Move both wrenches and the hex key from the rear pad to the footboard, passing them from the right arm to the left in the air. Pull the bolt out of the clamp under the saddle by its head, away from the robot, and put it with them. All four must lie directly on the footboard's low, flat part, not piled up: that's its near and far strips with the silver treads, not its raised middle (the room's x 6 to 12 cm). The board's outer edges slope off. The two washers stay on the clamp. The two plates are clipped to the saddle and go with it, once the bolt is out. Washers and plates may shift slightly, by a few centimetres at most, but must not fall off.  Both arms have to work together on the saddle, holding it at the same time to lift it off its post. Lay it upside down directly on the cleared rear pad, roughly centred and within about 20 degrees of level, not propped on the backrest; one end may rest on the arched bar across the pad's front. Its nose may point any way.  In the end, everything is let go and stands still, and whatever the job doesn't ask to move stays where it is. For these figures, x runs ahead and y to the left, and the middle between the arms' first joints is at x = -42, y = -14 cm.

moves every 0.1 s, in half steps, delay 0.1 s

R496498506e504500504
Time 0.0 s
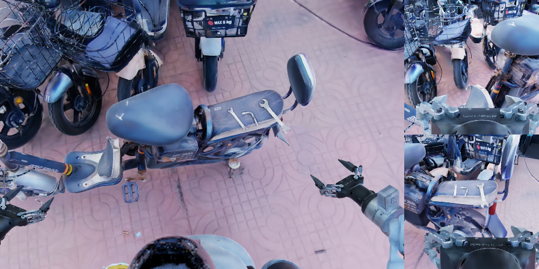C567 R596727317462556574588497547104e605695176 L374722306527556578594502467104e390699160

R481496523502496502500e517500517
R458492548506492506500e534500538
R437488569508488508500e547500556
R418488580508486510500e559498577
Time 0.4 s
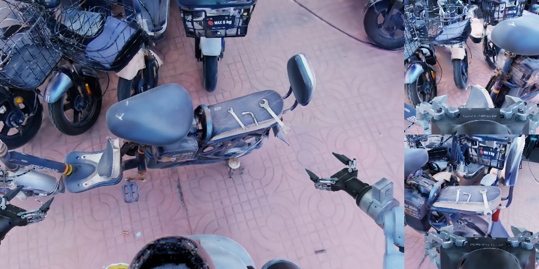C567 R590726324458553574586498550104e610694182 L374722306527556578594502467104e390699160

R400488590507486512500e564492593
R384492591503486512500e565484609
R372496586500484510500e564474627
R366504578496486506500e556462639
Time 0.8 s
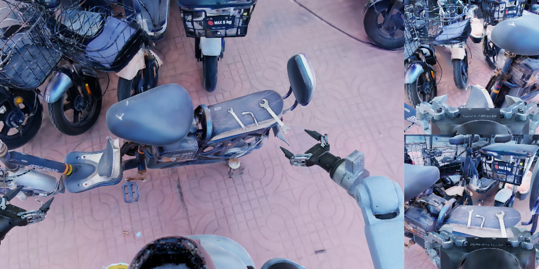C567 R569723343447546571581503558104e622692202 L374722306527556578594502467104e390699160

R369518568492488502500e545450646
R373532554488490497500e531438650
R388548541484494491500e515428649
R411560530483498483500e499418642
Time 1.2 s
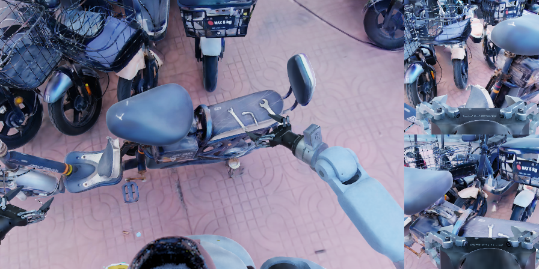C567 R543727357442550564577508563104e630680232 L374722306527556578594502467104e390699160

R433574519481500477500e484414635
R459578512483504471500e470406623
R492572510488508465500e459404606
R512564505490510465500e454412590
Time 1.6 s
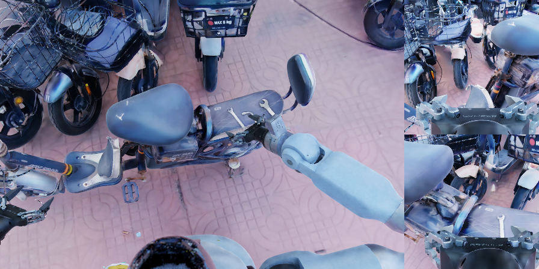C567 R531743361457569558580500560104e626661261 L374722306527556578594502467104e390699160

R528554503492510466500e451420574
R538544502493508468500e451430560
R540530504495508472500e456442544
R538518506499508478500e467458531
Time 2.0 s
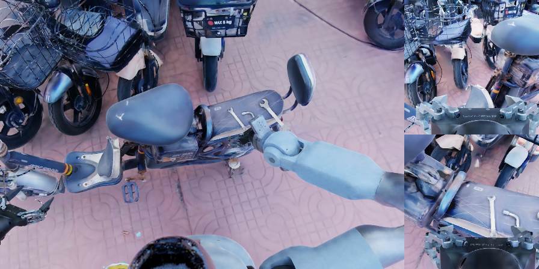C567 R538752361478580556582485555104e617647274 L374722306527556578594502467104e390699160

R524508503501504488500e479474517
R510504500e492490506
hold
hold
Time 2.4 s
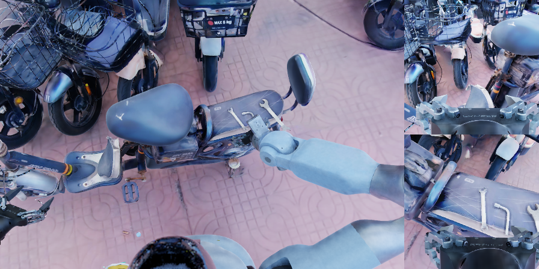C567 R541753361483581557582480553104e614642277 L374722306527556578594502467104e390699160

hold
hold
R498506508500500500480
R495510518500500500480
R495512522500500500465
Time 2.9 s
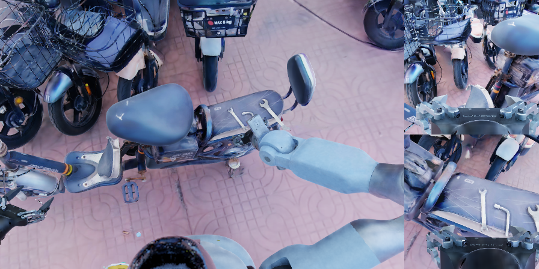C567 R540754363483581557582480553089e612642279 L374722306527556578594502467104e390699160

R497512522500502500475
R497512520500502500464e479490525
R497512520500500498475e479490523
R499514518498500498464
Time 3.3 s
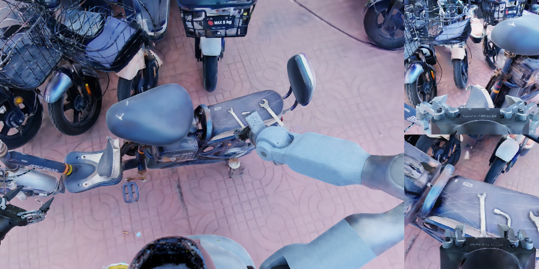C567 R539756367483580557583480553054e609641283 L374722306527556578594502467104e390699160

R499514516500500500475
R499522520500500500483
R497534522500500500494
R499532518
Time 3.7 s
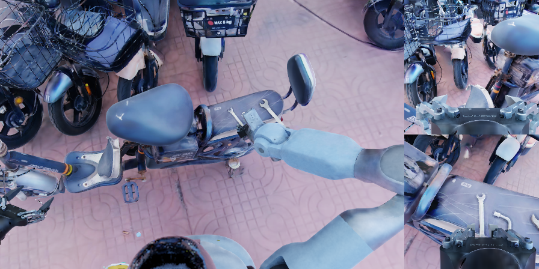C567 R538759370483581557582480553024e607642287 L374722306527556578594502467104e390699160

R504528508
R504516504
R502510502
R504508498498500500484
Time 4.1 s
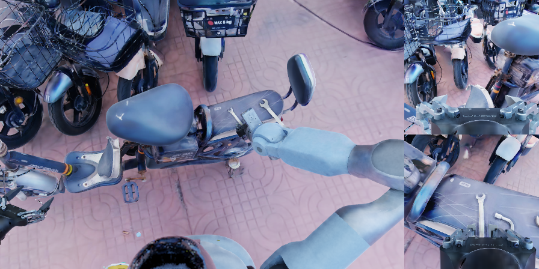C567 R538763373483580557582480553023e605644290 L374722306527556578594502467104e390699160

R504508496498500500484
R504510494498500500489
R502508494
R500488490
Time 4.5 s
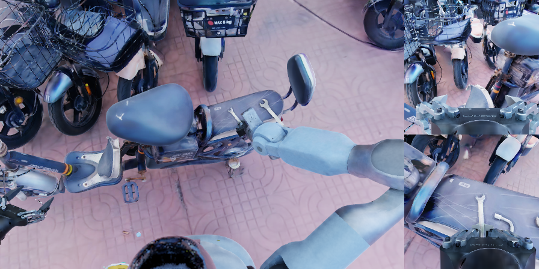C567 R538763373483580557582480553009e605643290 L374722306527556578594502467104e390699160

R497466484
R489448473
R483442467
R475440443
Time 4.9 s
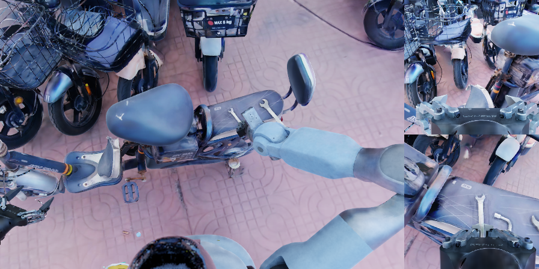C567 R537756369483581556583480553009e607641285 L374722306527556578594502467104e390699160

R469438425
R464438412
R464438412e508464452
R476462449e499470472
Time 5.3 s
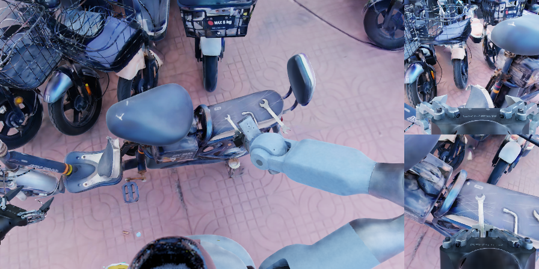C567 R532744355484581556583481552009e611636277 L374722306527556578594502467104e390699160

R493488482
hold
hold
hold
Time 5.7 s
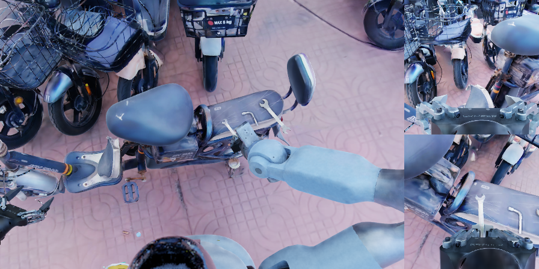C567 R530741350483581556582480553009e610633274 L374722306527556578594502467104e390699160

hold
L502502502e500502502
L510504506502502498500e498508506
L523508513502506496500e493518512
L537512522502510492500e489526518
L551514528504514490500e487534525
L559518533506516490500e487542529
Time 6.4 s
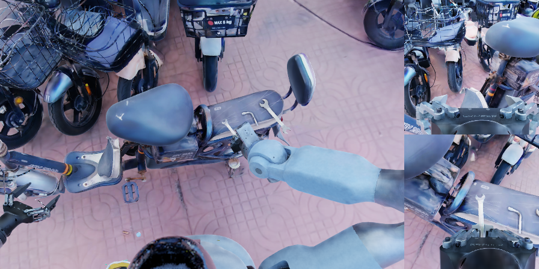C567 R530741350483581556582480553009e611633274 L380724309532554578593499462104e388703163

L570518539507518488500e484546537
L584516544507522488500e480550545
L596512544509526488500e478552553
L606508545511528488500e477552559
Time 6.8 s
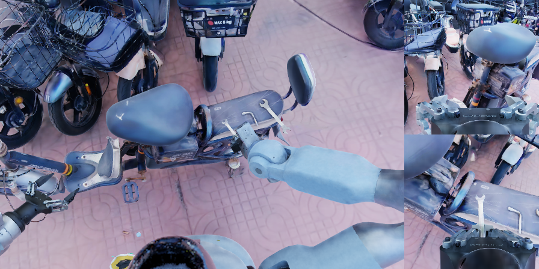C567 R530741350483581556582480553009e611633274 L397728318549546574585493448104e384713172

L616506543508530490500e475550567
L624502540508534492500e473548575
L631496534510538494500e470544583
L631496526510538496500e470536587
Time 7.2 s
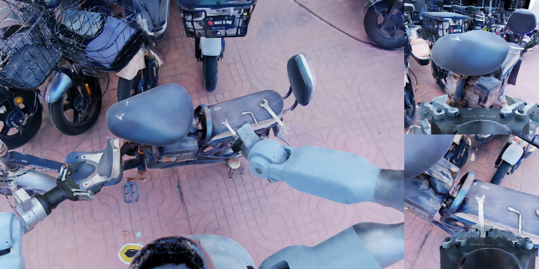C567 R530741350483581556582480553009e611633274 L419729325565540565573492432104e380722184

L631496518508540498500e470530591
L630498508508542502500e470522595
L622500500510540506500e470512595
L615504491510540508500e472502593
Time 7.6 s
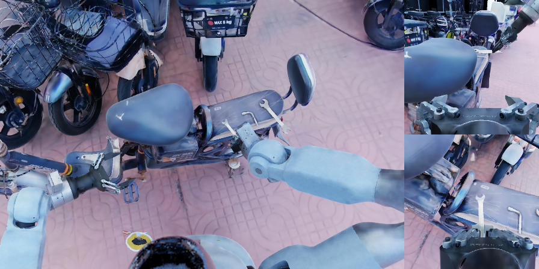C567 R530741350483581556582480553009e611633274 L447729328581537546551497414104e374727202

L607508481507542512500e470494595
L591516474507540516500e472486593
L577522472507538518500e472478587
L564530467505536520500e474470581
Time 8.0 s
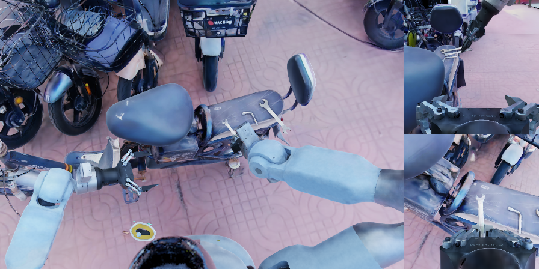C567 R530741350483581556582480553009e611633274 L469731323587543525524506403104e368726220

L546536466505532524500e475464575
L530540467505530524500e477458567
L518542467505528524500e477454559
L503546470503524526500e480452551
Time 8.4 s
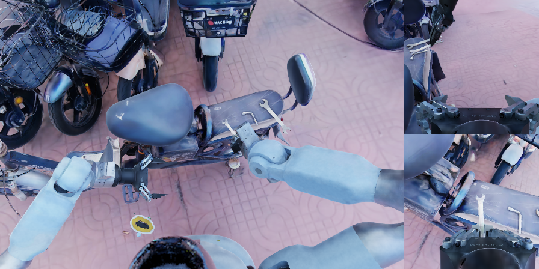C567 R530741350483581556582480553009e611633274 L479739316582556507501511401104e363718234

L491546472503522526500e482452545
L481544475503520524500e484452537
L473542479501518524500e485452531
L467540482501514522500e487456525
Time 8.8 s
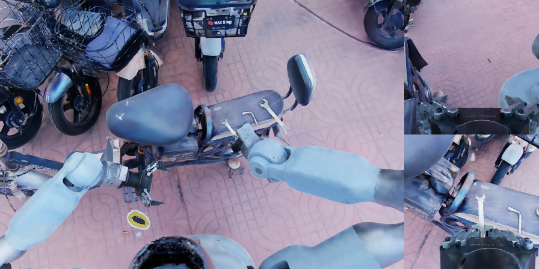C567 R530741350483581556582480553009e611633274 L478749310571570496483511402104e360709242

L465534486501510520500e489460518
L464532488499508518500e491462514
L466526490499508516500e493468514
L468522493499506514500e494472510
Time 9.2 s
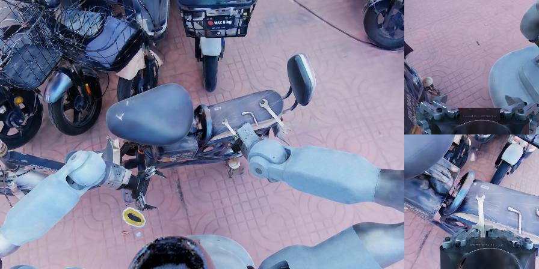C567 R530741350483581556582480553009e611633274 L471757306560580491474508404104e358701246

L474516495499504512500e496478506
L480512497500504508500e496484502
L488506499e498490500
L492504500e498494498
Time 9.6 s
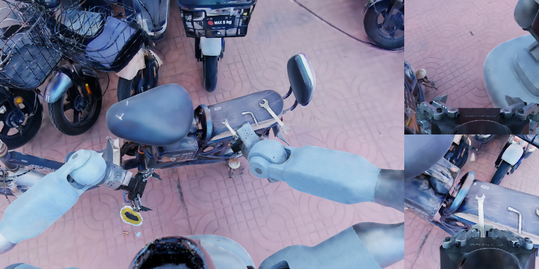C567 R530741350483581556582480553009e611633274 L468760305555583489471507405104e357698247

L496502500
hold
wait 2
R488504495498496498500e489494512
R459516480494486492500e464482538
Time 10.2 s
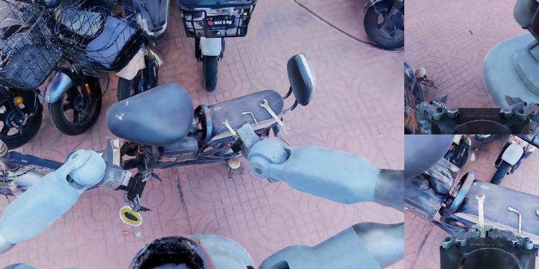C567 R530741350483581556582480553009e609633275 L467760305555583489471506405104e357697247

R416534454491474486500e433476573
R377554422485460483500e403478600
R349570385479450483500e379490615
R339580350475446487500e363510616
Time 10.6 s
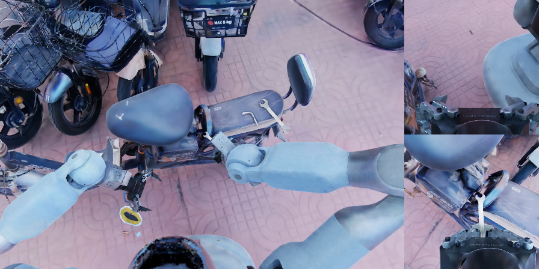C567 R512748339480587546567477571009e594629289 L467760305555583489471506405104e357697247

R344578327472446491500e359528606
R366566318472450493500e370540588
R397548341476460497500e393542563
R439528393484476499500e434532537
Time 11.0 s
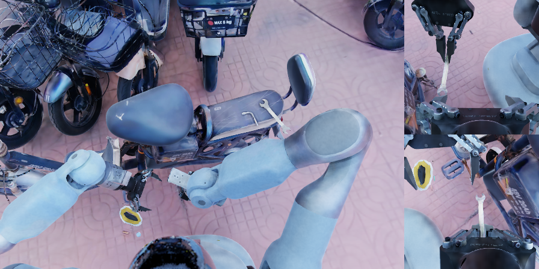C567 R483762307474594522536488593009e569633308 L467760305555583489471506405104e357697247

R476510455492490500500e473516515
R495502488
hold
hold
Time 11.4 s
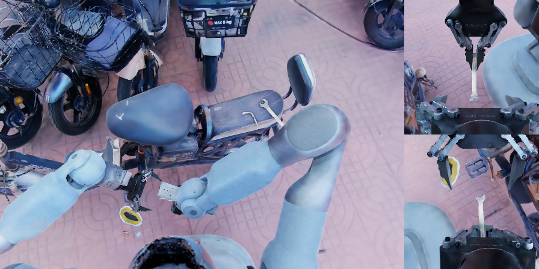C567 R478764298473595515529493596009e562636312 L467760305555583489471506405104e357697247

hold
L504504500502500500481
L510510498502500500481
L514512495500500500467
L518512493498502500477
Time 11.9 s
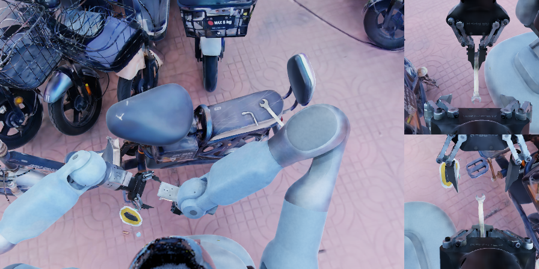C567 R478764298473595515529493596009e562636312 L468761305555583490471508404084e357697247

L514508495498502500486
L512508497498500500478
L510508496500500500480
L512508497500502500486
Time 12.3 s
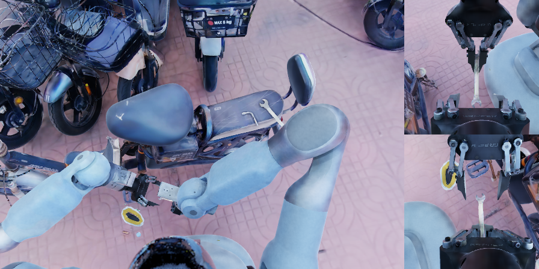C567 R478764298473595515529493596009e562636312 L470763305555583490471507404056e358699249

L510508494500502500478
L510508494500500500481e502494510
L510508496500500500487e502494510
L508504496
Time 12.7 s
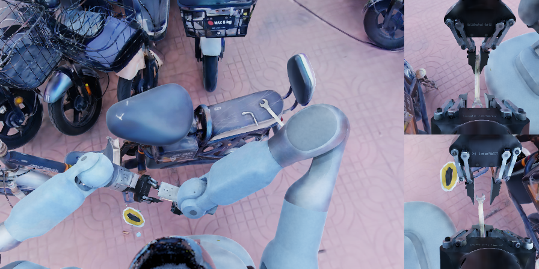C567 R478764298473595515529493596009e562636312 L472765305555583490471507405031e358699250

L508506496
L508508496
L508508496
L510508494
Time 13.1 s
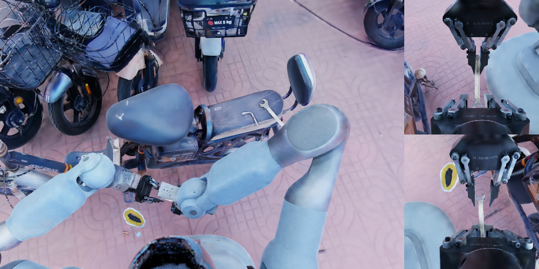C567 R478764298473595515529493596009e562636312 L473766305554583490471507405029e358699251

L510510496
L510510496
L508508496
L506506496498500500478
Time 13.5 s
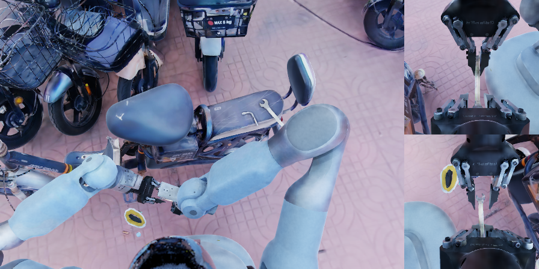C567 R478764298473595515529493596009e562636312 L474767304554583490471508405029e359700251

L504504496498500500478
L504502496500502500485
hold
hold
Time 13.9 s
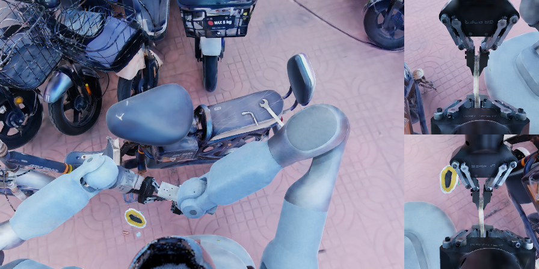C567 R478764298473595515529493596009e562637312 L474768304554583489471507405009e359700252

hold
hold
hold
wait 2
R498500500500500500520
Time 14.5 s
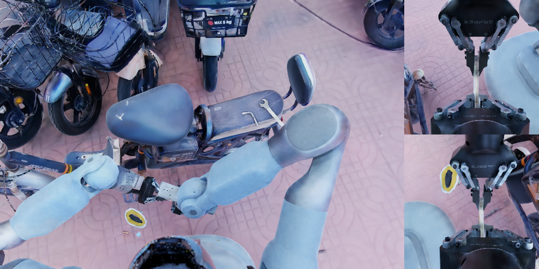C567 R478765298473595515529493596009e562636312 L474768304554583489470507405009e359701252

R498500500500500500520
R500496502500500500516 L498502502
R502492504500500500505 L494506502
R502490504 L490508504
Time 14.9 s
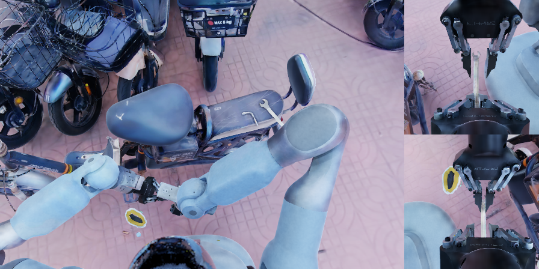C567 R477764297473595514528494596027e562636312 L475768304554583489470507405009e359701252

R502490504e492478490 L490508504
R504490504e490476490 L488510503
R506490506 L488510503
R504490506 L488510503
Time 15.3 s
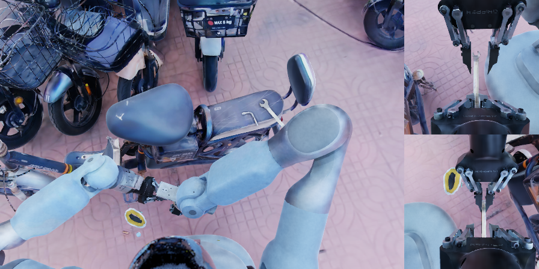C567 R477762297472595514528494596028e562633310 L474769304555583489470508405009e359701252

R504490506 L488508503
R502490506 L488508503
R504492504 L488508503
R504496504 L490506504
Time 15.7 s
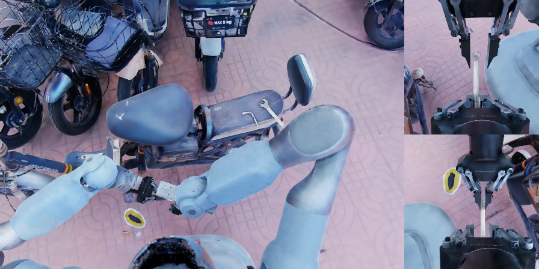C567 R477760297473595514528494596028e562632309 L473770305555583489470508405009e359701251

R504498504e492490496 L492504502
R504498504e492490496 L494502502
R504500506 L494502502
R504502506 L494502502
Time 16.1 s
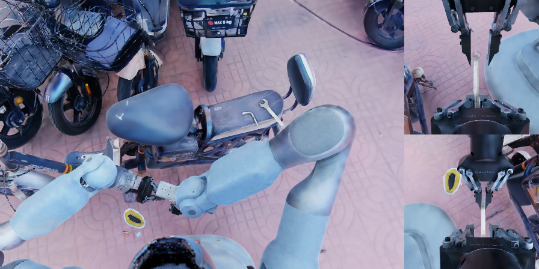C567 R477760297472595514528494596028e562630309 L472771305555583489470507405009e359701251

R504502506 L494502500
R504500506 L494502500
R504500506
R504500506
R504500506
R504500506
R504500506
R502500504
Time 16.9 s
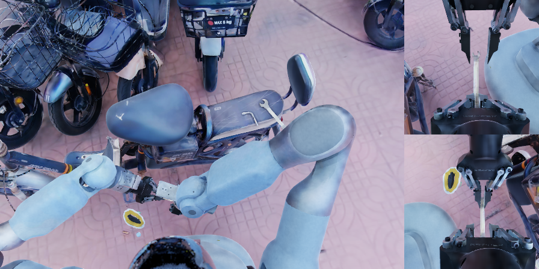C567 R477760297473595514528494596028e561630309 L472771305554583489470507405009e359701250

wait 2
L489510514500496500500e500502494
L456540544504488500500e497508478
L400582578510480502500e492510458
L340620585510474506500e491508440
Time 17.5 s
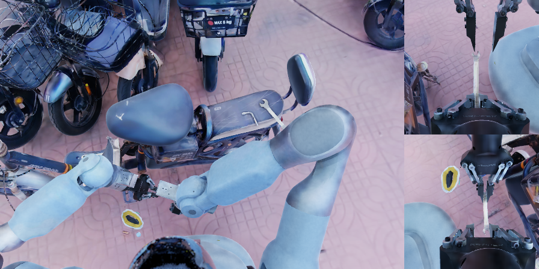C567 R478760297473595514528494596028e562630309 L463779313555584496476512404009e358701246

L287646566509470512500e489504431
L250654531507472518500e489496427
L236644486503476522500e491488434
L254618457501482522500e493484444
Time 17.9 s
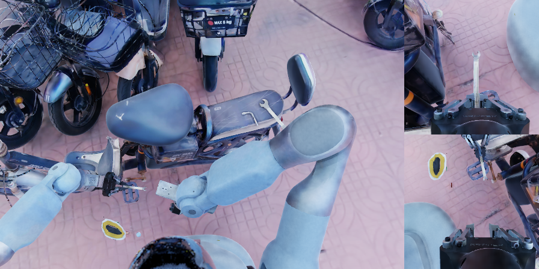C567 R478760297473595514528494596028e562630309 L423804323547588510489517402009e356702235

L298584443497488518500e494484458
L372548456497492512500e497490476
L447518482500496506500e498496490
L492502498
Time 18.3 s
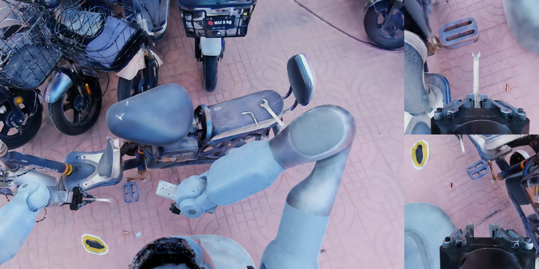C567 R478760297473595514528494596028e562630309 L389820314536592512494516401009e355699227

L502498504
L502498504
L502498504
L502498504
L502498504
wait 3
R507500516502504500500e502496496
R525498563506514500500e523488485
R555492621510526502500e549480470
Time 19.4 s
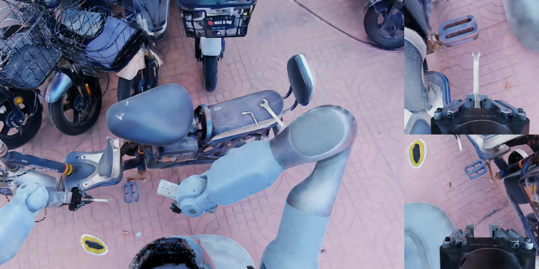C567 R479760300474595516530493595028e563629307 L388820314536593513494516401009e355699227

R588484670516536503500e574472455
R627474698518544503500e589472442
R663466702518548505500e597476430
R692464687518548507500e600482422
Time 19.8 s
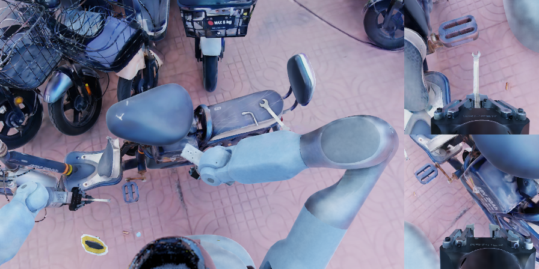C567 R499756333478592531553485583028e577625298 L388820314536592513494516401009e355699227

R707466656516544507500e594492420
R703474619512540505500e583502426
R680482582510534504500e569508435
R642490551506526504500e552510448
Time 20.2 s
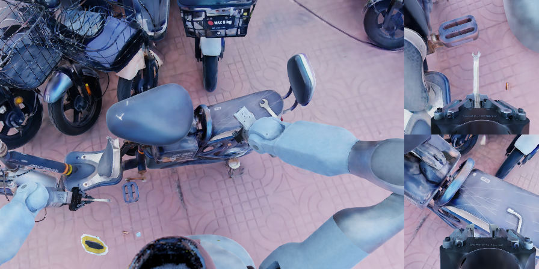C567 R538751361486588546576480562028e595623283 L388820314536592513494516401009e355699227

R585496526504516504500e531508469
R534498512502506502500e513504489
R506500502
hold
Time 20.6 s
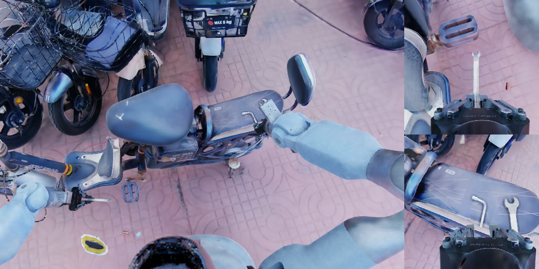C567 R553750366489586549582480554028e601624278 L388820314536592513494516401009e355699227

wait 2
R498506502500500500496 L498506510502496502500
R500512504 L493512520504492506500
R500516504 L493514526504490506500
R498514506 L493512526506490506500
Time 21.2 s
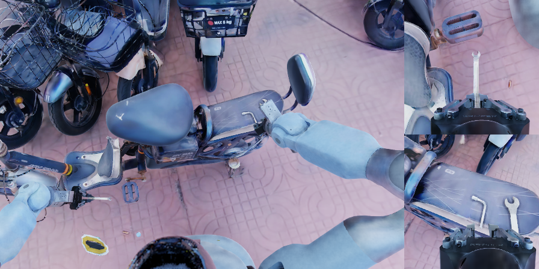C567 R554751367488586549582480554025e601625278 L387821317533593515497517401009e356700227

R498514506500498500500 L491514528506490506500
R498512506 L491514524504490506500
R498512504e487498511 L493516524506490506500
R498510504e487496511 L491514526506490508500
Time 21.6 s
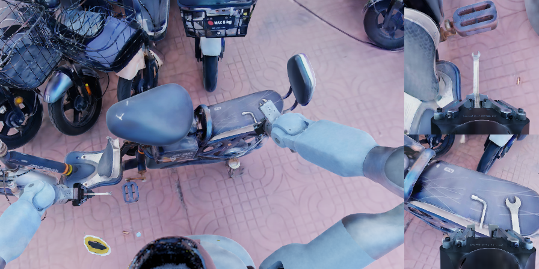C567 R553753368488586549581480555025e601626280 L386824322527594521504521402009e356703228

R502512502 L493516524504490508500
R500514502 L495514524506490506500
R498512502 L493514526506492506500
R498508502 L493516522504492506500
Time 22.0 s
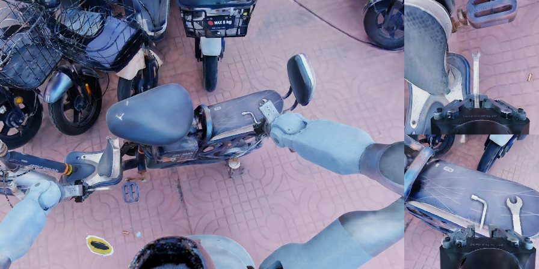C567 R553755368488586549581480555025e599626282 L384827328520594526509525404009e358706229

R498506504 L495516524504490506500
R498506504 L493516524504490506500
R498508502 L493518524504492506500
R500506502 L493516520504494506500
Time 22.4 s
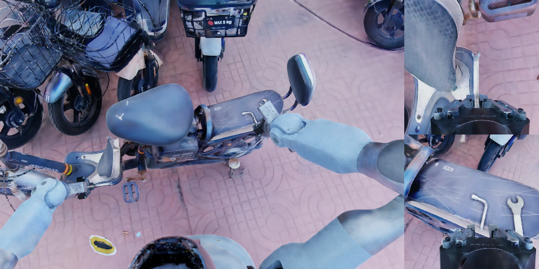C567 R553757369488586549581480555025e599627283 L382830333514594530514528405009e359710230

R498508502 L497516518504494504500
R498508504 L501518520
R498510504 L503522520500498502500
R498510504 L499520520500496502500
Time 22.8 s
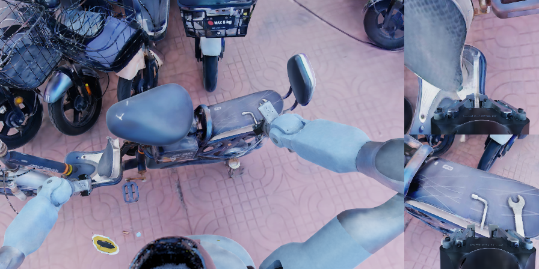C567 R553758369488586549581480555025e599627284 L382833338511594532516531406009e361715232

R498508502 L501520518
R498506502 L503522516
R500506502 L505524514
R500506502 L504520510
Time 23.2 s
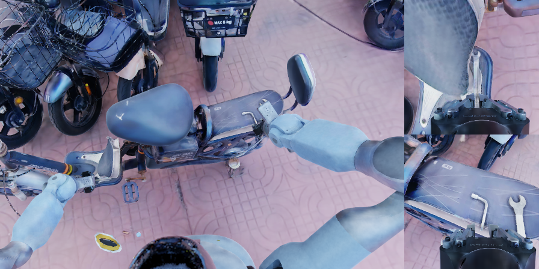C567 R553759370488586549581480555025e598628285 L383837342510594533517531407009e364719236

R500506502 L500520504
R500506500 L496524502
R500508500 L496520498
R500508498 L496510498
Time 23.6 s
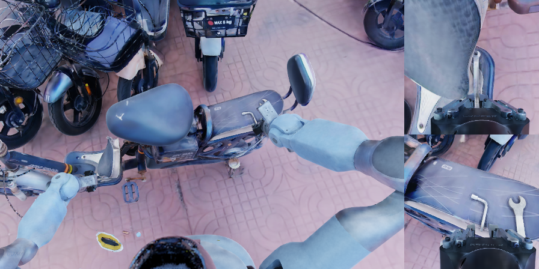C567 R553759370488586549581480555025e598628286 L384841343510594533517531406009e366722238

R502510498498498500476 L496504498500500502511
R502510496498498500476 L498504498500500502511
R500510494498500500485 L500504498500500500508
R500508492498500500492 L502506494
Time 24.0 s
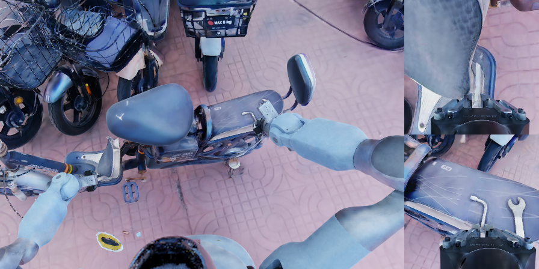C567 R553760371488586549581480555009e598629286 L383841344509594533517531407017e366722238

R498504492498500500492 L499496488
R498498490498500500492 L497486482
R498494490 L491476480
R496492492 L491474482
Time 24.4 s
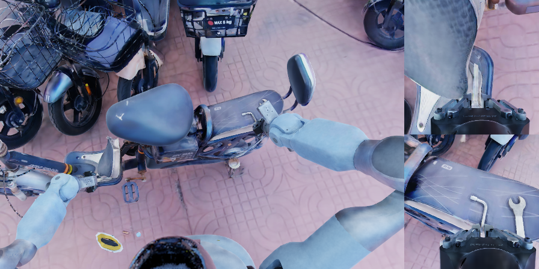C567 R553759370488586549581480555009e598628285 L384839342510594533517531407018e365721237

R496490494 L493476482
R496490494 L493476482
R496490494 L493480478500502500506
R496490494 L495482474498502500506
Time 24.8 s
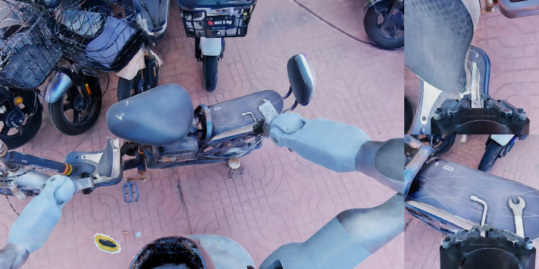C567 R553757369488586549581480555009e599627284 L383834339510594533517531407019e362716233

R498490494 L497486470498502498500
R498490494 L497484472498502498500
R496490494 L495486470498504498500
R496490494 L497484472
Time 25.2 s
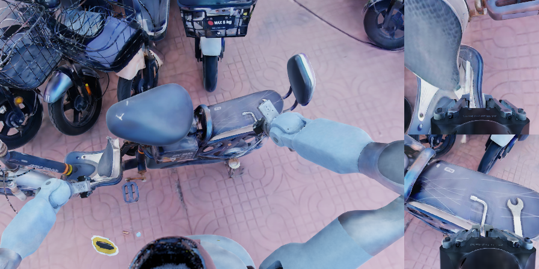C567 R553755369488586549581480555009e599626282 L383831334512594532516530406024e360711230

R498494494 L495490480
R498492492 L499490480498502498509
R497490488 L503488476496504496509
R497488486 L501486470496506498507
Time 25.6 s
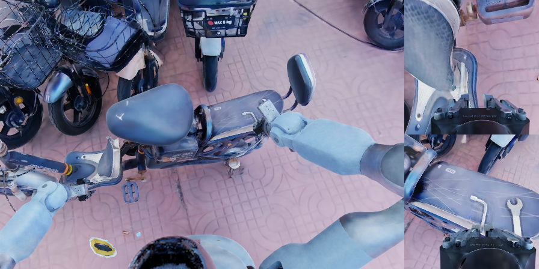C567 R552753367488586549581480555009e599625280 L383828330515594531514529405031e358707228

R499488486 L503486470496504498500
R499488488 L505488472496504498500
R497490488 L503490476498504498500
R499492488 L503490476498504496500
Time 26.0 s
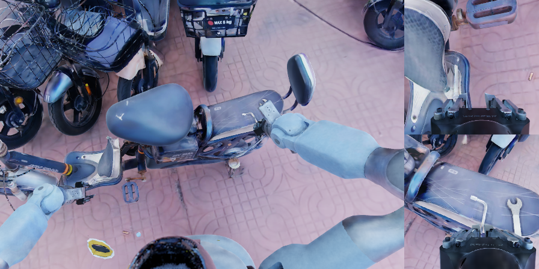C567 R552750366488586549581480555009e600623278 L384825325517594529512527404033e356703226

R499492488 L501492478498504498509
R499492488e492486492 L501492482498502500509
R499494488e490484492 L503492482498502498506
R499494488 L501494484
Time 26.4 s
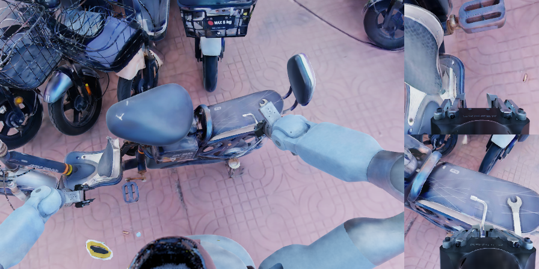C567 R552749363488587549581480555009e600622276 L386823321520594527510525404041e355699225

R498494490 L499494486498502500500
R498496490 L501494486
R498496490 L499494486498502498500
R498496490 L499496488
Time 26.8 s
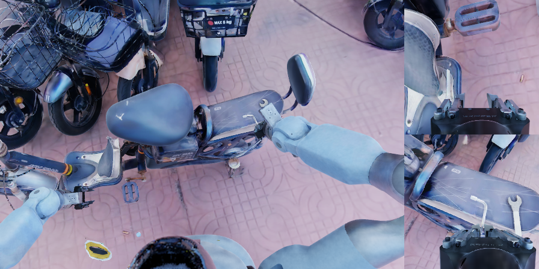C567 R552747362488587549581480555009e600620274 L387822319521594526508525403041e355697224

R498496492 L499496488
R500498492 L499496488498502500500
R500498492e492488496 L499496488
R500496492e490488496 L499496488498502498500
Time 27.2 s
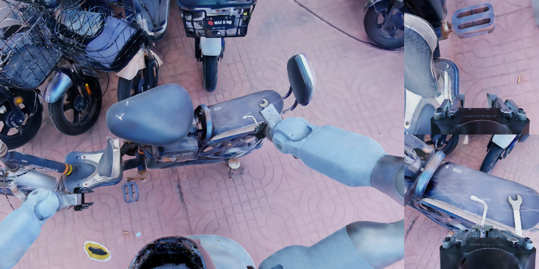C567 R552747361488587549581480555009e600620273 L387821318522594525508524403041e354695224

R498496492 L499496488
R496496492 L499498486
R496496490 L499496486498502500500
R498496492 L501496486
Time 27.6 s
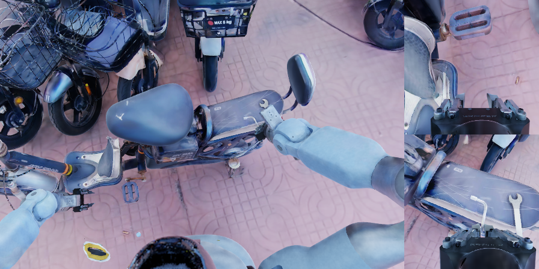C567 R552746359488586549581480555009e599618272 L387820316523594525507524403041e354694224

R500498494 L498498490
L498502494
L496502494
L496502494
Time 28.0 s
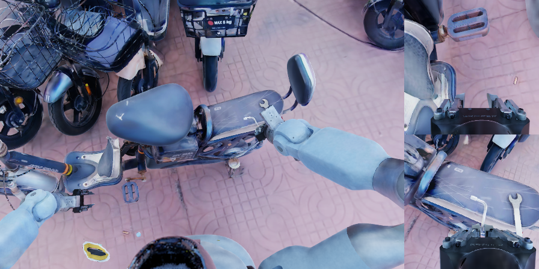C567 R552745358488587549581481555009e599618271 L387820315523594524506523403041e354693223

L496502496
L496502496
L496502496
L496502496
L496502496
L496502496
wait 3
L514494505500500498500e500502502
L549478518498502492500e502506508
L600452537499504486500e503514518
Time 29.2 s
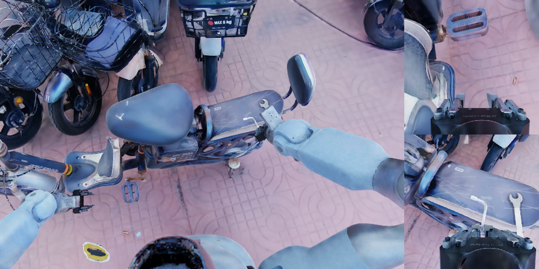C567 R552745358488587549581481555009e599618271 L390819315525594522507521402041e354693225

L650422553499508480500e505522528
L688396549497514474500e504524538
L705370537495520472500e506522548
L706352513493526476500e508518554
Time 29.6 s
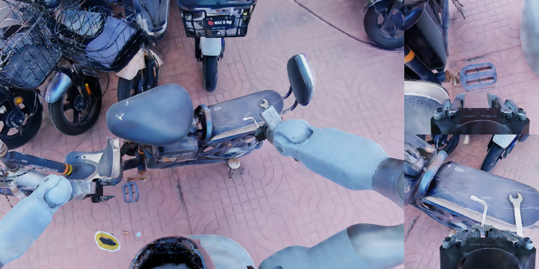C567 R552745358488587549581481555009e599618271 L418803322539591517504517401041e355696230

L695344487495532480500e507510560
L676346458493534482500e507502560
L643362438493534488500e507496558
L609386433494532492500e508492550
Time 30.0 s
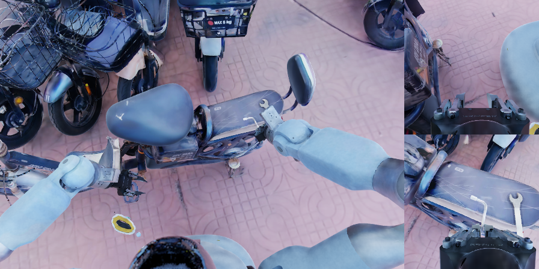C567 R552745358488587549581481555009e599618271 L455774315553585500486509401041e356698241

L575414439496526496500e506490540
L542450460498518500500e505494526
L519478483500508500500e503498514
L506494496
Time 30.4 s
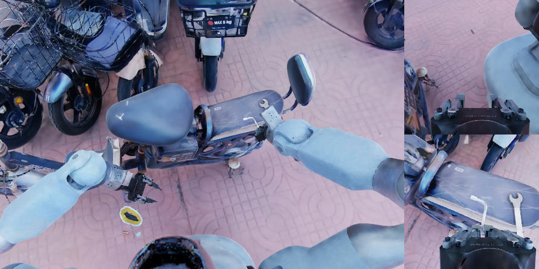C567 R552745358488587549581481555009e599618271 L468759305554583490472507404041e357697247

hold
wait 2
R490502498500498498492e496500508
R460510490498492496492e483498523
R417522474494484494492e464498548
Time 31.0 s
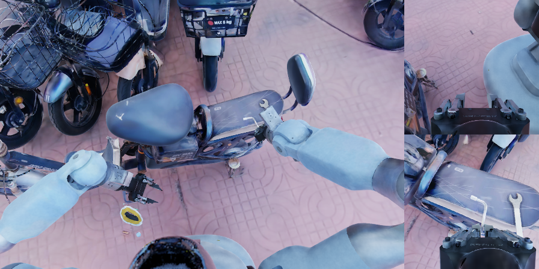C567 R551745358488587549580480556009e598618273 L469759304555583489471507404041e357696248

R380536454492476490492e449502568
R349546429490468490492e436512585
R326558398486460491492e426522595
R318562370482456493492e417536598
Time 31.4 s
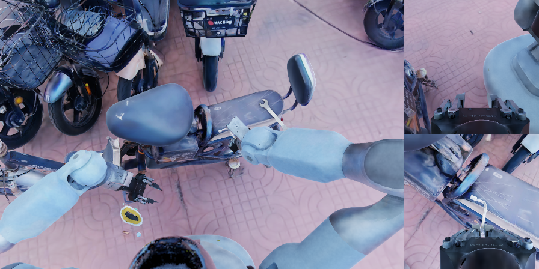C567 R522753346486590541565478573009e585620288 L469759304555583489471507404041e357696248

R321558346480456497492e416548596
R334548330482456499492e418558588
R356536327482460501492e422562577
R381524338484466505492e433560561
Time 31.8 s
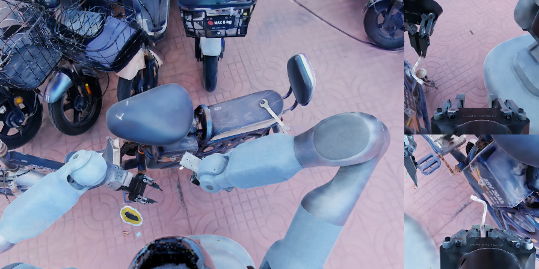C567 R493762319479594526543485589009e571628304 L469759304555583489471507404041e357696248

R414512374488474505492e450548544
R450504420492484504492e471530525
R479500467496492502492e490512510
R494500492
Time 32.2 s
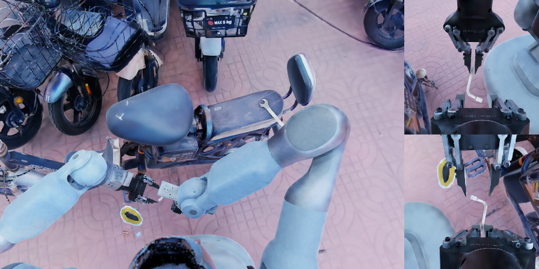C567 R478764298474595515529493595009e562636312 L469759304555583489471507404041e357696248

hold
hold
hold
L506506498
L512510497500498500500
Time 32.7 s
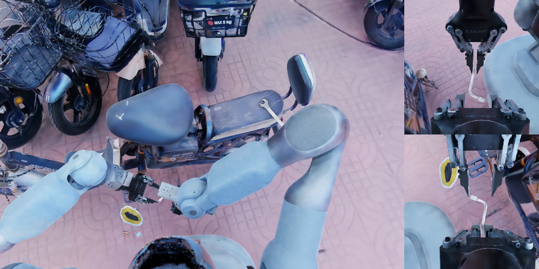C567 R478764298473595515529493596009e562636312 L469759305555583490471507404041e357697248

L514512495502496500500
L512512495
L510512494500498498500
L508512496
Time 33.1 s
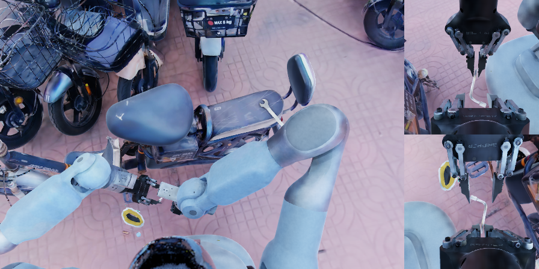C567 R478764298473595515529493596009e562636312 L471761304555583492473508404041e357698248

L508510494
L508508494500498500500
L508508496
L506510496
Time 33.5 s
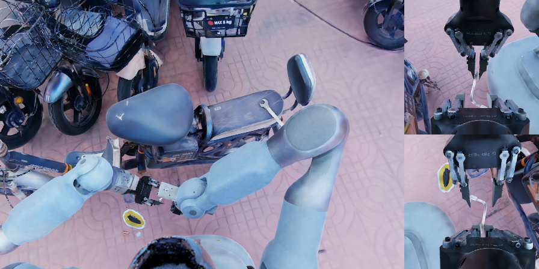C567 R478764298473595515529493596009e562636312 L473762304556583493475509404041e358698248

L506510496
L506510496500498500500e498494502
L506510498e498494502
L502508498
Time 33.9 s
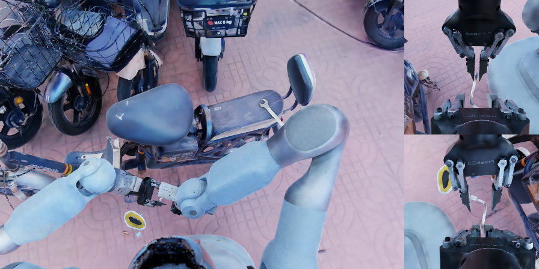C567 R478764298473595515529493596009e562636312 L475764303556583493475509404041e358699249

L502508500
L504510500
L504510498
L502508498
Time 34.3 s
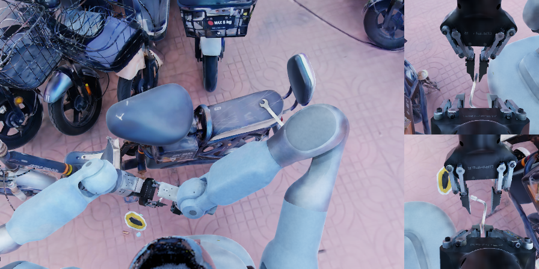C567 R478764298473595515529493596009e562636312 L476765303556583493475509404041e358699249

L500506500500500500460
L500504500500500500460
L498504500500498500471
L498502498498500500484
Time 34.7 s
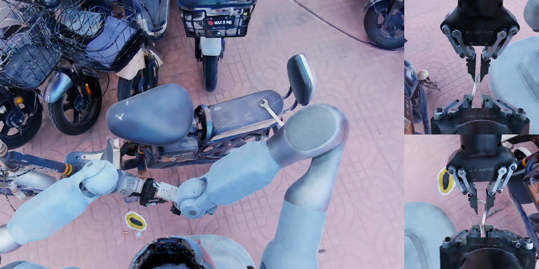C567 R478764297473595514528493596009e562636312 L476766303556583494475509404017e358699250

L498502498498500500484
L498502498498500500484
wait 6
R500500500500500500520
R500500500500500500520
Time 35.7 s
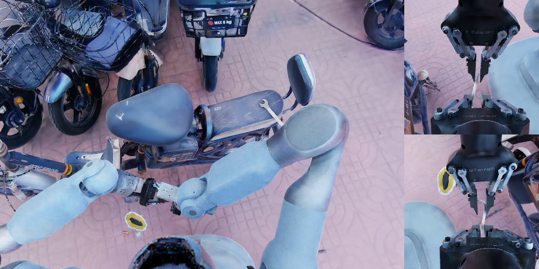C567 R478764298473595515528493596010e562636312 L476766303556583493476509403017e358699250

R500496500500500500517 L496504500
R500492496500500500506 L494504506
R500490496 L492506508
R500490494 L492506508
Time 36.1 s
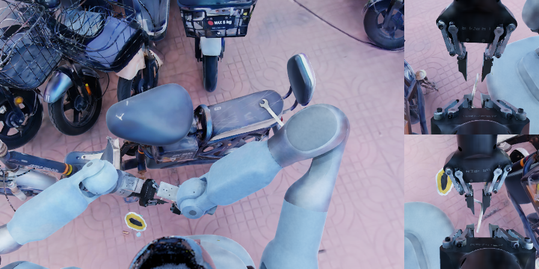C567 R478764298473595515529493595027e562636312 L475767303556582492475508403017e358699249

R500488496e496480490 L492506506
R500488496e497476488 L492506506
R502490496 L492506508
R502492494 L492506508
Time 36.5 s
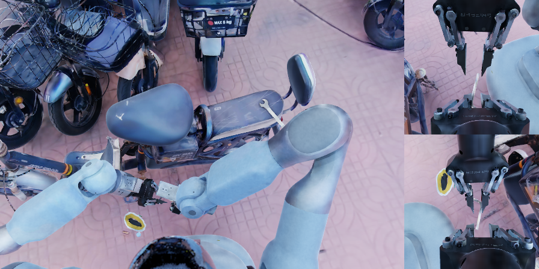C567 R478761298473595516529492595027e562632310 L474768303556582492475508403017e358699248

R500490492 L492506508
R500492494 L494506508
R500496494 L496502506
R500500494e496490496 L498500504
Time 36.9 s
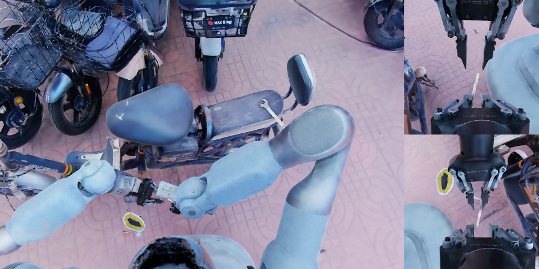C567 R478760298473595516529492595027e562631309 L473769304556583492475508403017e358699248

R500500494 L500500504
R502500496 L500498504
R502500496 L500498504
R502500496 L500498504
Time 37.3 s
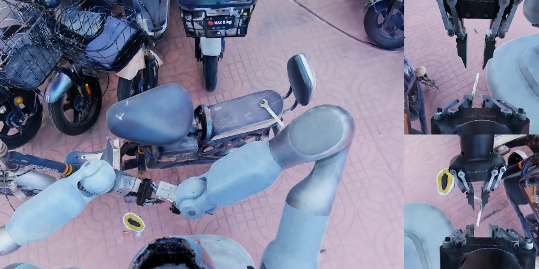C567 R478760298473595516529492595027e561630309 L473769304556583492475508403017e358699248

R502500496 L500498504
R502500496 L500498504
R502502496 L500498504
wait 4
L487512511502496500490e498500492
L448546536504486500490e493498470
L389592557504476502490e486492445
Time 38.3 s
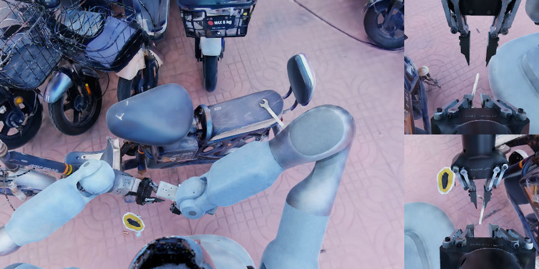C567 R478760298473595515529493596027e561630309 L469772308557582497479511403017e357698244

L323634560504468506490e483482427
L266656537505464512490e484468419
L224658497503466520490e486454421
L323594480499480514490e492470456
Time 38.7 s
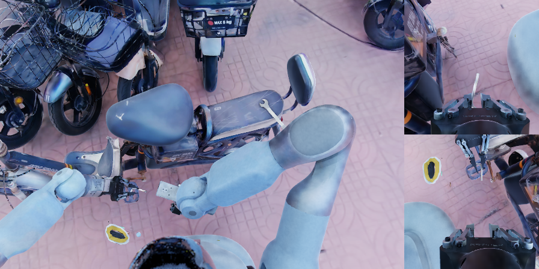C567 R478760297473595515529493596027e561630309 L434795318552584512496517401017e354694233

L324574462499484516490e494466466
L300566451503488516490e494456466
L271566429499486522490e495448470
L360534452499492514490e497468484
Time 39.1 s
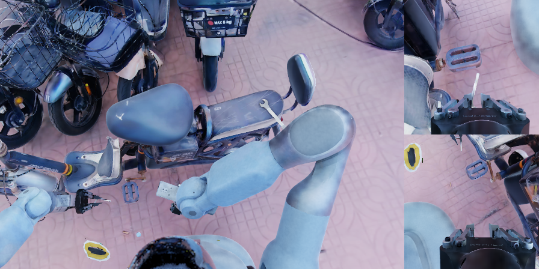C567 R478760297473595515529493596027e561630309 L389812309539590520505519402017e353686225

L443516473498496506490e500490494
L490504494
hold
hold
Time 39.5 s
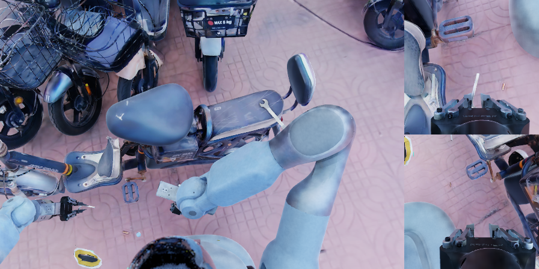C567 R478760297473595515529493596027e562630309 L382814306536591520506519402017e353683223

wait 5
R504500508e504498498
R515498531502506500500e512490491
R533496566508514500500e525478479
R552492598514518501500e536468468
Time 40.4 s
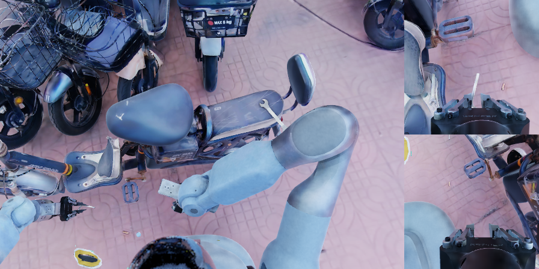C567 R480760301474595516531492595027e564629307 L382814306536591519506519402017e353683223

R573488619516522501500e546462458
R592478636518528503500e555458446
R613470645520530505500e561456437
R631462646522530505500e565460427
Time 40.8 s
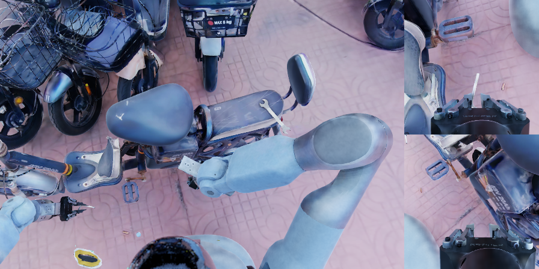C567 R495758324475592530546483587027e573622298 L382814306536591519506519402017e353683223

R650454639522532505500e570464421
R661450623520530507500e570472415
R667450604520530509500e570480411
R670452582518528509500e570488409
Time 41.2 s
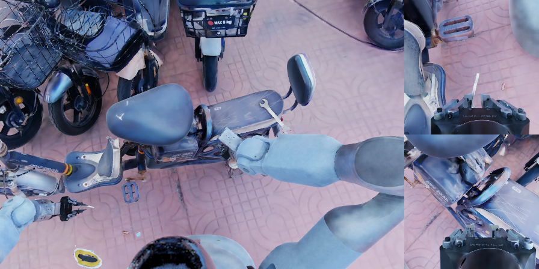C567 R525749349479585547563475573027e587616283 L382814306536591519506519402017e353683223

R664460558514524509500e566498411
R654470539514522511500e562506415
R639480518511518513500e558514421
R620492500507516512500e551518428
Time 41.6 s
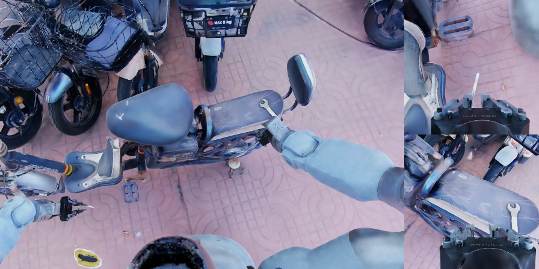C567 R559743358480578559577475559027e601616264 L382814306536591519506519402017e353683223

R600500493506512510500e545522438
R579506488504508510500e536522450
R561508487504506508500e530520459
R543506488502506506500e521516471
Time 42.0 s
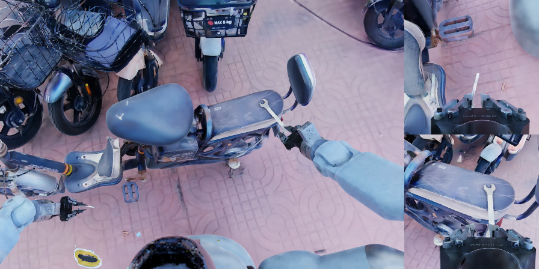C567 R574745356479576562581479554027e608619254 L382814306536591519506519402017e353683223

R524504493e513510483
R512498501e504504492
R504496504
R502496504
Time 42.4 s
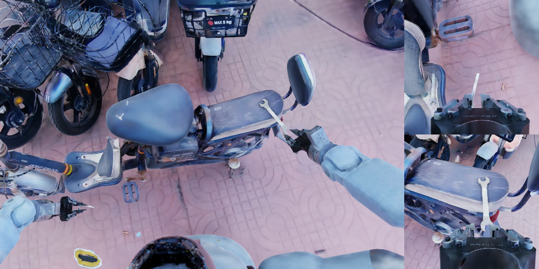C567 R578746354478575562583480553027e611621251 L382814306536591519506519402017e353683223

R502496504
R502496504
R500496504
R500496504
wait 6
R500502506 L494506510502496502490
R497506512 L487510519504492504490
R497508514 L487512523504492504490
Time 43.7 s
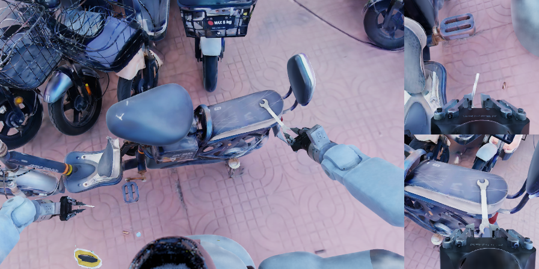C567 R578745355478575563583480552027e611622251 L381815307535591521508519402017e353683223

R495508514 L489512524504492504490
R495508516 L487512527504490504490
R495508514 L487512527506490504490
R498508510 L491508524506492504490
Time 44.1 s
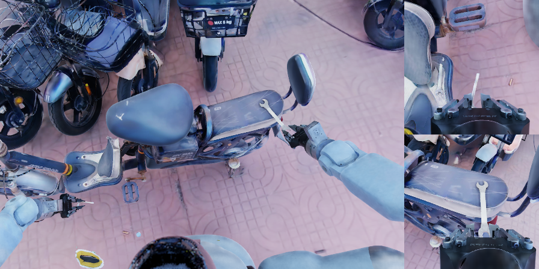C567 R577746359478575563583480552027e612624254 L378817312531592525514522403017e353686224

R498508510 L491508520504494504490
R497508512 L491510522504492504490
R495508514500498500500 L489512528504490504490
R495508514 L487510527504490504490
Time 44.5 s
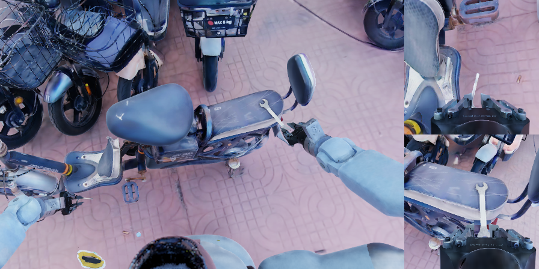C567 R576747361478574563583480553027e612625256 L376820316526592529519525405017e353689224

R495508514 L487510529506492504490
R495508514 L487510527506492504490
R498508510 L491508522504492504490
R500508508 L489508522504492504490
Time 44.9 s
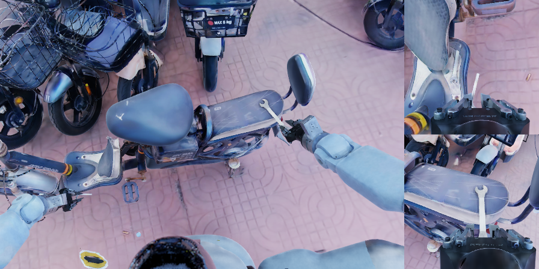C567 R575748364478574563582480553027e613627259 L373822321521592533524528407017e354692225

R498508508 L489508526504492504490
R498510510 L489510528504492504490
R498510510 L487510529506492504490
R500510508 L487510529506490504490
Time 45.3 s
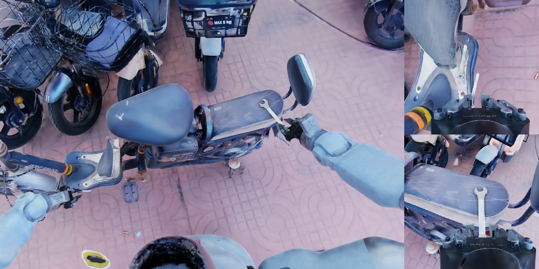C567 R575749366478574563582480553027e613628261 L370824325516592536529531409017e354695226

R498510508 L485512527506490504490
R498508508 L491508524504492504490
R498508506 L489510522502494504490
R500510504 L491510526504496502490
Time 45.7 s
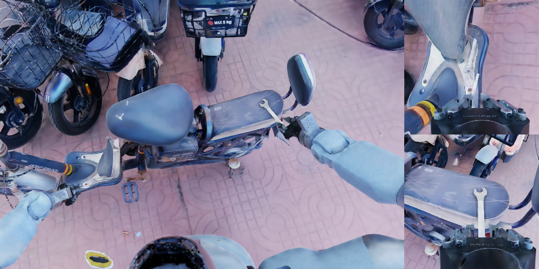C567 R574751368478574563582480553027e613629263 L367827330511591539534534412017e355699227

R500512502 L487514525504494502490
R500512504 L485514525504494504490
R500510504 L487514527504494504490
R500508504 L489510524
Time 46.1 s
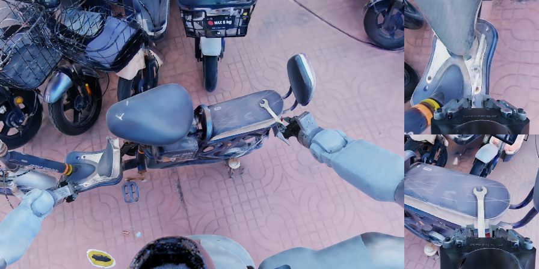C567 R574752369478575563582480553027e613630265 L364830334507591541537536414017e357704229

R500510502 L491512522
R500512502 L489516520
R500512502 L491522520
R500512502 L489522520
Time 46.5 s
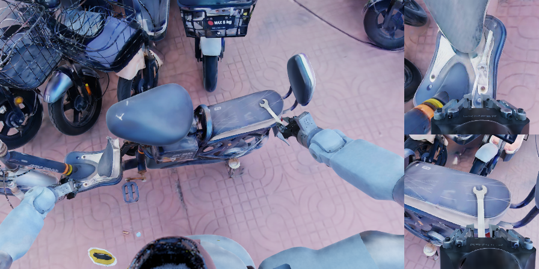C567 R574754370478575563582480553027e613632267 L362833338506590542538537415017e359709231

R500508502 L493514514
R500508500 L496516508
R500508502 L498522504
R500510500 L502518502
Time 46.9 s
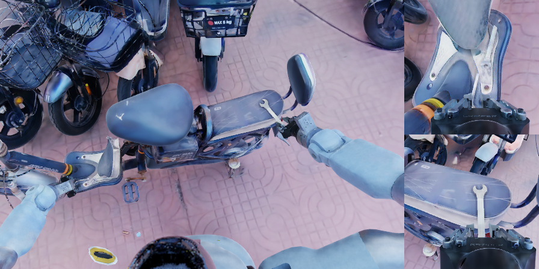C567 R574755370478575563582480553027e613632267 L361837340506590542538537415017e360712233

R500508500 L500508502
R500504498500498500473 L500508498500500502516
R500502498500498500473 L502508498500500502516
R500504498500500500482 L502508496500500500513
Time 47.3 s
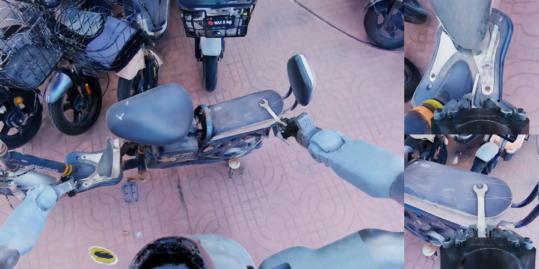C567 R574756370477574563582480554016e613633268 L361837341506590544538538416022e361713234

R500504498500500500488 L504512490498500500505
R498492496500500500488 L507502484
R496480492498500500488 L509490480
R492472492 L507480482
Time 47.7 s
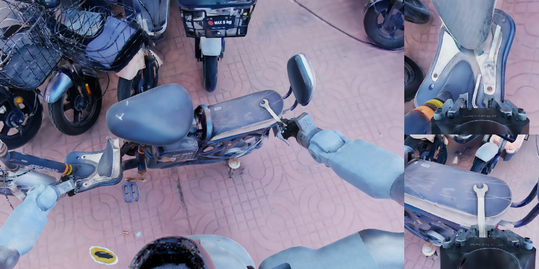C567 R574755370478575563582480553013e613632267 L361836341506590544538538416031e360713233

R492476494 L502478492
R491482488 L506480492
R489482483 L511482486
R485478483 L511480486
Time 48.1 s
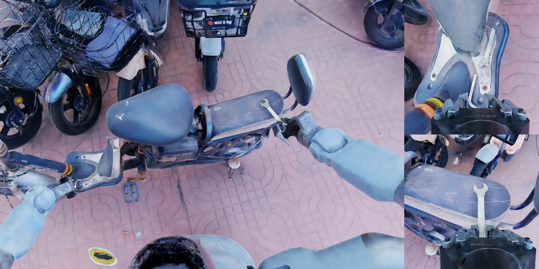C567 R573751368478575562582480553013e612629264 L362833338506590543538538416031e359709231

R485478483500498500490 L511482486
R489484485 L506486490
R487490483498496500490 L506490490498504500500
R483492479 L504490490
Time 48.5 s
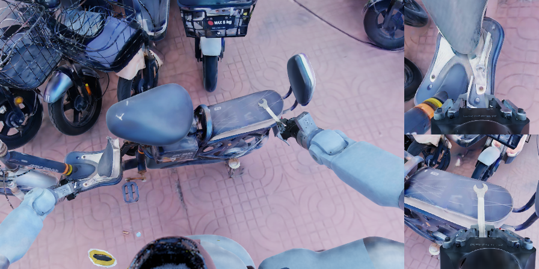C567 R571747365477575562581480555013e612626261 L364830335506590542538537415031e357705229

R481492477498496498490 L504490490500504498500
R481492475 L507490488
R481490475498496498490 L505490488498504498500
R479490475 L507490488
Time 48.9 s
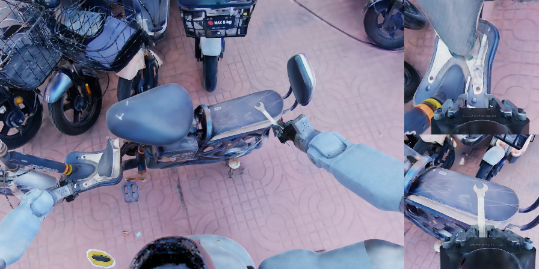C567 R568745361477576561580480556013e611624259 L365829333508591542536536414031e356703228

R481492477498496500490 L504490490500504500500
R481492475 L506492490500504500505
R481492477498498498490 L507492488498506498505
R479492475498496498490 L507492488498506498500
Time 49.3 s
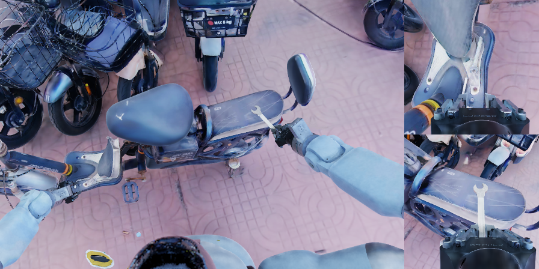C567 R564743357476577559579480558013e610621256 L366827331510591541535535413034e356700227

R479490477 L505492488498504498500
R481492475498496500490 L507494486498504498500
R481492475 L505496486498506498500
R481492475496496500490 L507496486498506498500
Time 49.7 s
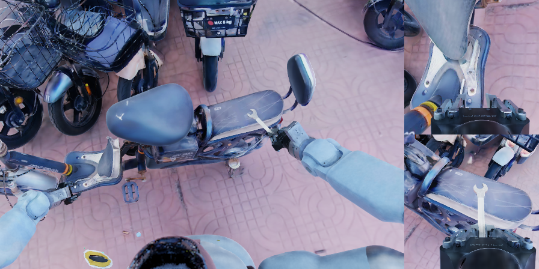C567 R560741353475577558577480560013e608619253 L367825330513591540532534412036e355698227

R481492477 L505494486498504498500
R481490477498498498490 L505494486496504498500
R479492475498496498490 L505496486496506498500
R479492475 L504494490
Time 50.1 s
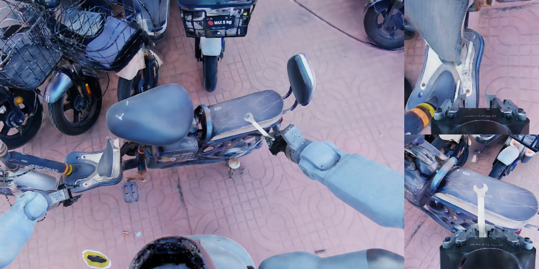C567 R557739348475579556576480562013e607617251 L368825327515591537530532410036e355697226

R481492477498496500490 L502492490500504500500
R481492477 L504494490498506498500
R483492479498498498490 L507496488
R487494483 L500496494
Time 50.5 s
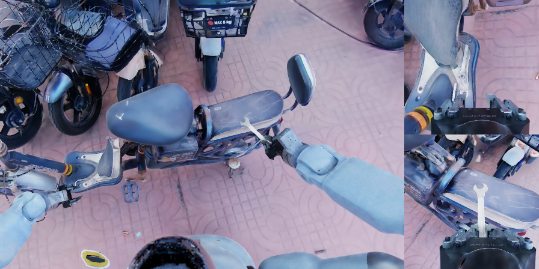C567 R553737344474579555575480564013e605615248 L370823325518592536528530409036e354695226

R489494487 L500496494500502500506
R489494485500498500490 L502498492498504498506
R487494483498496500490 L502496492
R489496485 L500496494
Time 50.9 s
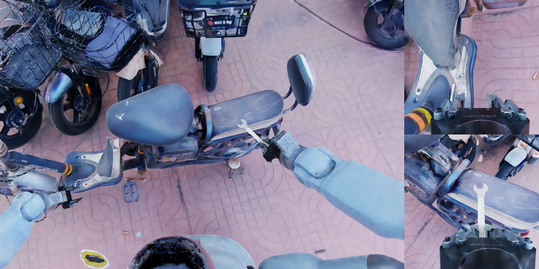C567 R551736341474580554573480565013e604613247 L370823324519592535527529408041e354694225

R491496488 L500496496500502500500
R490496490 L502498494
R490496490500498498490 L502498492500504500500
R492498490 L502498492
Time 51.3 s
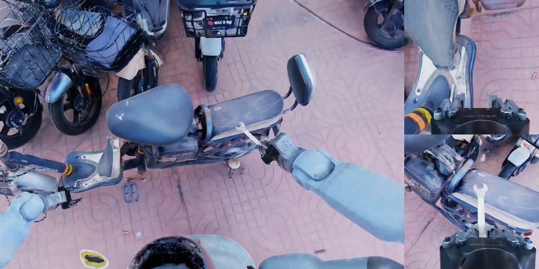C567 R550735339474580553573480565013e604612245 L370822323520592535526529408042e354694225

R492496492 L500498494
R492498492498498500490 L500498494498502500500
R492496492 L502498494
R492496492 L502498496500502498500
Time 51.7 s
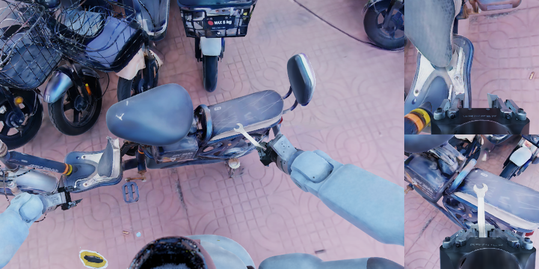C567 R548735338474581553572480566013e603612244 L371822322521592534525528407042e354693225

R492496492 L502496498
R492498490 L498498496498502500500
R492498492 L498498494
R492498492498498500490 L500496498
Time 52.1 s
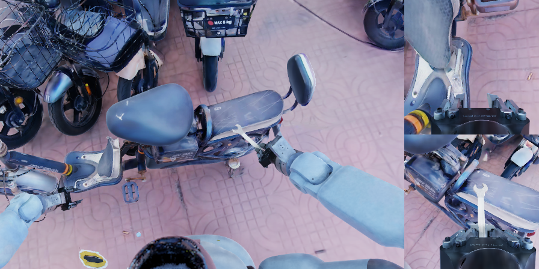C567 R547734336473581553572480566013e602611243 L371822321522592533524528407042e354693225

R492496492 L500496498500502500500
R494496496
R496498496
R500500498
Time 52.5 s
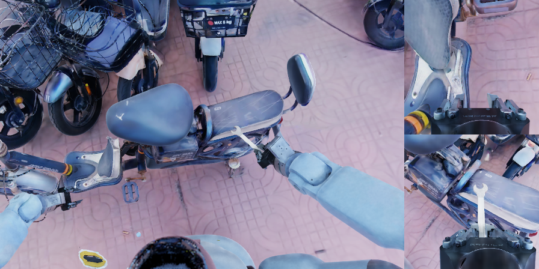C567 R546734335473581552572481567013e602611243 L372821321522592533524527407042e354692225

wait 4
L510494498500504500500
L520486497
L526484497498504498500
L528484497498504496500
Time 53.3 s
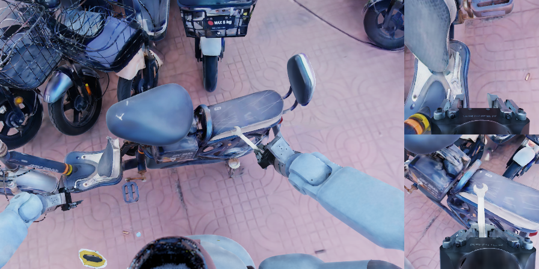C567 R546734335473581552572481567013e602610243 L374820320523592532521527406042e353691225

L528482499498504496500
L526482499
L526482501500504498500
L522486501
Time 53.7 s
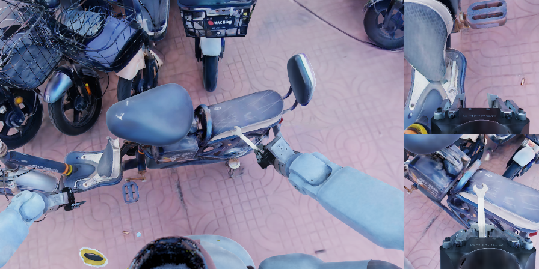C567 R546734335473581552572481567013e602610243 L379817319525592529519525405042e353689224

L522484501500504498500
L524482499498504498500
L526482501498504498500
L526482501500504496500
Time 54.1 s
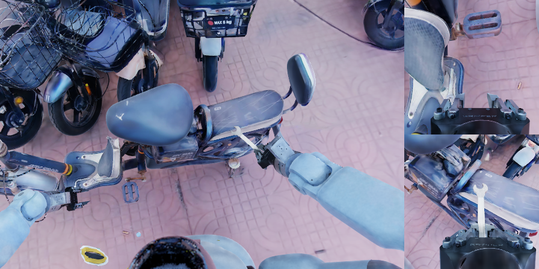C567 R546734335473581552572481567013e602610243 L384814318527592527517524404042e353687224

L528482499
L526482499498504498500
L528482499
L522484503500504498500
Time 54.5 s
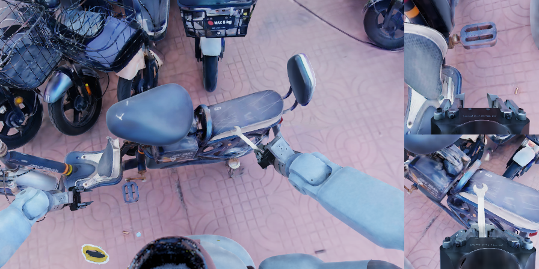C567 R546734335473581552572481567013e602610243 L389811317530592526514522404042e353686224

L522484501
L524482501500504498500
L528482499498504496500
L526482499498504496500
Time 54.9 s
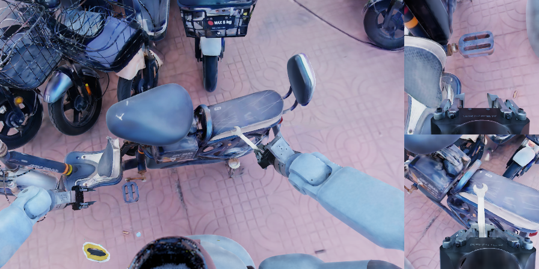C567 R546734335473581552572481567013e602610243 L393808317532592524512521403042e353685224

L526482501
L526482501500504498500
L528482499500506498500
L520484501
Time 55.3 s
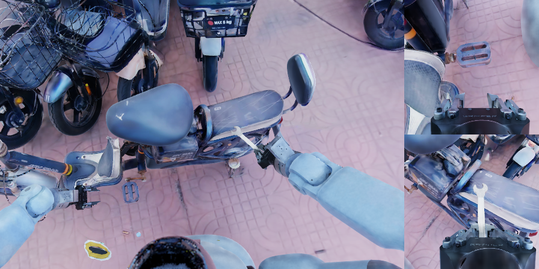C567 R546734335473581552572481567013e602610243 L399805316534591522509520402042e353684224

L522484501500504498500
L524482499498504498500
L526482499498504498500
L528482501500504496500
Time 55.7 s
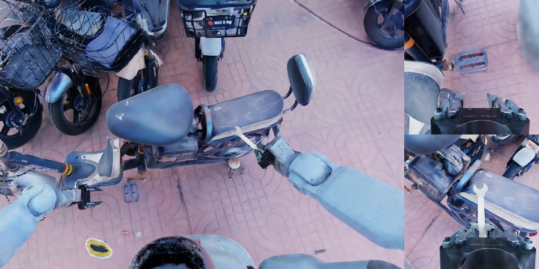C567 R546734335473581552572481567013e602610243 L403802315535591520506519402042e353683224

L526482501500504496500
L526480499
L526480499498504498500
L524484499
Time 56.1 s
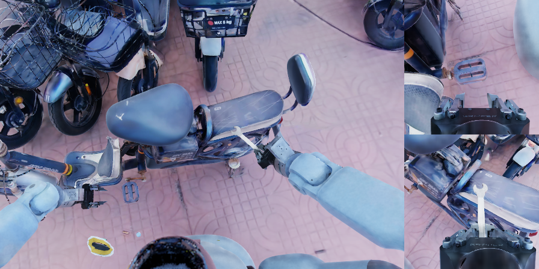C567 R546734335473581552572481567013e602610243 L408799314538591518504518402042e353683224

L524484503500502498500
L530484499500504496500
L530482499498504496500
L528482501498504498500
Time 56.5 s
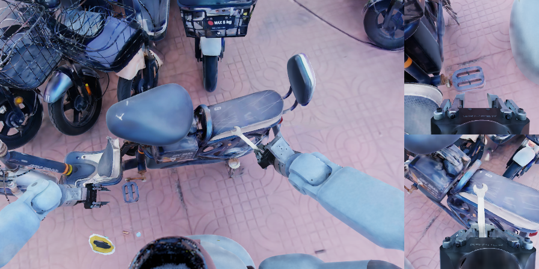C567 R546734335473581552572481567013e602610243 L412796313539591516502516401042e353683224

L532482503500504496500
L532482501500506496500
L530482499
L526484501500504498500
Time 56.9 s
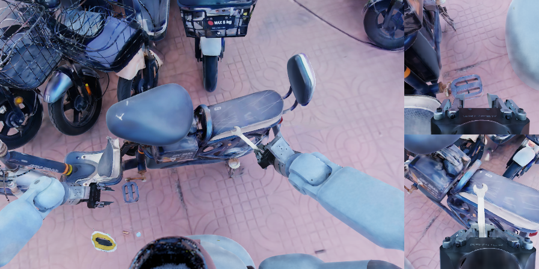C567 R546734335473581552572481567013e602610243 L418793313541590514499515401042e353684224

L526486499
L528484501500504496500
L530482499498504496500
L530482501498504496500
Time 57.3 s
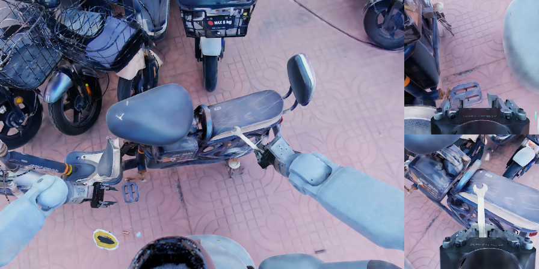C567 R546734335473581552572481567013e602610243 L423789312542590511496514401042e353685225

L532482501500504496500
L530482499500504496500
L530482497498504498500
L526484501498504498500
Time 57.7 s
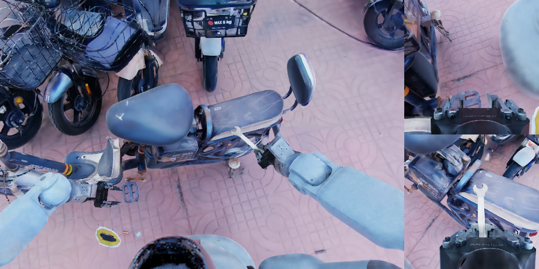C567 R546734335473581552572481567013e602610243 L427787311544589509494513401042e353686225

L528484503
L526484501500504496500
L530482497500506496500
L530482499
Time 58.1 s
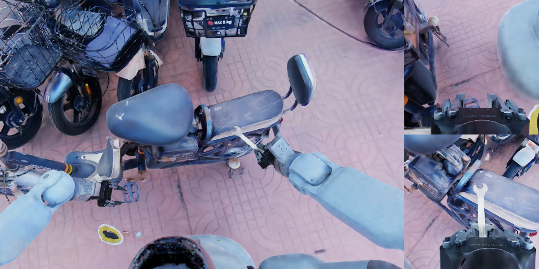C567 R546734335473581552572481567013e602610243 L432784310545589507491512401042e353688226

L532480499500504496500
L532480499498506496500
L530482501
L526484503500504498500
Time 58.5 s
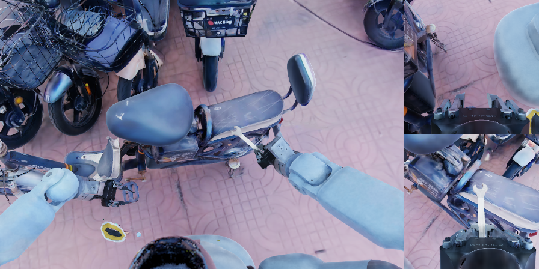C567 R546734335473581552572481567013e602610243 L438780309547588504488511401042e353690228

L524484499
L526484501500504496500
L530482499498506496500
L530482499
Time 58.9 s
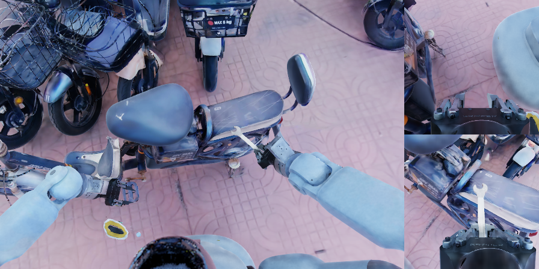C567 R546734335473581552572481567013e602610243 L442778309548588502486510402042e354692229

L530480501500504496500
L530482497500506496500
L530482499
L526484499500502498500
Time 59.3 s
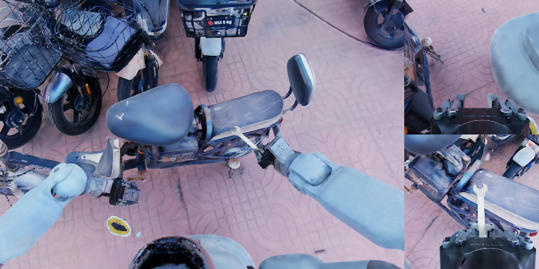C567 R546734335473581552572481567013e602610243 L448774308550587500483510402042e354695232

L524484499498504498500
L526482499498504496500
L530482501500504496500
L528482499500504498500
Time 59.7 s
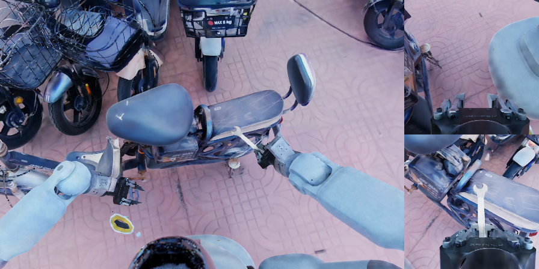C567 R546734335473581552572481567013e602610243 L452771307551586497480509402042e355698234

L530482499500506498500
L530482499498506496500
L530482499498504496500
L524486499
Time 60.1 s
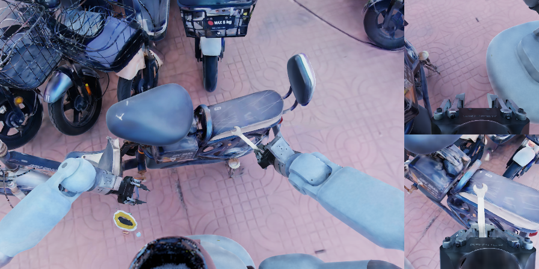C567 R546734335473581552572481567013e602610243 L457768306552585495477508403042e356701237

L524486497500504498500e501498518
L528484495498506496500e503500522
L528482497498504496500
L528482497498504498500
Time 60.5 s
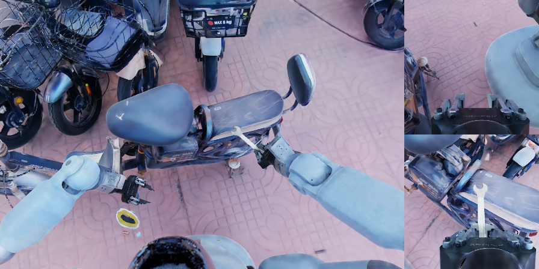C567 R546734335473581552572481567013e602610243 L461765306553585493475508403042e357702240

L530482495498504498500
L530482497500506496500
L528484497500506496500e505498524
L524486497e503492524
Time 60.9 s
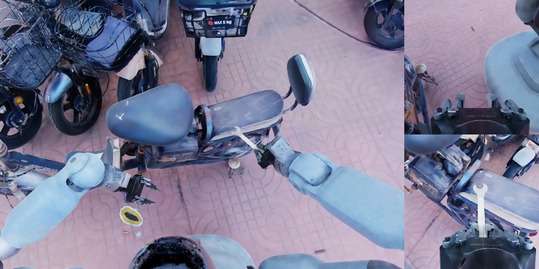C567 R546734335473581552572481567013e602610243 L466762305554584490472507404042e358704244

L514492499
L508496500
L506498500
L504498500
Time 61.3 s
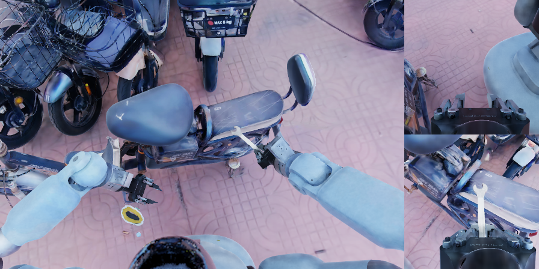C567 R546734335473581552572481567013e602610243 L468761304554583490471507405042e358703246

L504500500
L504500500
L504498500
L504498500
L504498500
L504500500
L504500500
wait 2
R498502500500498498490e498498506
R494506504500498494490e489494520
R486514507498496490490e480488539
R476522507495494486490e471486561
R464530506495492484490e460488578
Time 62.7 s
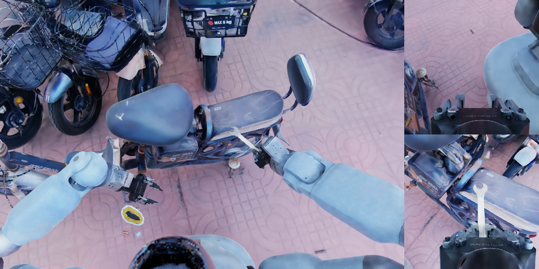C567 R544735336476583551569478569013e599609249 L469760305555583490471507405042e358703246

R446538504495488482490e454492594
R426550491491484482490e447502610
R407558480489480483490e440514619
R391564465489478487490e438526623
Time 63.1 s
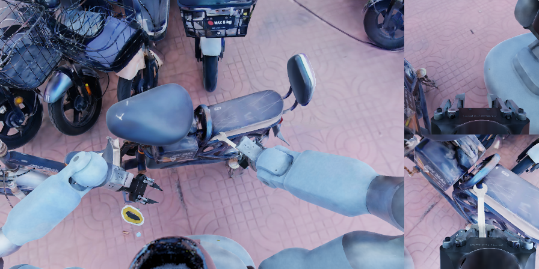C567 R532743336483588545560473575013e589608267 L469761305555583490471507405042e358703246

R376568446486476491490e436542625
R367568426484474495490e434556621
R364564412482474499490e435568613
R366554400482476501490e439576603
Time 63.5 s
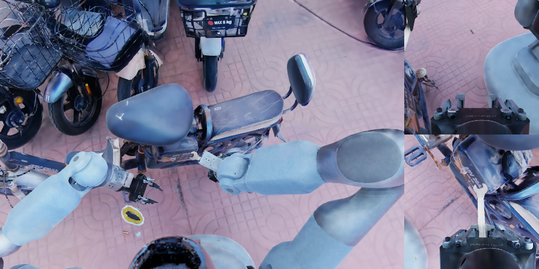C567 R505757322481593532543479588013e574618293 L469761304555583490471507405042e358703246

R375542396482478503490e444580590
R389530399484482507490e453576572
R410518414486486507490e461566554
R435510431488488505490e472552539
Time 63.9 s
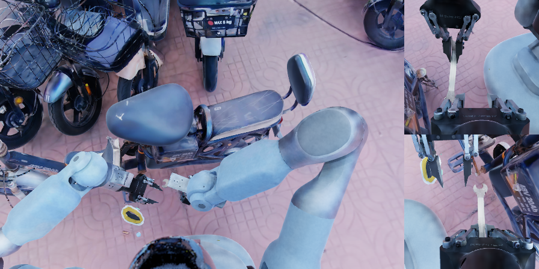C567 R485763305476595520532489594013e565630308 L469761305555583490471507405042e358703246

R462504460494494504490e483532521
R485502485e492514510
R494500496
hold
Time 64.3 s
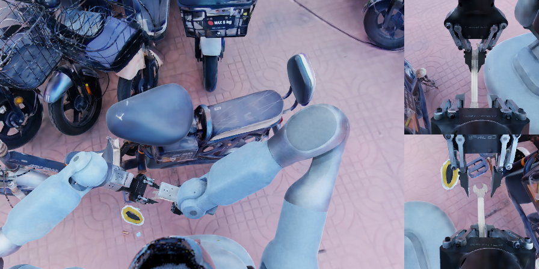C567 R478764298473595515529493596013e562636312 L469761305555583490471507405042e358703246

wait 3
L506504498
L512510499
L514512499
L514512497
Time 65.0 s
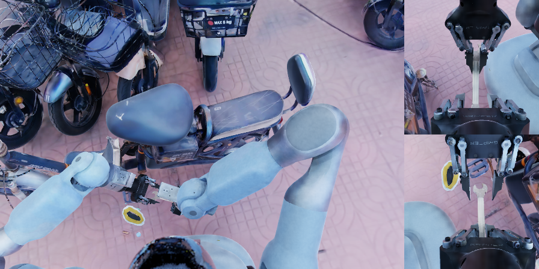C567 R478764298473595515529493596013e562636312 L470762304555583490471507404042e359704247

L510510498502500500500e498490504
L508508496e496488502
L504506498
L506506500502500500500
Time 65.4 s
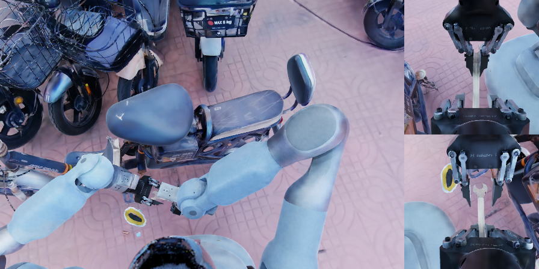C567 R478764298473595515529493596013e562636312 L472764304555583490472508404042e359704248

L508506500
L506506496
L508506496
L508508498
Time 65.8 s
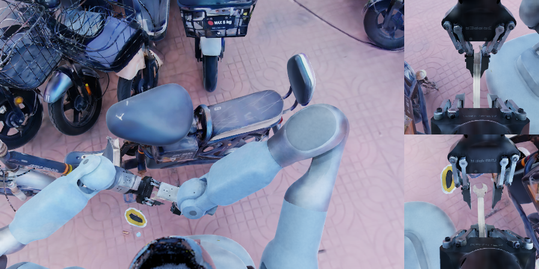C567 R478764298473595515529493596013e562636312 L474765304555583491472508404042e359704248

L504504498502500500500e498492500
L502504498e496490500
L502506498
L504508500
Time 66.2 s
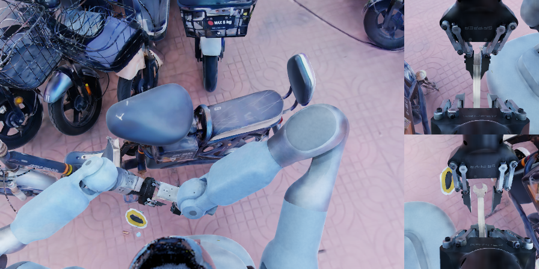C567 R478764298473595515529493596013e562636312 L475766304555583492472509404042e359704249

L504506500
L504508500
L502506500
L502504500500500500460
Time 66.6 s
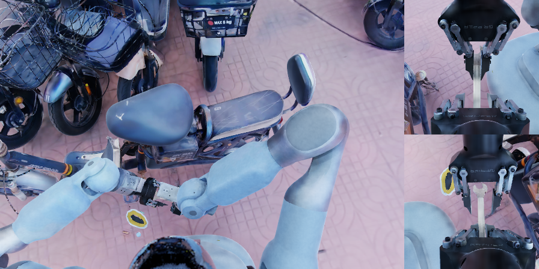C567 R478764298473595515529493596013e562636312 L476768304555583492472509404042e360705249

L500502502500500500460
L500502500500500500470
L498500502500500500488
L498500502502500500488
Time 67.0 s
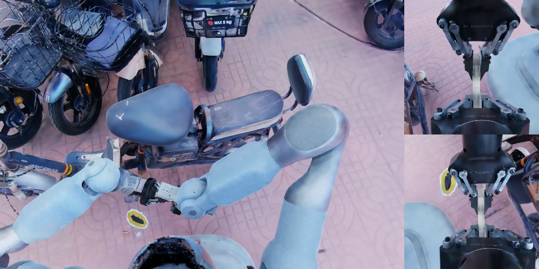C567 R478764298473595515529493595013e562636312 L476768303555583491472509404013e360705250

L498500502502500500488
R500500500500500500522
R500500500500500500522
R500496500500500500519 L496502502
R500492500500500500507 L496504502
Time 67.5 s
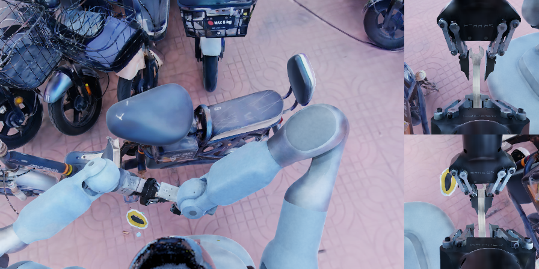C567 R478764298473595515529493595030e562636312 L476768304555583492472509404013e360705249

R500490500 L494508502
R500490500e494480492 L492508504
R500490500e492478490 L492510504
R502490502 L492508504
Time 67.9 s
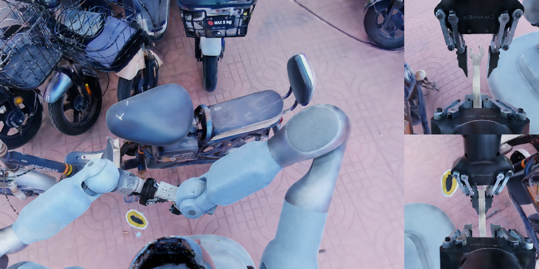C567 R477762298473595515529494596034e562634311 L475769304555583492472510405013e360705249

R502492500 L492510502
R502492498 L492510504
R500490500 L494510504
R500492500 L494506504
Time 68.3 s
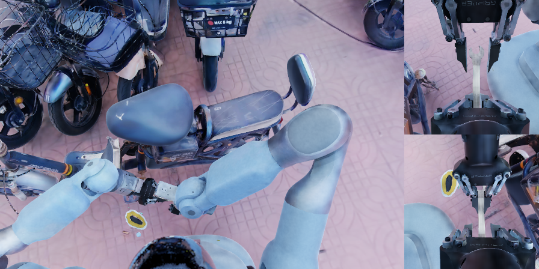C567 R477761297473595515529493595034e561632310 L474771304555583492472510405013e360705248

R502496500 L496502502
Re496490494
Re496490496
hold
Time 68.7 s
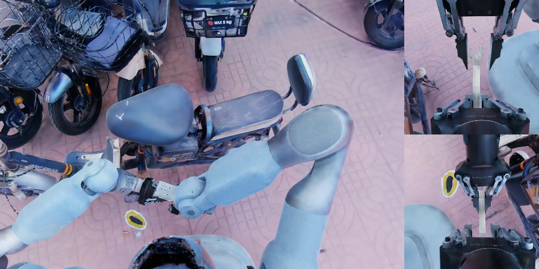C567 R477760297473595515529493596034e561631309 L474771305555583492472510405013e360705248

hold
hold
hold
hold
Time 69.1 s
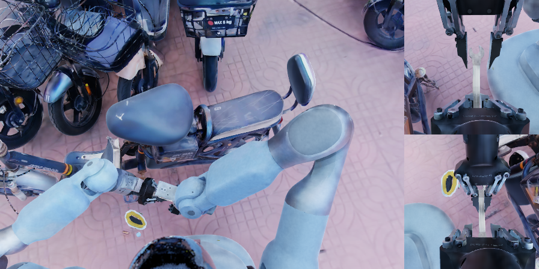C567 R477760297473595515529493595034e561631309 L474771305555583492472510405013e359705248

hold
L485506517502496502490e500502496
L443522567508488504490e499506484
L380542625518476511490e495508470
L308558659521466519490e494508458
L247564657521462527490e494508452
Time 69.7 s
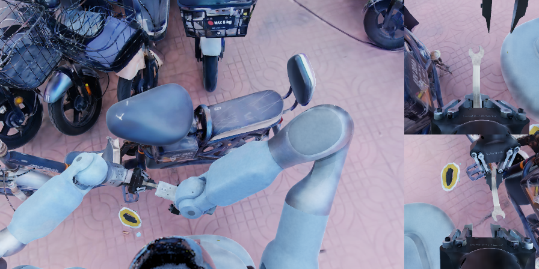C567 R477760297473595515529493595034e561631309 L457777322551586505481517403013e359706244

L200562626517460531490e494504448
L186554580513462533490e494500448
L200544536507466532490e494496454
L260530503503474524490e496496466
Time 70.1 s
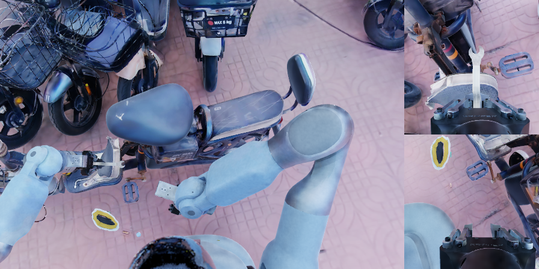C567 R477760297473595515529493595034e561631309 L398789345526593526499527404013e358706235

L350516491499482514490e497496478
L438506493500492506490e500500492
L490500500
hold
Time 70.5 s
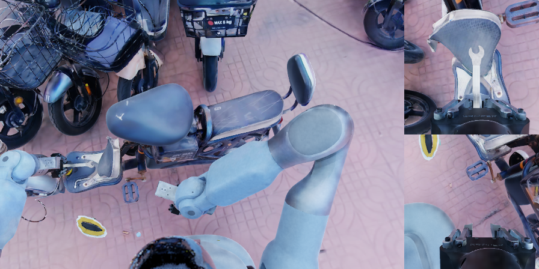C567 R477760297473595515529493595034e561631309 L371792345515595528506527404013e357706231

hold
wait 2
L499506512500498502490
L497514520502496502490
L497518526504496502490
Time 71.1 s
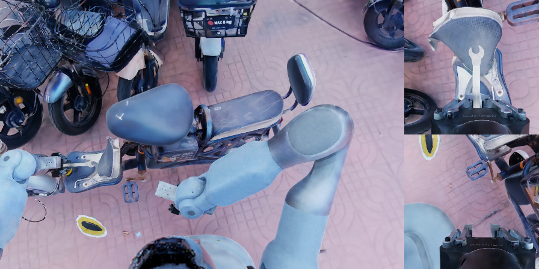C567 R477760297473595515529493595034e561631309 L371793346514595529506528404013e358707231

L491518524502494504490
L495516526502494502490
L495516526502496502490
L493516526504496502490
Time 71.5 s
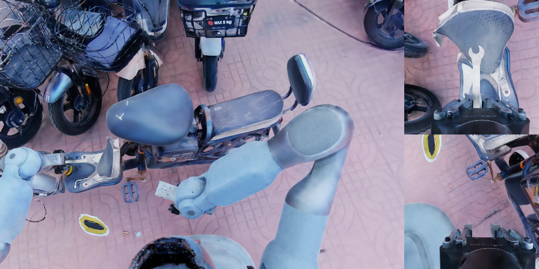C567 R477760297473595515529493595034e561631309 L370797352510595531509530405013e360712235

L497510518
L495512516502496502490
L493516522502496504490
L497518526502496504490
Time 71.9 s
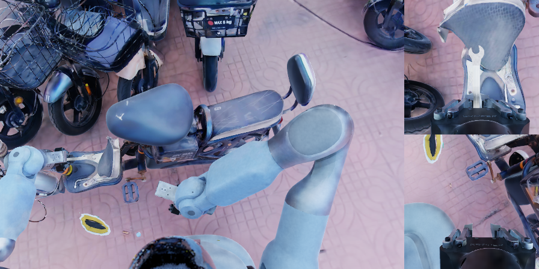C567 R477760297473595515529493595034e561631309 L368799355508594532510531406013e361714237

L497518526
L495516526502496502490
L493516526504496504490
L495518526504496504490
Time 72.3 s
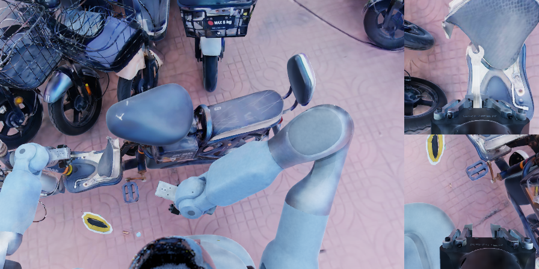C567 R477760297473595515529493595034e561631309 L367803361504594534512534407013e364718241

L497512516
L497514516502496500490
L495518520
L501524520502496502490
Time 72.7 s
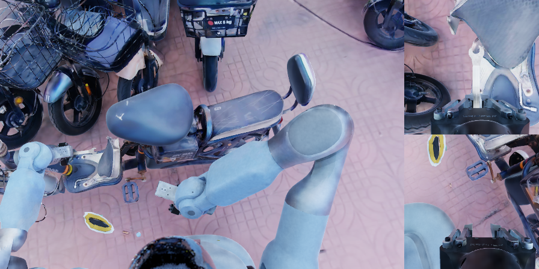C567 R477760297473595515529493595034e561631309 L366806364502593535514535407013e366720243

L499522520
L499522520502498502490
L495522522502496504490
L497524520
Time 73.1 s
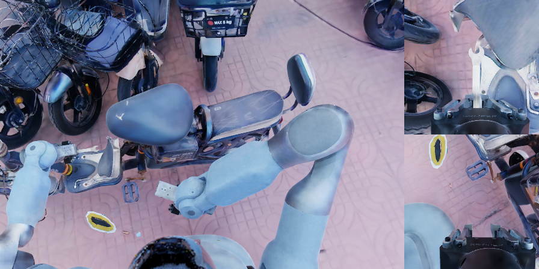C567 R477760297473595515529493595034e561631309 L366810367500593537515536408013e368723247

L501516514
L502516510
L501522512
L505528512502498500490
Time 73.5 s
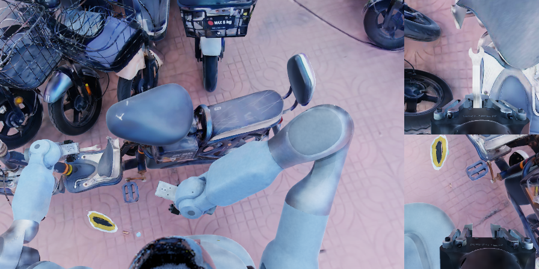C567 R477760297473595515529493595034e561631309 L366814370499593537515537408013e370725249

L504530510
L504530508
L504530508
L506528510
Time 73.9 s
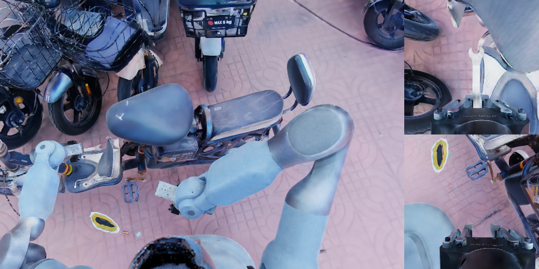C567 R477760297473595515529493595034e561631309 L367820372498593538516537409013e373727252

L502518506
L504520504
L504522506
L510528504
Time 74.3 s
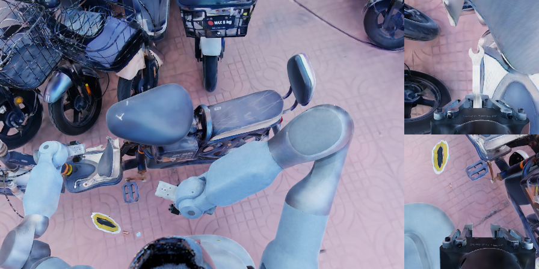C567 R477760297473595515529493595034e561631309 L367824373498593538516538409013e375729254

L508528504
L506524504
L504522504
L504516504
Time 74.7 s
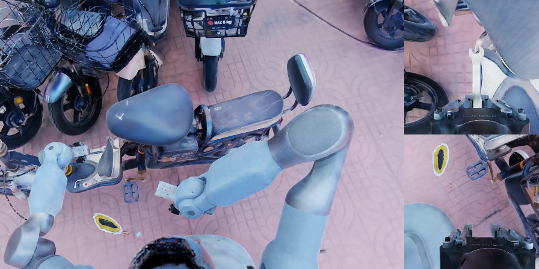C567 R477760297473595515529493595034e561631309 L368830374498593538516537409013e377731256

L504514502
L504514502
L504516500
L504514500
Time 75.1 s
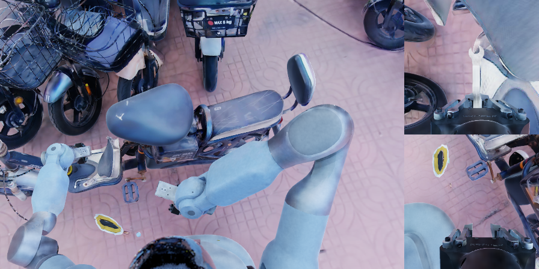C567 R477760297473595515529493595034e561631309 L369833374498593538516537409013e379732257

L504512500
L504512500
L504512500
L504512500
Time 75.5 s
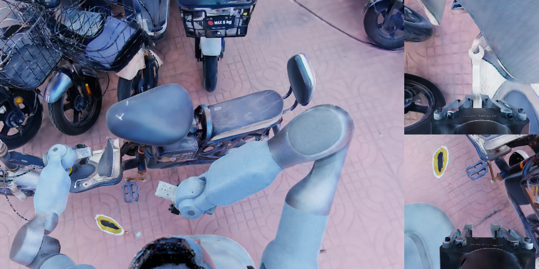C567 R477760297473595515529493595034e561631309 L370835374498593538516537409013e380733257

L504510502
L504506502
L502506502
L500508502
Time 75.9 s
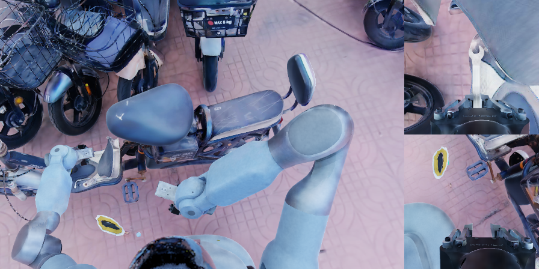C567 R477760297473595515529493595034e561631309 L370837374498593538516537409013e381733258

L502510502
L502510502
L502510502
L502510500
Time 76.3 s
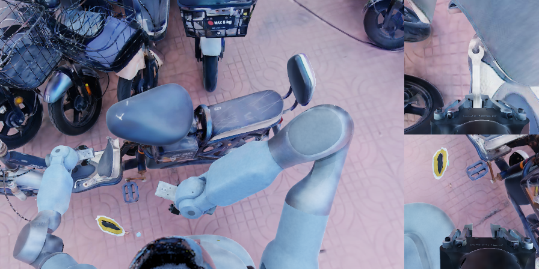C567 R477760297473595515529493595034e561631309 L370839374498593538516537409013e381734258

L502506502
L502502502500500502514
L500502502500500502512
L502502502500500500510
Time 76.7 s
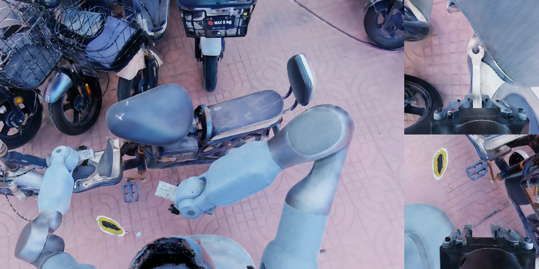C567 R477760297473595515529493595034e561631309 L370839374498592538516538409018e382734259

L502506496
L504506496
L504506496
L502506496
L502506496
L504506494
L504506494
L502506494
L502506494
L502506494
L502506494
L502506494
R506496510502496502500 L504496494
R513492519502494504500 L504486494
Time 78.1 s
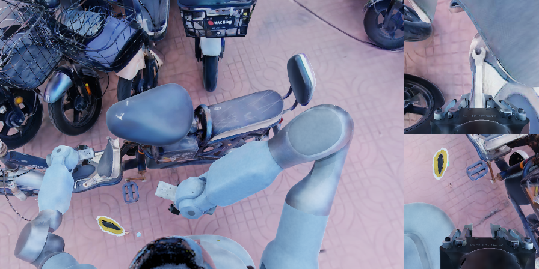C567 R477760298473595515528493596034e562630309 L370839374498592538516538409024e382734259

R519490523502496506500 L502478496500502498500
R517490523504494506500e533480475 L498470504
R517490521504494506500e523472473 L498468504
R519488523504494506500 L500470504500500498500
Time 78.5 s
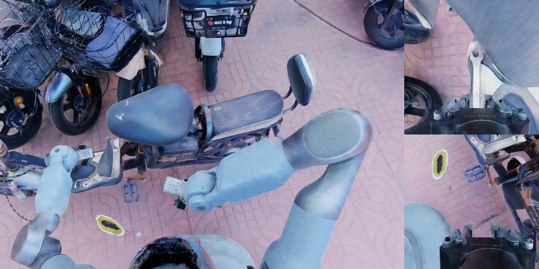C567 R480758302468593515524492597034e569629306 L371836373499593537516537408024e380733257

R517490519502496504500 L500474504
R515492517502498504500e515480479 L500470508502502496500
R513492519504496506500e511476476 L504464510502504494500
R515492521504494504500 L502462510500504492500
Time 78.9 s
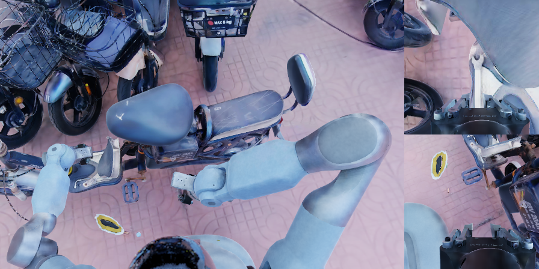C567 R484756306463592516520491598034e575626301 L373831372503593536516535408024e378732256

R515492519502496504500 L503462512500504492500
R513490521504496506500 L501460514502502494500
R515490523504496506500 L502462510500502494500
R513492519502496506500e517486479 L506462510500504492500
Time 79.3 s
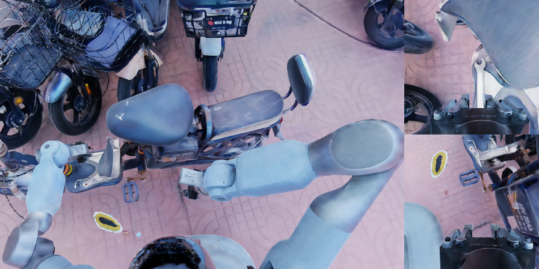C567 R486755310460590517517489598034e579624297 L374826373508593535516533407024e377730256

R513492521502496506500e511484480 L503462512502504492500
R517490525504496504500 L501464512500500492500
R517488527504496506500 L505464512498498490500
R515488527504496506500 L509462514500498490500
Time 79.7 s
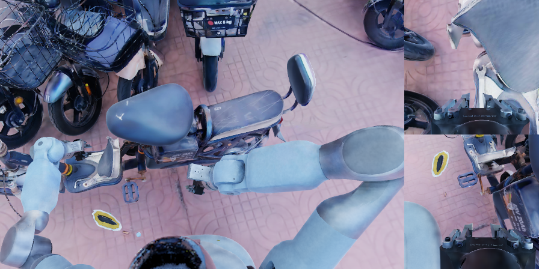C567 R489753313456588516513488598034e584623293 L377820373515593534516531406024e376728257

R517490527504496506500 L507466512500496490500
R515488527504494506500 L508466510498496490500
R517488527504496506500 L505464512498496490500
R515490525504496506500 L503470512500498492500
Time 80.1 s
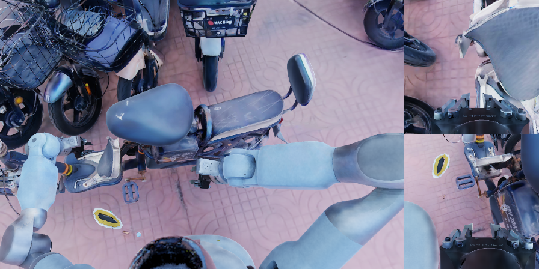C567 R492751318452586516509486599034e590624289 L379815374522592532520528406024e376727258

R515490523504496506500 L505474512498496492500
R515490525506496506500 L508476510496494490500
R515488527506494506500 L511472515498494490500
R517488525506494508500 L511474513498494490500
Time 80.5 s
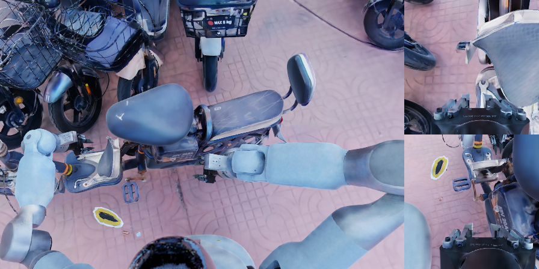C567 R495749322447583517506484598034e595625286 L381811375527591530524524406024e376726260

R517488529506494508500 L511474513498492490500
R517490527504494506500 L511476513498492490500
R511492521 L508482510498496494500
R511492521506498504500 L508482510498494492500
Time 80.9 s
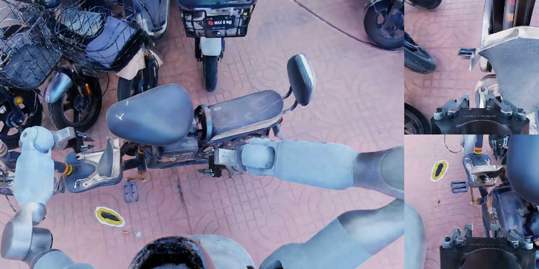C567 R498748326443580517502481598034e599627283 L383807376532590529530520407024e376726262

R513490521508494506500 L511478513497492488500
R517488527508494506500 L513476513497490488500
R517486529510492506500 L513474515497490488500e495484512
R515488527508494506500 L514476511496492490500e494482510
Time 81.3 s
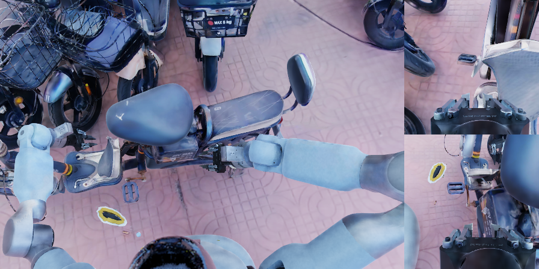C567 R500746330439577518498476597034e603628280 L386804377538588528537514408024e377725264

R515490527510494506500 L506476508494490492500
R513488527512492507500 L510476510495488488500
R515488527512492509500 L515474515495488484500
R513490527512492507500 L515476513495488486500
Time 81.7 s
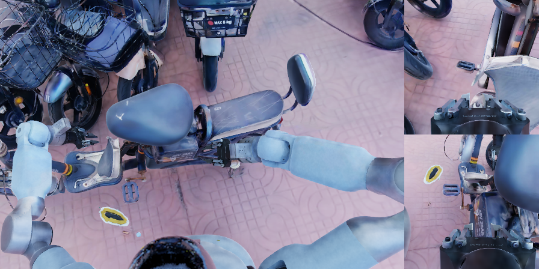C567 R503743335434572520493468595034e606631278 L388800378543586527544506410024e377724266

R513492525512494507500 L515474515495488486500
R511490523514492507500 L517474513495486486500e496484510
R513492523514492507500 L519472515495486484500e494484508
R509494518510494504500 L506482508494490492500
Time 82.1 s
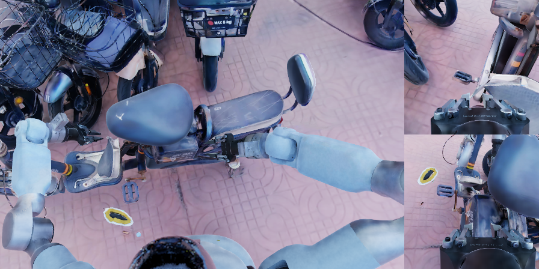C567 R505741340429567522489459590034e609633276 L393796381551582527552496415024e378723269

R507496518510494504512 L508480510494490490500
R505494518514492505512 L518478511493488486500
R507494520516494507509 L521474513493486484500
R507494514512496505500 L516478511497490488500e494488504
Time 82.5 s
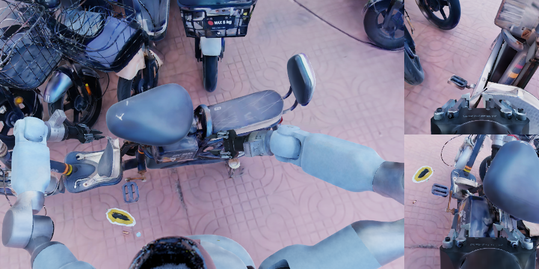C567 R506739344426562524486450585044e611636275 L395793381556578527558486420024e378722270

R507496512512496505508 L514478511497490488500e492486504
R503494516514492505507 L508480506493488488500
R505496516514492505505 L514476509493488486500
R503496514512496505500 L514478509495490488500
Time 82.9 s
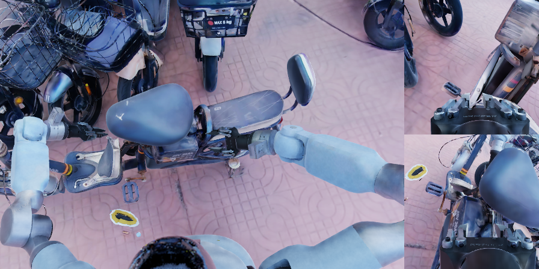C567 R506738346422557526483441579051e613638275 L398790383562574528562476426024e377721270

R501496512512496505508 L518476511495490486500
R499494512516494505508 L520476511493490484500
R501494514516494505506 L520476509493488484500e494488504
R502496510512494505500 L516476511495490486500e490484500
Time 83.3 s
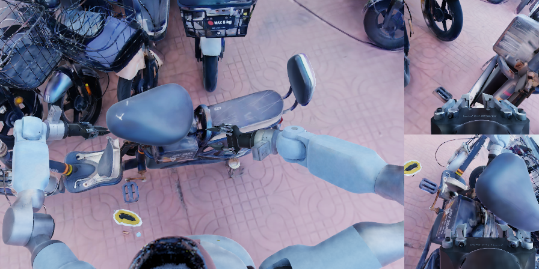C567 R506737349420552529482433572057e614641275 L402786384568568529564465432024e378721271

R502496510512494505507 L508484502494492490500
R499496512516494505507 L514478507493490486500
R499496512516496505505 L516476505493490484500
R500496510512496503500 L516478507495492486500
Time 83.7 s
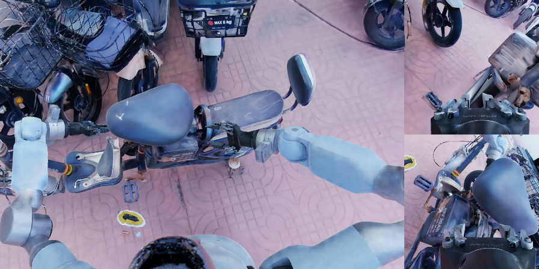C567 R506736351417546530481425564063e615644275 L405783384572562530565454439024e377720271

R500496508512496503506 L518482505495494486500e494490500
R498496510516494505506 L520478505493492484500e492488500
R500498508516494505505 L512482501491492488500
R500498508512496503500 L510480502495492488500
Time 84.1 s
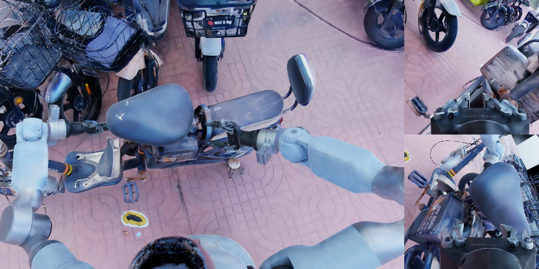C567 R506735353414541531481418555069e616646276 L409780385578555531562444445024e377719271

R500496508512496503507 L514480503495494486500
R498496508516494505507 L518478503493494484500e494492498
R500498510516496505505 L522476503493492482500e492490498
R500500508512496503500 L512486499493494488500
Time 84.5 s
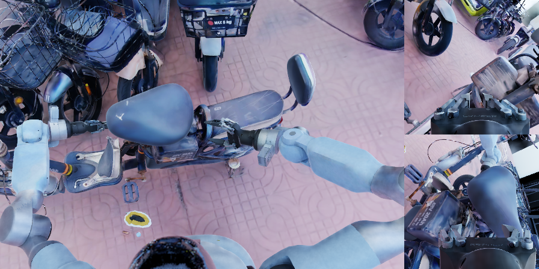C567 R505734354412536532481413545075e617649277 L413776385583546533556434451024e377720270

R500498510514496503506 L512484499495496486500
R498496510516496505506 L518478499495496484500
R498498508514496505505 L520478501493494482500e488484497
R500500508512496503500 L518482499493496486500
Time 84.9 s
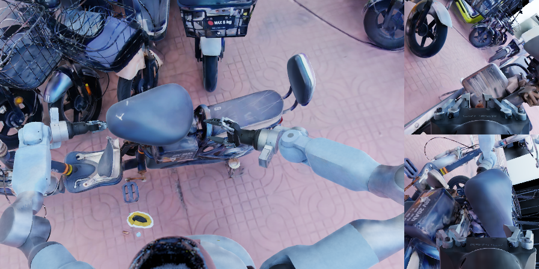C567 R504733356410530532482408535080e617652278 L417772385587537534549425456024e376719270

R502498510514496503507 L512490495492496490500
R500498510516494503506 L518480499495496484500
R500500510516496503505 L518484495493498486500
R500500510514496503500 L516482499493496486500e488476501
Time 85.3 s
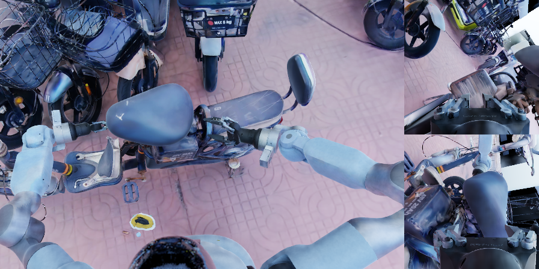C567 R504732357408524532483404524086e616654280 L421769384589527535541417462024e374716269

R498500508512496503507 L516484497493496488500
R498498510514496503506 L520484497495498486500
R500498510514494503505 L522480497495498484500
R500498510514496503500 L522478499495498484500
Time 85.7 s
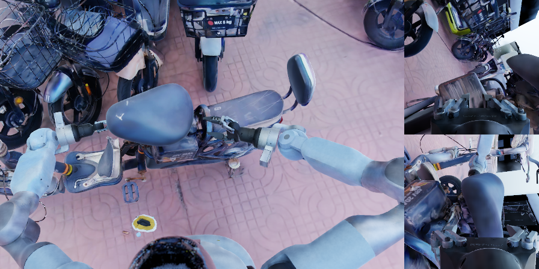C567 R503731359406518530485402512092e615656283 L426765384591516537529410468024e372713269

R500498510514496503507 L522484497495498486500
R500500506512496503506 L518484497495498488500
R500500510510496502505 L518486497497500488500
R500500508510498502500 L516488497496500490500
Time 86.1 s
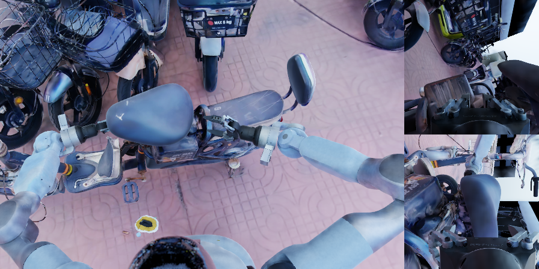C567 R502730360405514529487401504097e614658285 L430763383592509538521407471024e372713269

R500500506510498500500 L516486501496500490500
R500502504508498500500 L516490499496500492500
R500500506 L510490500
R502502504504498500506 L512492499500500496500
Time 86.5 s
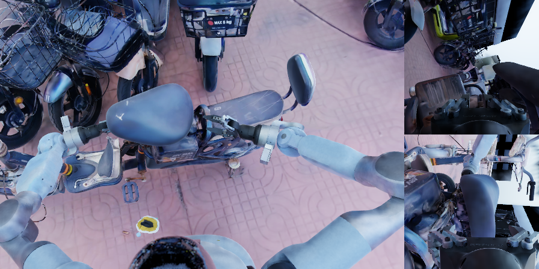C567 R502729361405511528488401497098e613659287 L433761383592504538515405473024e372712270

R500500504506498502506 L510492498500500494500e499484512
R500500504506498502505 L508492500498500494500e499480514
R500502504 L508496498498502496500
R502500504504500500500 L508490500
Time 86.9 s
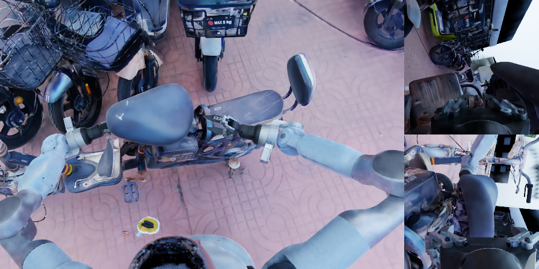C567 R502729361404509527489401494103e613660288 L435760382592500538510404474024e372711271

R500500504506498500500 L510492502500500496500
L510492500498500494500
R500502504504500500500 L510492500498500494500e501486512
R500500504504500500500 L510490500500500494500e499482514
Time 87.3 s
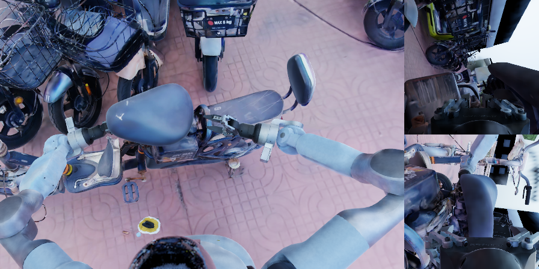C567 R502729362404508526490401491103e612660289 L436759382592496539507403475024e372711271

R500500504504498500500 L512494499500502496500
R500500504506498500500 L512492499
R502502504 L510492500498500496500
R502500502504498502500 L508492500498500494500
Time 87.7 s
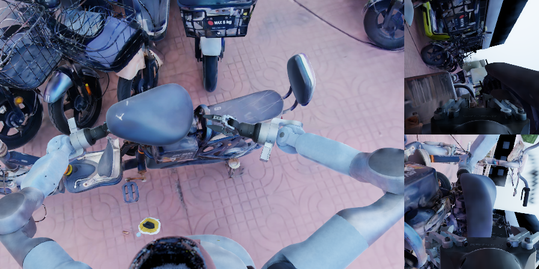C567 R501729362404507526490401488103e611661290 L439758382592493539503403476024e372709273

R500500502 L506494500e502488510
R500504502 L504494502e501486512
L504496500
L502494502
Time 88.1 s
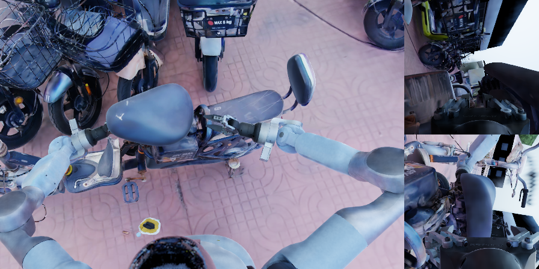C567 R501729362403505525491401486103e611661290 L439757382592492539501403477024e372708274

L502496502
L502496502
L502496502
L500496502
L500496502
L502496502
L502496502
L502496502
L502496502
L502496502
L500496502
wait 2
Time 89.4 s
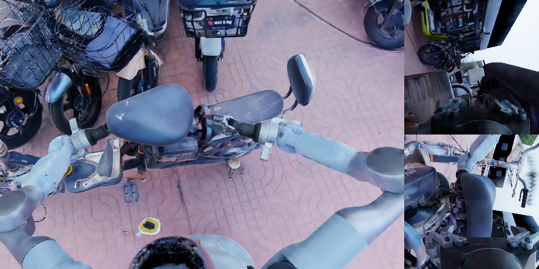C567 R501729362403505525491401486103e611661290 L440757382592492539501403476024e372708274

hold
L508496502
L516494503
L520490501
L518490501
L512492501
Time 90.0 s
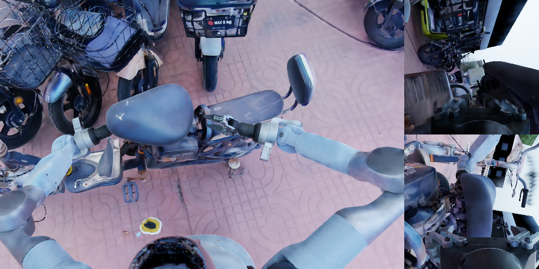C567 R501729362403505525491401486103e611661290 L443756382592492538501403477024e372707274

L510492502e500482510
L510492502e499480512
L510498498
L510500498
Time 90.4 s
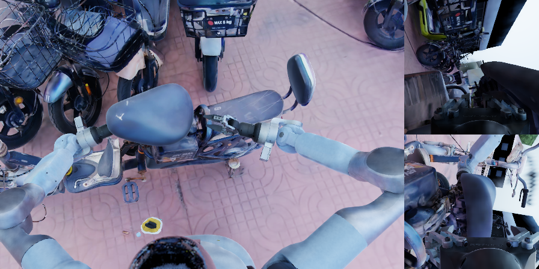C567 R501729362403505525491401486103e611661290 L445755383592491539501403476024e372705276

L508498500
L508496500
L508496500
L508496500e502484510
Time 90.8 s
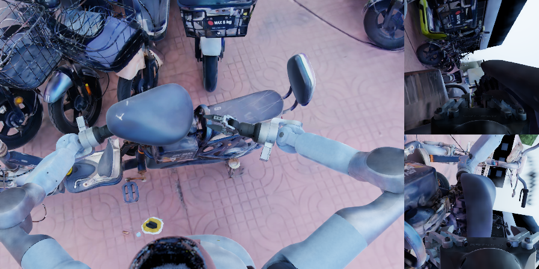C567 R501729362403505525491401486103e611661290 L447755383592492538501403476024e372705276

L508496500e501482512
L510500496
L512500497
L512498499
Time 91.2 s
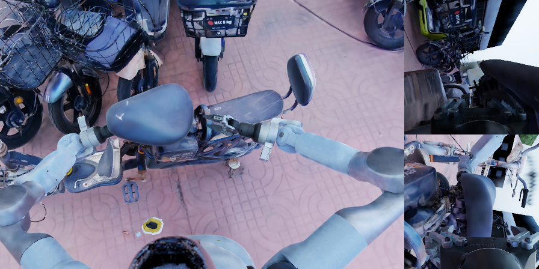C567 R501729362403505525491401486103e611661290 L449754383592492539501403476024e372703277

L512498499
L508498500500500500476
L502498500500500500476e503486512
L500502500500500500485e504486510
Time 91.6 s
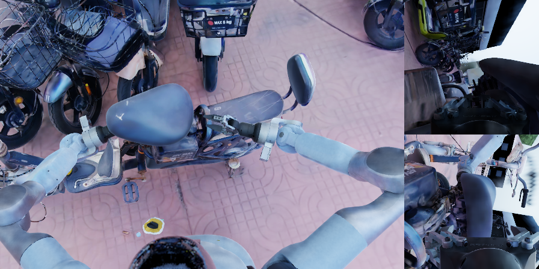C567 R501729362403505525491401486103e611661290 L451753383592491539501403476016e372702277

L500502498500502502485
L500502500500500500485
hold
hold
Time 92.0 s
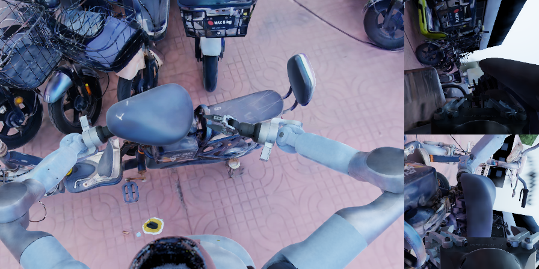C567 R501729362403505525491401486103e611661290 L451753383592491539501403476016e373701279

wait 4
L498500502
L498500506
L498500508
L498500510
L498500510
L498502508
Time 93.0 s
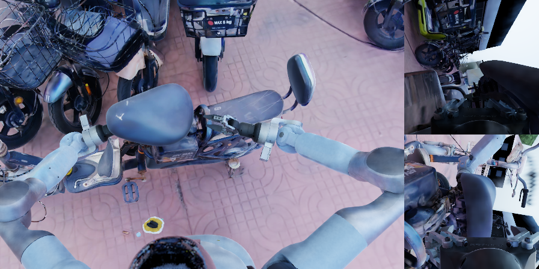C567 R501729362403505525491401486103e611661290 L451753384592491539501403476016e374701280

L495502516e513492519
L493502522e517494525
L493502528
L491500530
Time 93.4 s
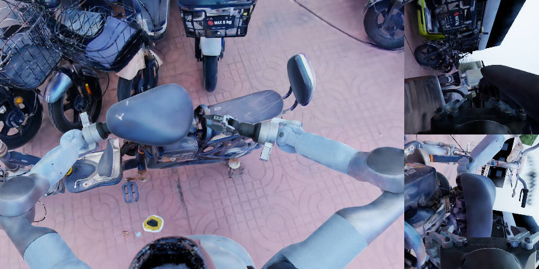C567 R501729362403505525491401486103e611661290 L450753387592491539500403476016e376701283

L491500528
L491500528
L491500530
L493502528
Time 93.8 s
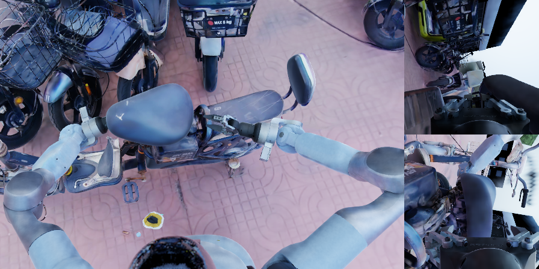C567 R501729362403505525491401486103e611661290 L449753393592491539500403476016e381702287

L493502526
L491502524
L483508511502500508490
L476516499503500514490
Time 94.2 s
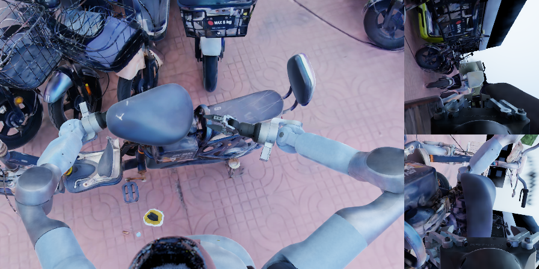C567 R501729362403505525491401486103e611661290 L448754397592492538501403476016e385704290

L470514495505500516490
L470512495505502516490
L474510495503502514490
L472510497505500514490
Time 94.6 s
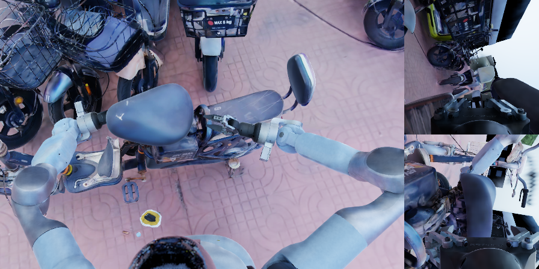C567 R501729362403505525491401486103e611661290 L443757396593501537511404473016e384702290

L468512495505500514490
L472514493503502514490
L472512495505502516490
L470510497505500516490
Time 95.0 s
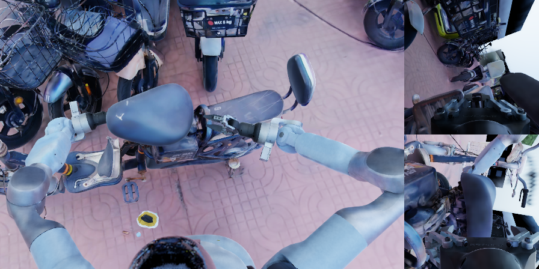C567 R501729362403505525491401486103e611661290 L438761395593511536522407469016e381700289

L470510495505500514490
L474512493505502514490
L474514493505502514490e496480502
L472512495505502514490
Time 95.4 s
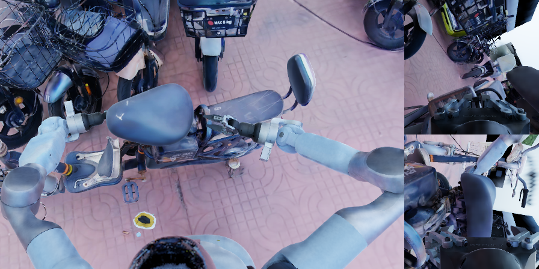C567 R501729362403505525491401486103e611661290 L433764394592518536531411466016e380697288

L474514493503504514490
L472512495505502514490
L470512495505502516490
L472512493505502516490
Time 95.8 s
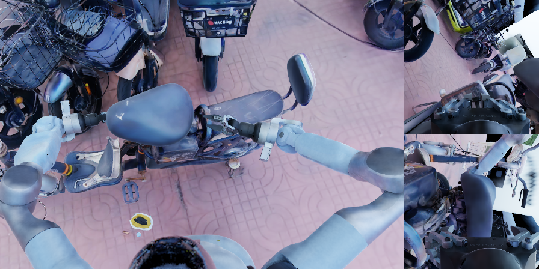C567 R501729362403505525491401486103e611661290 L428767393590526535539416462016e379694289

L474512495505502514490
L476512493505502512490
L474512495505504514490
L472512495505504514490
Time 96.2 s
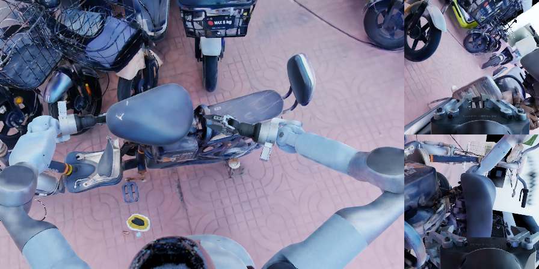C567 R501729362403505525491401486103e611661290 L423770391587535533547423458016e377692288

L472512495507502514490
L472514493505502516490
L474512493503502512490
L478508495505504512490
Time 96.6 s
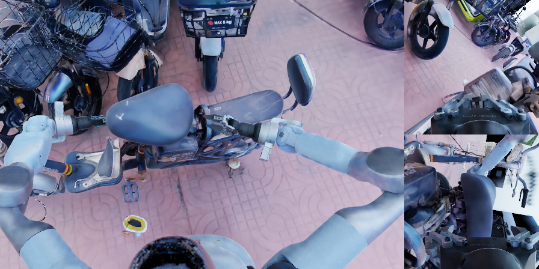C567 R501729362403505525491401486103e611661290 L419773390584542533553429454016e376690287

L474514493507504514490
L472512495507504514490
L474516493505504516490
L478512495505504512490
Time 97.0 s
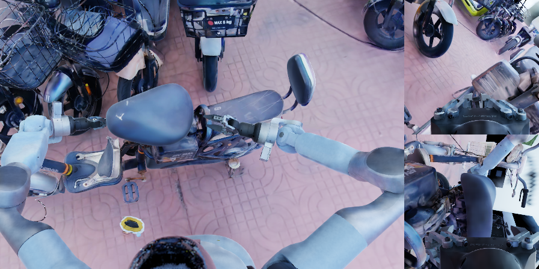C567 R501729362403505525491401486103e611661290 L415776389581549533559437449016e375688286

L478508495505504512490
L474516493505506514490
L474514493507506514490
L474516493507506516490
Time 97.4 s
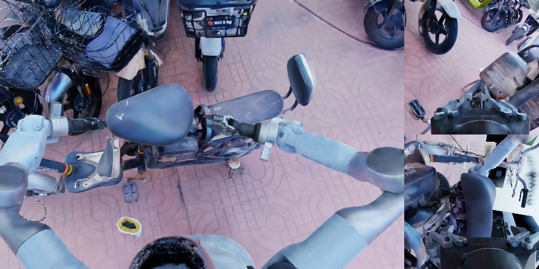C567 R501729362403505525491401486103e611661290 L410780387576556531563446444016e375687286

L482508495506504510490
L482508497506506510490e494502492
L478516493505508514490
L474514497507506514490
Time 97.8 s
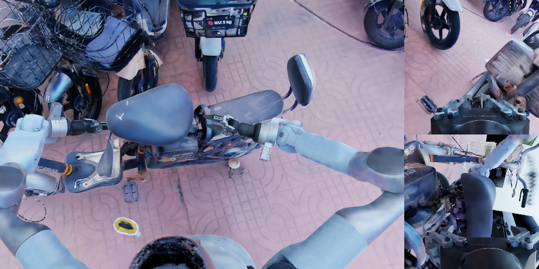C567 R501729362403505525491401486103e611661290 L407782386572562530564455438016e374686285

L474516495507506514490
L476514493509508514490
L476516493509510516490
L476518493507510516490
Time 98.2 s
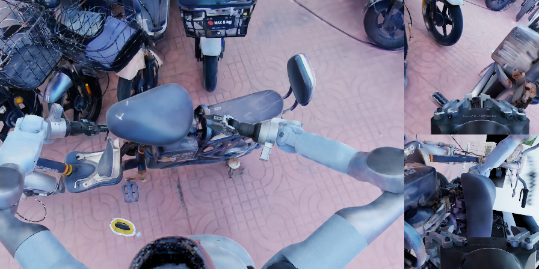C567 R501729362403505525491401486103e611661290 L403786385567568530565466432016e373685285

L480514493505508514490
L480516493507510514490
L480516493509512514490
L476518493507510514490
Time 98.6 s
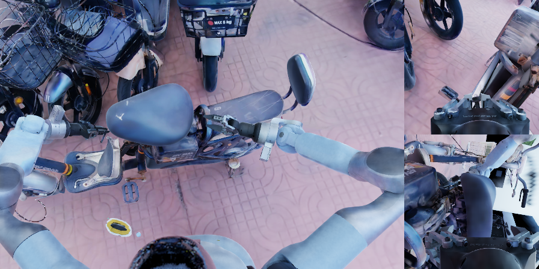C567 R501729362403505525491401486103e611661290 L400789384562573529563476426016e373684285

L482514493505508512490
L480514495507510514490
L480516493507512516490
L478518493507512516490
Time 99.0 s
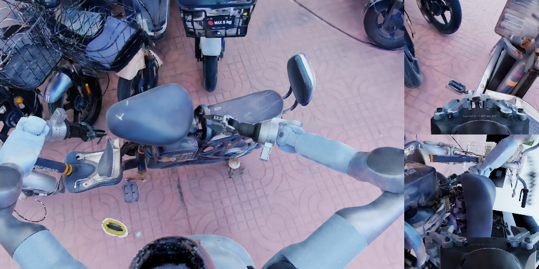C567 R501729362403505525491401486103e611661290 L397793383556578528559486420016e373683285

L484512493506510510490
L484514493507510512490
L480518495509512516490
L482518491507514514490
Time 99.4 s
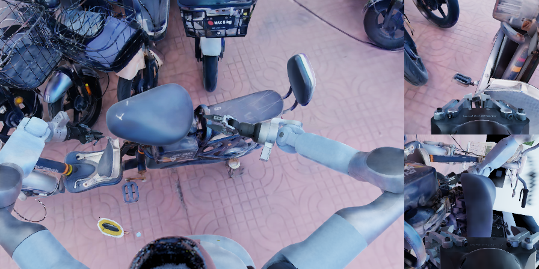C567 R501729362403505525491401486103e611661290 L394797381549582528552498414016e373682285

L484512493506510510490
L484514495505508512490
L484516495507512514490
L482518491507514514490e494502494
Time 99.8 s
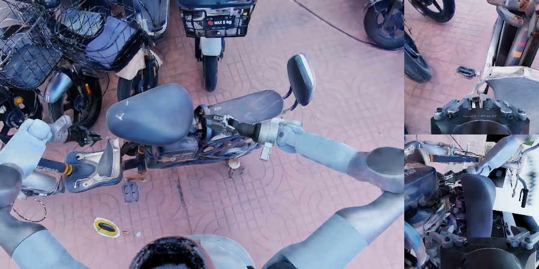C567 R501729362403505525491401486103e611661290 L391800380545585528546505411016e373681285

L486514493505510512490e494502494
L488514495506508510490
L484520493505512512490
L482522491505512514490
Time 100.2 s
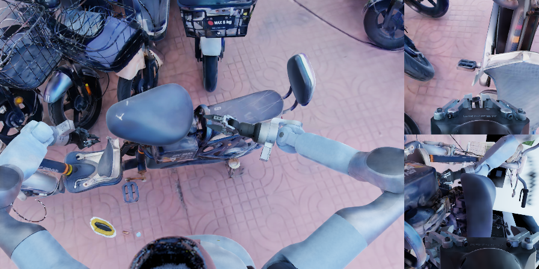C567 R501729362403505525491401486103e611661290 L388804378539588528537513408016e373681284

L486518493505510512490
L488518491503512512490
L484520493505512512490
L484522493505512512490
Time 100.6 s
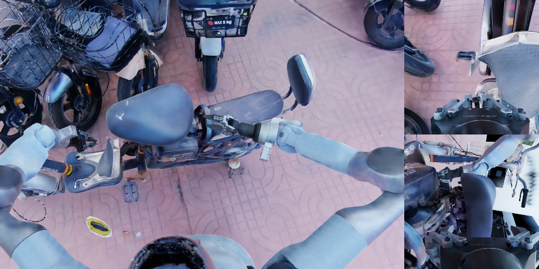C567 R501729362403505525491401486103e611661290 L385808377532590529527520406016e373681285

L484522489503510514490
L490516494502508510490
L494516494500508508490
L486520495502508510490
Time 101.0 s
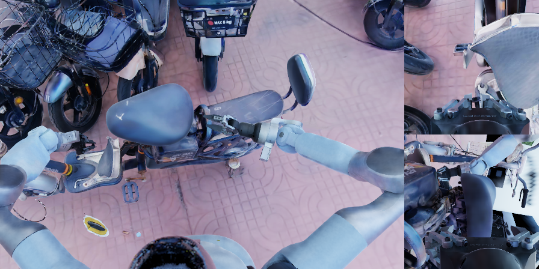C567 R501729362403505525491401486103e611661290 L383812375527592529518525405016e374681286

L482524491502508510490
L482524489500508510490
L484524491500508510490
L486522493502506510490e500512498
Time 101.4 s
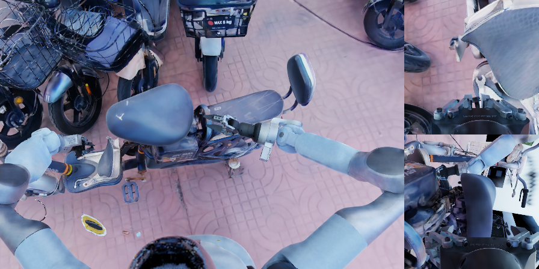C567 R501729362403505525491401486103e611661290 L380817373522594528511526404016e375683287

L486520493500504508490e500514498
L492518494498502504490
L488516495498502504490
L492516496498504504490
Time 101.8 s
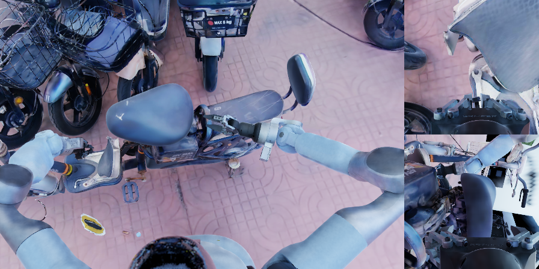C567 R501729362403505525491401486103e611661290 L379821372518595527507526404016e376685287

L490514496496502504490
L492514496496502504490
L492512498
L492510496498502504490
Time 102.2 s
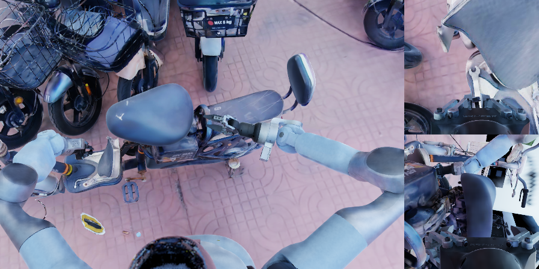C567 R501729362403505525491401486103e611661290 L378824371517595524505524403016e378687289

L490510496
L494508498
L494508496498502502490
L494508498
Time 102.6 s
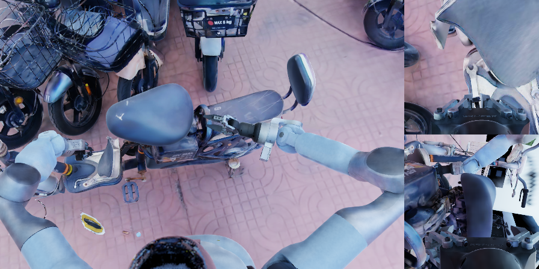C567 R501729362403505525491401486103e611661290 L377826371516596523504523403016e378689289

L494508500500502504490
L492510496
L494508496498500504490
L494510496
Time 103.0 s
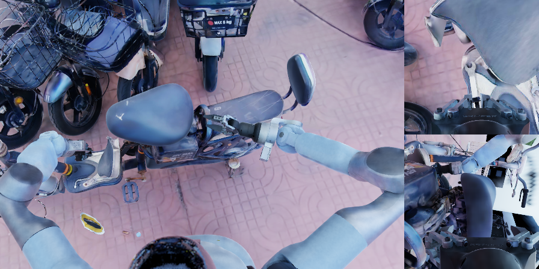C567 R501729362403505525491401486103e611661290 L376828370514596523502522403016e379690290

L494508500498502502490
L494508498
L494504500500500502490
L496502500
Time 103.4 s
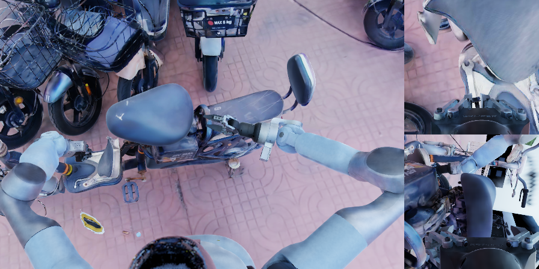C567 R501729362403505525491401486103e611661290 L375830370513597521501521402016e380691291

hold
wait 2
L502512498
L506522496
L510528494
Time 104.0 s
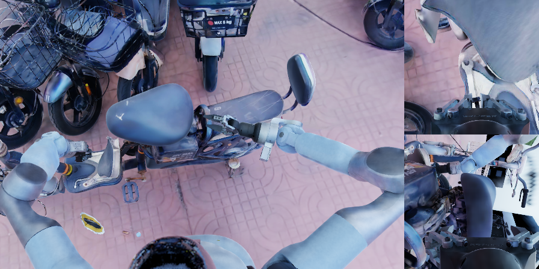C567 R501729362403505525491401486103e611661290 L375832369512597521501521402016e381692291

L506520498
L506520500
L504524500
L506522498
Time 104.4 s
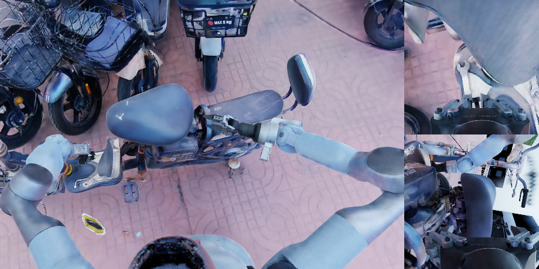C567 R501729362403505525491401486103e611661290 L376836368512597521501521402016e383696291

L502518500
L500516504
L500512502
L500506500
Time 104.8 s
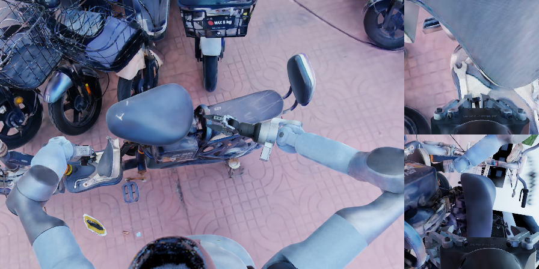C567 R501729362403505525491401486103e611661290 L377840368512597521501521402016e384700292

L500504498498500500514
L500504498498500500507
L500506496500500500505
L500508492
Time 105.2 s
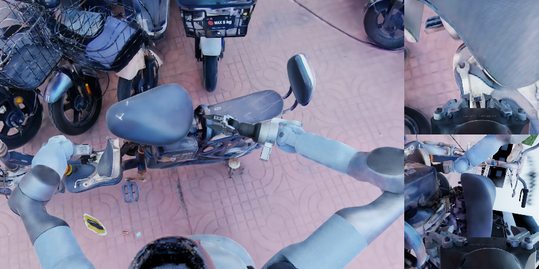C567 R501729362403505525491401486103e611661290 L377840370512597522501522402023e385700292

L499496488
L497484484
L495474486
L492468492
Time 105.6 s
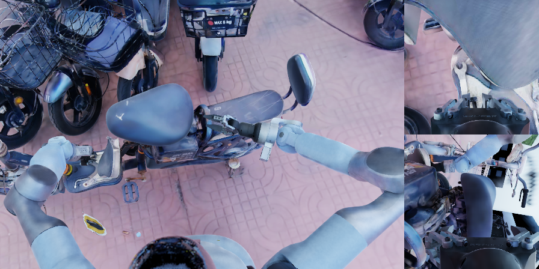C567 R501729362403505525491401486103e611661290 L377839368513597521500521402022e383698291

L494472498
L492472500500500500520
L488472499500500500520
L484470501500500500514
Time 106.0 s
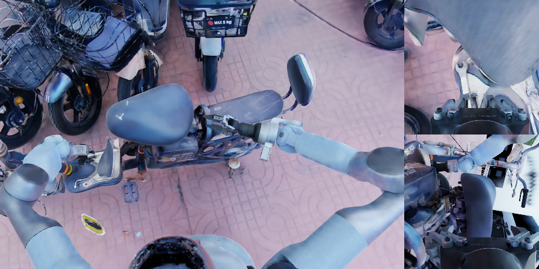C567 R501729362403505525491401486103e611661290 L376833367513597521500521402039e380692290

L484472501
L486472501500500500521e483486485
L486472501500498500521e481484483
L488470505500498500514
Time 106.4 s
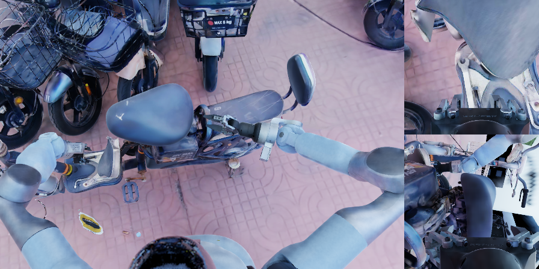C567 R501729362403505525491401486103e611661290 L373828367512597520500521402054e378689289

L490470506
L488470505502500500521
L484472501500498500521
L484470499500498500515
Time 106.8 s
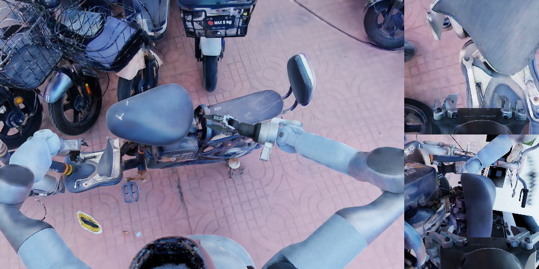C567 R501729362403505525491401486103e611661290 L371823368512597521500521402074e376686287

L486470503
L484472501500500500521
L484472501500500500521
L484470503500500500515
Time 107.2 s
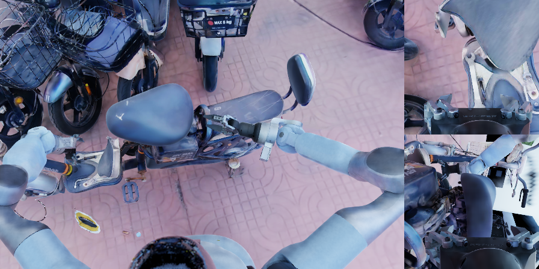C567 R501729362403505525491401486103e611661290 L369818369512597521500521402094e374683286

L484472501
L490484502
L494494498
L498498496e492504492
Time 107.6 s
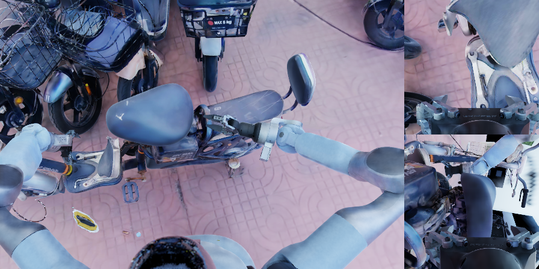C567 R501729362403505525491401486103e611661290 L367814369512597521500521402103e373680285

L498498498
hold
hold
hold
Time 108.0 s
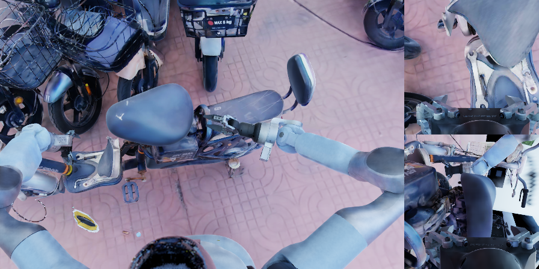C567 R501729362403505525491401486103e611661290 L367814369512597521500521402103e373681284

hold
L496500498
L496500498
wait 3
L500500502e498502498
L502502504504502500500e496502494
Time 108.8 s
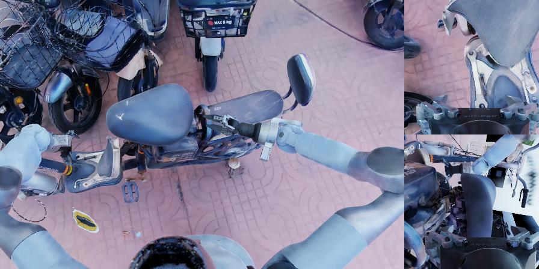C567 R501729362403505525491401486103e611661290 L367814369512597521500521402103e372681284

L502506508510504498500e492504490
L506510508514506499500e487506483
L512512511518506499500e485508479
L521508517522508497500e481510475
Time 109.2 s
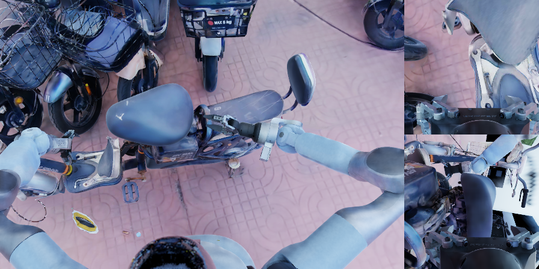C567 R501729362403505525491401486103e611661290 L367814371512595529497529404103e370682281

L525504519526512497500e479512471
L533496522530514495500e477512467
L543486520532514493500e478512463
L551472522536516492500e476510459
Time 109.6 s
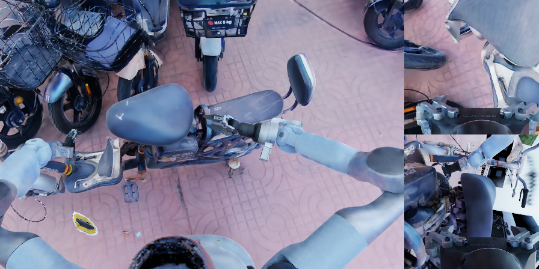C567 R501729362403505525491401486103e611661290 L372812376518585549488551415103e366684274

L559458523541518490500e476510457
L567444517541518488500e476510455
L576430511543520486500e476508451
L580412506545522484500e478506451
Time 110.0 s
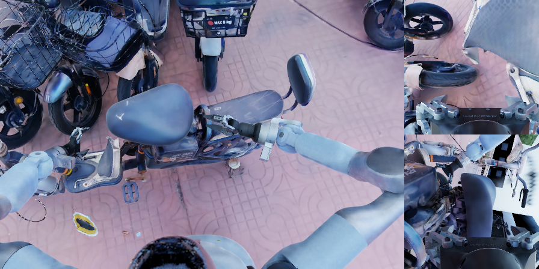C567 R501729362403505525491401486103e611661290 L383801379529568567483573434103e361686266

L580400496545522482500e480504451
L579388488545520480500e482502451
L579382476543522480500e482500451
L578376464543522480500e484498451
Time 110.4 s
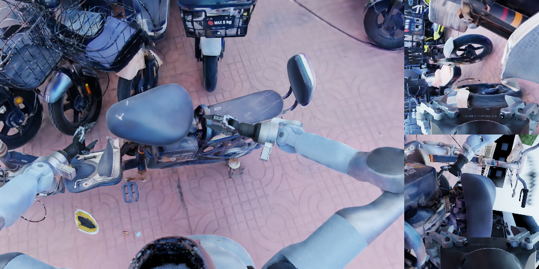C567 R501729362403505525491401486103e611661290 L398778377548538579484592465103e357686256

L572376455541520480500e486496453
L566380447537522482500e488494457
L559384443535522484500e490494459
L549392442531518483500e492494464
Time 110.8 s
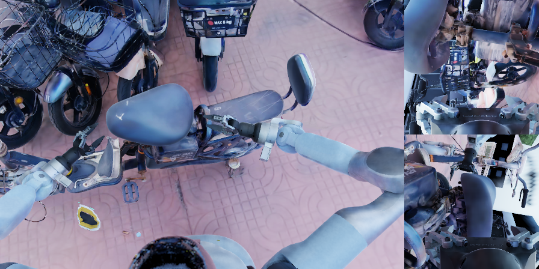C567 R501729362403505525491401486103e611661290 L411752365564508577493600495103e355685247

L543406442527518483500e493494468
L537420446523516487500e495494474
L526436457517512489500e497494480
L518454467512508493500e497494484
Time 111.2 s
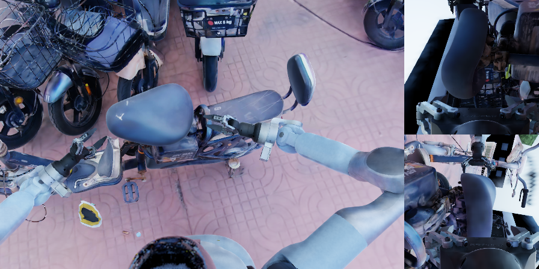C567 R501729362403505525491401486103e611661290 L418734353572488568504599514103e353684241

L513472479508506494500e498498492
L506488490e500500496
L504498498
hold
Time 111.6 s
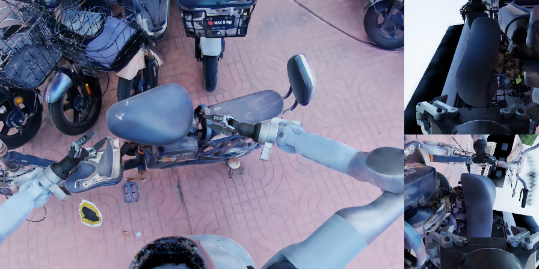C567 R501729362403505525491401486103e611661290 L420729349574482565507598519103e353684239

hold
hold
R490500504500498500491 L510496508
R478500509500494500491 L517496515
R470500509500490500493 L521494519
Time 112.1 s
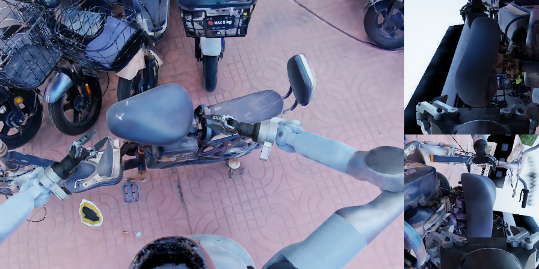C567 R500729363403505524491401486099e610661292 L420730350574482565507598518103e353684240

R471502511500490500500 L521492521
R473502511500492500500 L521492521
R473502511500492500500 L521492521
R482502507 L515492515
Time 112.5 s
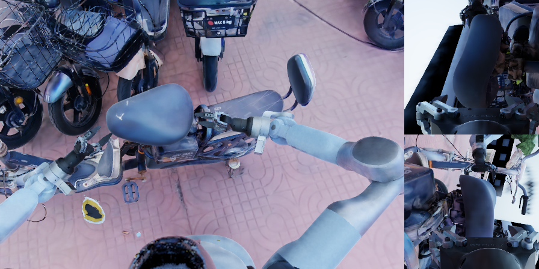C567 R494729365402505517492401485095e605662297 L424729354574482565507598518103e354685242

R482502507 L515492513
R480502505500498500500 L515494515
R476502503 L519492515
R478502505 L517492515
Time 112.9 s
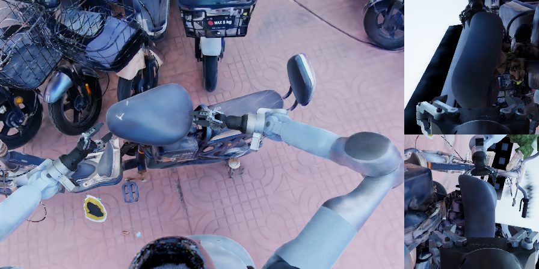C567 R490729366401505515492401485095e601662301 L427728356574482565507598518103e354686244

R480502505 L515492513
R482500503500498500500 L515494513
R484502503 L514494511
R486502503 L514494511
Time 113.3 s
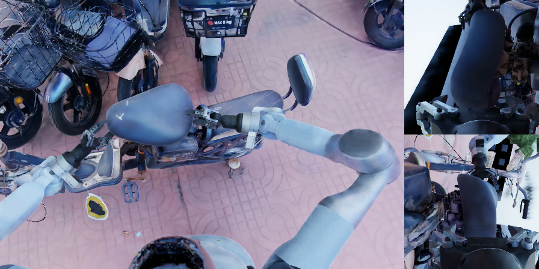C567 R486729367401505514493401485095e599662303 L429728359574482565507598518103e355686246

R486502501 L512494509
R488502503 L512494509
R492500502 L508496506
R494500502 L508496504
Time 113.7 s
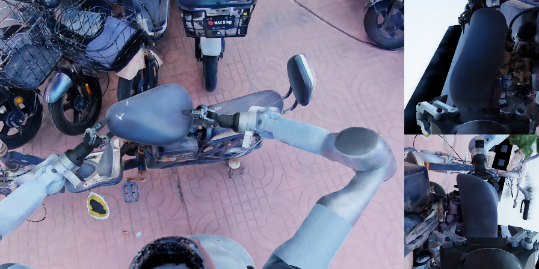C567 R483729367401505514493401485095e597663304 L431727360574482565507598518103e355687247

R492502502 L506496506
R488502501 L508494506
R490502502 L510494506
R490500502 L510496506
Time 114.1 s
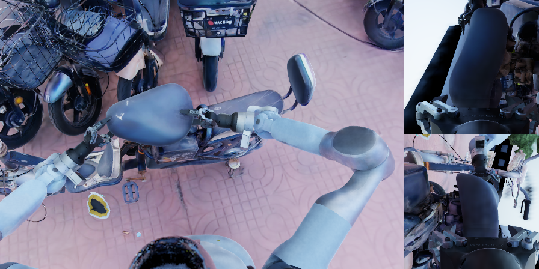C567 R482730367401505514493401485095e596663305 L432727361574482565507598518103e355687248

R490500502 L510496506
R488502501 L508496506
R490502502 L508494506
R490502502 L508494508
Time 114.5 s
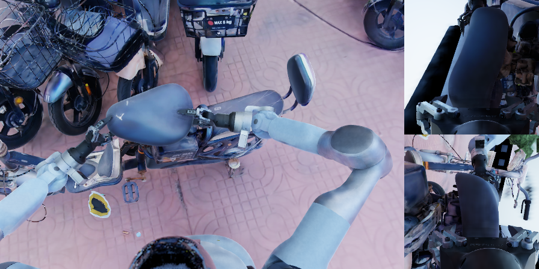C567 R480730367401505514493401485095e595663306 L433727362574482565507598518103e355687249

R492500504 L508494506
R494502502500498500460 L506496504500500500460
R498502502500498500460 L504498502500500500460
R498500500500500500460 L504496502500500500460
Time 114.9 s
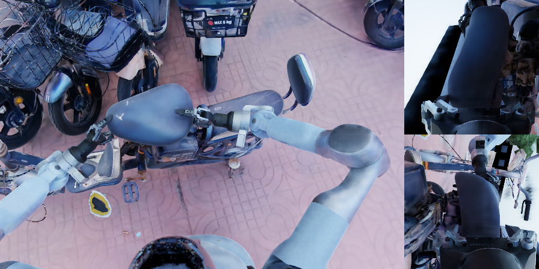C567 R479730368401505513493401485068e594663306 L434727363574482565507598518074e355687249

R498500498500500500460 L502496502500500500460
R498500498500500500460 L502500502500500500460
R498500498500500500460 L502506500498500502460
R498500498500500500460 L502506500498500502460
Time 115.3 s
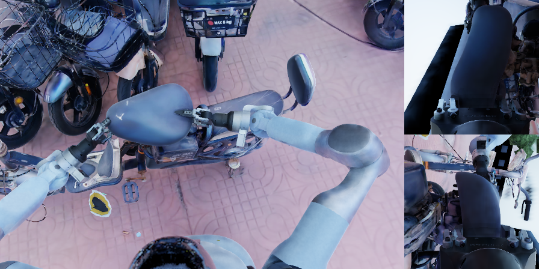C567 R479730368401505514493401485064e594663307 L434725363574481565508598519056e355687249

L502506500498500502460
L502506500
L502506500
L502506500
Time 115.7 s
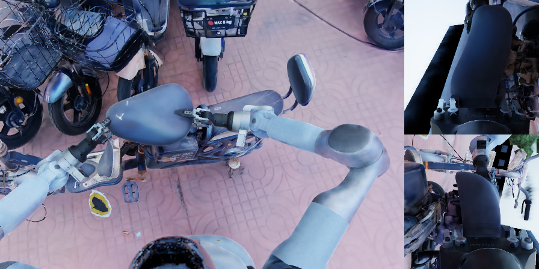C567 R479730368401505514493401485064e594663307 L434725363574482565508598519056e355687249

L502506500
L502506500
L502506500
L502504500
R500496500 L500500500500500500490
R500494500502500500490 L500494500502500500490
R500492500 L500492500
R500490500504500500490 L500490500504500500490
R500490500 L500490500
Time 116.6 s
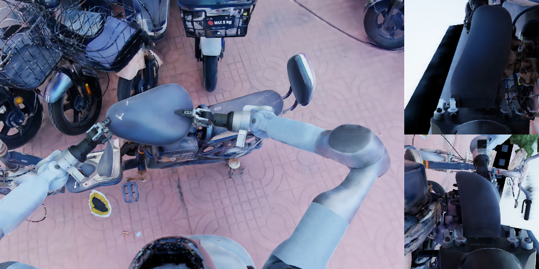C567 R479730368401505514492402484064e594663306 L434725363574482565507598518056e355687249

R500490500 L500490500
R500492500 L500490500
R500492500 L500490500
R500492500 L500490500
R500492500 L500490500
R500492500 L500492500
R500492500 L500492500
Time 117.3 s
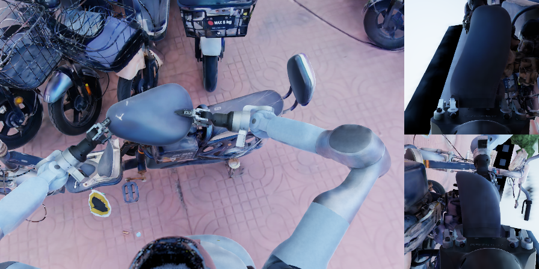C567 R479729368401506514492402483064e595662306 L434725363574482565507598519056e355687249

R500492500 L500492500
R500492500 L500492500
R500494500 L500492500
R500494500 L500492500
R500492500 L500492500
R500492500 L500494500
R500494500 L500494500
R500494500 L500494500
R500494500 L500494500
R500494500 L500494500
R500490500 L500492500
R500488500 L500488500
R500486500 L500486500
R500484500 L500484500
R500484500 L500484500
R500490502 L500488502
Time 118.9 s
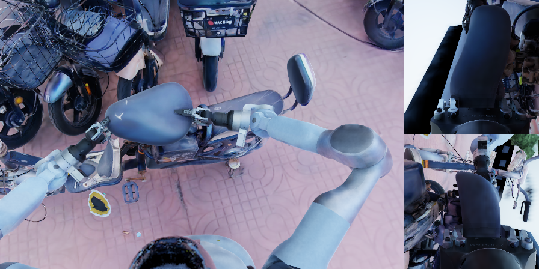C567 R478727368401505514492402482063e595662306 L434723363574482565507598520056e355686248

R502496504 L502494502
R502496504 L502494502
R502498504 L502496502
R502500504 L502498502
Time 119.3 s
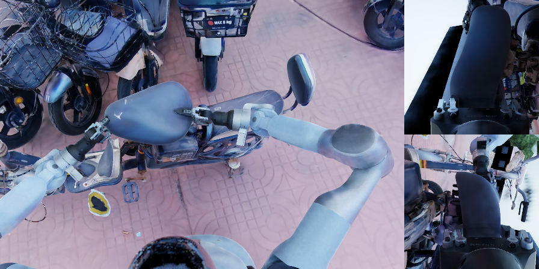C567 R478726367401505513493402482063e595661305 L434722362574482565507598520056e355686247

R502502504
R502502504 L502500504
R502500504
hold
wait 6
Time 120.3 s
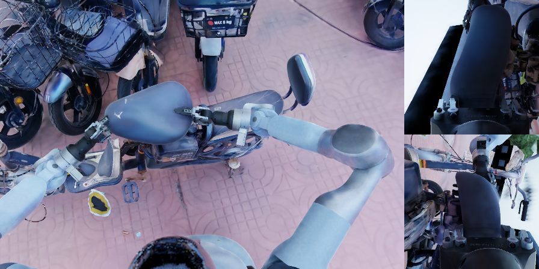C567 R478726368401505514493402483063e595661305 L434722363574481565507598520056e355686248

R500498500 L502498498
R500496500 L500494498
R500492500 L500492498
R500490500 L500490498
R500490500 L500490498
R500490500 L500490498
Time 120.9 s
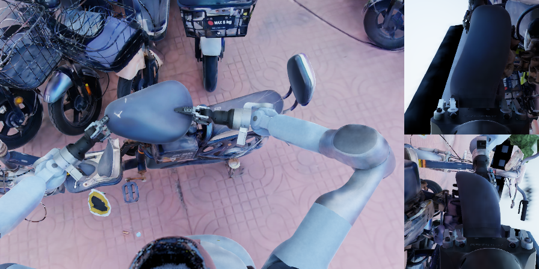C567 R479725368401505514492402483063e596660305 L434721363574481565507598520056e355685247

R500490500 L500488498
R500490500 L500488498
R498490500 L500490498
R498490498 L498490498
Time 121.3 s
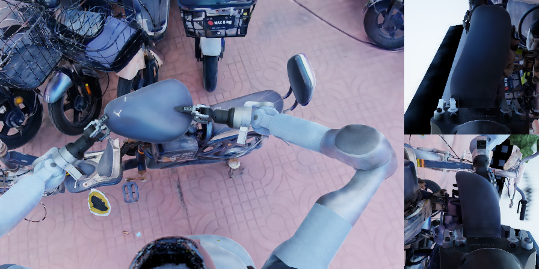C567 R479723368401505514493402483063e596659304 L434719363574481565507598520056e355685246

R500490498 L500488498
R500488498 L500486498
R498484500498498500490 L500482500498500502490
R496480502494498500490 L500476502496500500490
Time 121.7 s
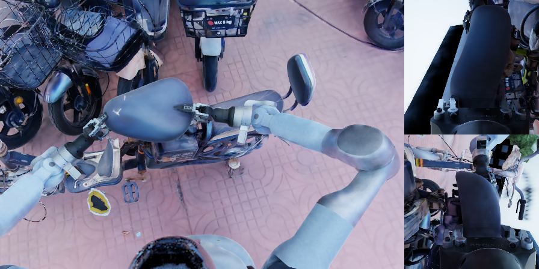C567 R479720368401505514493402483063e597657303 L434716363574482565507598519056e354684245

R500482496488500497490 L504480500490502500490
R505486488484502495490 L506488496484502497490
R509486480478502495490 L512490491478504497490
R511486476474504495490 L515492487474506495490
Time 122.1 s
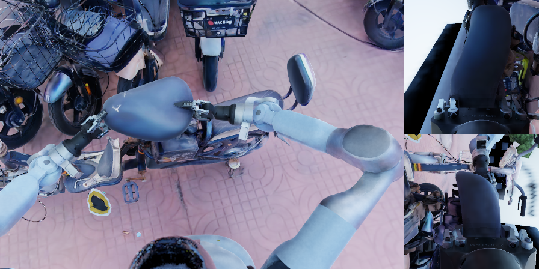C567 R480717368401508515491401493063e598654301 L435713364574487566509599509056e354682242

R511486476476502495490 L513490487478504495490
R511488476476502495490 L515492485478504495490
R511488474474502495490 L515494483476504495490
R511486474476502495490 L515492483476504497490
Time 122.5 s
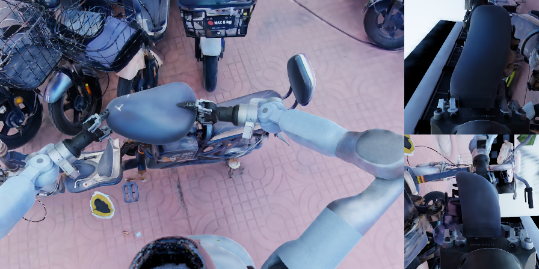C567 R482715364402515516487402512063e601648296 L438713362576496565513599491056e353680238

R513488473476502495490 L517492481476504497490
R513490471476502495490 L517496479476504495490
R511494470476500495490 L515500477476504495490
R511494470474500495490 L513500475476504495490
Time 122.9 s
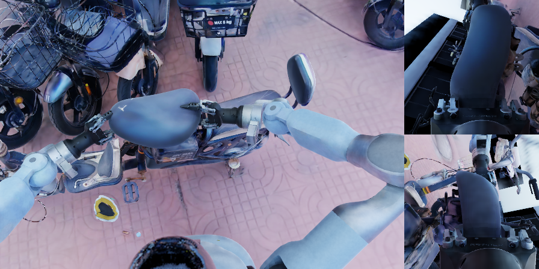C567 R486713360403521515484406530063e602641291 L441712359577506563516595472056e352678234

R511494468474502495490 L513502473476504495490
R509496468476502495490 L513502475476504495490
R509498470476500495490e515492479 L511506476476502495490
R509500470476500495490e519502479 L511508474476502495490
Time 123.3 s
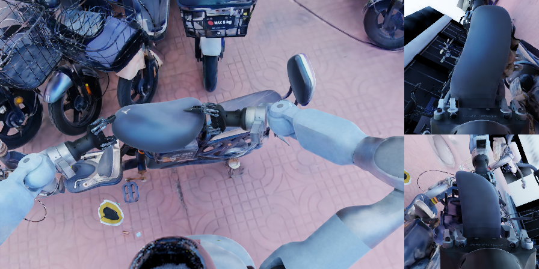C567 R489712355405528512481415549063e602635287 L444713355579515559519586453056e352677231

R507500468476500495490 L511508474476504495490
R505502470476500495490 L509510476476504495490
R505504472476500495490e517506485 L509512476476502497490
R507508470474500495490e527522483 L509514474476502497490
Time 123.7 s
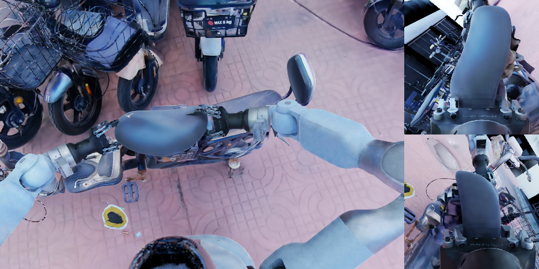C567 R491713350406533509480426564063e604634284 L446715351581522554521575438056e352677230

R501504476484500499490 L505508482486502497490
R501508480486500499490 L503512484486502497490
R503510476478500497490 L507516480480502497490
R505512474476500495490e522528491 L509518478476502497490
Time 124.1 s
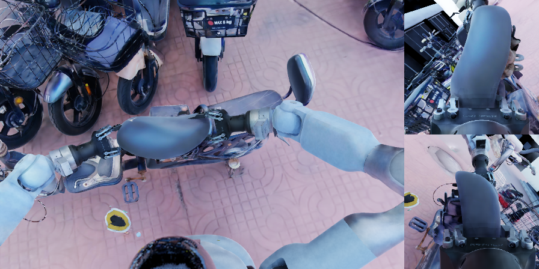C567 R492715347407535506480434573063e607636282 L448718349582526550521567429056e352676229

R503508480484500497490e535544488 L505512484484502497490
R503508480484500499490 L507512484484504497490
R503512478478500497490 L507518480480504495490
R505514476476500497490e512520499 L509520478478504495490
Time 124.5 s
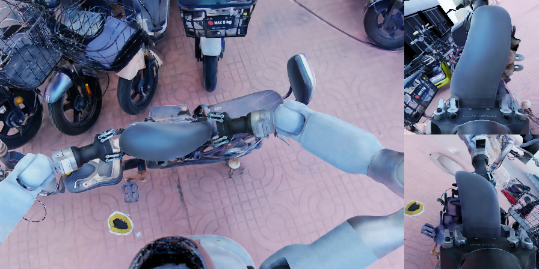C567 R494716344408538502480446582063e611641280 L449721346584531545522556420056e352676229

R503512482484498497490e516528497 L505516484484502497490
R503514482484498497490 L507518484482504495490
R505514478478500497490 L509520478478504493490
R507518474476500497490 L509524476474504491490
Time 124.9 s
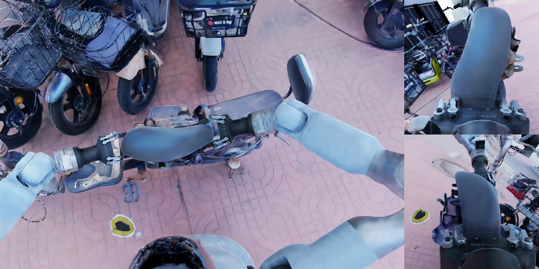C567 R495718342408540498480458588063e612644280 L451724343586533539522545413056e352677231

R503512480484498497490e506514500 L505518482484502493490
R501512482484498497490e506516502 L503518484482502495490
R503514478478500497490 L505520478476504493490
R503516476476500497490 L507522476474504491490
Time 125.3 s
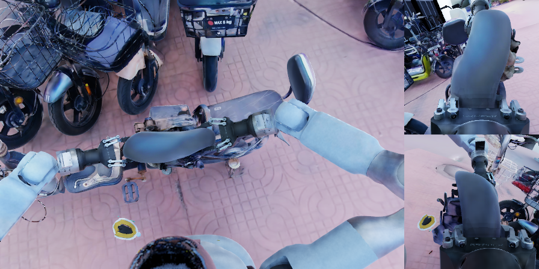C567 R497721339409541494481471594063e613645280 L452727340588534532522531408056e352677233

R503516476474500497490 L507522474474502491490
R503516474472500497490 L505522472472502491490
R503514476474500497490 L505520476474504491490
R503514478474500497490 L505520476472504491490
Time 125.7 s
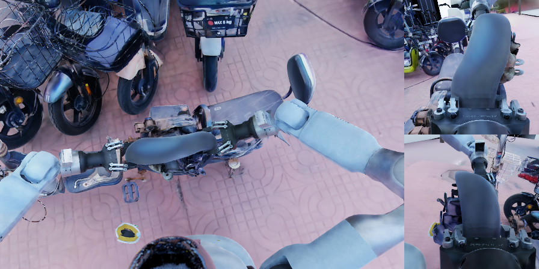C567 R498724336410542488482489598063e612645282 L454730337591533525522513403056e352677235

R503514476472500497490 L505522472470502491490
R503512476476498497490 L503522474474502493490
R501512476474500497490 L503522474472502493490
R501512474470500495490 L503522470468502491490
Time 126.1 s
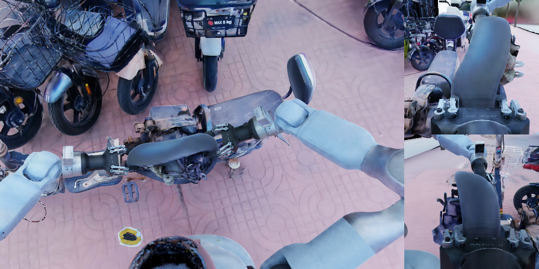C567 R499726333411541482484508598063e610646284 L455733333593531518520494402056e353678238

R501510478476498497490 L503520476474502491490
R501510480474500497490 L503518476474502491490
R501512476468500495490 L503520470466502488490
R499510478476500497490 L501520476474502493490
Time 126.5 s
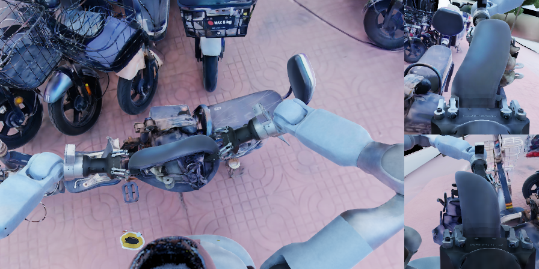C567 R500728330412540476486527595063e608646287 L456736330596527511518474405056e353679240

R501510480476500497490 L501518476474502493490
R501510476468500495490 L503518470466502488490
R501508480476500497490 L501518476476500491490
R501508480476500497490 L501518478474502491490
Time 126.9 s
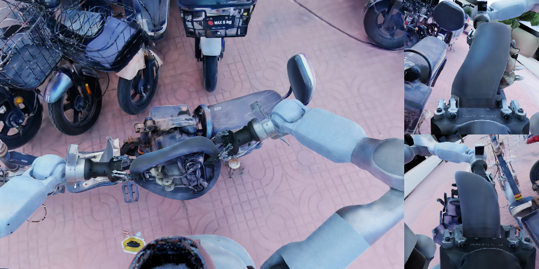C567 R501730327413538470489544589063e606646290 L457740326597523506516456411056e354680243

R501508476466502494490 L503518472464502488490
R501512476462502492490 L503524468461502486490
R501512476462502492490 L501522468461502486490
R499506482476502497490 L499516478474502493490
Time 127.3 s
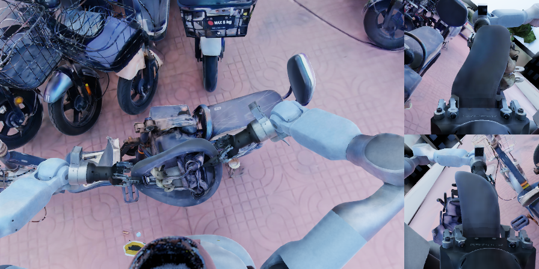C567 R501733324413536465495564577063e603647293 L458743322599516501511436424056e354682246

R499506484478502497490 L499514480476502493490
R499506482472502497490 L501514478470500489490
R499506484476502497490 L501516478474502491490
R499504484476502497490 L499514478474502493490
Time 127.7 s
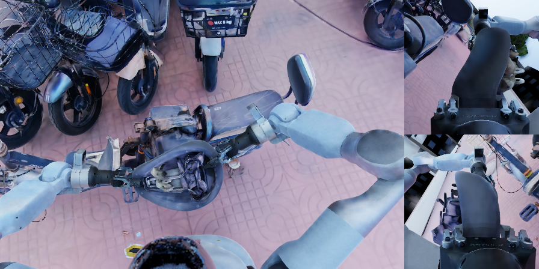C567 R502735321414533461499576565063e601648296 L459747320599510499507424436056e355683249

R499502484474502497490 L499512480472502491490
R499506484474502497490e498516508 L499514478472502491490
R499504486476502497490e500516506 L499514480474502491490
R497502488478502497490 L499510482476502491490
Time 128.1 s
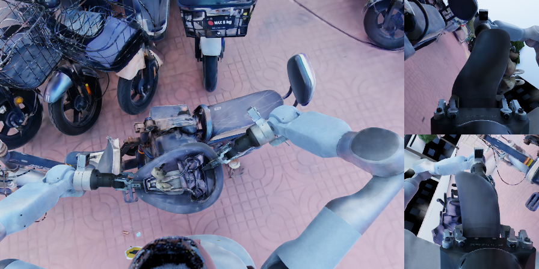C567 R502736319414529459504586552063e600650298 L460750317600505497502414449056e356685251

R499500488480502497490 L499508484478502491490
R499500488482502499490 L499508484478500493490
R498498490488502501490 L497504486486500495490
R496498490488502499490 L497504486486502495490
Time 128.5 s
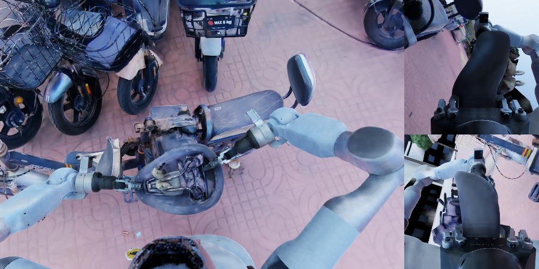C567 R502738318414527457508591541063e599651300 L460752315600501496499408460056e357687253

R496498490484502499490e483492511 L497506486482502493490
R496500490482502497490e477492515 L499508484480502493490
R498500490484502497490 L499508484480502493490
R498498492486502499490 L499506486482502493490
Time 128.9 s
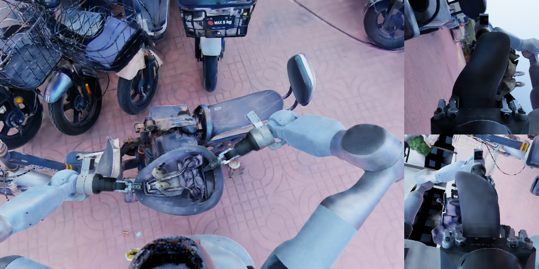C567 R502738317413525457511594531063e596651301 L461753314600498496496405469056e357688254

R498500492484502499490 L499506486482502493490
R496500492482502499490e479496515 L497506484478500493490
R496500492482504497490e475492517 L497506484478500491490
R498500490482504497490 L499506484478502491490
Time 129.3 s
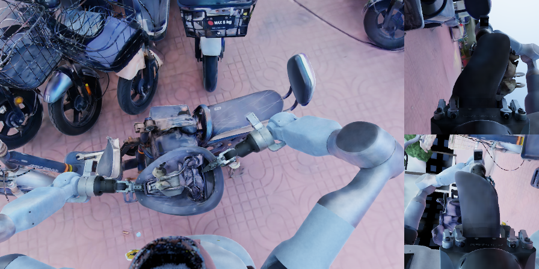C567 R502739316413523456515597521063e594651303 L461755312600494496494402480056e358690256

R498496494486502499490 L499504486482502493490
R496496496494500502490 L496502490490502496490
R496494498 L494500492494500496490e502496508
R496492498 L496498492
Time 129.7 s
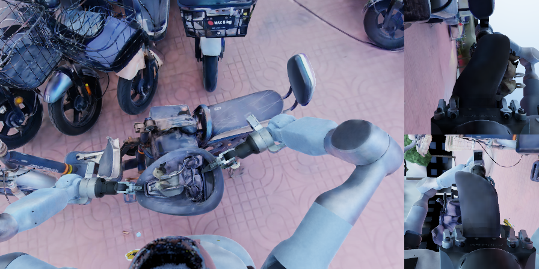C567 R503740315413521456517598514063e592651304 L461757311600492495491401487056e359691257

R496492498 L496498492
R496492498 L496496492
R496492498 L496496492
R496492498 L496496492
R496492498 L496496492
R496492498 L496496492
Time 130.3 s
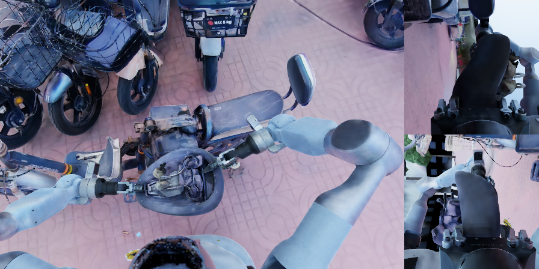C567 R503740315413521456517598514063e592651305 L461756311600491496491401488056e359690258

R498494500 L496498494
R498496502 L496500496
R498496502
R498496502
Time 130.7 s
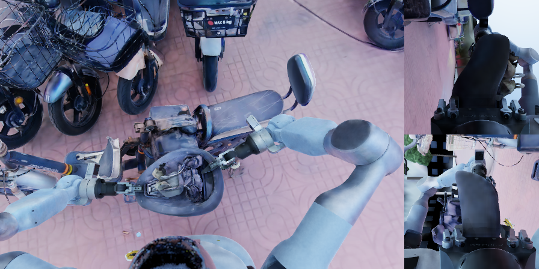C567 R502740314413521455516598513063e592651305 L461756310599490495490401489056e359690258

R498496502
R498496502
R500496502
R500496504
R500498504e494494504
R500498504
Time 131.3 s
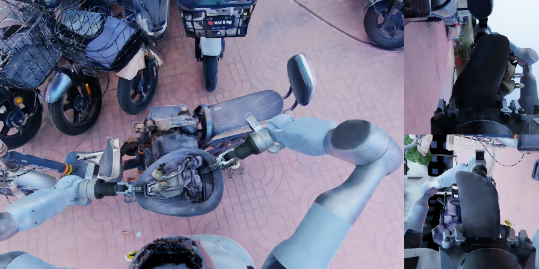C567 R502740314413520455516598513063e592651305 L461756310599490496489401489056e359690258

R500496504
R500496504
R500496504
R500496504 L500502500500500500525
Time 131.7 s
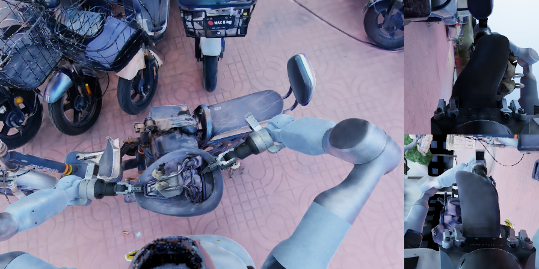C567 R502740314413520455516598513063e591650305 L461756310599490496489401489056e359690258

R500496504 L500502500500500500525
R502498502 L488504495502496502536
R502502500 L476506495502492502521
R502504498e486492505 L470508493500490502511
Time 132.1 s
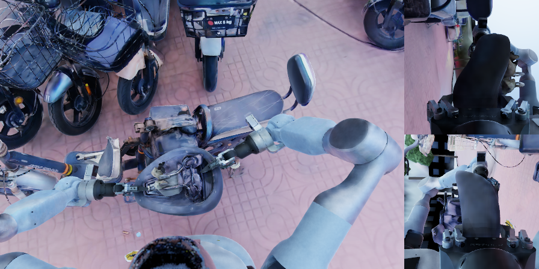C567 R502739315413520456515598514063e591650305 L459756310599489498489401489087e358690257

R502504498e484490507 L472506493500490502500
R504502498 L472506493502490502500
R510500504498504500490 L472506491502492502508
R514498511498508504490 L474504489502494504508
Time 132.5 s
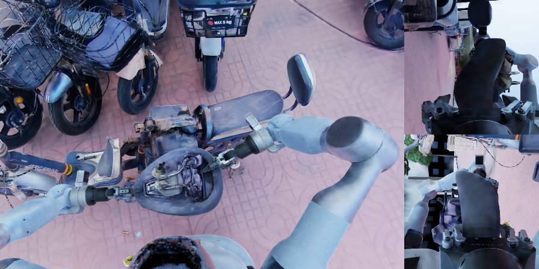C567 R502739315413520456515598514063e590649306 L453756309599490505490401489095e356688251

R517500515498510504490 L474504489502494504506
R517502513498510504490 L474506489502494504500
R517502513498510504490 L474506489502494504500
R514502509498508504490 L480504489502494504500
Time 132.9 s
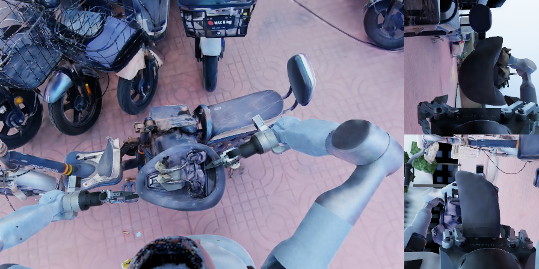C567 R505738317409517461513598512063e593650304 L447757307599491510492401488101e355686246

R518502511498508504490 L481504487502496504500
R521500515498510504490 L479504485502498506500
R525500521498514506490 L475504485502498506500
R523500519498514506490 L475502487502496506500
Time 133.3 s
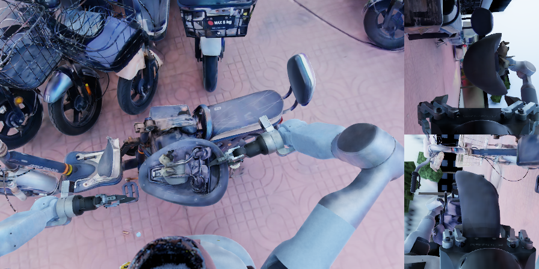C567 R508737321406512469509599511063e597652302 L442757304599494513495401488101e353684240

R523500517498514506490 L475502487502496506500
R519502513498510504490 L480502489502498506500
R519500513498510504490e527520481 L492502496
R521500515498510506490e531522479
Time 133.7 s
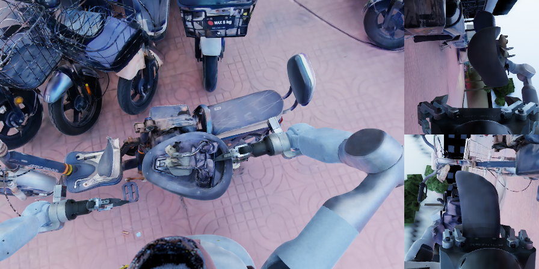C567 R512736324403508476506599509063e600654299 L438757302599496516498401488101e353682236

R523500519498512506490
R521500519498512506490
R523496519498514508490
R517500513498510506490
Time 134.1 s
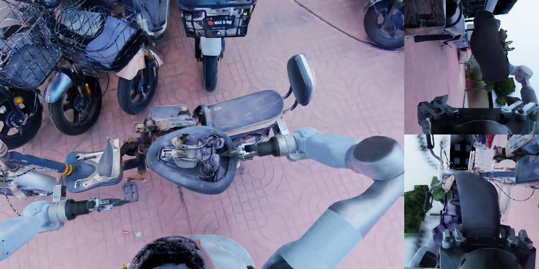C567 R516736327401504484502600508063e605657295 L438757302599496515498401488101e353682236

R517500513498510504490e525518479
R519500517498512504490e527520473
R523500519498514506490
R521502519498512504490
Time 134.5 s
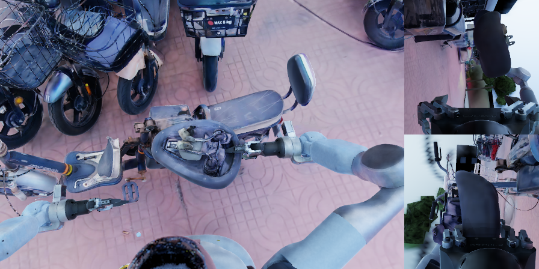C567 R519735331400499492499600507063e610660291 L438757302599497515499401488101e353682236

R523500519498512504490
R517498515498510504490
R517500513498510504490e521518475
R519502515498512504490e525520471
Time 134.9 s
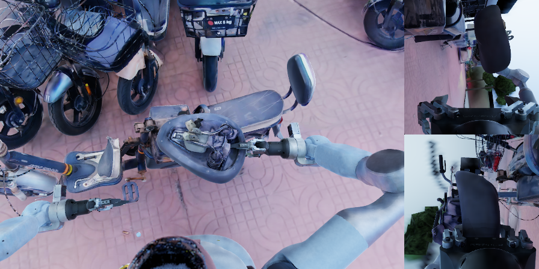C567 R523734334400496501496600507063e612662289 L438757302599497515499401487101e353682236

R523502519500514504490
R521502519500514504490
R521502519498514502490
R515504515498510502490
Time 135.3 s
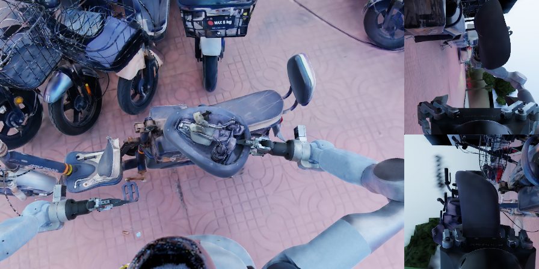C567 R527734338401492511493600507063e616665284 L438757302599497515499401487101e353682236

R515502513498510502490
R519502515500512502490e519512473
R523502519500514500490e522514467
R521502519498514500490
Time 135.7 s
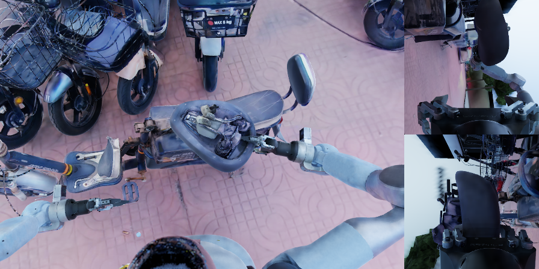C567 R531734342402491519492599507063e619667280 L438757302599497515499401487101e353682236

R519500519498514502490
R513498513500510502490
R513500513500510500490
R515504515498512500490
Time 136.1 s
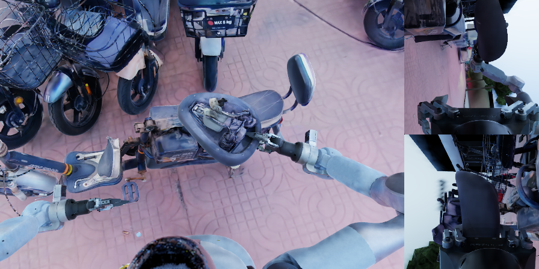C567 R535734345405490528492599508063e621668276 L438757302599497515499401487101e353682236

R521502519500514500490
R519502519500514498490
R519504517498514498490
R514500511498508500490
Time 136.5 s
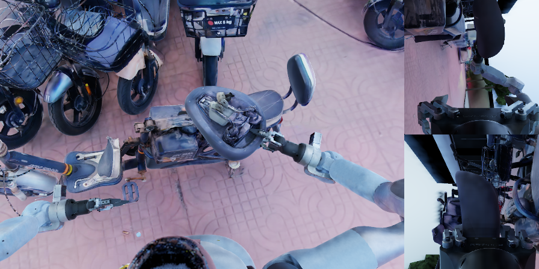C567 R539734350408490538493599508063e623668272 L438757302599497515499401487101e353682236

R514502511500508500490
R517504517500512498490e511508476
R521506521498516496490e513508469
R519504517498514498490
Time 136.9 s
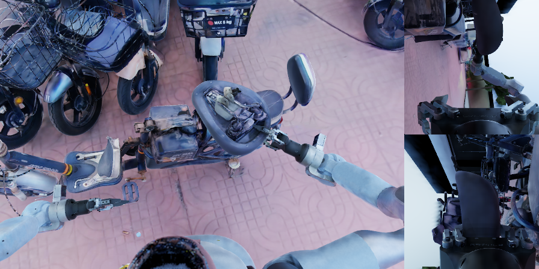C567 R543734353412491546494599509063e625669269 L438757302599497515499401487101e353682236

R517500517500514498490
R510500510500508498490
R512502511500508498490
R513502515500512498490
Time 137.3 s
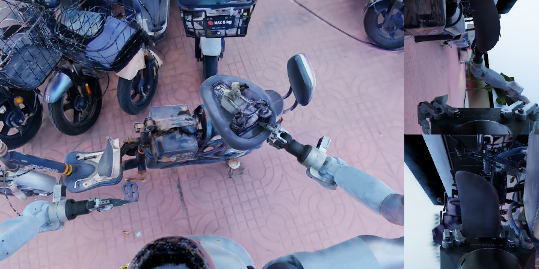C567 R546735356416492554496600509063e626670265 L438757302599497515499401487101e353682236

R521504519500516498490
R519502517500514498490
R515504517498512496490
R510502510498508498490
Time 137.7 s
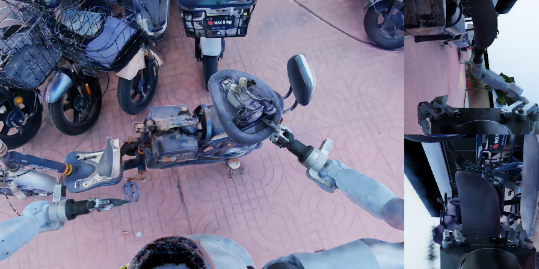C567 R550735360423493563499600509063e627670262 L438757302599497515499401487101e353682236

R510502510500506498490
R511508515500510494490e505510482
R517512519500512494490e507512480
R517510517500512496490
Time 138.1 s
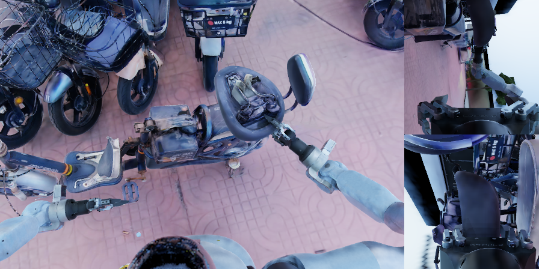C567 R553737364428495569502600509063e628671259 L438757302599497515499401487101e353682236

R511508515498510496490
R510516510498506494490
R506520506498504490490
R508526508498504490490
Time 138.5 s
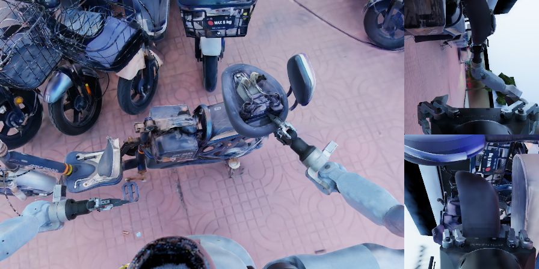C567 R557739367433498574506600508063e629672258 L438757302599497515499401487101e353682236

R508522508498502492490
R502524506500500492490
R502530504500502492490
R502526500e500510502
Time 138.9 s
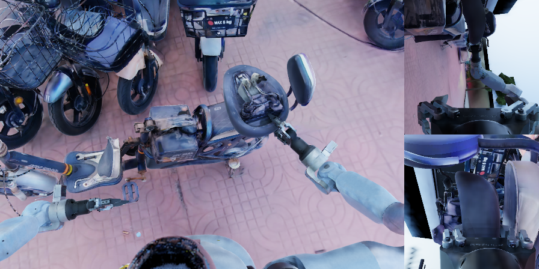C567 R558745369435502576512599507063e628673260 L438757302599497515499401487101e353682236

R500522498e500514502 Le500494508
R500522500 Le500494508
R498524500
R498524502
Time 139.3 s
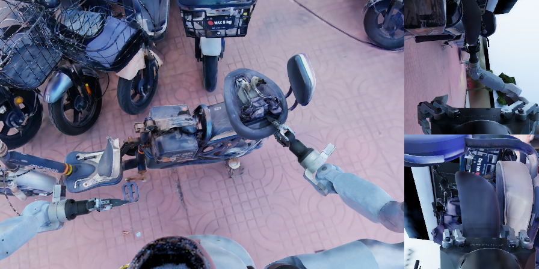C567 R558749368435503576512599507063e627674262 L438758302599497515499401487101e353681237

R498516500498498498514
R500516498e502508492
R500514498496498496512
R500518494
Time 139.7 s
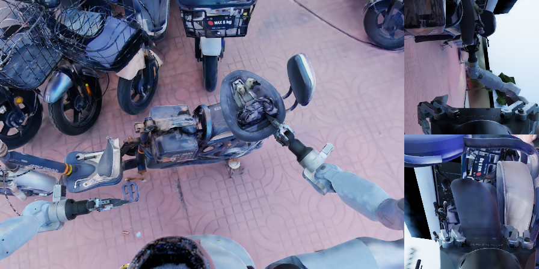C567 R558748369435501576511599508074e627675263 L438757302599497515499401487101e353681237

R500520492496498496513
R500518492496498496513
R509518484496500496517
R517522475496500494510
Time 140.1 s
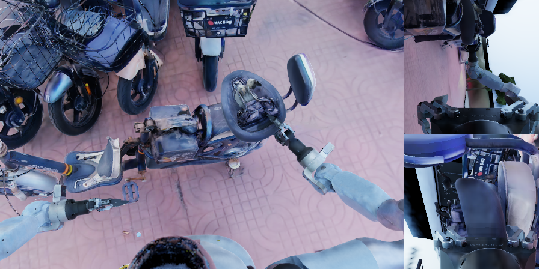C567 R558748369435500576511599509088e627676262 L438757302599497515499401487101e353681237

R519524469494498494506
R519524469494498496500
R519522469494498496500
R517524469494498496500
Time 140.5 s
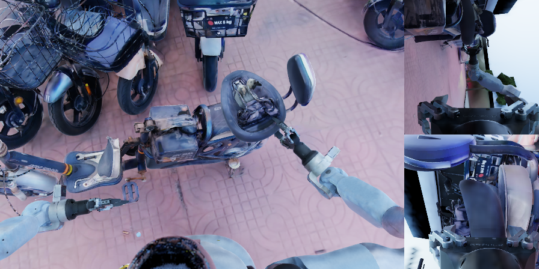C567 R562747365435500576511599510095e629675257 L438757302599497515499401487101e353681237

R517524471494498496500
R511526476492498496500
R511526478492498496509
R509526476494498494509
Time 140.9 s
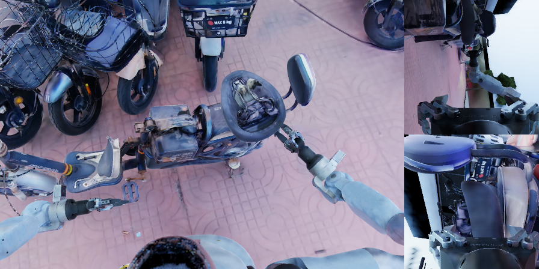C567 R566746362435500576511599509097e630675253 L438757302599497515499401487101e353681237

R513526477494498494507
R511524478494498496500
R509524480494500496500
R509526480494500496500
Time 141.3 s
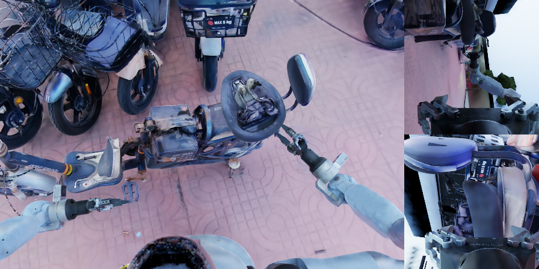C567 R568746359435500576511599510103e630675250 L438757302599497515499401487101e353681237

R507526480492498496500
R507526482492498496500
R507526482494498494500
R505526482494498494500
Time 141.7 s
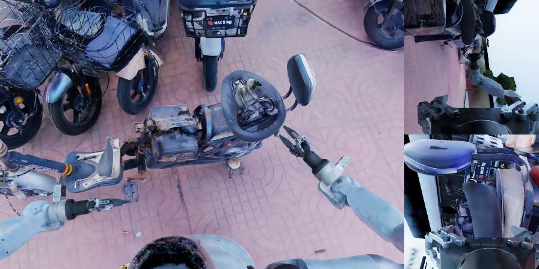C567 R569746357435500576511599510103e631675247 L438757302599497515499401487101e353681237

R507524484494498496500
R505524484494498496500
R507526484494498496500
R507526482494498496500
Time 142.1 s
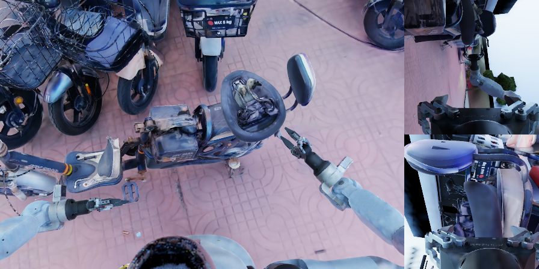C567 R570746356435500576511599510103e631675245 L438757302599497515499401487101e353681237

R507528482492498494500
R509528482492500494500
R507524484494500496500
R501524486494498496500
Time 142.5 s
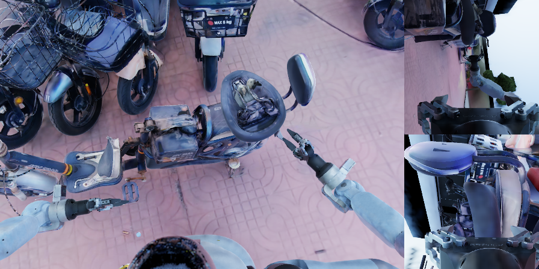C567 R572746354435500576511599510103e631675243 L438757302599497515499401487101e353681237

R501526488494498496500
R500528490494498496500
R498528490492498496500
R500530490492498494500
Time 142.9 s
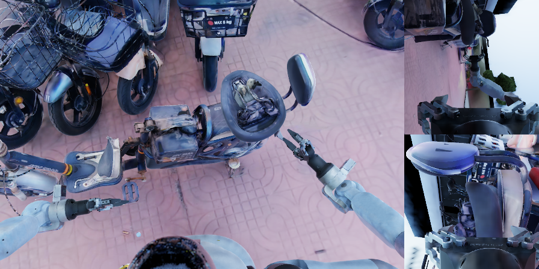C567 R572745354435499576511599510103e631675243 L438757302599497515499401487101e353681237

R500528490492498496500
R498526492494498496500
R500526492494498496500
R500528492494498494500
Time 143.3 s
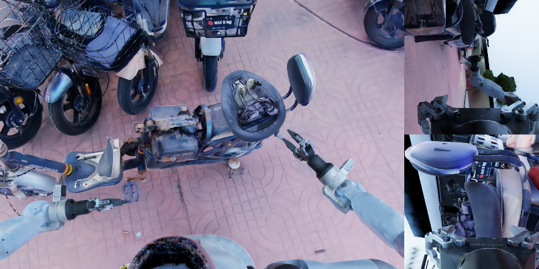C567 R572745354435500576511599510103e631675243 L438757302599497515499401487101e353681237

R500528490494500494500
R500528490492500494500
R498528490492498496500
R498524492494498496500
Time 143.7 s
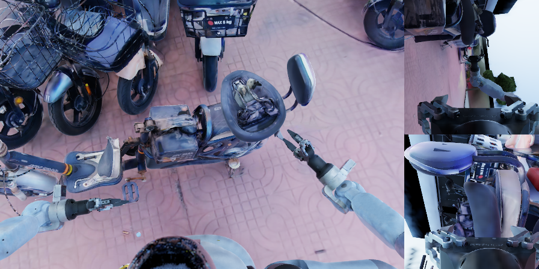C567 R572746354435500576511599509103e631675243 L438757302599497515499401487101e353681237

R498526492494498496500
R500528490494498496500
R500528490494498496500
R502532490492498494500
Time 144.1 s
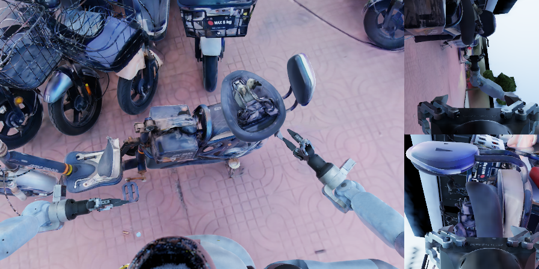C567 R572745354435499576511599510103e631675243 L438757302599497515499401487101e353681237

R502530490492500494500
R500528490492500496500
R498526490494498496500
R498526492494498496500
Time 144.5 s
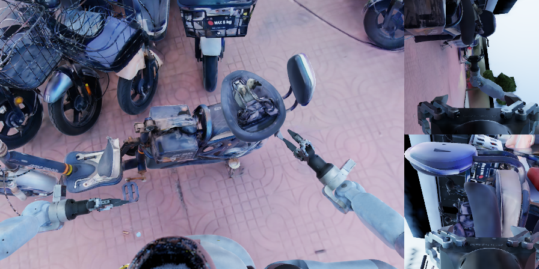C567 R572745354435500576511599510103e631675243 L438757302599497515499401487101e353681237

R498528492494498494500
R500528490492498494500
R500528490492498496500
R500526490494498496500
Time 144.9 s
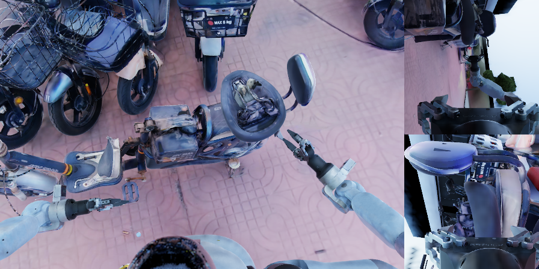C567 R572746354435500576511599509103e631675243 L438757302599497515499401487101e353681237

R498528490494498496500
R500530490494498494500
R500530490492498494500
R500530490492500494500
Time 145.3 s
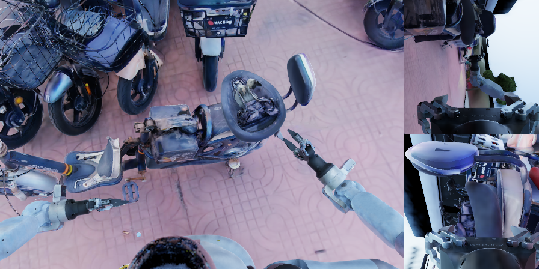C567 R572745354435500576511599510103e631675243 L438757302599497515499401487101e353681237

R500528490494500496500
R498524492494498496500
R498528490492498496500
R500528490492498496500
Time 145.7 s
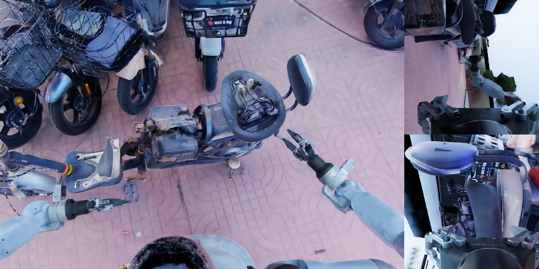C567 R572745354435500576511599510103e631675243 L438757302599497515499401487101e353681237

R500528492494498496500
R500526492494498494500
R500530490494498494500
R500528490494500496500
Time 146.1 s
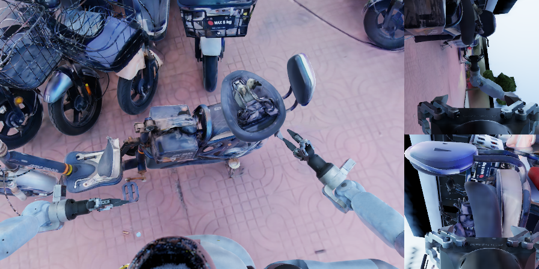C567 R572745354435500576511599510103e631675243 L438757302599497515499401487101e353681237

R500528490492498496500
R499530488492498496500
R500528490494498494500
R500528492494498494500
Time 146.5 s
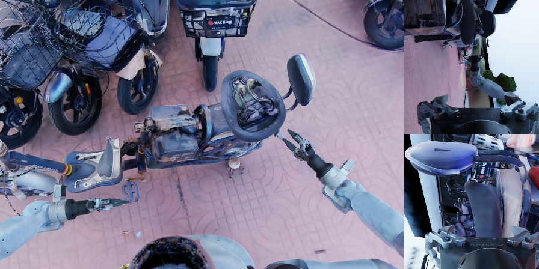C567 R572745354435499576511599510103e631675243 L438757302599497515499401487101e353681237

R500528490492498494500
R500528490492500496500
R498526492494500496500
R496526492494498496500
R498528490494498496500
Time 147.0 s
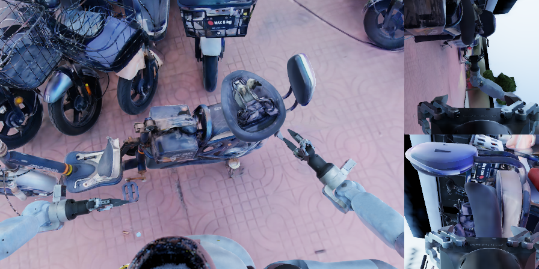C567 R572745354435500576511599510103e631675243 L438757302599497515499401487101e353681237

R501528488492498496500
R500530490492498494500
R500528490492498494500
R498526492494498496500
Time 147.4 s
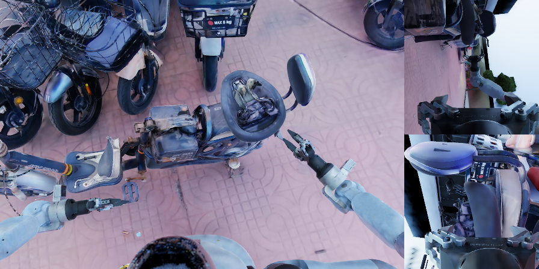C567 R572746354435500576511599509103e631675243 L438757302599497515499401487101e353681237

R498526490494498496500
R500528490494498496500
R502530490492500494500
R500532490492500494500
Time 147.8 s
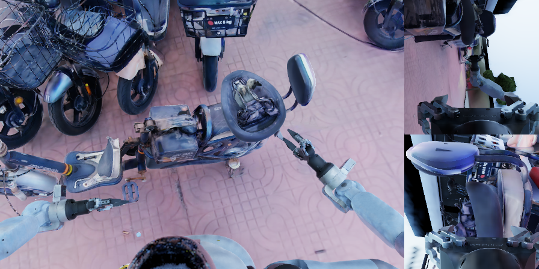C567 R572745354435500576511599510103e631675243 L438757302599497515499401487101e353681237

R498526490494498496500
R498526490494498496500
R500530490492498496500
R500530490492498496500
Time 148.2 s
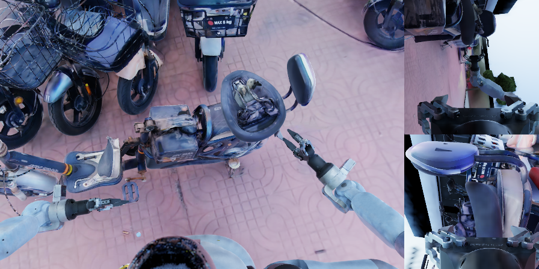C567 R572745354435499576511599510103e631675243 L438757302599497515499401487101e353681237

R500530490494498494500
R500530490494498494500
R500530490492498496500
R500530490492500496500
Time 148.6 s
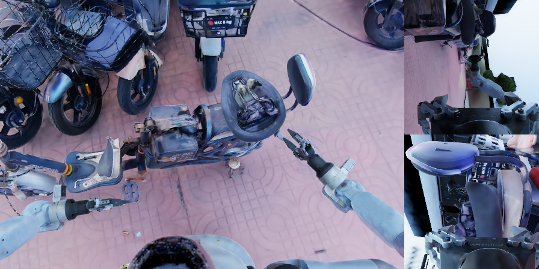C567 R572745354435499576511599510103e631675243 L438757302599497515499401487101e353681237

R500530490492500496500
R499530488492498494500
R499530488492498494500
R498526490494498496500
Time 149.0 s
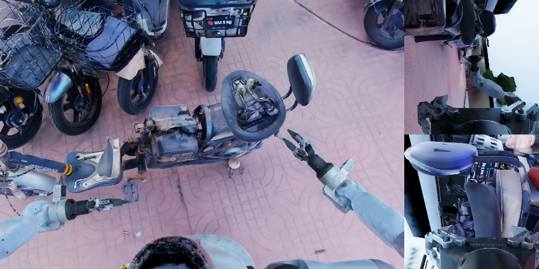C567 R572746354435500576511599509103e631675243 L438757302599497515499401487101e353681237

R498524492494498496500
R500528492494498496500
R500530490494498496500
R500530490492498494500
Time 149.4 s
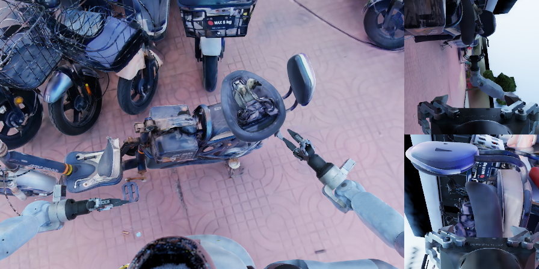C567 R572745354435499576511599510103e631675243 L438757302599497515499401487101e353681237

R502530490492500494500
R500526490494500496500
R498524490494498496500
R498528490492498496500
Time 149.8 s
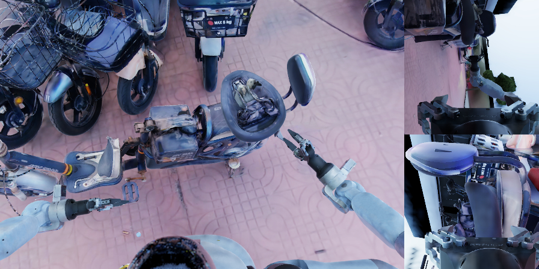C567 R572745354435500576511599510103e631675243 L438757302599497515499401487101e353681237

R498528490492498496500
R498526490494498496500
R498526490494498496500
R500528492494498494500
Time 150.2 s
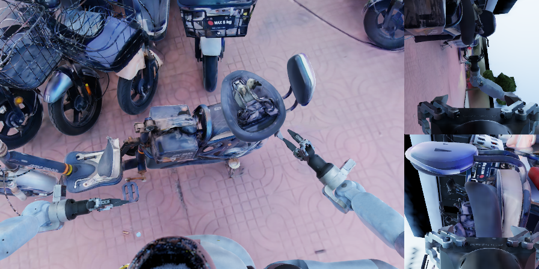C567 R572745354435499576511599510103e631675243 L438757302599497515499401487101e353681237

R500530492492498494500
R500530490492498494500
R498526490494498496500
R500526492494500496500
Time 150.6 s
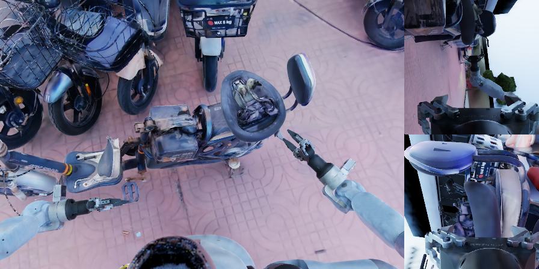C567 R572746354435500576511599510103e631675243 L438757302599497515499401487101e353681237

R500528492494500496500
R498528490492498496500
R499530488492498494500
R498528490492498494500
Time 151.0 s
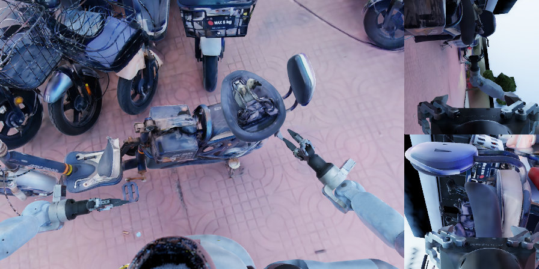C567 R572746354435500576511599510103e631675243 L438757302599497515499401487101e353681237

R498526492494498496500
R498524492494498496500
R500528490494498496500
R500528490494498496500
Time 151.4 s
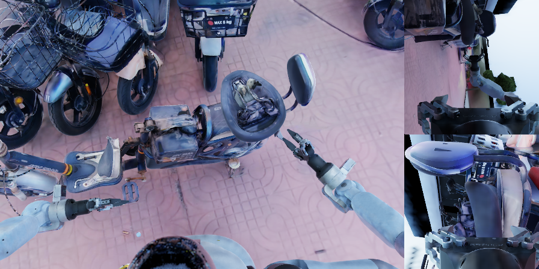C567 R572745354435499576511599510103e631675243 L438757302599497515499401487101e353681237

R500530490492498494500
R500530490492500494500
R500528490494500496500
R498526490494498496500
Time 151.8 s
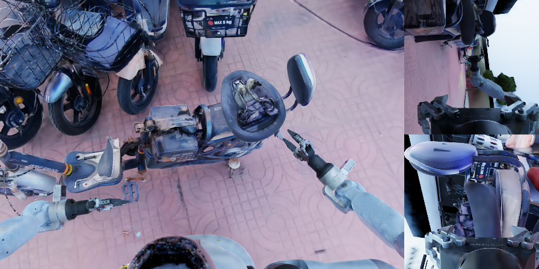C567 R572745354435500576511599510103e631675243 L438757302599497515499401487101e353681237

R498530490492498494500
R500530490492498494500
R500526490494498496500
R498524492494498496500
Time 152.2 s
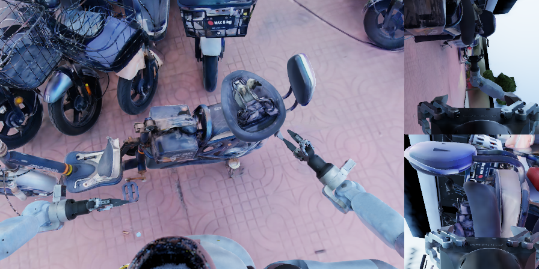C567 R572746354435500576511599510103e631675243 L438757302599497515499401487101e353681237

R500528492494498496500
R500528490492498496500
R500530490492498494500
R500528490494500494500
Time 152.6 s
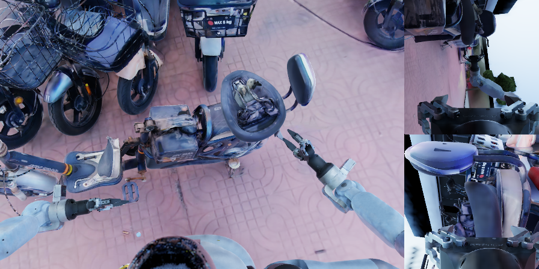C567 R572746354435500576511599510103e631675243 L438757302599497515499401487101e353681237

R498524492494498496500
R498526490494498496500
R500526492494498496500
R500528492492498496500
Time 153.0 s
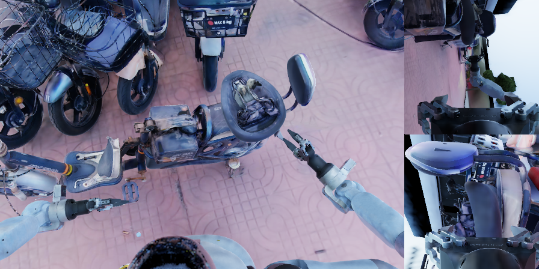C567 R572745354435499576511599510103e631675243 L438757302599497515499401487101e353681237

R500528490492500496500
R500528490494500494500
R498526490494498494500
R498528490492498496500
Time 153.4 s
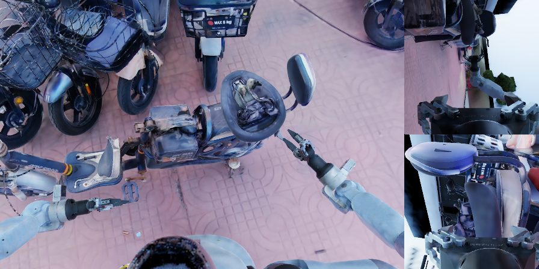C567 R572746354435500576511599510103e631675243 L438757302599497515499401487101e353681237

R500526492492498496500
R500526492494498496500
R500526492494498496500
R498528490494498494500
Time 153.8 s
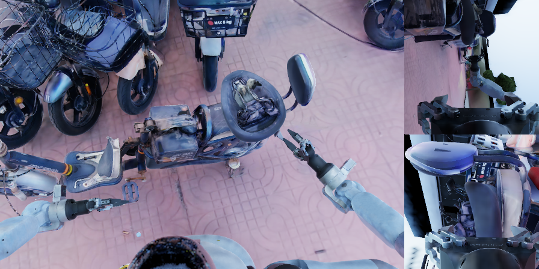C567 R572745354435499576511599510103e631675243 L438757302599497515499401487101e353681237

R500530490492500494500
R500530490492500494500
R498526490494498496500
R498524492494498496500
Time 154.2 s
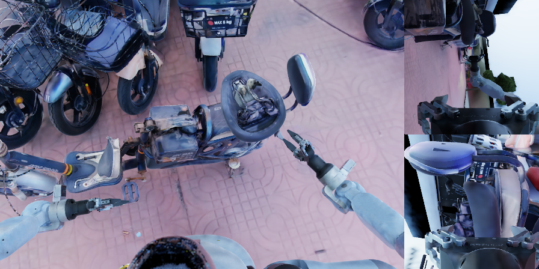C567 R572746354435500576511599509103e631675243 L438757302599497515499401487101e353681237

R500526492494498496500
R500528492494498496500
R500528492494498496500
R500530490492500494500
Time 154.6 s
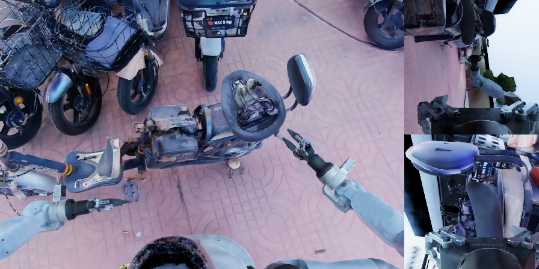C567 R572745354435499576511599510103e631675244 L438757302599497515499401487101e353681237

done
